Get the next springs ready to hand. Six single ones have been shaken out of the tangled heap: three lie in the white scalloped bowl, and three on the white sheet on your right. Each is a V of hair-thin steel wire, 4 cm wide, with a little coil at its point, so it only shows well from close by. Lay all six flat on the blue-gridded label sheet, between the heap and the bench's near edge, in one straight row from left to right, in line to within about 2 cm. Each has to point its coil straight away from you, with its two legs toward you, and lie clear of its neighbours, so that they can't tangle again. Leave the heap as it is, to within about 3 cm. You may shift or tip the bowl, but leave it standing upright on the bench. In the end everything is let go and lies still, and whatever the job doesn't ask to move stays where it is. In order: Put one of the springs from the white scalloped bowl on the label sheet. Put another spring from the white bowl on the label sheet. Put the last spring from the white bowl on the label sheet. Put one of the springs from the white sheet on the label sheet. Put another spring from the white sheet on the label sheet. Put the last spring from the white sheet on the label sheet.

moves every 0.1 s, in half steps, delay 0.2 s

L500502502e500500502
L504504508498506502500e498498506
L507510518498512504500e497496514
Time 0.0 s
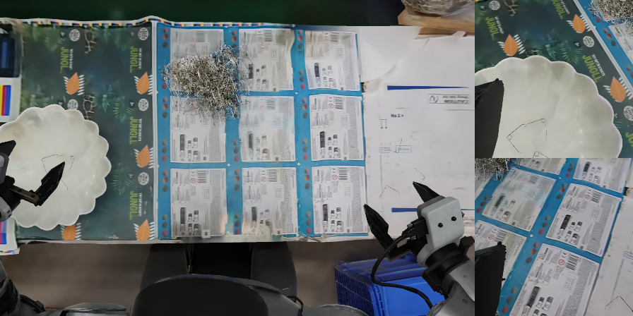C582 R566658255465559573592504540080e568652189 L432661271535559573592494462080e427657208

L509516530496520508500e493492520
L512524535495526512500e491490526
L516532539491530516500e490486533
L516542539489534521500e492484534
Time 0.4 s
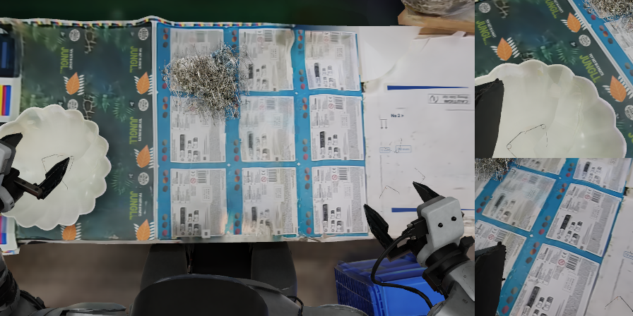C582 R566658255465559573592504540080e568652189 L434664275540561568588495452080e426656211

L514552537487536525500e492482536
L510560534485538527500e492480538
L503566528483540531500e492476538
L493570518482540533500e492474536
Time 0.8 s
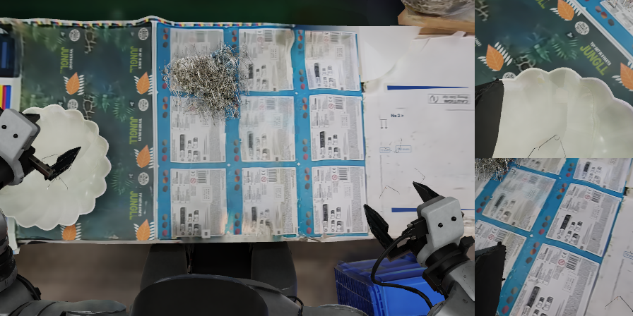C582 R566658255465559573592504540080e568652189 L437672282545571554576502435080e424653217

L482572507478540535500e494472534
L470572497478538537500e494472532
L457566488478536539500e495470528
L449560478476534537500e495472522
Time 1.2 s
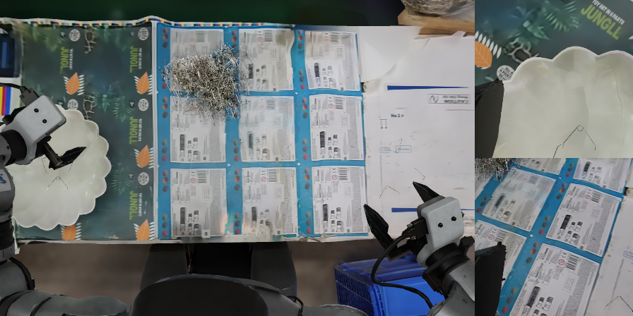C582 R566658255465559573592504540080e568652189 L435685284540585533557505418080e423649223

L443548475478530535500e495472520
L439540471477526531500e497474516
L438528469479522527500e497478512
L443518473483516523500e496482510
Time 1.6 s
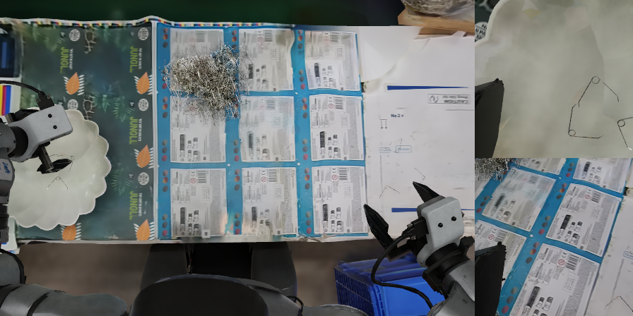C582 R566658255465559573592504540080e568652189 L426695279525596513539502408080e422645227

L453510478489512519500e498484506
L467502488495508512500e498488504
L482494499498502506500e498492502
L490490506
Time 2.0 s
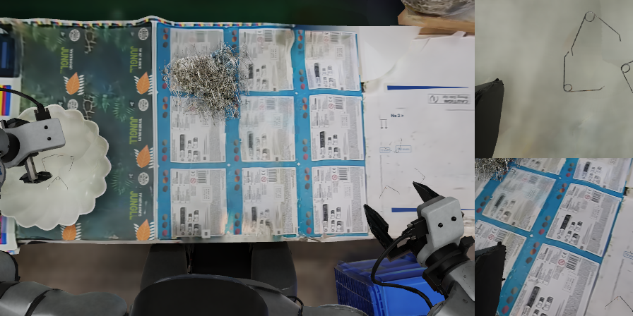C582 R566658255465559573592504540080e568652189 L418699274516599502530497405080e422642228

L494488508
L494490508
L496490508
L496490508
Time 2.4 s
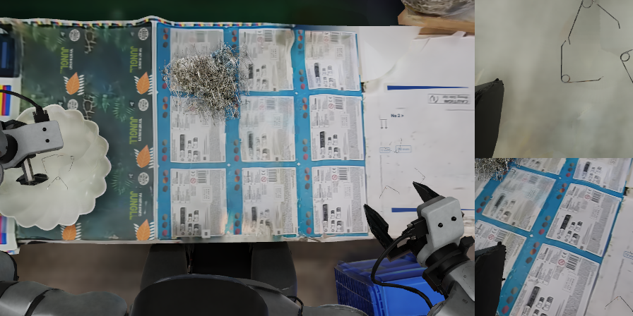C582 R566658255465559573592504540080e568652189 L418699274515599501530497405080e422642228

L496492508
L498494506
L498496504
hold
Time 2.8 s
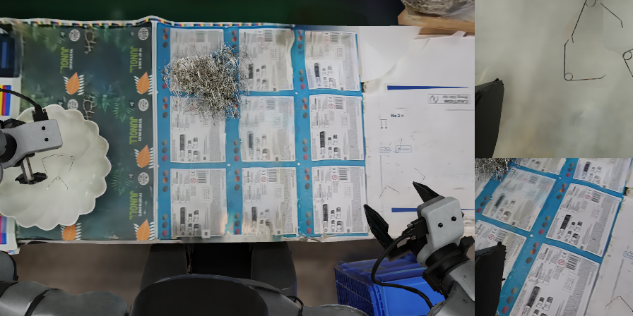C582 R566658255465559573592504540080e568652189 L417698275514599502531498405080e422642228

hold
hold
L500516500500500500460
L500528500500500500460
L502536498500500500460
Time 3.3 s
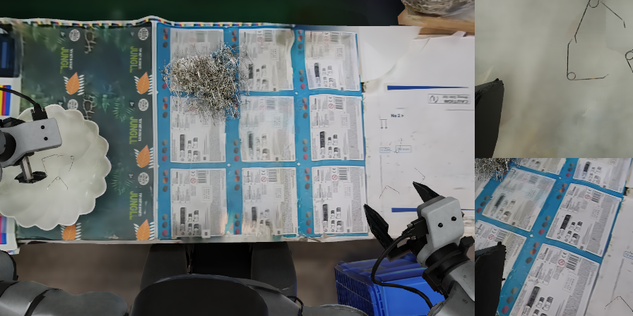C582 R566658255465559573592504540080e568652189 L417698275514599503531498405067e422642229

L506534498500502500469
L504530498500502500482
L504526496498502500493
L504522496
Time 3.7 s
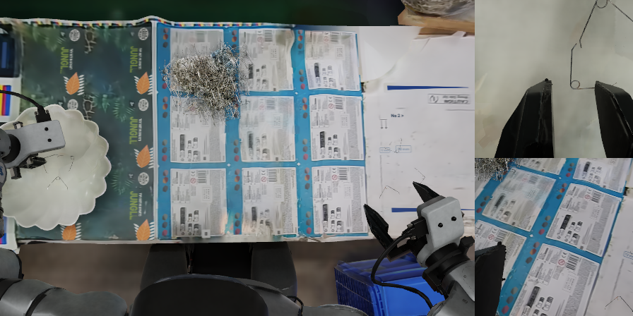C582 R566658255465559573592504540080e568652189 L417703275514599504531499405018e423644229

L506520496
L506520498
L506520498
L506516498
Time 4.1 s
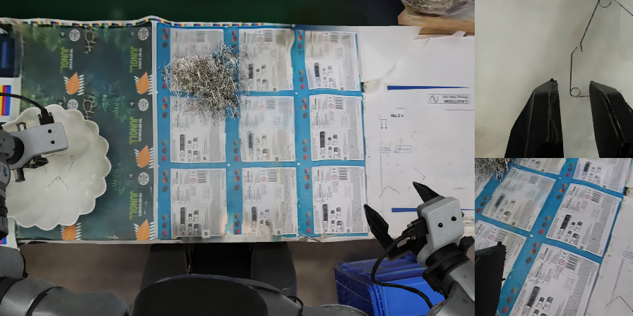C582 R566658255465559573592504540080e568652189 L417705275514599503531499405017e424645230

L506510500
L506508500
L506506498
L506506498
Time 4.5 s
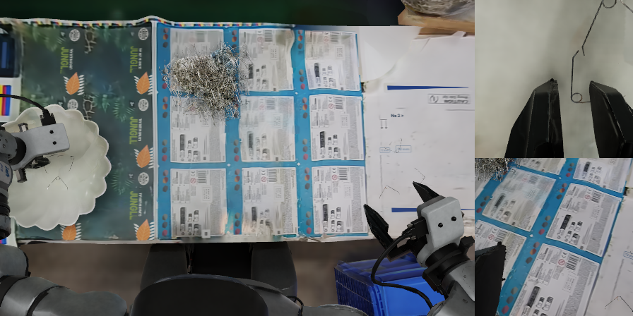C582 R566658255465559573592504540080e568652189 L417707275513599503531499405017e424646230

L506506498
L506506498
L506506496
L506506496
L506506498
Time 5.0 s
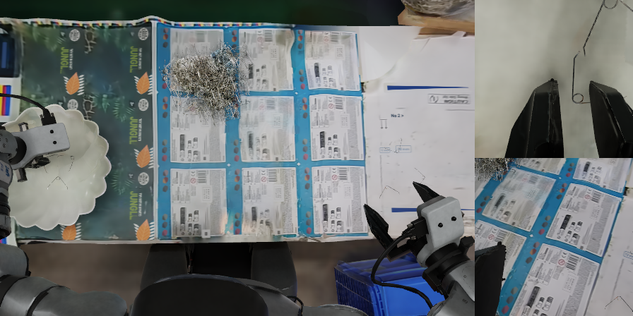C582 R566658255465559573592504540080e568652189 L417707275513599503531499405017e424646230

L504506496
L504506496
L504506496
L504506496
L504506496498500498484
L504506496498500498484
L504506492496500498495
L504506492
L504506492
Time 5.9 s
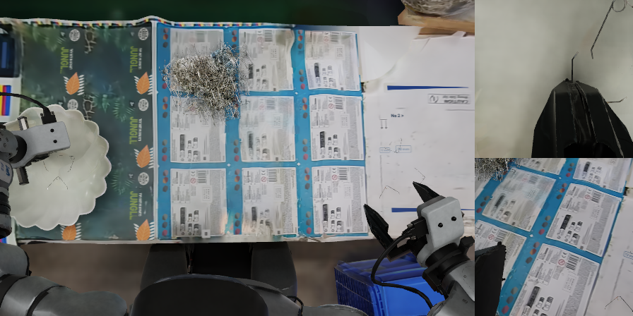C582 R566658255465559573592504540080e568652189 L417707276513599505530501405000e424646230

L504506492
L504458492
L504410492
L504418504
L503448516508498498500
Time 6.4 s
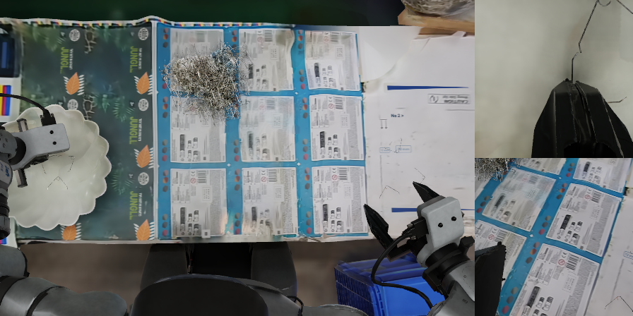C582 R566658255465559573592504540080e568652189 L417702273513599499530495405000e423644229

L503480512506498498500
L497482512506498500500
L495484512506498502500
L495484512506498502500
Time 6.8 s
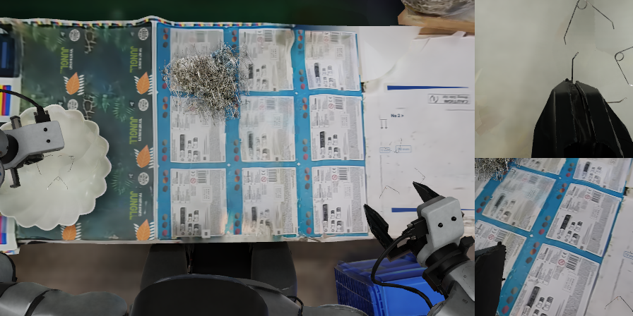C582 R566658255465559573592504540080e568652189 L418698273514599500530496405000e422641228

L496488510
L498492506
L498494504
L498496502
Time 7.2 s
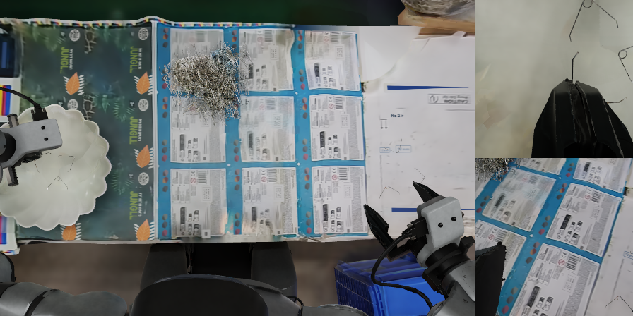C582 R566658255465559573592504540080e568652189 L418696274514599502531498405000e422641228

hold
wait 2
L528490495500510500500
L556480491502520498500
L580474490502526496500
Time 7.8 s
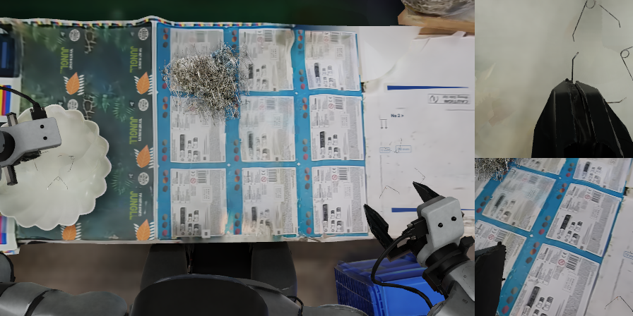C582 R566658255465559573592504540080e568652189 L418695275513599503530498405000e421640227

L564480493502520496500
L564484493500520496500
L570486489500522496500
L584484488500526496500e500486510
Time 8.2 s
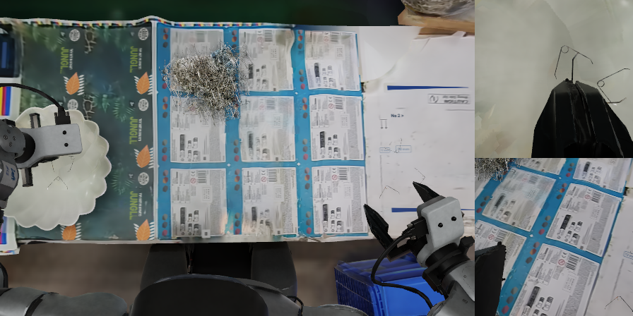C582 R566658255465559573592504540080e568652189 L430691273515599502517499401000e420638226

L564490489498520498500e500486510
L563496485496520498500
L571502481496522496500
L585496482498526496500
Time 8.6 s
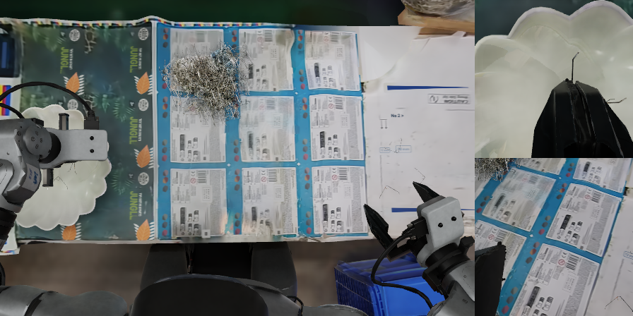C582 R566658255465559573592504540080e568652189 L441688272517599500504499400000e421637228

L561498487498520498500
L562502489498520500500
L567504487498522498500e516504533
L581502486500526498500e522504541
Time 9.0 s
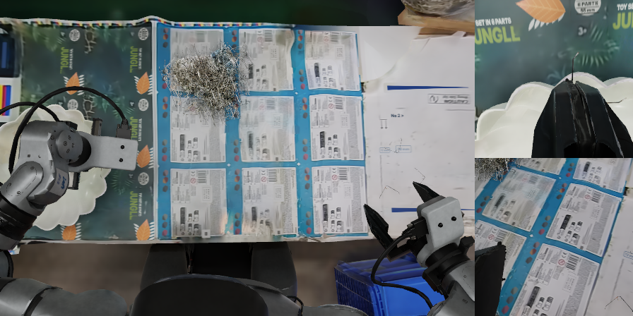C582 R566658255465559573592504540080e568652189 L454686270520598497490499400000e423638232

L561506483498520498500
L565514479496520498500
L571512483496522498500
L583510486498528498500
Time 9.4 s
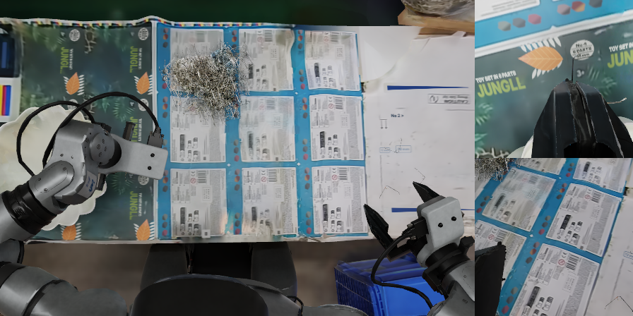C582 R566658255465559573592504540080e568652189 L466686268521598494477498403000e426640238

L558508489500520500500e530498539
L556512489500520500500e532496539
L567518483496522500500
L583524478494528498500
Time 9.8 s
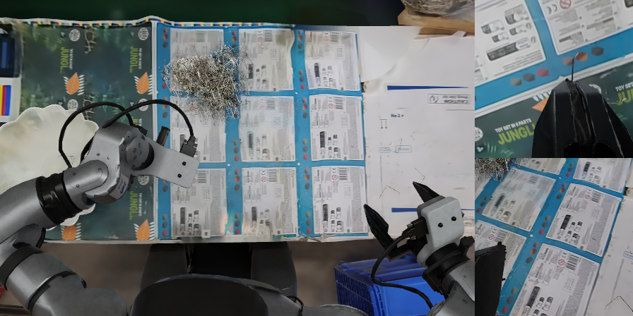C582 R566658255465559573592504540080e568652189 L477687268521598492465500406000e433642245

L558518489498518500500
L554520495502518500500
L564524493502522500500e552504532
L580528492502528498500e566506535
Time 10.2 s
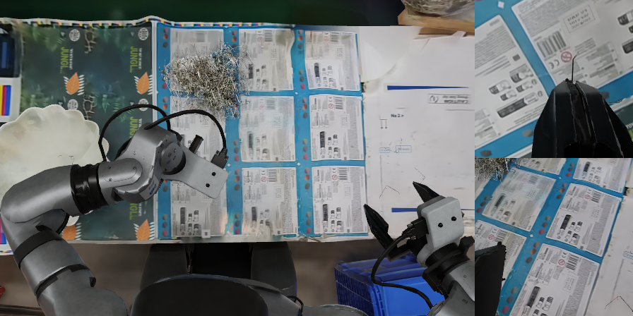C582 R566658255465559573592504540080e568652189 L489690264521597486453497412000e441644251

L556524491498520500500
L551534488496520500500
L550536492500520498500
L556536491500522498500
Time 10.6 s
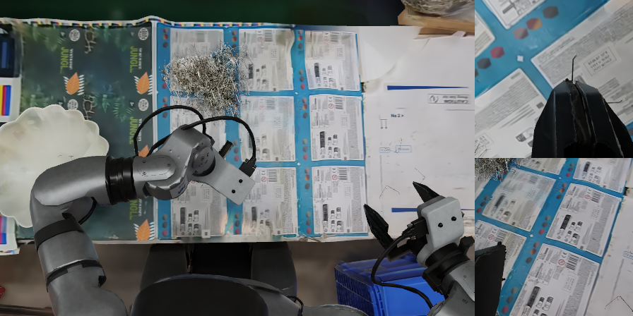C582 R566658255465559573592504540080e568652189 L500694264520597483442497419000e449645255

L540530498502518498500
L530530499502514500500
L522528497502512500500
L520526495502512500500
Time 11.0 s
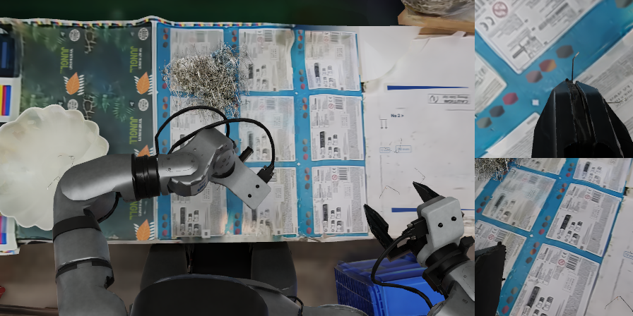C582 R566658255465559573592504540080e568652189 L507700263519596480434497425000e456648256

L518522495502512498500
L516518495502510498500
L514516495502510498500
L514514495502508500500
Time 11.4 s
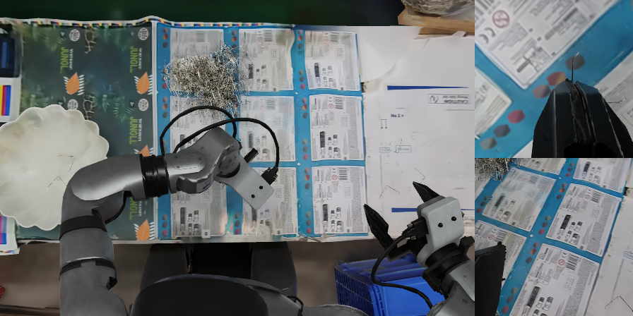C582 R566658255465559573592504540080e568652189 L509704262519596479431498428000e458649256

L514512495502508500500
L514510495502506500500
L512512493
L510508494
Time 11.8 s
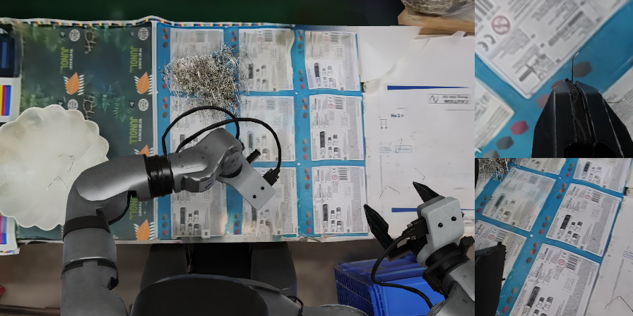C582 R566658255465559573592504540080e568652189 L510706263518596479430498429000e459650255

L508504494
L510500494
L510500494
L508500496
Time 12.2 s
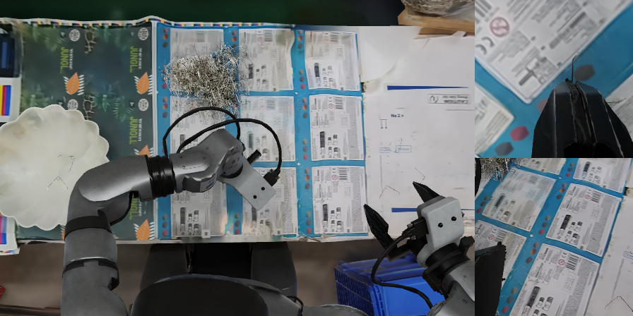C582 R566658255465559573592504540080e568652189 L510707263518596479430498429000e460651255

L510500494
L508500496
L504500498
hold
hold
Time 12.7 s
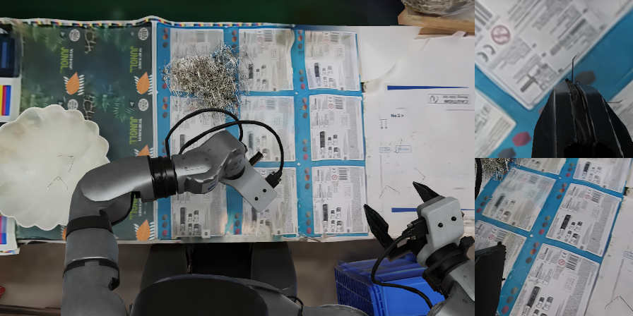C582 R566658255465559573592504540080e568652189 L511707262518596479429498430000e460651255

hold
L502498500500500500516
L500498500500500500516
L478482503500508500512
L454464504502516502500
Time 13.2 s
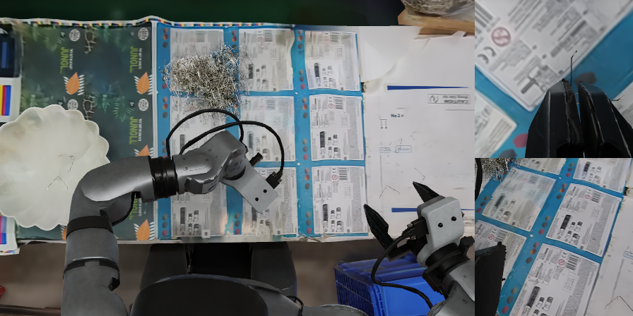C582 R566658255465559573592504540080e568652189 L511707262518596479428498430015e459650255

L436456507504524504500
L434458501504530502500
L430462503504532502500
L458474498502522500500
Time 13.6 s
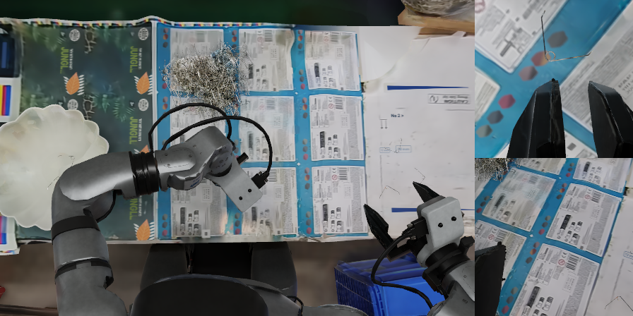C582 R566658255465559573592504540080e568652189 L501701264513597481421499439016e452646256

L458476500502522500500
L444474505504526502500
L426468509506530502500
L426470507506532502500
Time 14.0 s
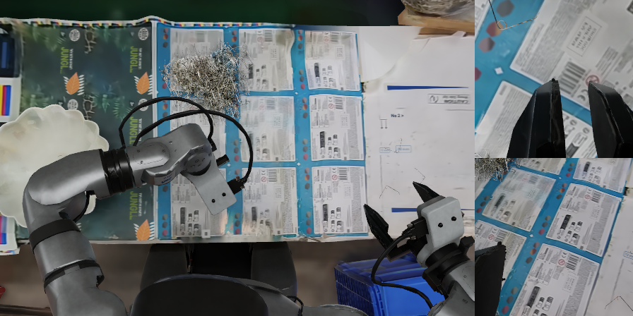C582 R566658255465559573592504540080e568652189 L491697264509598481413498451016e444641254

L426472505506532500500e455454478
L424474508508532502500e459454476
L422480504506532502500
L422484500504534502500
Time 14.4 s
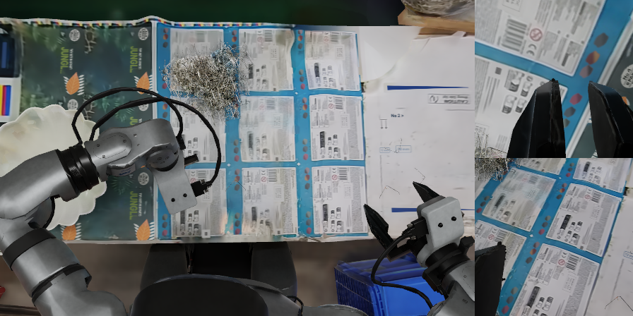C582 R566658255465559573592504540080e568652189 L476691267503599485405499469016e435634250

L418484506506532502500
L416484510506530500500
L414486510506530500500
L414486512506530500500
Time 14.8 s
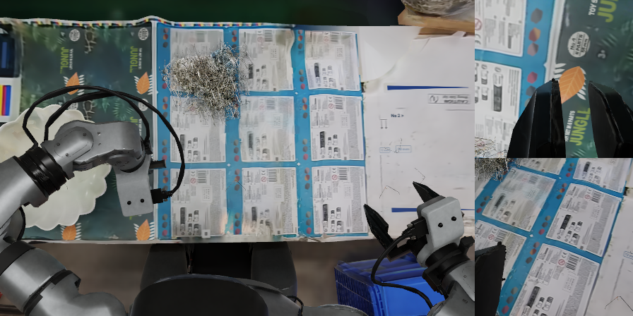C582 R566658255465559573592504540080e568652189 L463689267500599488401499489016e430629246

L444490509504518500500
L442492507506518500500
L430494509508520500500
L412496510508524502500
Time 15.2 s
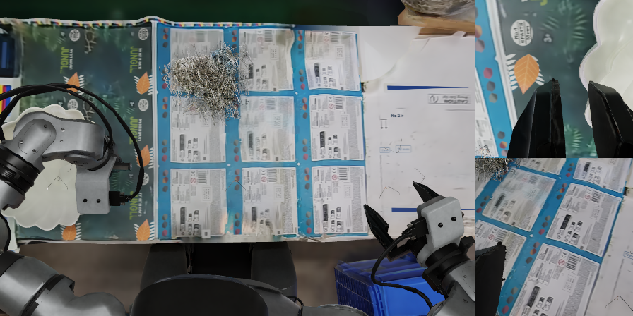C582 R566658255465559573592504540080e568652189 L453687268500600491400501505016e427627242

L436496507504516502500
L442498507504514502500
L448502506504512500500
L440504507504510502500
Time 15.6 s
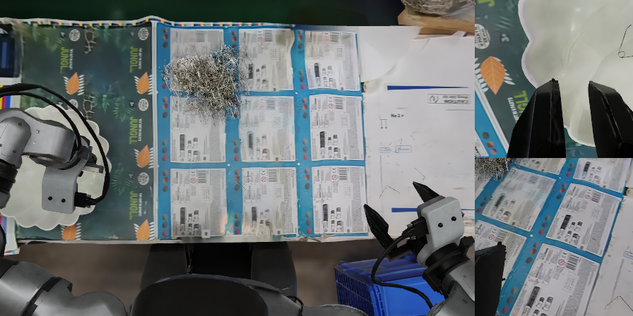C582 R566658255465559573592504540080e568652189 L442687269500600495402501520016e425627240

L448498508506508502500
L456498508504506502500e493484488
L464498506504506502500e496478490
L466504498
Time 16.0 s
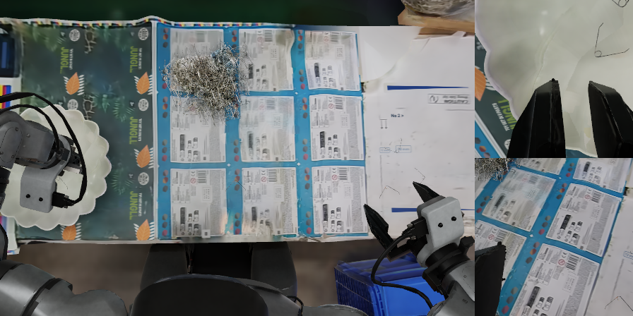C582 R566658255465559573592504540080e568652189 L435688270501600497404501526016e425629239

L472510491498502502500
L476504497
L476504499502500502500
L476504499502500502500
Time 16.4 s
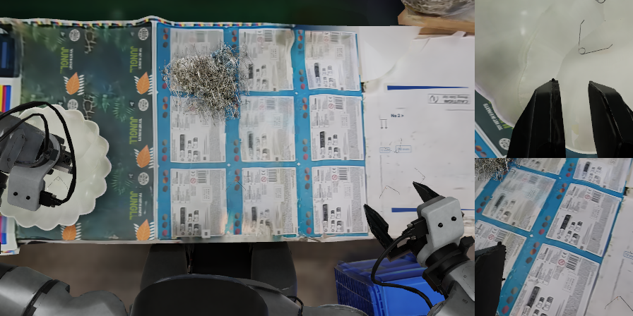C582 R566658255465559573592504540080e568652189 L431688271500600498405501531016e424626238

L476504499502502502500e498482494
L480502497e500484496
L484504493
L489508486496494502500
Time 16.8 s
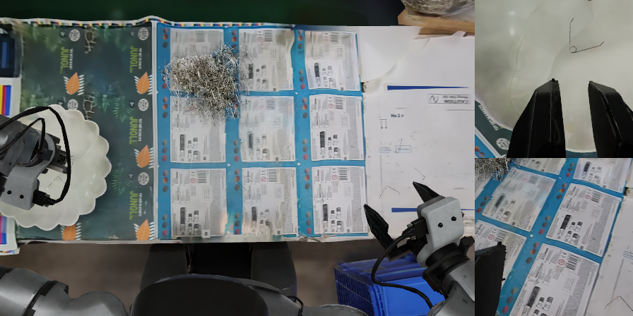C582 R566658255465559573592504540080e568652189 L429688273500600501406500534016e424625237

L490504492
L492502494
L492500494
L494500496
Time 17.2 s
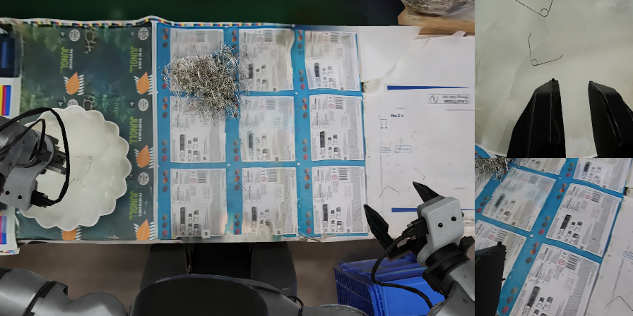C582 R566658255465559573592504540080e568652189 L429689271499600500406499534016e424624237

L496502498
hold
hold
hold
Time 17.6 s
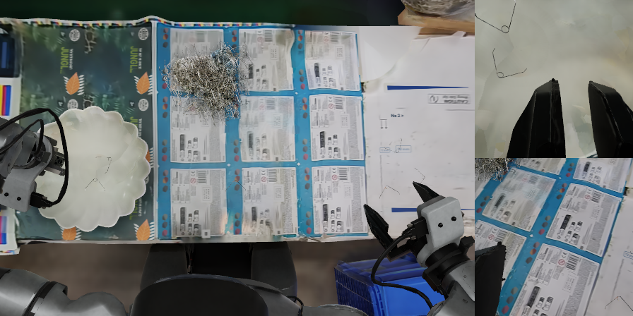C582 R566658255465559573592504540080e568652189 L428689271499600499405500533016e424624237

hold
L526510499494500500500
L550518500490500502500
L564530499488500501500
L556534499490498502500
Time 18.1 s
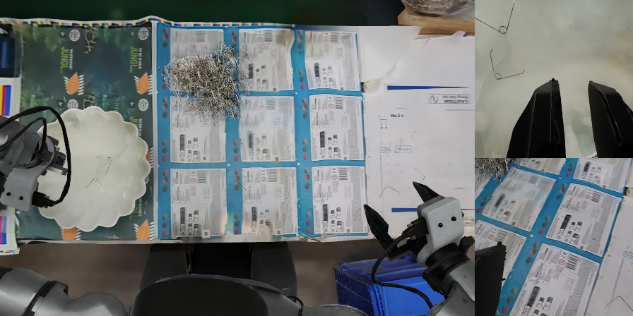C582 R566658255465559573592504540080e568652189 L430690271498600498405499532016e425625238

L546534498490498502500
L538528500492498500500
L528522501494500500500e519502523
L522518499496500502500e517496519
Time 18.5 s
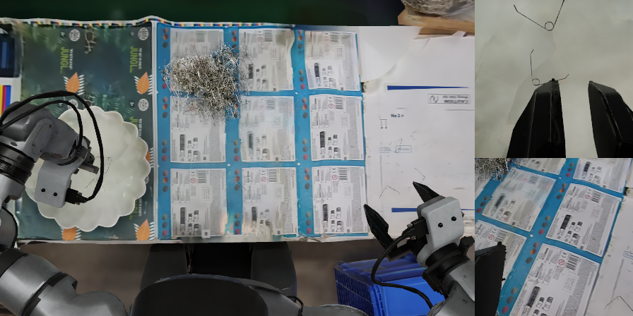C582 R566658255465559573592504540080e568652189 L441696271497600491405500532016e429629244

L514512497
L514514495496500500500
L514510501
L514508501496500500500
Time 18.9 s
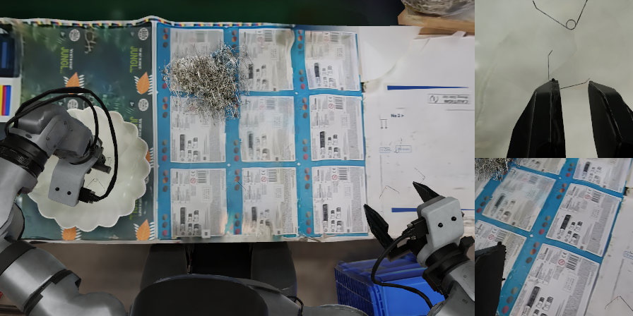C582 R566658255465559573592504540080e568652189 L443699271495599489405499532016e431630247

L514508499
L514508497
L514510497496502500500
L510506500
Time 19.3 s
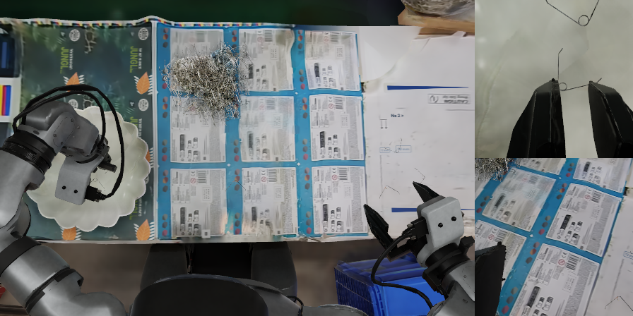C582 R566658255465559573592504540080e568652189 L445701271496599487405500531016e433631248

L506502500
hold
hold
hold
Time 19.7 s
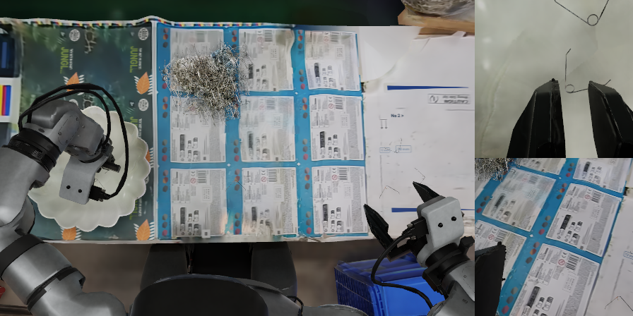C582 R566658255465559573592504540080e568652189 L446701271495599486405500532016e434632249

L504510500
L504516500
L500520500
L496518500
L498516500
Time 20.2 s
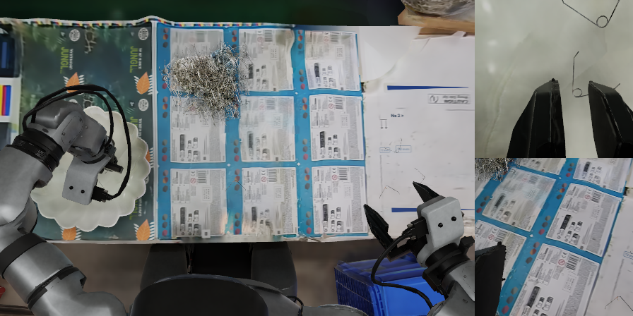C582 R566658255465559573592504540080e568652189 L447703270496599485405501532016e434633250

L498516500
L498516500
L498514500
L498508502
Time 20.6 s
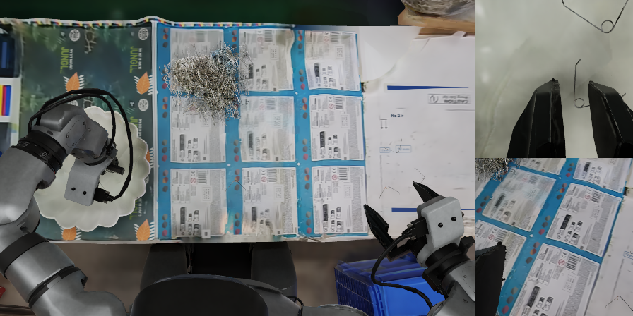C582 R566658255465559573592504540080e568652189 L447706270496599485405501532016e434634250

L498504502
L496504500
L496504500
L498504500
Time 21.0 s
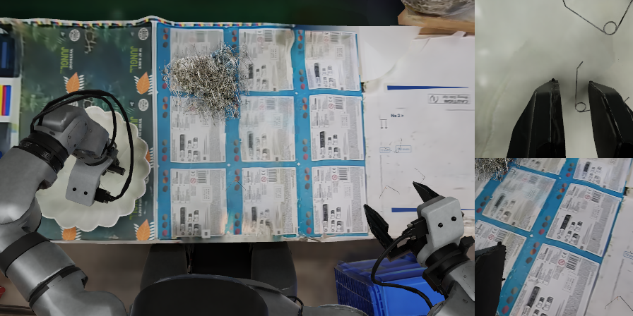C582 R566658255465559573592504540080e568652189 L447707270496599485405501532016e434635250

L498504500
L498504500
L500504500
L498504500
L498504500
L498504500
L498504500
L498504500
L498504500500500502484
L498504500500500502484
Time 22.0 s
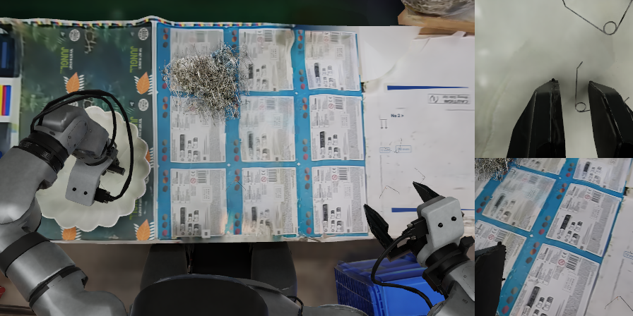C582 R566658255465559573592504540080e568652189 L447707270496599485405501532016e435635250

L498504498500500502495
L496504500
L496504500
L496504500
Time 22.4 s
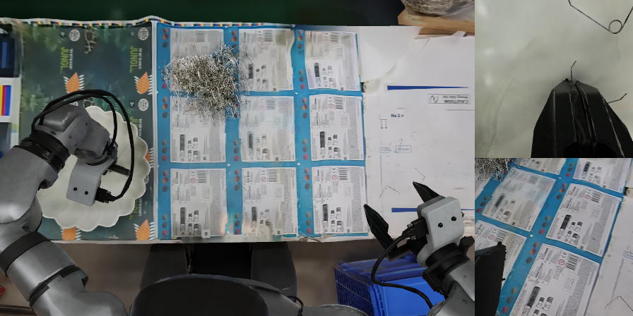C582 R566658255465559573592504540080e568652189 L448707270497599485405502532001e435635250

L496456500
L496410500
L504420494
L514462489496502494500
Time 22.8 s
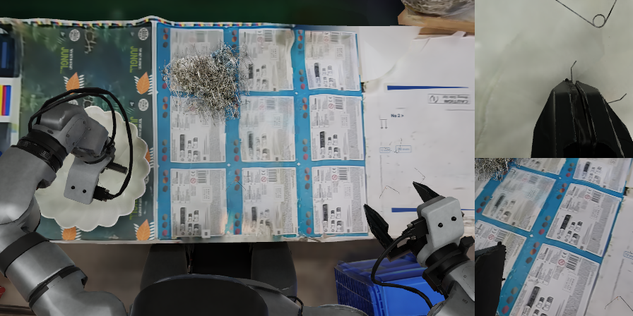C582 R566658255465559573592504540080e568652189 L446703271493599487405497531001e434633250

L508492494
L504494500
L504494500
L502494502
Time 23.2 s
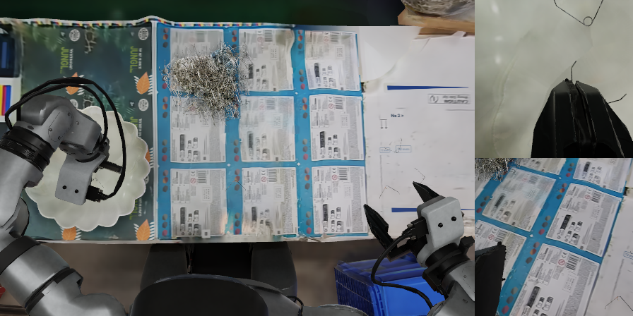C582 R566658255465559573592504540080e568652189 L446696270494599485405499531001e433629249

L502496502
L504496502
hold
hold
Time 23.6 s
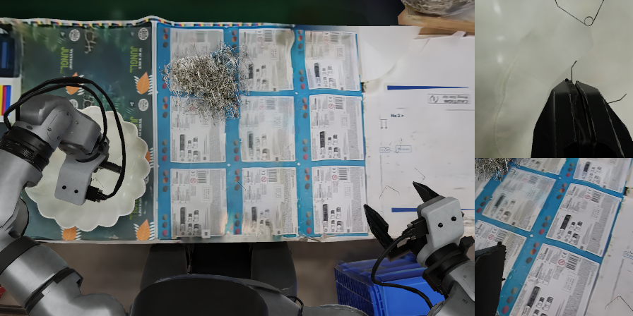C582 R566658255465559573592504540080e568652189 L446696270495599486405499531001e433629249

hold
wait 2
L532480494498484500500
L563460487496466500500
L585460478492458498500
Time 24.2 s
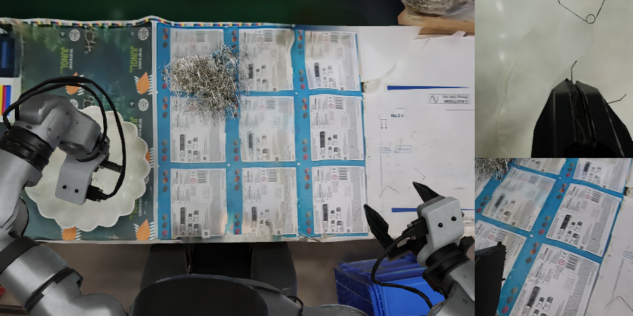C582 R566658255465559573592504540080e568652189 L447695271494599486405499531001e433628249

L585472470488456499500
L567484475488466501500
L571492477490466498500
L577496480492466498500
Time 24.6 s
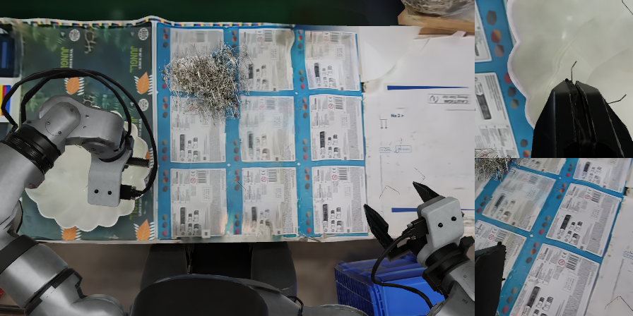C582 R566658255465559573592504540080e568652189 L461688268498599483400499506001e434624250

L571498483492468500500
L571504483494466500500
L575512482494464500500
L567512485494468498500
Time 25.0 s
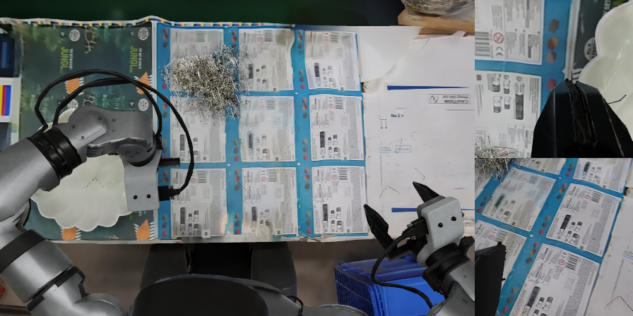C582 R566658255465559573592504540080e568652189 L473687266502598479401499487000e438624253

L565522487494468498500
L570532489496464496500
L564532489496468498500
L550538494496468498500
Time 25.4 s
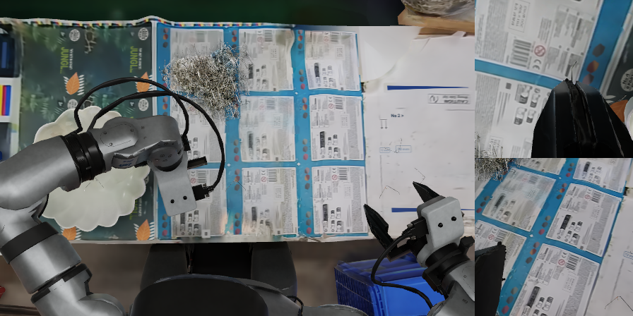C582 R566658255465559573592504540080e568652189 L485691263506597477405498468000e442627256

L542542494498472498500e522544507
L538542496498474498500e520544503
L528528505502480498500
L518524509504486498500
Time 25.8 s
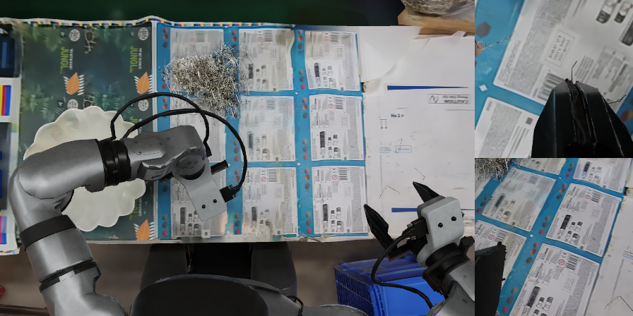C582 R566658255465559573592504540080e568652189 L493699259511596473412497453000e447633258

L512524505502490498500
L512524501502494498500
L508520502502496498500
L506518502502496500500
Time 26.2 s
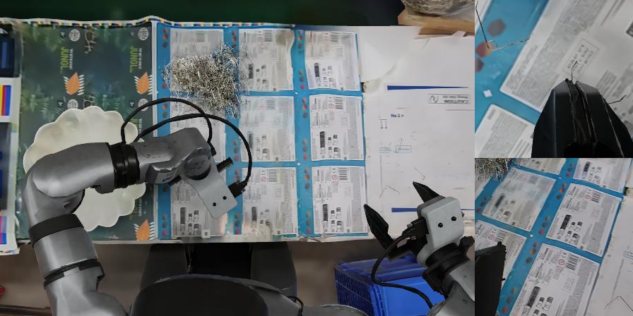C582 R566658255465559573592504540080e568652189 L495703260514596475416498445000e449637258

L506518502
L506518500502496500500
L506518500
L504514500
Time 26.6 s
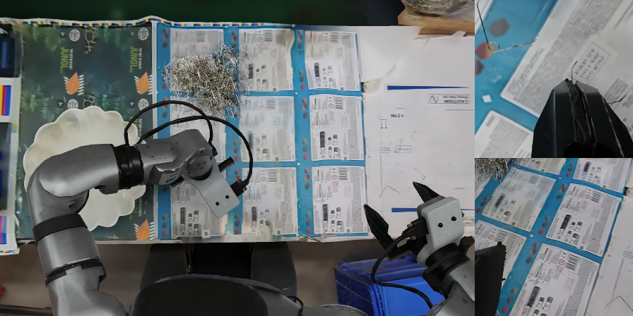C582 R566658255465559573592504540080e568652189 L496705261514596476418498443000e450638258

L504508500
L504504500
L504504498
L504504498
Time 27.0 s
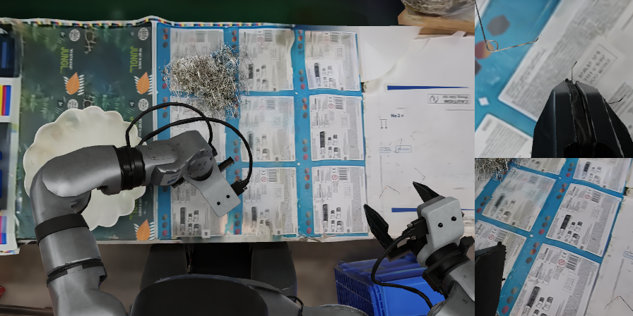C582 R566658255465559573592504540080e568652189 L496707261515596476419498442000e450639258

L504502498
hold
hold
hold
L500500500498500500516
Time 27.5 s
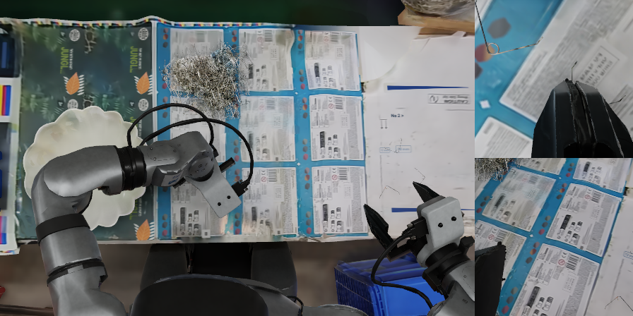C582 R566658255465559573592504540080e568652189 L496707261515596477418498442000e451640258

L500498500498500500516
L480474501500498500512
L460448500502496500500
L430426497504498502500
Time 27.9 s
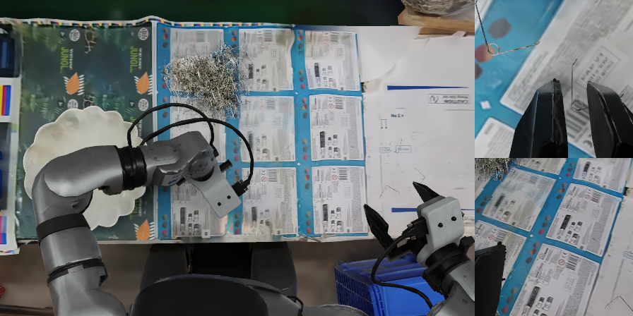C582 R566658255465559573592504540080e568652189 L496707261515596477419498442015e449639257

L414420494504498504500
L416432492504498502500
L429448489502500500500
L435458489500502500500
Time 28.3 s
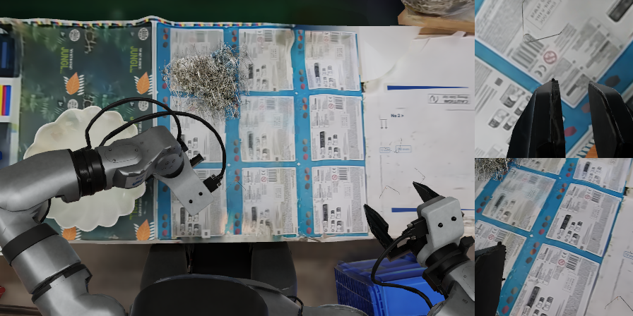C582 R566658255465559573592504540080e568652189 L480693263513598482421499438016e437629252

L452470494
L448476496502502502500
L438478499504500502500
L422476502504498504500
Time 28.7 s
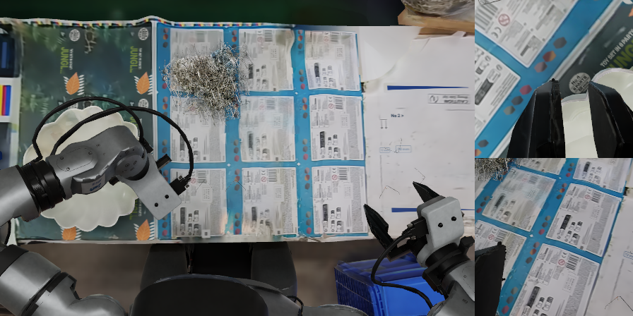C582 R566658255465559573592504540080e568652189 L470688261513598482421499438016e428623243

L444484499
L444494501502500504500
L440502501
L436504501502496504500
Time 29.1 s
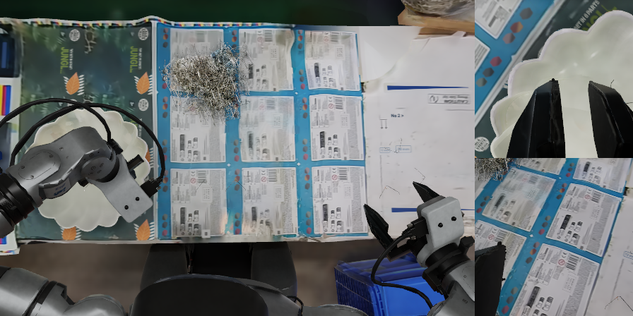C582 R566658255465559573592504540080e568652189 L459684261511598485421499438016e424621236

L450504498
L462510500
L468514500500498502500
L470514499
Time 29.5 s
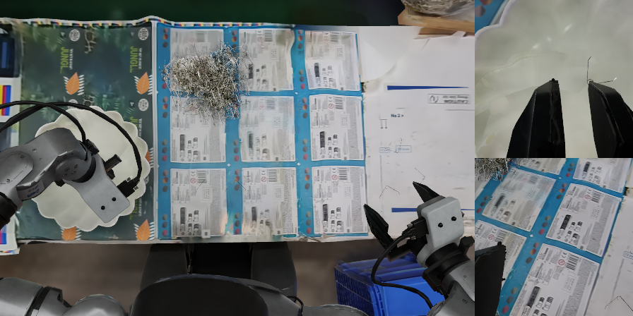C582 R566658255465559573592504540080e568652189 L451685262510599486422499438016e422620233

L474512499
L476510499500496502500
L480510497
L480510497
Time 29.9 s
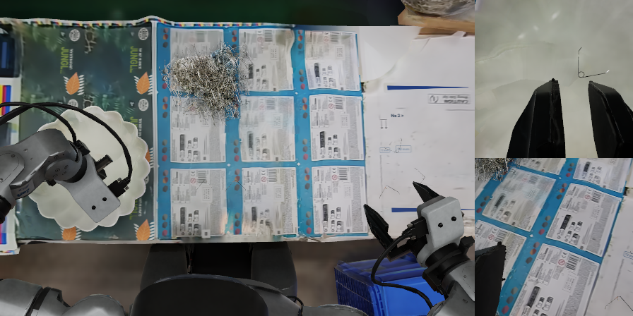C582 R566658255465559573592504540080e568652189 L447687262509599487422499438016e422621232

L480510497
L480508499
L486504499
L490504496
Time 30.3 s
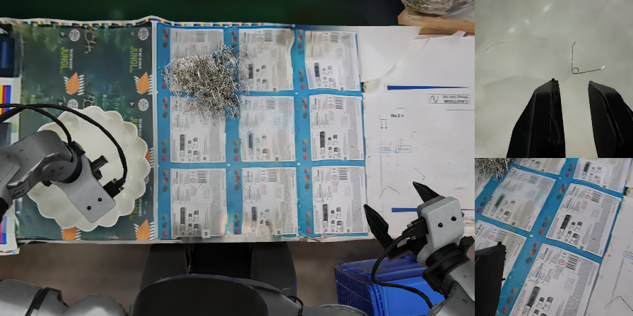C582 R566658255465559573592504540080e568652189 L445688262509599487422499438016e422621232

L492502496
L492502496
L494502496
L492502496
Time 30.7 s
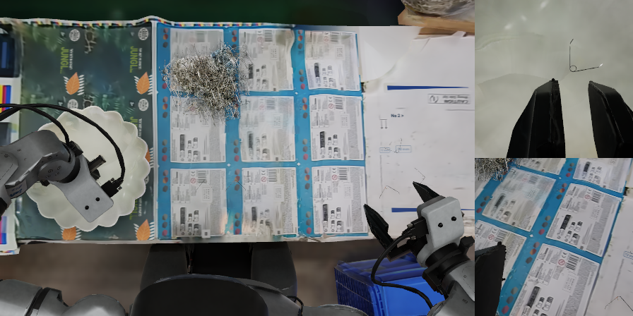C582 R566658255465559573592504540080e568652189 L445688262509599487422499438016e422621232

L494502498
L496502500
hold
hold
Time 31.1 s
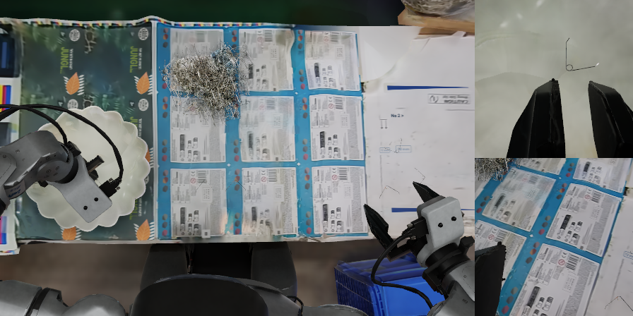C582 R566658255465559573592504540080e568652189 L443689262508599487423498437016e422621231

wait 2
L500530500502498500500
L500554500
L496562502
L496538506
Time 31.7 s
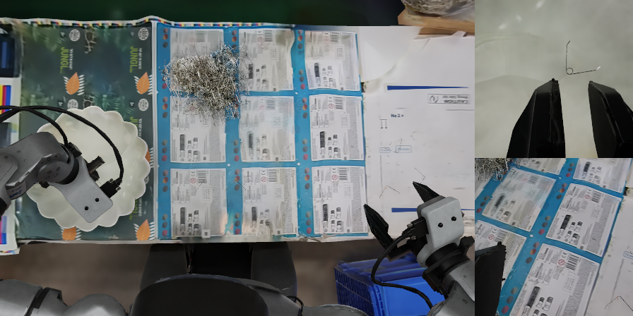C582 R566658255465559573592504540080e568652189 L444692261509599487423499436016e422622232

L496532506
L498532504
L498534502
L496526502
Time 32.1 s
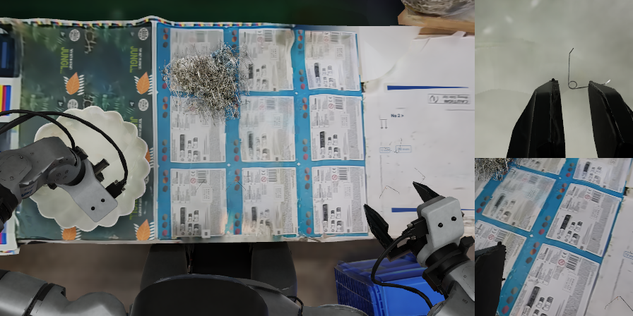C582 R566658255465559573592504540080e568652189 L444699261509599487423499436016e423625235

L498520502
L498518502
L498516502
L498516502
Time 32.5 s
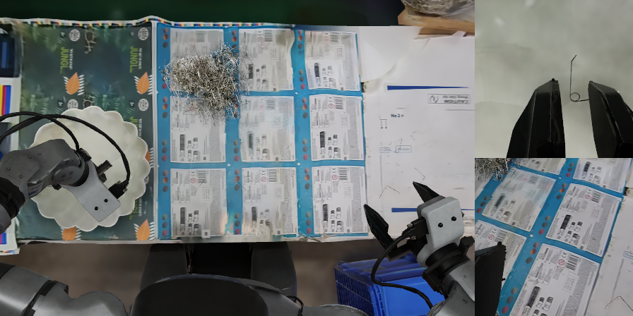C582 R566658255465559573592504540080e568652189 L443704262509599488423499436016e424628237

L498516500
L498514500
L498508500
L500506500
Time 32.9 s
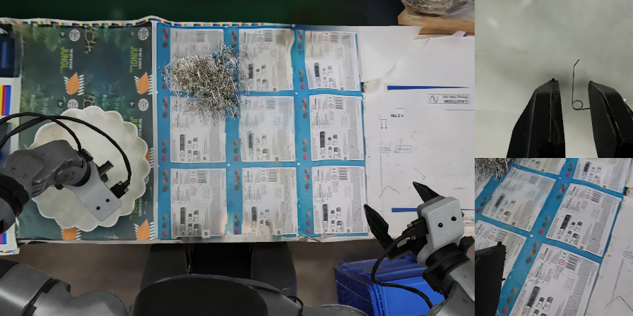C582 R566658255465559573592504540080e568652189 L443707262509599488423499436016e424629238

L500506500
L500506500
L500506500
L500506500
L500506500
L500506500
L500506500
L500506500
L500506500
L500506500
L500506500
L500506500500500502484
L500506500500500502484
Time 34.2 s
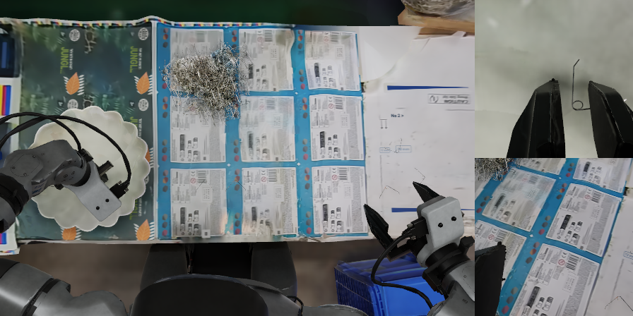C582 R566658255465559573592504540080e568652189 L443707262509599488423499436016e424629238

L496506496498500502495
L492506492
L494506492
L494506492
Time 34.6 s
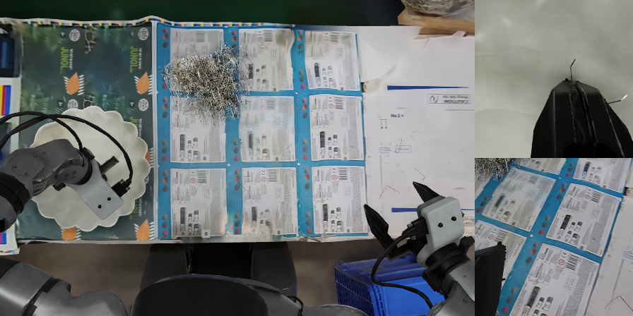C582 R566658255465559573592504540080e568652189 L445707263511599489423502436001e424629238

L494462492
L492418492
L504384496
L520376497500502494500
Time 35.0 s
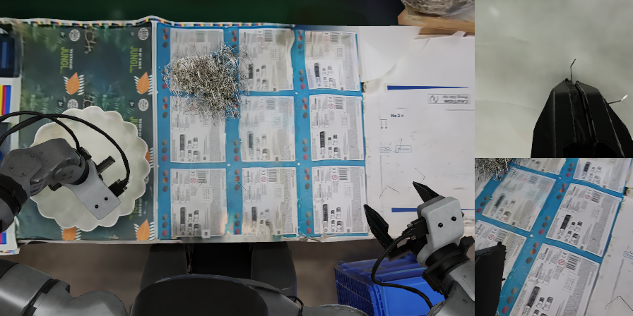C582 R566658255465559573592504540080e568652189 L440701262506599489424497435001e423626236

L518420497498502494500
L516464495498504494500
L514492497
L510494504
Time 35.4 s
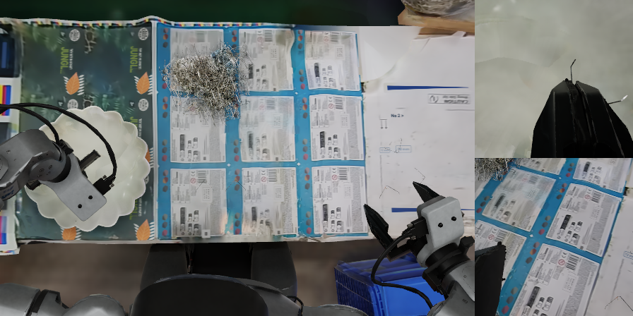C582 R566658255465559573592504540080e568652189 L441686262507599488424497435001e421620230

L510494504
L510494504
L508494504
L506496504
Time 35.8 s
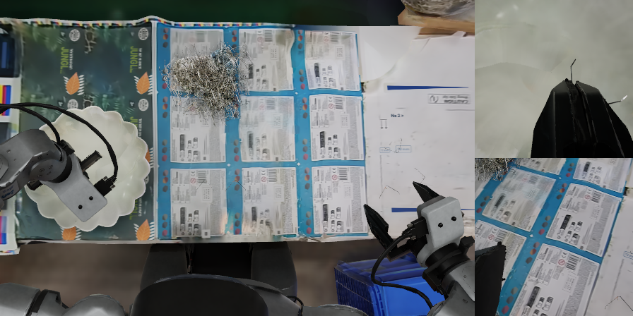C582 R566658255465559573592504540080e568652189 L442686262508599488424498435001e421620230

L504498502
hold
hold
hold
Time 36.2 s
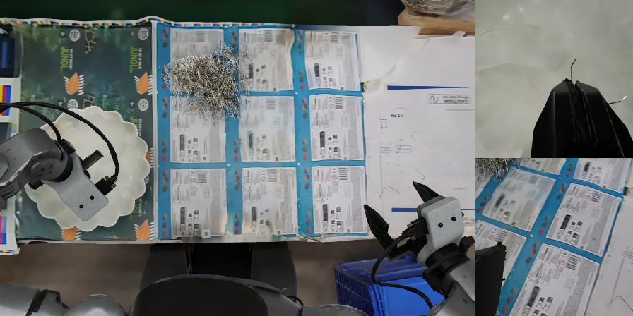C582 R566658255465559573592504540080e568652189 L443686262509599488424499436001e421620230

hold
L504500504e500502504
L518502509500502502500e505506514
L539508516500504502500e509512528
L563510519498506502500e514520541
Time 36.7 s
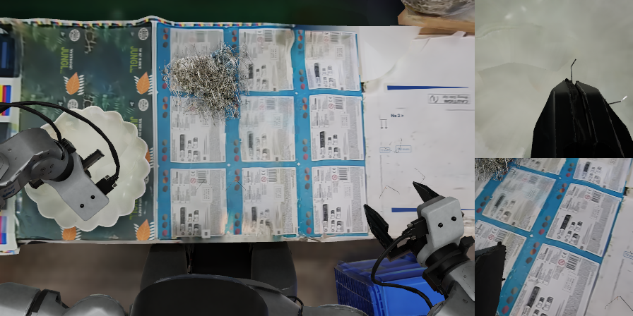C582 R566658255465559573592504540080e568652189 L444686263508599488423499436001e422621232

L581510518498504500500e520528549
L597508513496504498500e527534553
L604504505496502494500e530540551
L606500493494500492500e532542547
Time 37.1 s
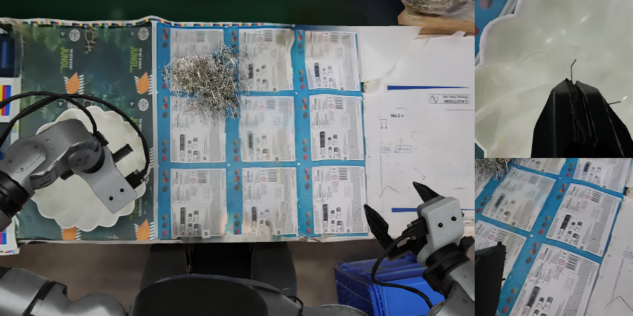C582 R566658255465559573592504540080e568652189 L458688266508599485420497440001e425625239

L599494485492498490500e532542537
L587490480492496490500e531538531
L567490481492496490500e525530521
L543490486496496494500e517520511
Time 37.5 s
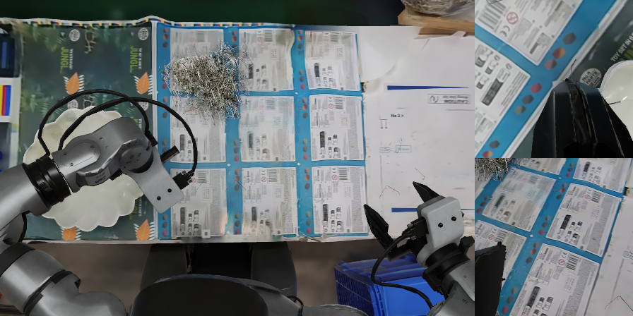C582 R566658255465559573592504540080e568652189 L477688263513597479419498441001e431632246

L520494495e508510506
L506496500
hold
hold
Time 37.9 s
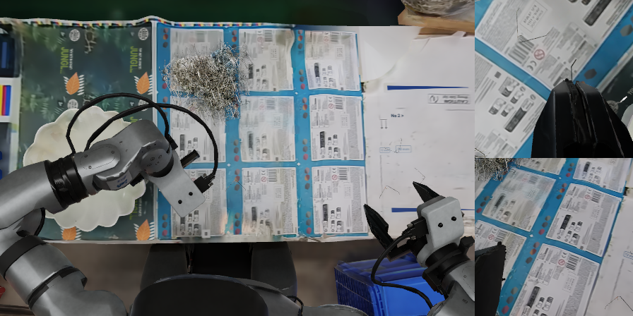C582 R566658255465559573592504540080e568652189 L482687261516596477421499439001e433635249

hold
L502530500
L502556500500500500500
L498568502
L494546506
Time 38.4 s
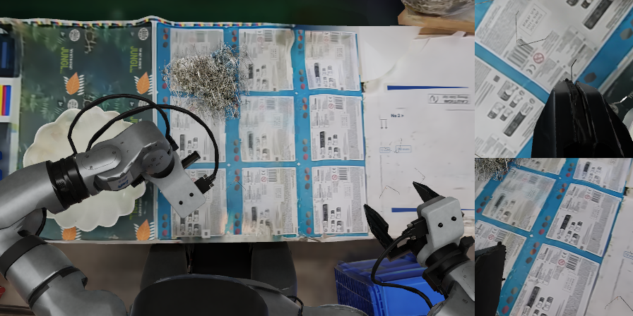C582 R566658255465559573592504540080e568652189 L483691260517596476420498439001e434637248

L494538504502498502500
L496538504
L496538500
L496532502
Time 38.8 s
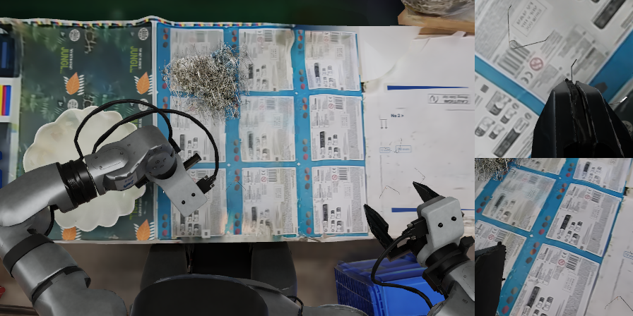C582 R566658255465559573592504540080e568652189 L482699260517596476421498438001e435641248

L496526502
L496522500
L496520500
L496520500
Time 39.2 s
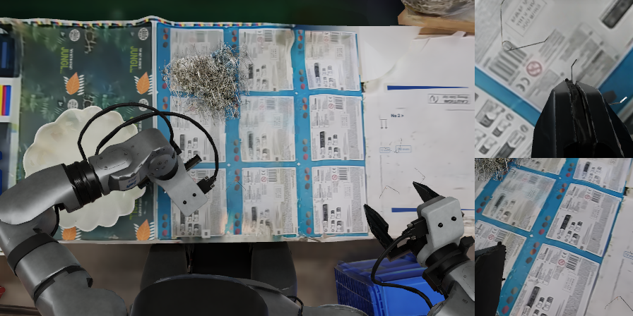C582 R566658255465559573592504540080e568652189 L482703261517596476422498438000e436643248

L498520500
L496518500500500502500
L496512498
L496508498
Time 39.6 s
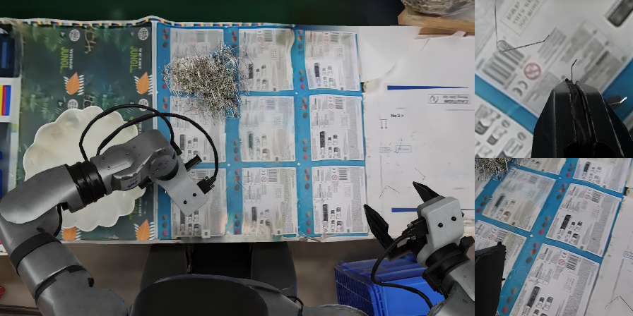C582 R566658255465559573592504540080e568652189 L482706261517596476422498438000e437644248

L498506498
L498504498
L498504498
L498504498
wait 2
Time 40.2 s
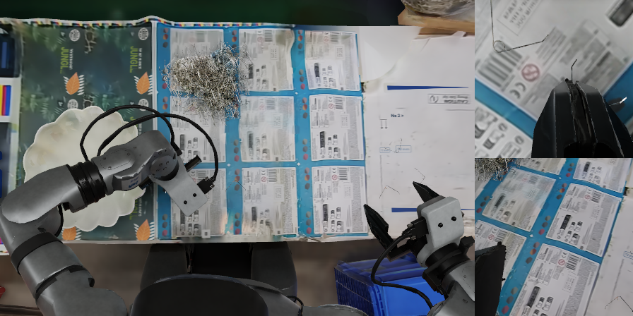C582 R566658255465559573592504540080e568652189 L482707261516596476422498438000e437645248

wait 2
L500500500500500500532
L500498500500500500532
L490458500502500500522
L480420501500500500505
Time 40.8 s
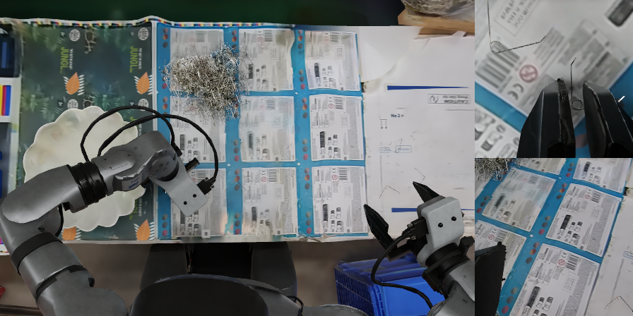C582 R566658255465559573592504540080e568652189 L482707261516596476422498438027e436643248

L466396500
L456396494
L442414493
L440432493500502494500
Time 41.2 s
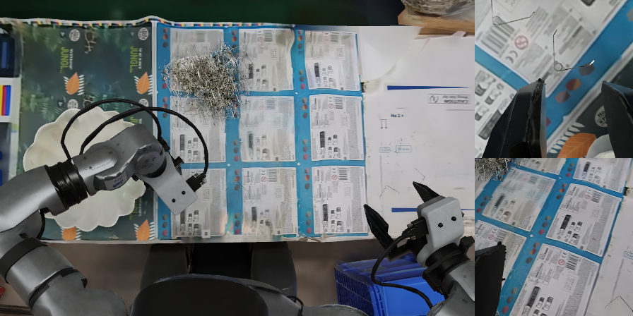C582 R566658255465559573592504540080e568652189 L476695262515596478422498437032e432638246

L456460496500502494500
L476480497500504494500
L488494501
L484496501
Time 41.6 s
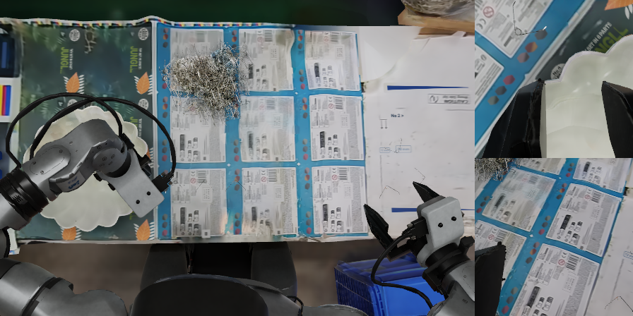C582 R566658255465559573592504540080e568652189 L466685260516596477421498439032e425630239

L484496501e496482494
L484496501e496482494
L486500499
L490504496
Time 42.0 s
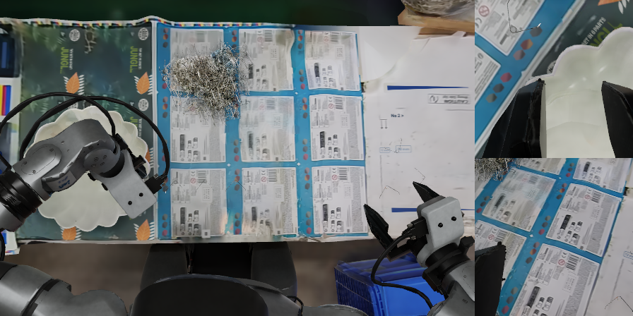C582 R566658255465559573592504540080e568652189 L463684261516596478420499439032e424629238

L494500500
hold
hold
hold
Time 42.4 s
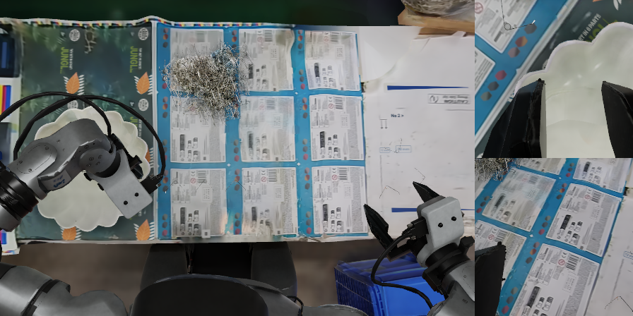C582 R566658255465559573592504540080e568652189 L462685261516596477420499440032e424628238

hold
hold
hold
hold
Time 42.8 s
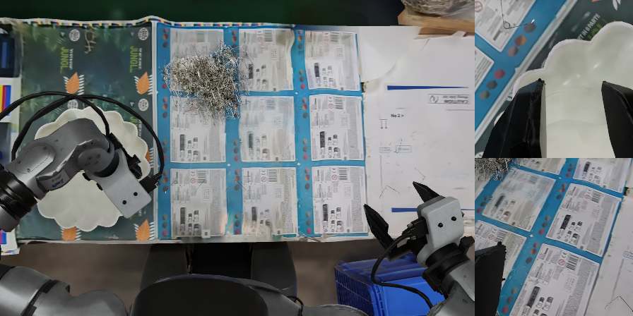C582 R566658255465559573592504540080e569652189 L462685261517596477421499439032e424627237

R500500504e500500502
R501504512500500504500e504502508
R499510524500500510500e507502516
R500518538499500516500e511502524
R496524550497500520500e513502531
R495532558495502522500e516502539
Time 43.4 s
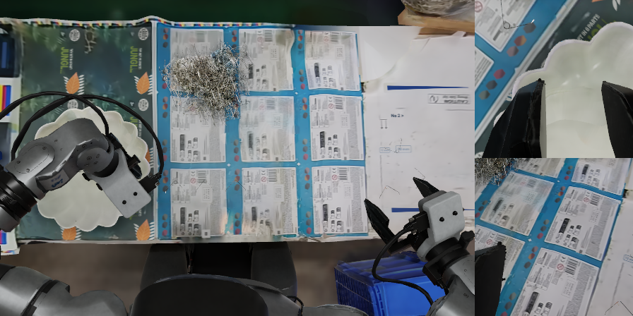C582 R567659258463557574592508539080e570652192 L462685261517596477421499439032e424627237

R493542564491504524500e516500543
R493554568487506523500e518498547
R493564568481510521500e518494551
R497574564475514517500e517492553
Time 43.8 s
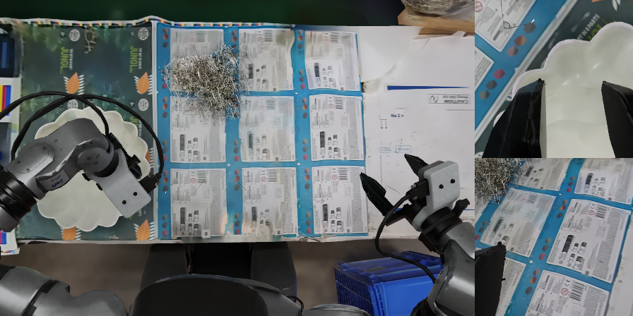C582 R567665270459555573591521536080e572652199 L462685261517596477421499439032e424627237

R503582558471520511500e515488553
R512590547466524506500e513486553
R524592535464528498500e512482549
R539590524463532490500e510480550
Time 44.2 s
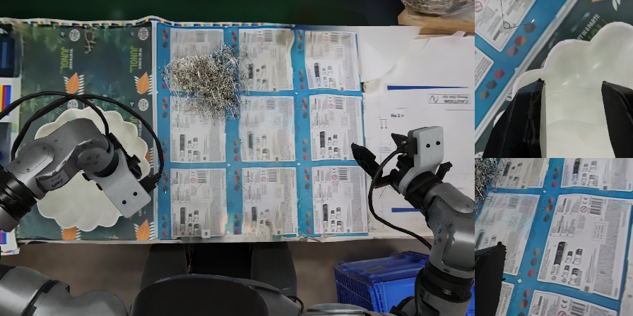C582 R567677280462562568592531523080e575651208 L462685261517596477421499439032e424627237

R555584511463534484500e508478546
R566576501465536480500e506478542
R576564488467536476500e506476538
R579550480469534475500e506478532
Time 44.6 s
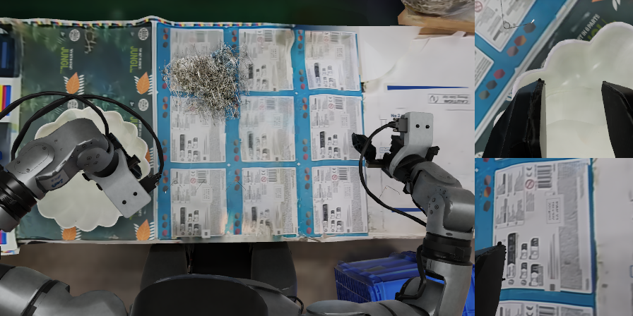C582 R575693283480579558596526498080e577648216 L462685261517596477421499439032e424627237

R577534478473532475500e503480528
R571520481479528477500e503482522
R557510481485522481500e503486514
R538502490491514486500e502490508
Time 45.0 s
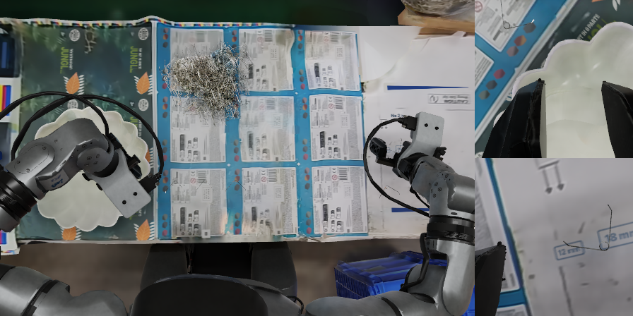C582 R589703279505591541596507473080e578644222 L462685261517596477421499439032e424627237

R518496501500506494500e500494506
R508490510
R504488510
R504490508
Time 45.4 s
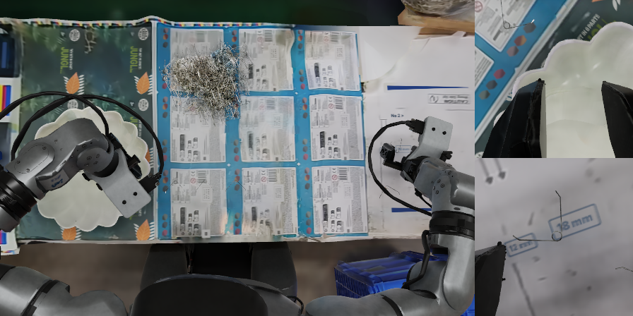C582 R594704277512592537595500468080e578643223 L462685261517596477421499439032e424627237

R502490508
R502490510
R500492510
R500492508
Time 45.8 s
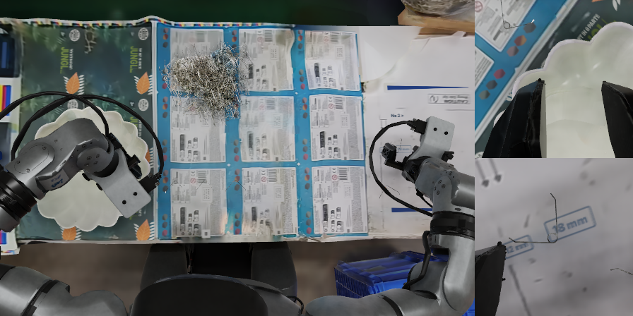C582 R594704277513592536595500467080e578643223 L462685261517596477421499439032e424627237

R500496506
hold
hold
hold
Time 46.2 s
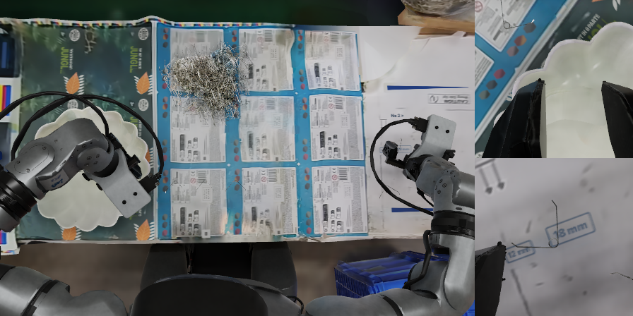C582 R594703278513592538595500468080e578642223 L462685261517596477421499439032e424627237

hold
R500506500498500500460
R500510502498498500460
R498512502498498500460
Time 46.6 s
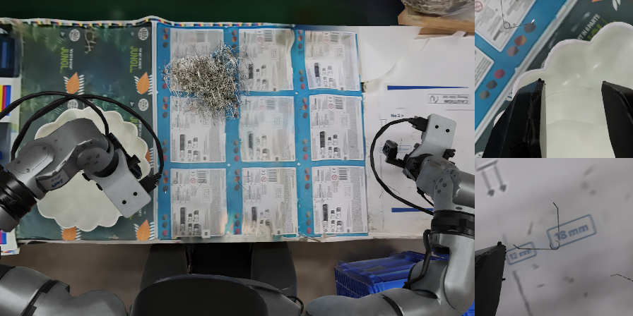C582 R594703278513592538594501467066e578643223 L462685261517596477421499439032e424627237

R500514500498498500470
R498514502500498500482
R500512502500498498494
R498512502
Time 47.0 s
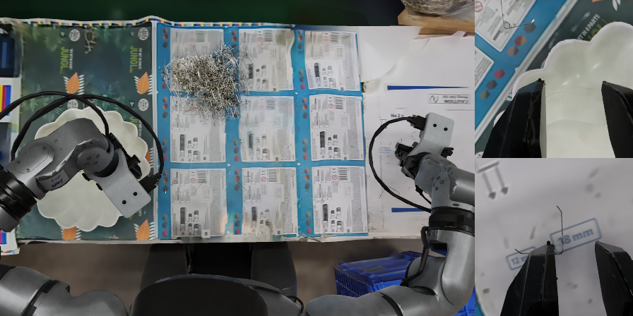C582 R594705279512592538595501468020e577643224 L462685261517596477421499439032e424627237

R500510502498496500500
R498512502
R500512500
R500514500
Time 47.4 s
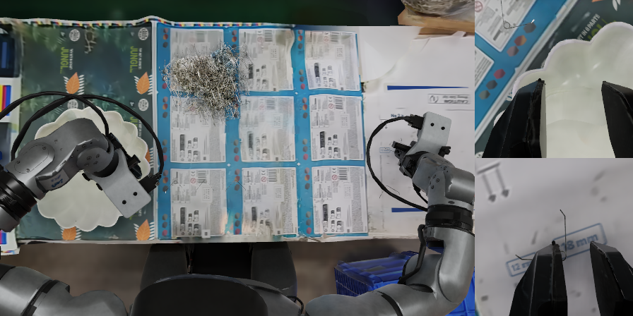C582 R594706280511592538595501469017e577644226 L462685261517596477421499439032e424627237

R500512502
R500512502500496498500
R498512500
R496512496
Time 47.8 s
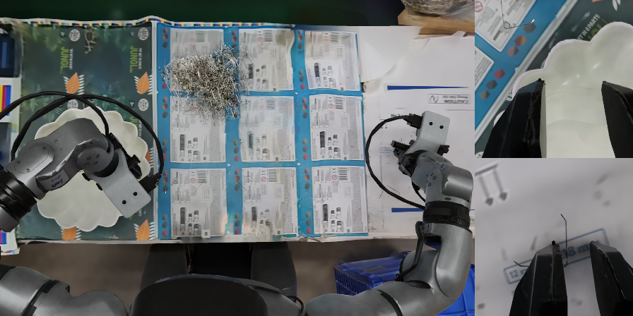C582 R594707281511591539595501470017e576644227 L462685261517596477421499439032e424627237

R494512494
R494510492
R494512492
R494512492
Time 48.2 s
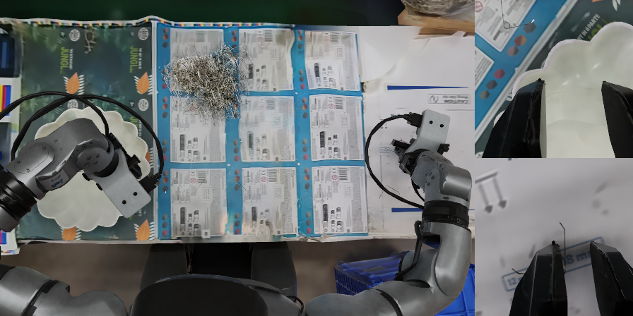C582 R595708281512591540596500470017e576645227 L462685261517596477421499439032e424627237

R494512492
R494512490
R494510490
R494510490
R494510490
R494510490
R494510490
R494510490
R494510490496500502483
R496510492496500502483
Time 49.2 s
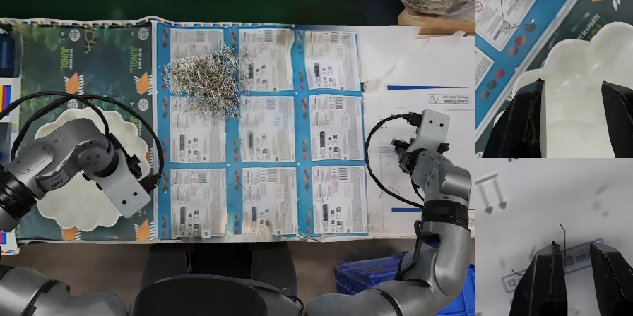C582 R595708282512591540596500471017e576645227 L462685261517596477421499439032e424627237

R494508490496500504495
R494508492
R492508492
R494508492
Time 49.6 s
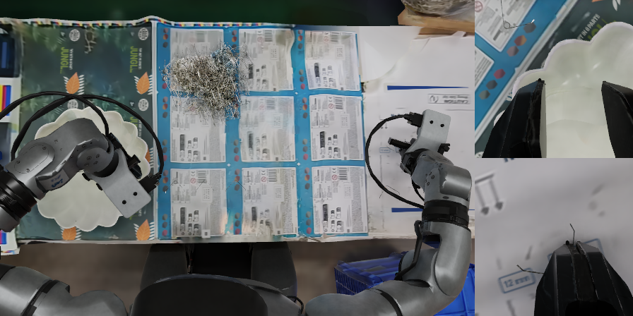C582 R595708281513591540596499470001e576645227 L462685261517596477421499439032e424627237

R492496492
R492484492
R494472494
R500466500
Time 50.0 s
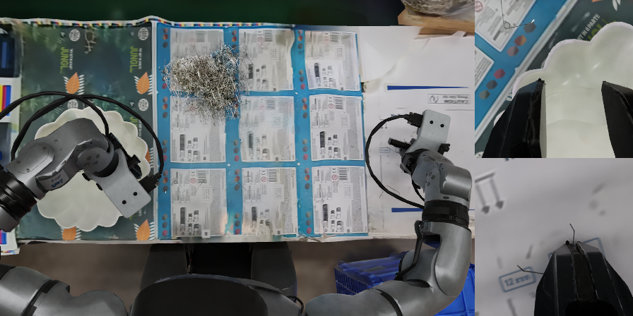C582 R594707280511592538596501471001e576644227 L462685261517596477421499439032e424627237

R504470508
R504482508
R504488506
R506488508
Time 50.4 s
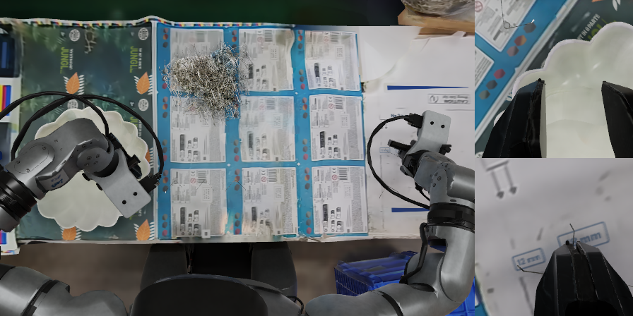C582 R593705279510592537596501471001e577643226 L462685261517596477421499439032e424627237

R506488508
R506488508
R504490506
R502492506
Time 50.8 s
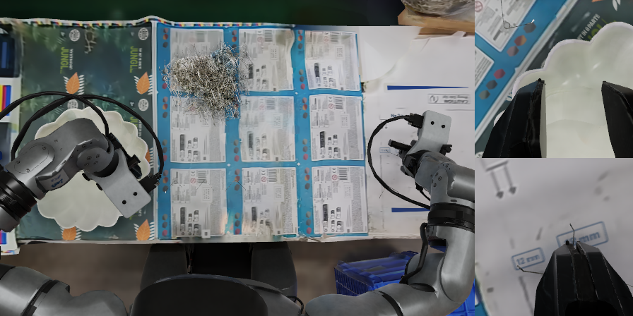C582 R593704279510592537596501471001e577643226 L462685261517596477421499439032e424627237

R500496504
hold
hold
R498498506502496498500e500500502
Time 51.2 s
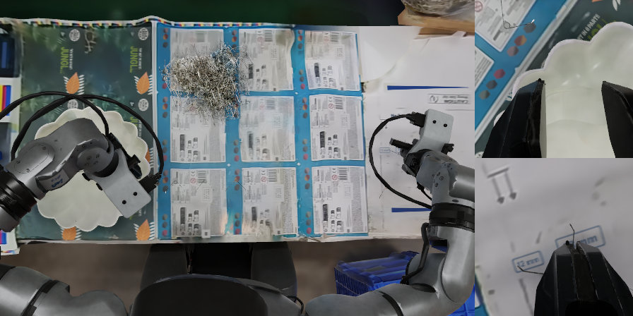C582 R593703280510592538596501471001e577642226 L462685261517596477421499439032e424627237

R489498523506488496500e496500506
R472496545512472493500e495502514
R449494566520456491500e491506520
R422494580524438489500e487508523
R390488587527420489500e485508529
R356484583529402489500e482506533
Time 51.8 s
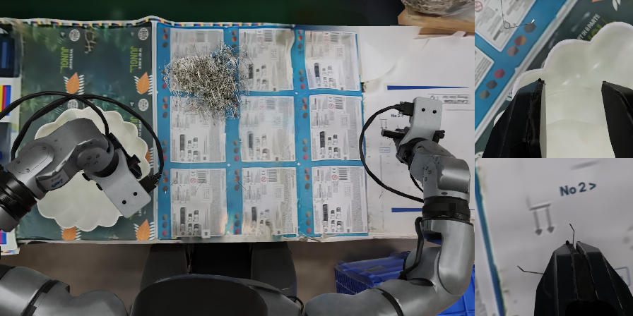C582 R586701291504586550600499493001e576643229 L462685261517596477421499439032e424627237

R321484561527386489500e480504535
R293488528524370489500e478502537
R279494484517358487500e476500537
R285506436511350483500e474498537
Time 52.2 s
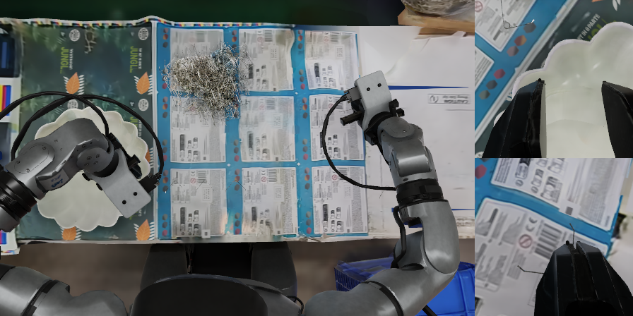C582 R557697304472577558584490554001e572643235 L462685261517596477421499439032e424627237

R311518391503346480500e474496537
R351528359497346474500e474494535
R400536341490352468500e474494533
R450538342488364465500e475492529
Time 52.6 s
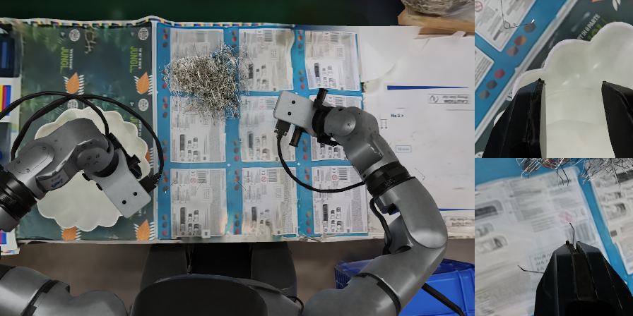C582 R523698291442579520508481598001e568642242 L462685261517596477421499439032e424627237

R489536360488380465500e479492525
R515530387490400466500e481492521
R524522415491424472500e485494515
R520512447493450482500e490496510
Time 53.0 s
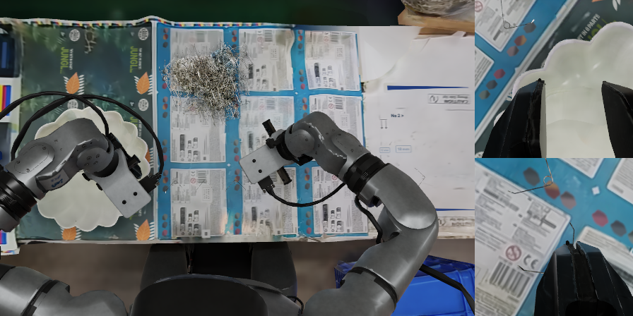C582 R518703267462590477436493577000e565641246 L462685261517596477421499439032e424627237

R509506474496474492500e494500506
R499502488498490498500
R496502496
R496502496
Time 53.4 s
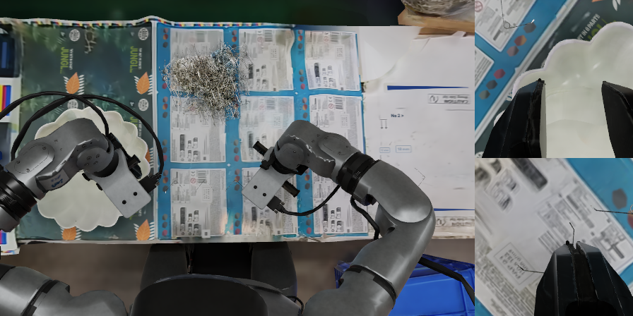C582 R521705261474591468422500562000e564640248 L462685261517596477421499439032e424627237

R496502498
R496502498
hold
hold
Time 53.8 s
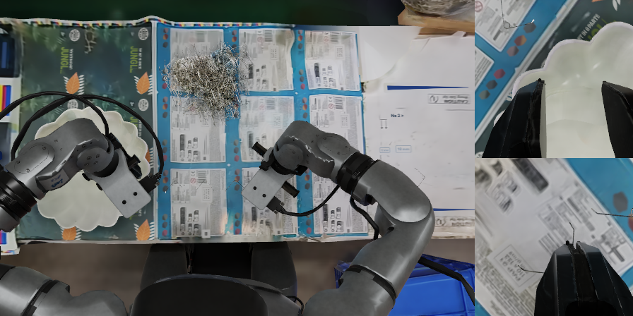C582 R521705260474591468421500562000e563640248 L462685261517596477421499439032e424627237

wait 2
R500502500
R500506500
R500510500500502500500
R500510500
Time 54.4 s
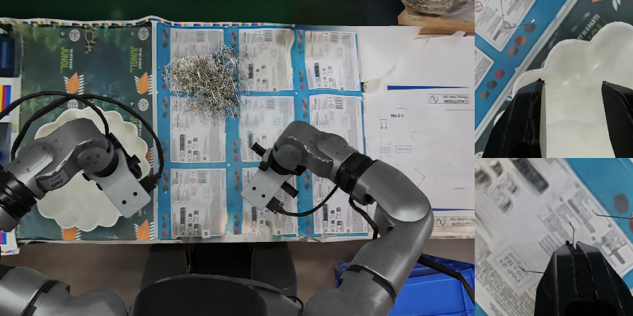C582 R521705260475591468421500562000e563640248 L462685261517596477421499439032e424627237

R502512498500502500500
R502512496
R500508496
R500504496
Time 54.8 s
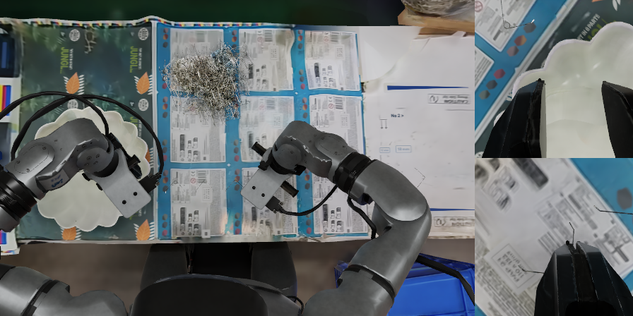C582 R521707261476592468422501562000e563641248 L462685261517596477421499439032e424627237

R500504496
R500502496
R500502496
R500502496
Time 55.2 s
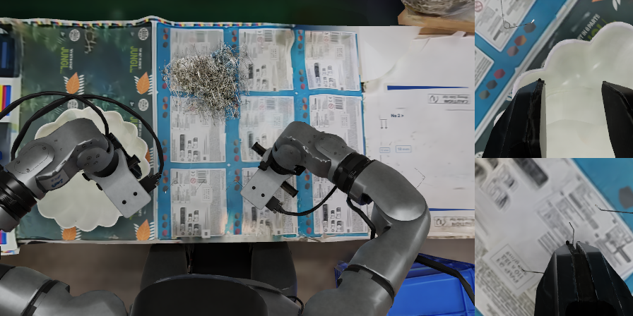C582 R521707261476592468422501562000e563641248 L462685261517596477421499439032e424627237

hold
hold
R500500500500502500516
R500498500500502500516
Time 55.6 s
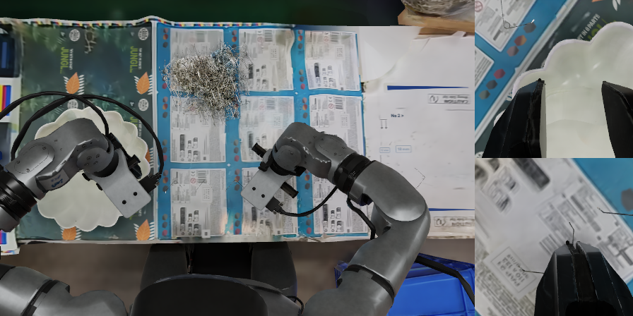C582 R521707260475591468422501562000e563641248 L462685261517596477421499439032e424627237

R500486500500502500511
R500474500
R496464502
R494462504
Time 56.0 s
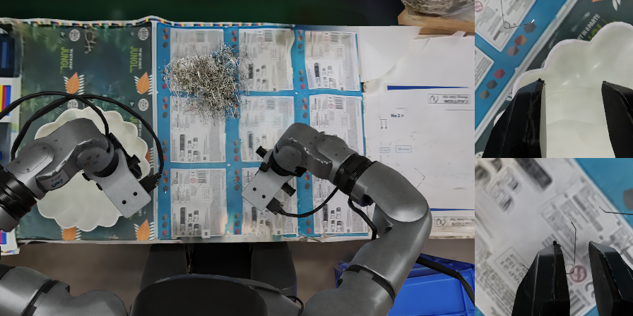C582 R522706260475591468423501563015e564640248 L462685261517596477421499439032e424627237

R494462502
R494462502
R494462502
R494462502
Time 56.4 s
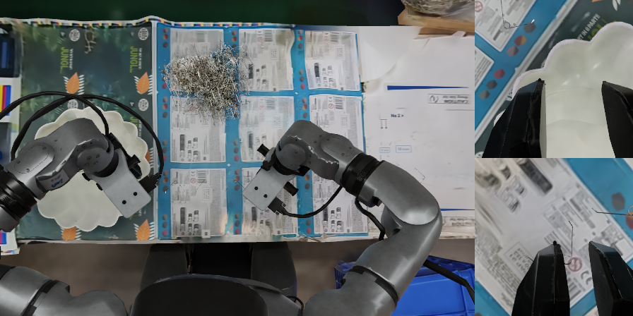C582 R522700260475591468423501563015e565637247 L462685261517596477421499439032e424627237

R496460502
R496460502
R494460502
R494462502
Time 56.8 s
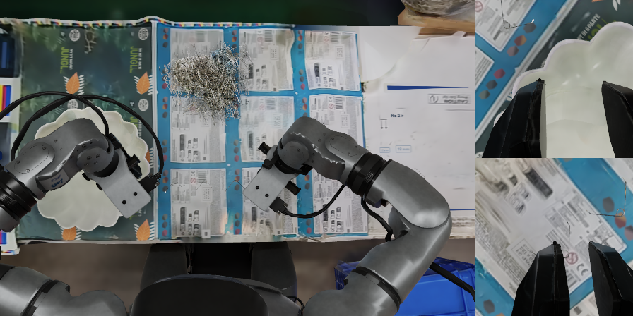C582 R522695260475591468423501563015e567634247 L462685261517596477421499439032e424627237

R496462504
R496462504
R496472502
R496484502
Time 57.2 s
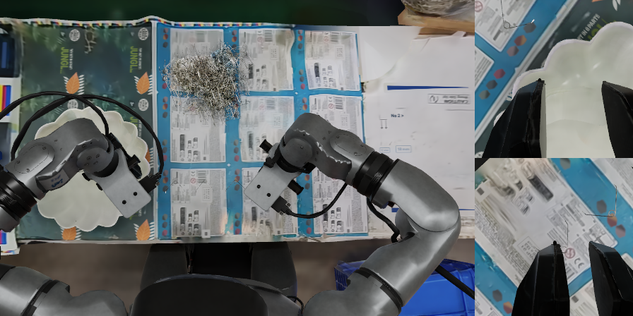C582 R522688260475591468422501563015e568631247 L462685261517596477421499439032e424627237

R496492502
R496494504
R496494504
R496494506
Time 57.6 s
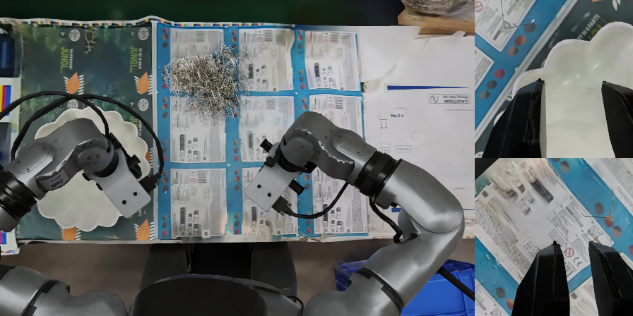C582 R521687260475591468422501563015e568630247 L462685261517596477421499439032e424627237

R498496504
hold
hold
hold
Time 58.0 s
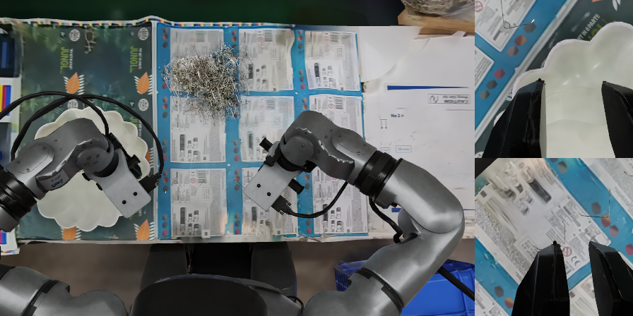C582 R521686260474591468423500563015e568630246 L462685261517596477421499439032e424627237

R506504506498510500500e504502496
R527518517496536500500e515506481
R566540531494574496500e532510460
R616562543493606488500e543510442
R666572540497626476500e545502430
R713570522500632462500e541492426
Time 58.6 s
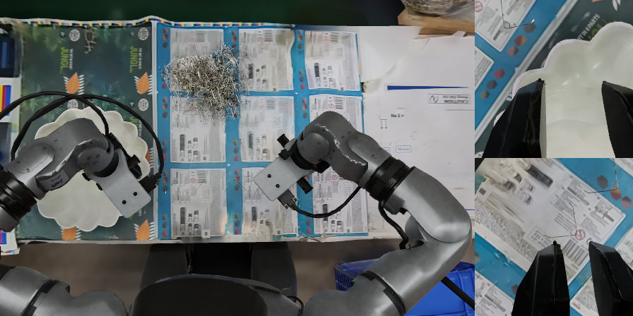C582 R532692264467591475450506587015e573630240 L462685261517596477421499439032e424627237

R744554492504624448500e535482428
R745532464503608442500e525476437
R714510452503584446500e518476451
R646498461502554460500e509482470
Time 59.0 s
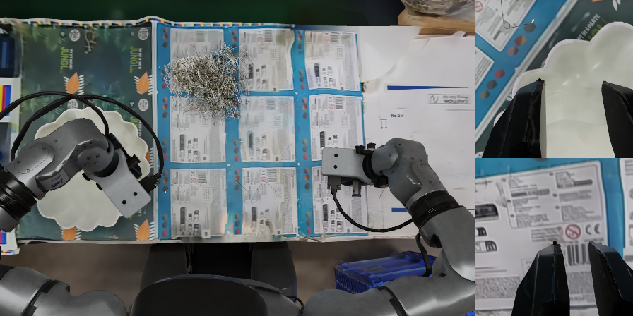C582 R571703263483598496526509596015e579629229 L462685261517596477421499439032e424627237

R577496478501526478500e503490486
R533498488500510490500
R522500489498504494500
R519500487498504494500
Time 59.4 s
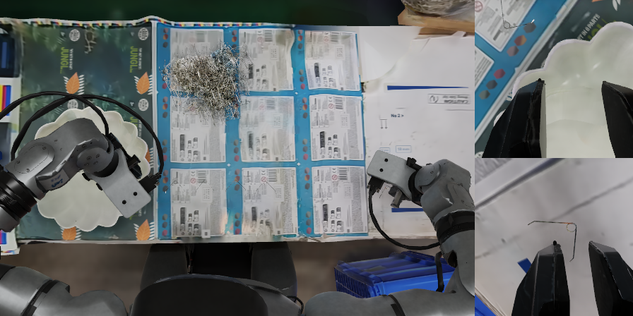C582 R587703260497600500548502588015e581627224 L462685261517596477421499439032e424627237

R517500487498502494500
R515502487498502494500
R510502490
R506502492
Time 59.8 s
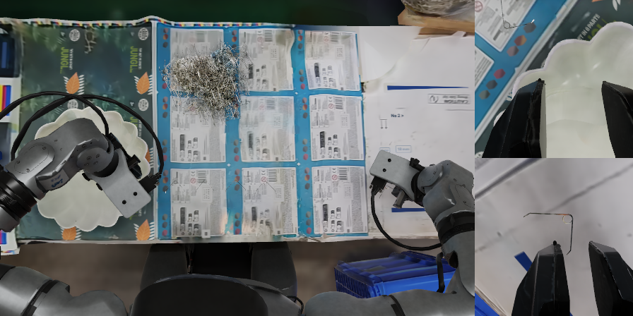C582 R588703259498600500549501587015e581627224 L462685261517596477421499438032e424627237

R504502494
R502500498
R502500500
hold
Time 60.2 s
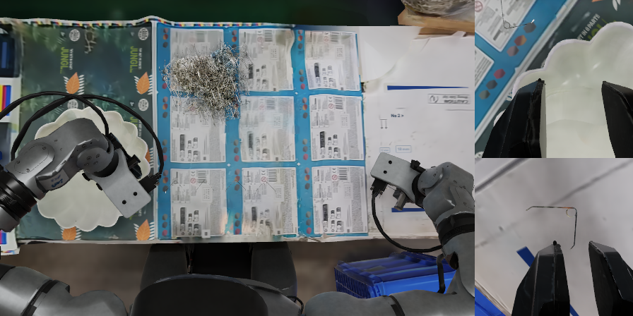C582 R589703258499600499549501587015e581627224 L462685261517596477421499438032e424627237

hold
R502504500
R502508500
R502512500
R500512500
R500512502
R500512502500500500500
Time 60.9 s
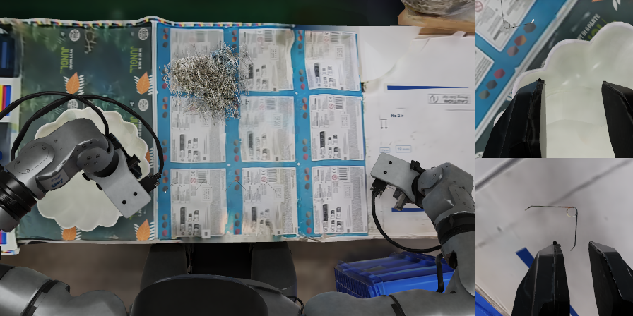C582 R589704258499600499550501587015e581627224 L462685261517596477421499438032e424627237

R500512500
R502510502
R500512500
R502512500
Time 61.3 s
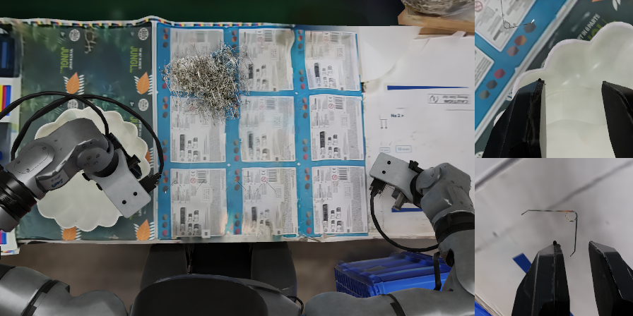C582 R589706258499600499550501586015e581629225 L462685261517596477421499438032e424627237

R502510500500500500500
R502512500
R500510500
R500508500
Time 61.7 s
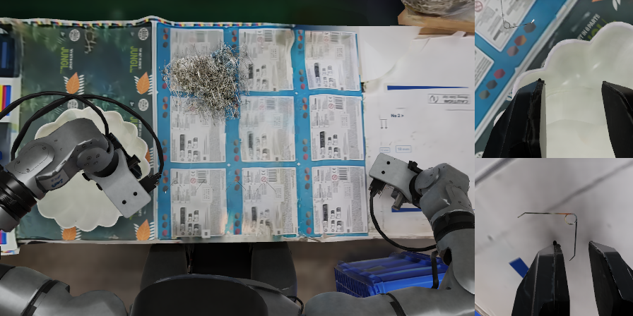C582 R590708258499600499551501586015e580630225 L462685261517596477421499438032e424627237

R498508500
R498508500
R496508500
R496508498
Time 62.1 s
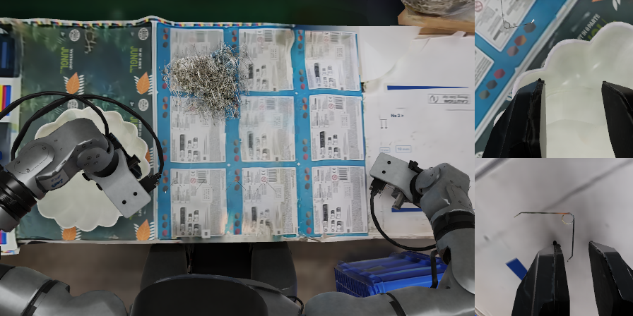C582 R590708258499600499551501586015e580630225 L462685261517596477421499438032e424627237

R496508498
R494508498
R496508498
R494508498
R496508498
R494508498
R494508498
R494508498
R494508498498500502484
R496508498500500502484
R494506496498500502495
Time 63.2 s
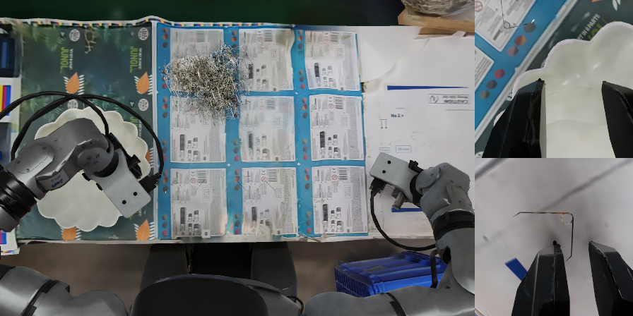C582 R591708259500600501551499586005e580630225 L462685261517596477421499438032e424627237

R492506494
R494506494
R494506494
R496494494
R494482494
R496472496
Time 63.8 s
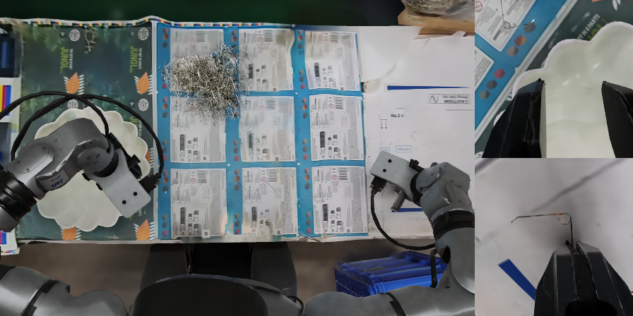C582 R591708259500600501551499586001e580630225 L462685261517596477421499438032e424627237

R500464502
R498460506
R496470510
R496472510
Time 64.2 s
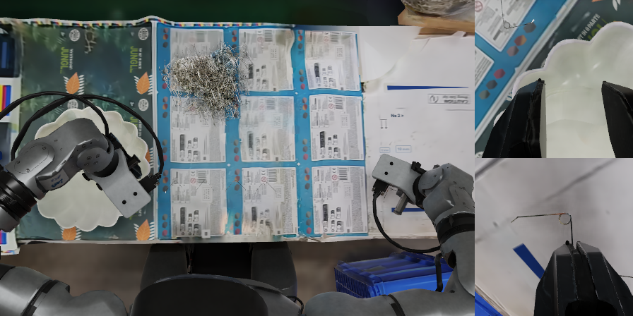C582 R591703257501600499550501586001e581627224 L462685261517596477421499438032e424627237

R498468508
R500460510
R498458510
R498458510
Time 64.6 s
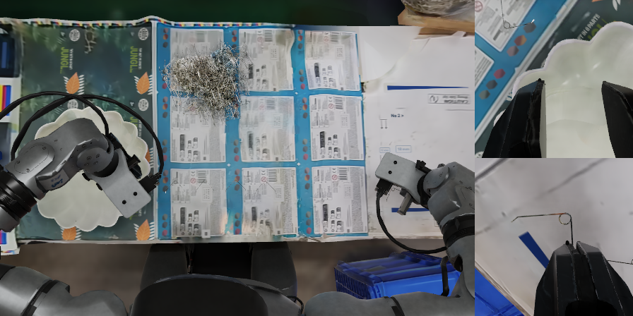C582 R590700257500600498550501587001e581624223 L462685261517596477421499438032e424627237

R498470508
R496484508
R498490510
R500490510
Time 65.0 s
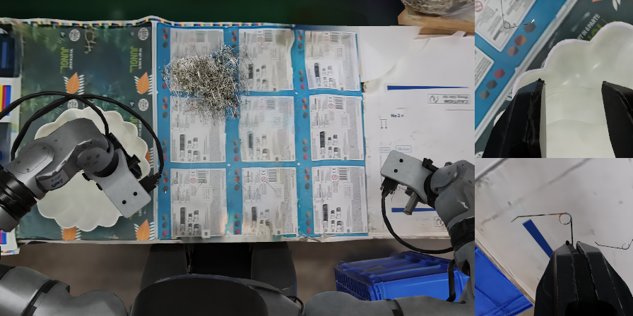C582 R590695257500600498550502587001e581620222 L462685261517596477421499438032e424627237

R502490510
R502490510
R502494506
R502496504
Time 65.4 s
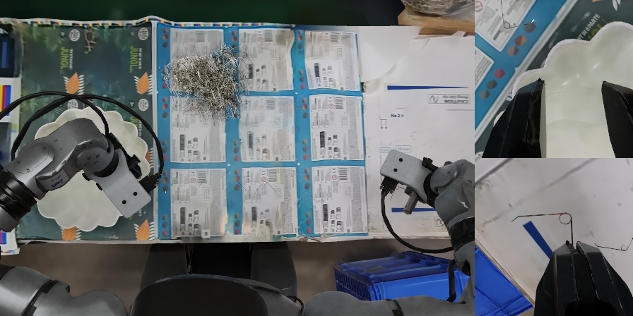C582 R590694258500600499550501587001e581620222 L462685261517596477421499438032e424627237

R502498502
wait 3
R496500504502500502500e500502502
R487506517508504504500e500506504
R471512531514510507500e500512508
R452520546521518511500e501520512
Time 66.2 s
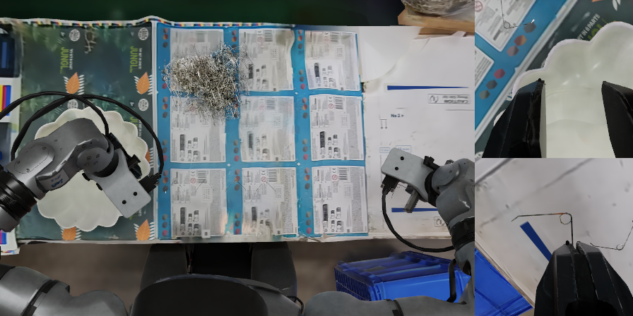C582 R590694259499600501551500586001e581621222 L462685261517596477421499438032e424627237

R436524553523524513500e499526514
R428524553523530515500e499532516
R420522548521532515500e497534516
R416522538517532513500e495536518
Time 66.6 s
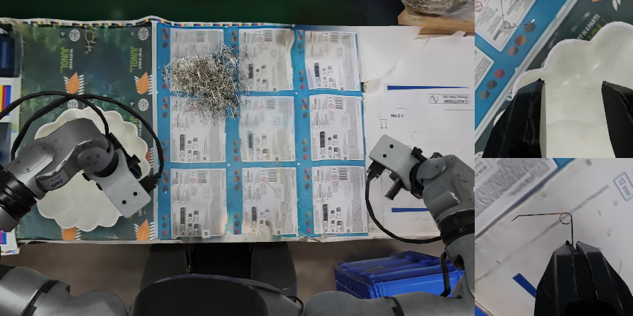C582 R581698268494599514563493577001e581625224 L462685261517596477421499438032e424627237

R413524520507532512500e493538520
R410522504498528510500e489540521
R409516490494520508500e489538521
R411510476490512504500e487536519
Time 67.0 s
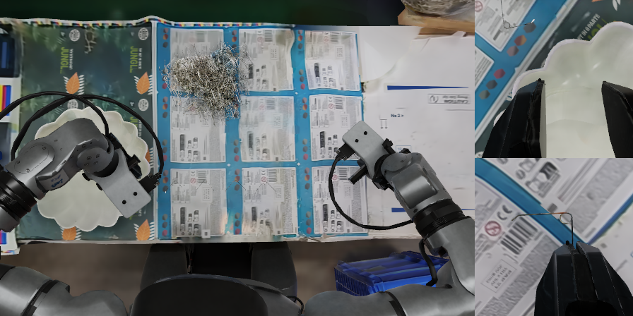C582 R566702273491597523578493562001e579631228 L462685261517596477421499438032e424627237

R414504466486504503500e485536517
R420498460486496501500e485534517
R430492459488488501500e485530515
R438488461490484498500e485526513
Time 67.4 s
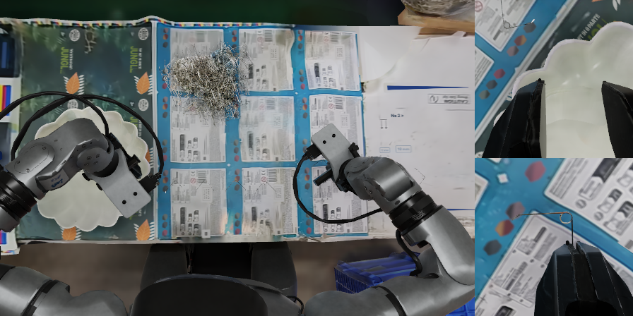C582 R552704268491598516582498558000e577638231 L462685261517596477421499438032e424627237

R448488466492482498500e487522513
R461490472492484500500e488516511
R473492483496488502500e492510506
R482494491498492502500e496506504
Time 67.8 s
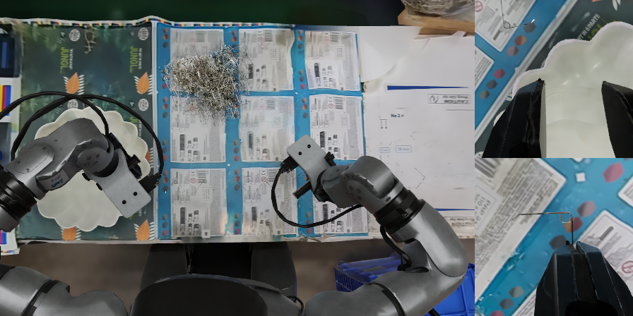C582 R545702263492599511578500563000e575641232 L462685261517596477421499438032e424627237

R484496497500494502500
R486498497500494502500
R486500499502496504500
R488500499
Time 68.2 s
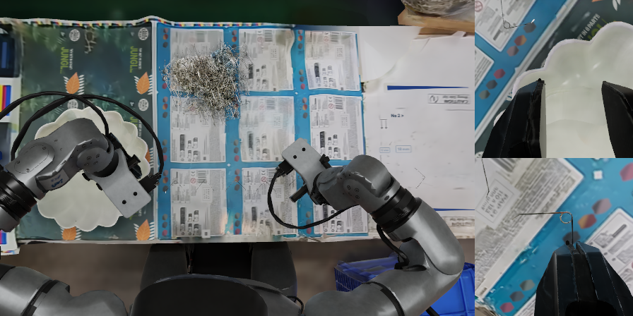C582 R544702262492599509576500565000e574642233 L462685261517596477421499438032e424627237

R488500499
R492500498
R496500498
hold
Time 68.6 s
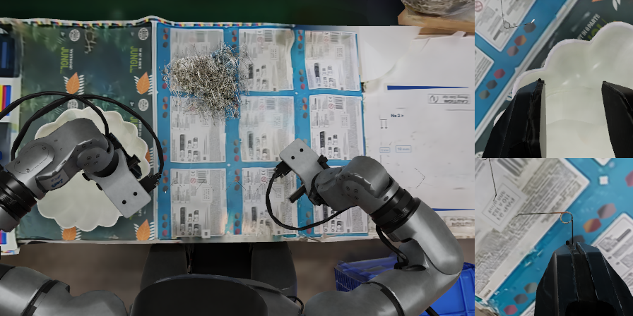C582 R543701262491599509575501566000e574642233 L462685261517596477421499438032e424627237

hold
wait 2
R500504500
R500508500500498500500
R500512500
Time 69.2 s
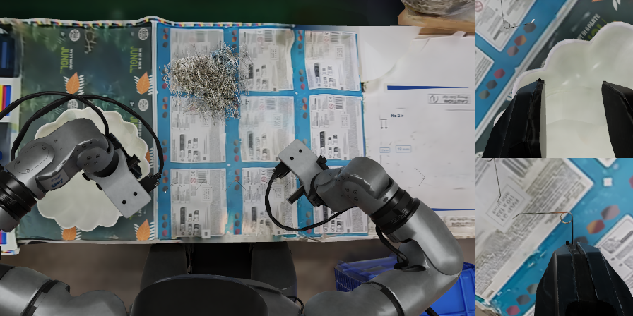C582 R542702261490599510575501566000e574642233 L462685261517596477421499438032e424627237

R500512498e500488508
R500512496e502486508
R502512496498498498500
R498512494
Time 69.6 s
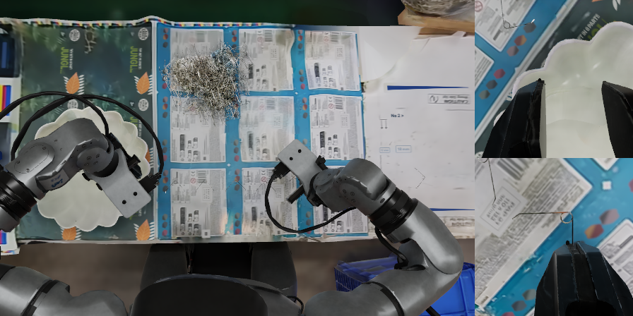C582 R543703262491599511574499567000e574642233 L462685261517596477421499438032e424627237

R502510500
R500510502
R500510502
R502512500498498500500
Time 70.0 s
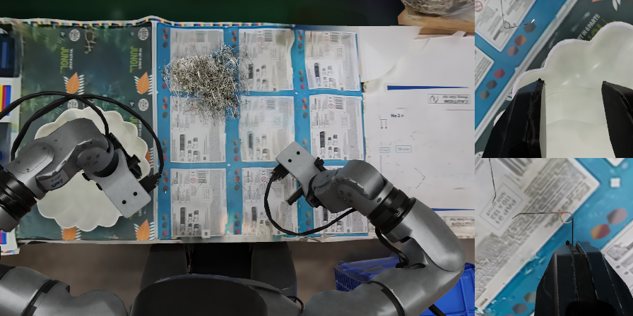C582 R542705261491599510574500568000e574641234 L462685261517596477421499438032e424627237

R502512500
R502510500
R502506500
hold
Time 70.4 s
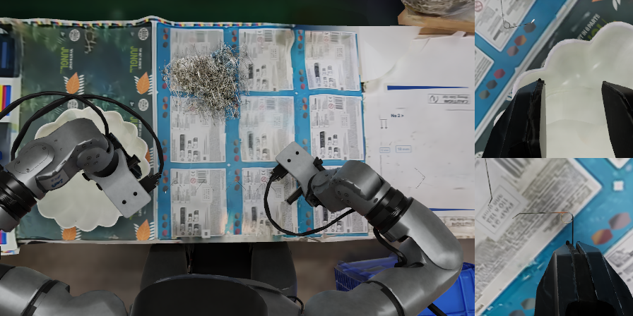C582 R542707261490599509573501568000e574642234 L462685261517596477421499438032e424627237

hold
hold
hold
hold
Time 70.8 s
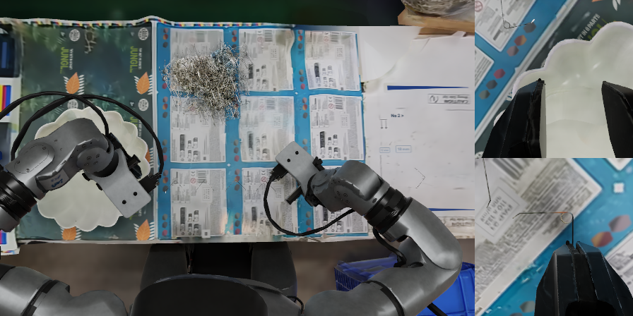C582 R542707261490599509573501568000e574642234 L462685261517596477421499438032e424627237

R500500500500500500516
R500498500500500500516
R500486500500500500511
R500474500
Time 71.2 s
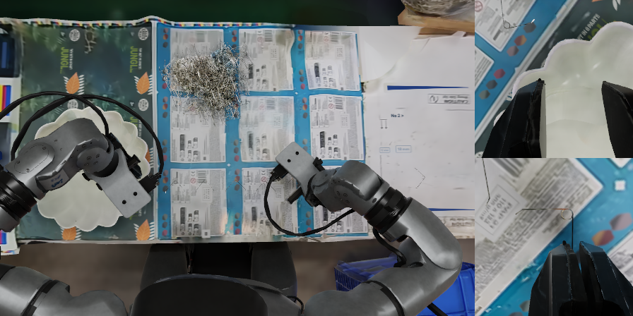C582 R542707261490599509573501568009e574642234 L462685261517596477421499438032e424627237

R498464500
R496462500
R496462500
R496468500e506470506
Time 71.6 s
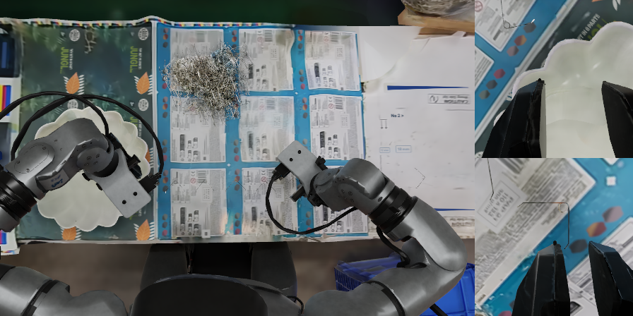C582 R543702261491599509573501568015e575639234 L462685261517596477421499438032e424627237

R496480500e504476506
R496494496
R494502494
R496500498
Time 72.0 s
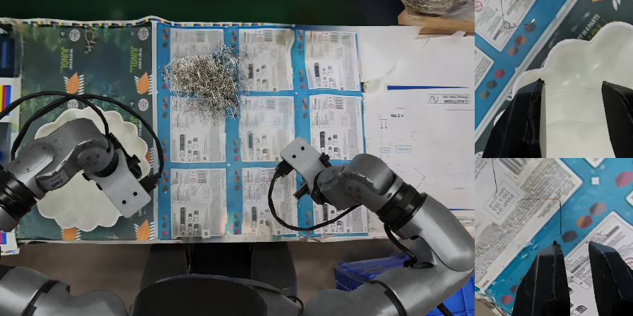C582 R543699262491599509573501568015e575636235 L462685261517596477421499438032e424627237

R496498498
R496498500
hold
hold
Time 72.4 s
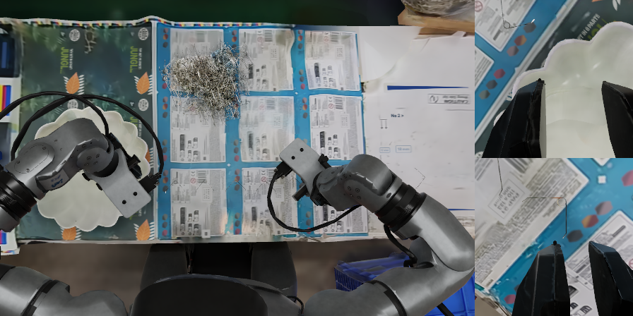C582 R543699261490599508573501568015e575636235 L462685261517596477421499438032e424627237

hold
R500500504502504502500e502502498
R505502512504514504500e504506492
R513506525506532510500e505512482
R530508541511550512500e509516474
R548508552515564513500e510520465
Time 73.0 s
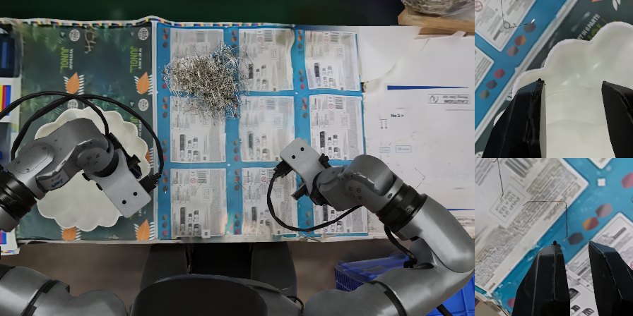C582 R543699262489599511578502563015e576637233 L462685261517596477421499438032e424627237

R573508557517576513500e510520459
R603508553519588511500e510518453
R630506546520594507500e510514449
R652504529520598501500e510512447
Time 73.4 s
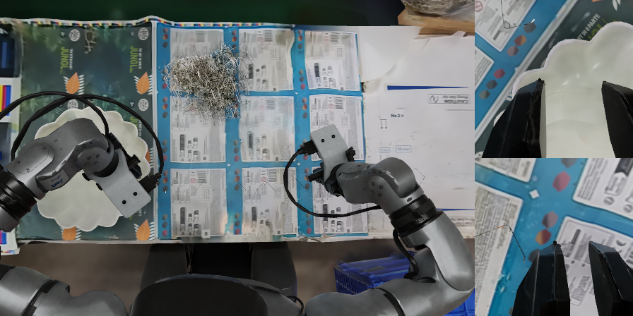C582 R555702269489597522597505525015e577641226 L462685261517596477421499438032e424627237

R666500506518596495500e508508448
R673496482516594491500e506504448
R666492462514584489500e506498452
R648486455513572487500e504496458
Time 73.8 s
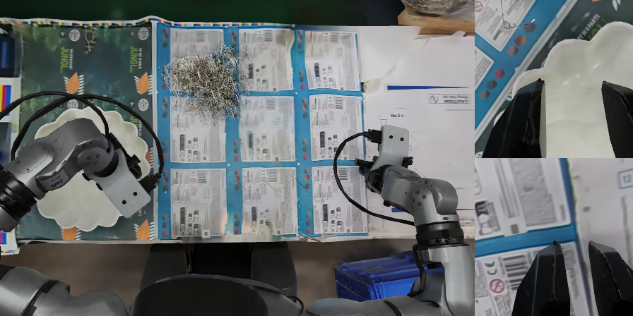C582 R578705270504595531597504475015e579643218 L462685261517596477421499438032e424627237

R616486456509556488500e502494468
R579486470508538490500e501496480
R541492484504520496500e502496490
R520496491500508498500
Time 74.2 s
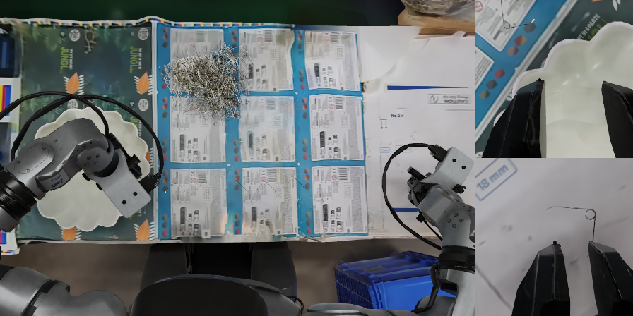C582 R600704263522592531579501439015e579642211 L462685261517596477421499438032e424627237

R512498491
R510496494
R508496494
R508498494
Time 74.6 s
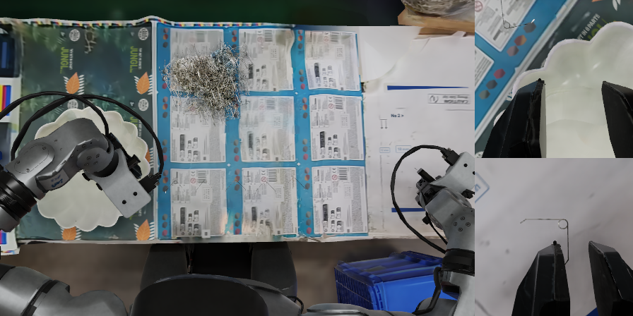C582 R603703262525592531575501434015e579642210 L462685261517596477421499438032e424627237

R506498494
R506500496
R504500498
hold
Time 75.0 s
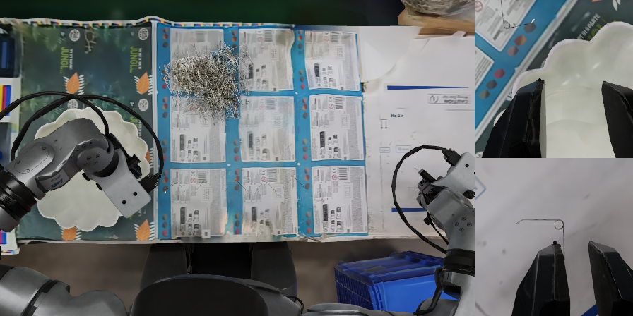C582 R604703261525592530575500434015e580642210 L462685261517596477421499438032e424627237

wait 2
R498504502
R496508502
R494512502500498500500
R494514500
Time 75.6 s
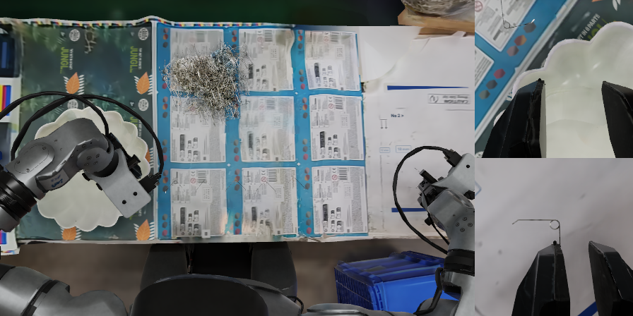C582 R604703261526592530575500434015e579642210 L462685261517596477421499438032e424627237

R496512500e492520498
R496512500e492520498
R498510500502498500500
R500508502
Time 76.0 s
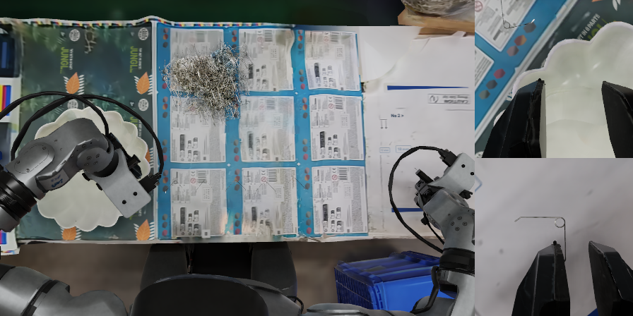C582 R603706261525592529576500434015e579644210 L462685261517596477421499438032e424627237

R494510502
R494512500
R494512502
R494512502500498500500
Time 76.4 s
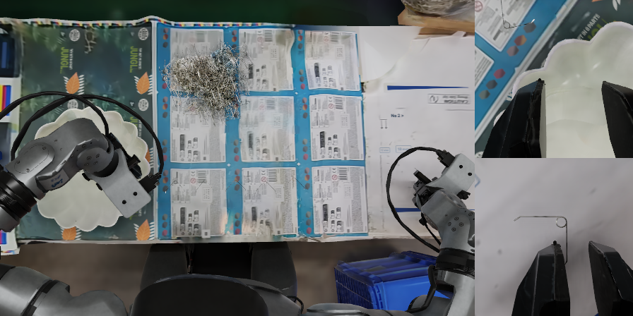C582 R603707261525592530576500435015e578645210 L462685261517596477421499438032e424627237

R494512502
R494510500
R494508500
R494508498
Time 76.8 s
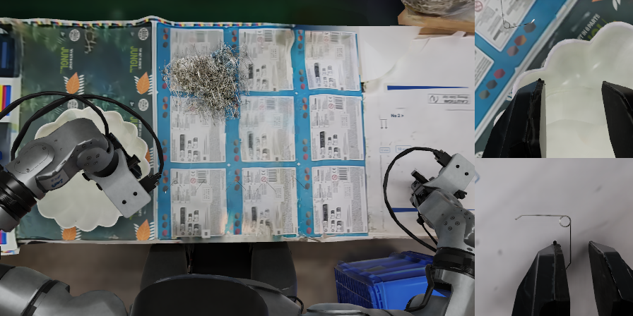C582 R603708262526592530576500435015e578646211 L462685261517596477421499438032e424627237

R494508498
R494508498
R492508496
R492508496
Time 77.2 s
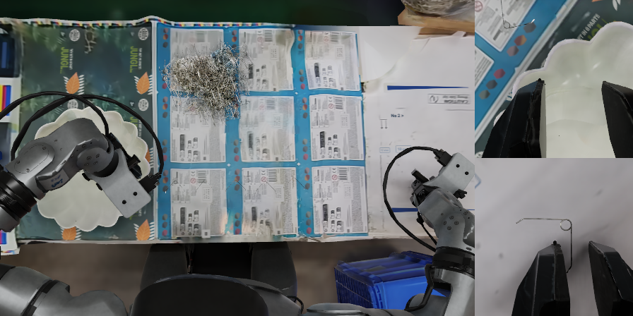C582 R603708262526591531576500435015e578646211 L462685261517596477421499438032e424627237

R494506496
R494506496
R494506496
R494506496
R494506496
R494506496
R494506496
R494506496498498502485
R494506496498498502485
R492508496498498504495
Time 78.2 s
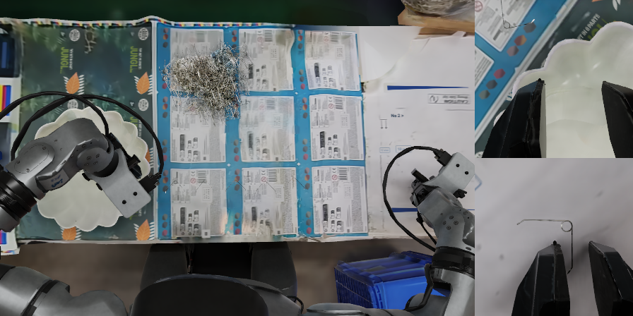C582 R603708262527591531576499435005e578646211 L462685261517596477421499438032e424627237

R492506496
R492506496
R492506496
R494494496
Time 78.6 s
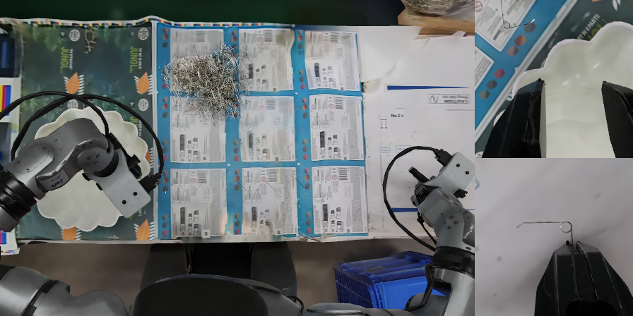C582 R603708262527591531577499436000e578646211 L462685261517596477421499438032e424627237

R494482496
R494472496
R502468502
R506472508
R506482506
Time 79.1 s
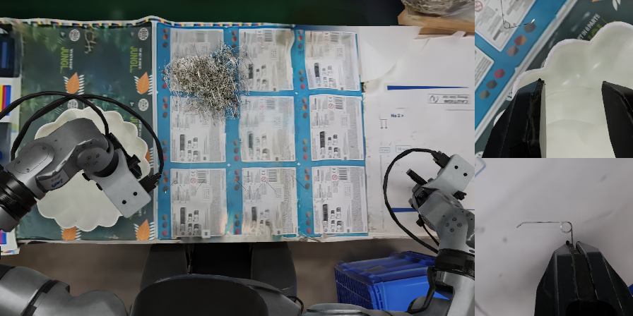C582 R601706261523593530577501437000e578645210 L462685261517596477421499438032e424627237

R506488506
R508488506
R508490506
R504492506
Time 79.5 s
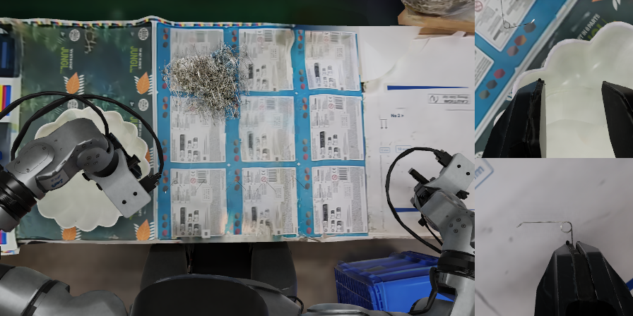C582 R601704261524592530577501437000e579644209 L462685261517596477421499438032e424627237

R502494504
R500496502
hold
hold
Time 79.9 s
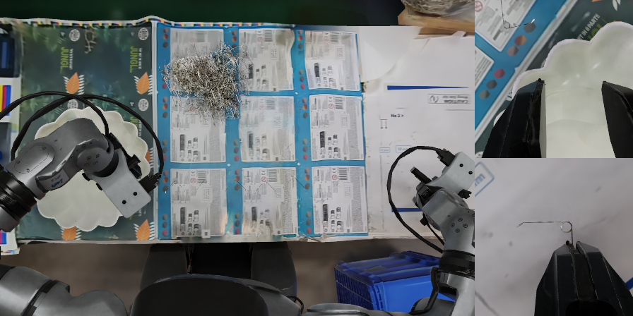C582 R602703262524592531577501437000e579644210 L462685261517596477421499438032e424627237

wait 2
R498500506500496498500e500500502
R489496521504482494500e502496506
R474492541505460486500e504490510
R451490556507436482500e507484514
R425494562507418482500e507480518
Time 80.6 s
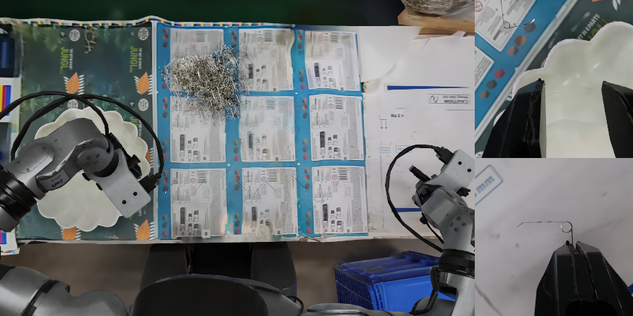C582 R600703265524591535583499444000e579643210 L462685261517596477421499438032e424627237

R400500553505404486500e507478520
R377508534502394490500e507476520
R364514506496390496500e505476518
R361520477490390500500e505476516
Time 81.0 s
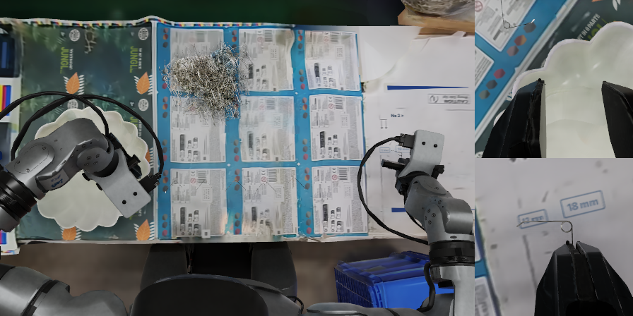C582 R585701275509587548600492494000e580639213 L462685261517596477421499438032e424627237

R369522450484398503500e505478514
R389520435480412505500e503480512
R415516434482432505500e502484508
R448512450486456505500e500490504
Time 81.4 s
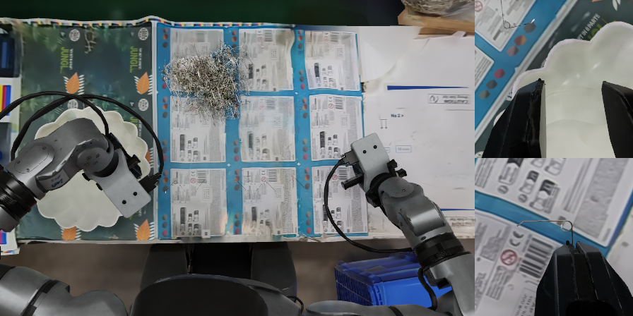C582 R563703269480590539584496554000e581635216 L462685261517596477421499438032e424627237

R475508473492478502500e500498502
R490504492498490502500
R496502498
hold
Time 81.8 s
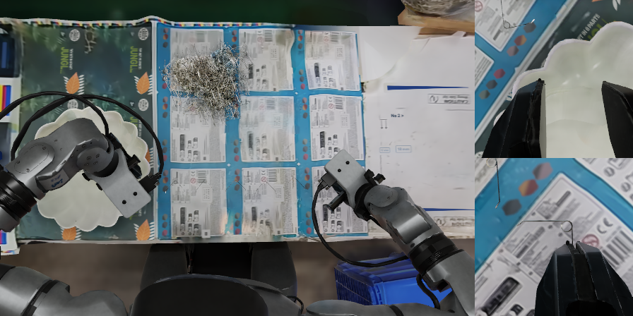C582 R557705263472592529573501568000e582633216 L462685261517596477421499438032e424627237

hold
R500504498
hold
hold
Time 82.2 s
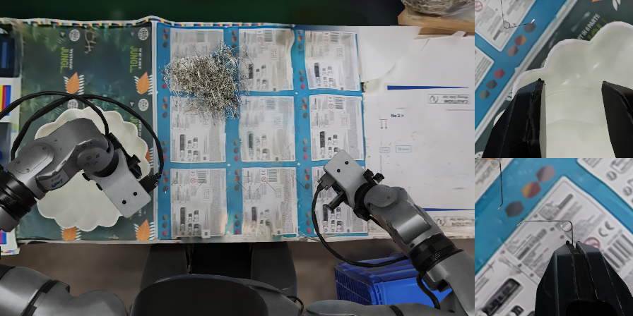C582 R556705263471591529572501569000e582633216 L462685261517596477421499438032e424627237

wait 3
R500502500
R500506500
R500508500
R502510500500498500500
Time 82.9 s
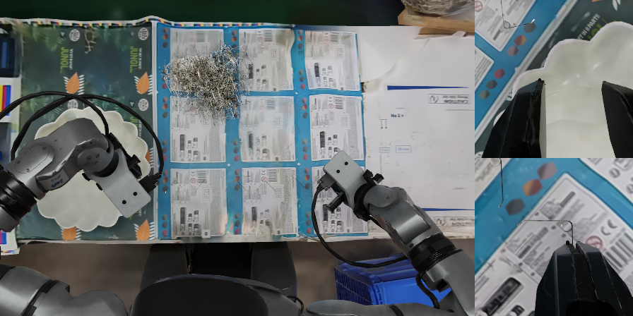C582 R556705263471591529572501569000e581634216 L462685261517596477421499438032e424627237

R502510500
R500510502
R500506500
hold
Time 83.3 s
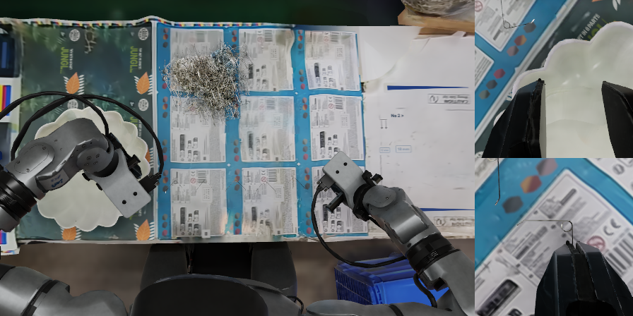C582 R557707263471591528572501570000e581635216 L462685261517596477421499438032e424627237

hold
hold
hold
R502500498500500498532
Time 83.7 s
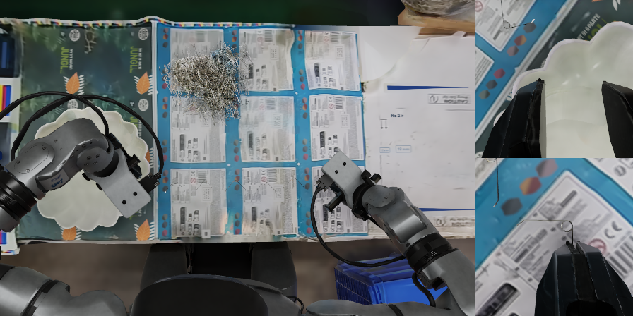C582 R556707263471591529572501570000e581635216 L462685261517596477421499438032e424627237

R502498498500500498532
R504486500500500498522
R506476498
R506468502
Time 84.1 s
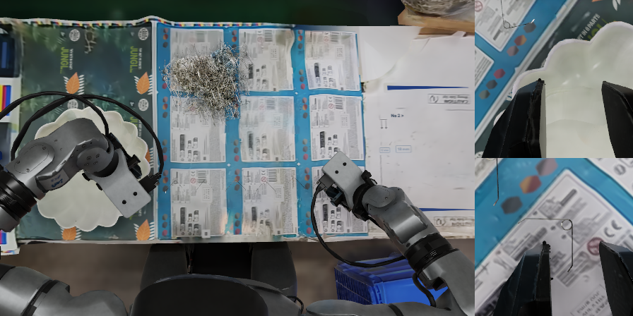C582 R557707262472592528571500570031e581634216 L462685261517596477421499438032e424627237

R504466502
R502466504
R502466504
R502466504
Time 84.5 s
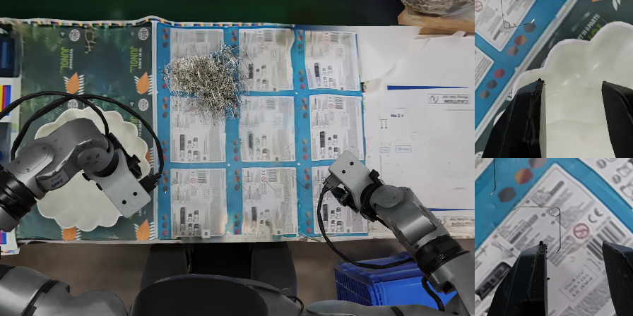C582 R560702262473592528571499570031e582629216 L462685261517596477421499438032e424627237

R504466504
R506466504
R506466506
R506466506
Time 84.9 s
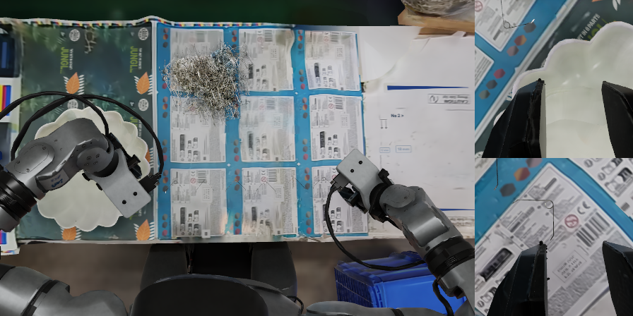C582 R562696262473592528571499570031e582623216 L462685261517596477421499438032e424627237

R506466506
R506470506
R500480506
R498490508
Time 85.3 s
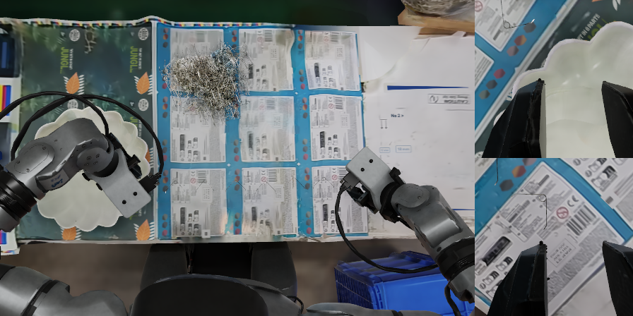C582 R564691262473592527571500570031e581617216 L462685261517596477421499438032e424627237

R498496504
R500498504
R500496504
R500498504
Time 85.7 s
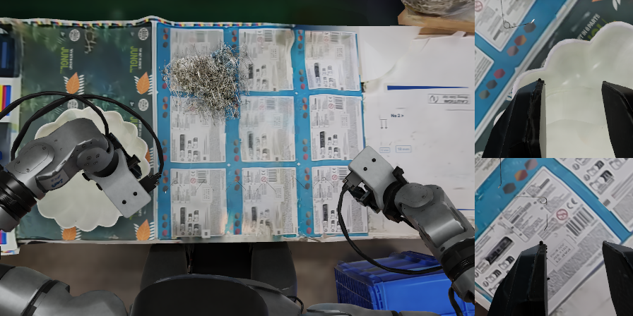C582 R563690262472592528571500571031e581616216 L462685261517596477421499438032e424627237

R500498504
hold
hold
hold
hold
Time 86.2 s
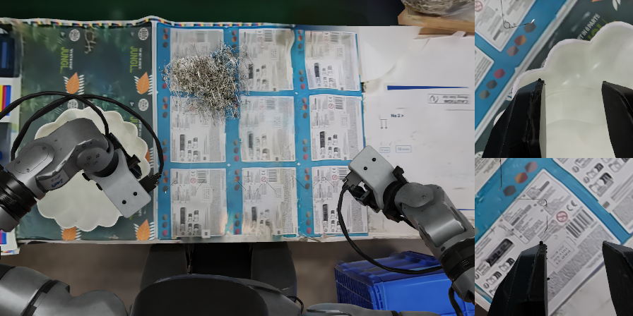C582 R563690263472592528571500570031e581616216 L462685261517596477421499438032e424627237

hold
hold
hold
hold
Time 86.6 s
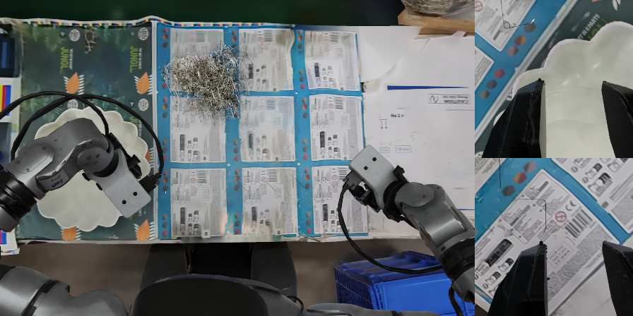C582 R563690263472592528571500570031e581616216 L462685261517596477421499438032e424627237

hold
hold
hold
hold
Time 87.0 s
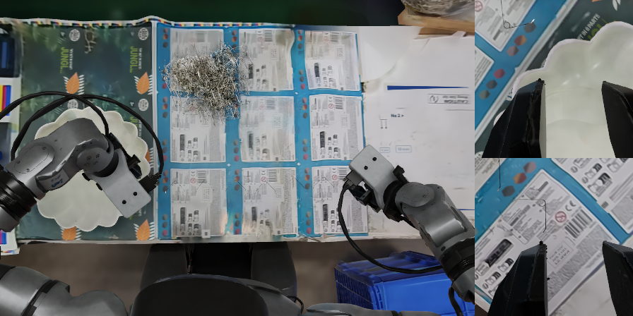C582 R563690263472592528571500570031e581616216 L462685261517596477421499438032e424627237

done
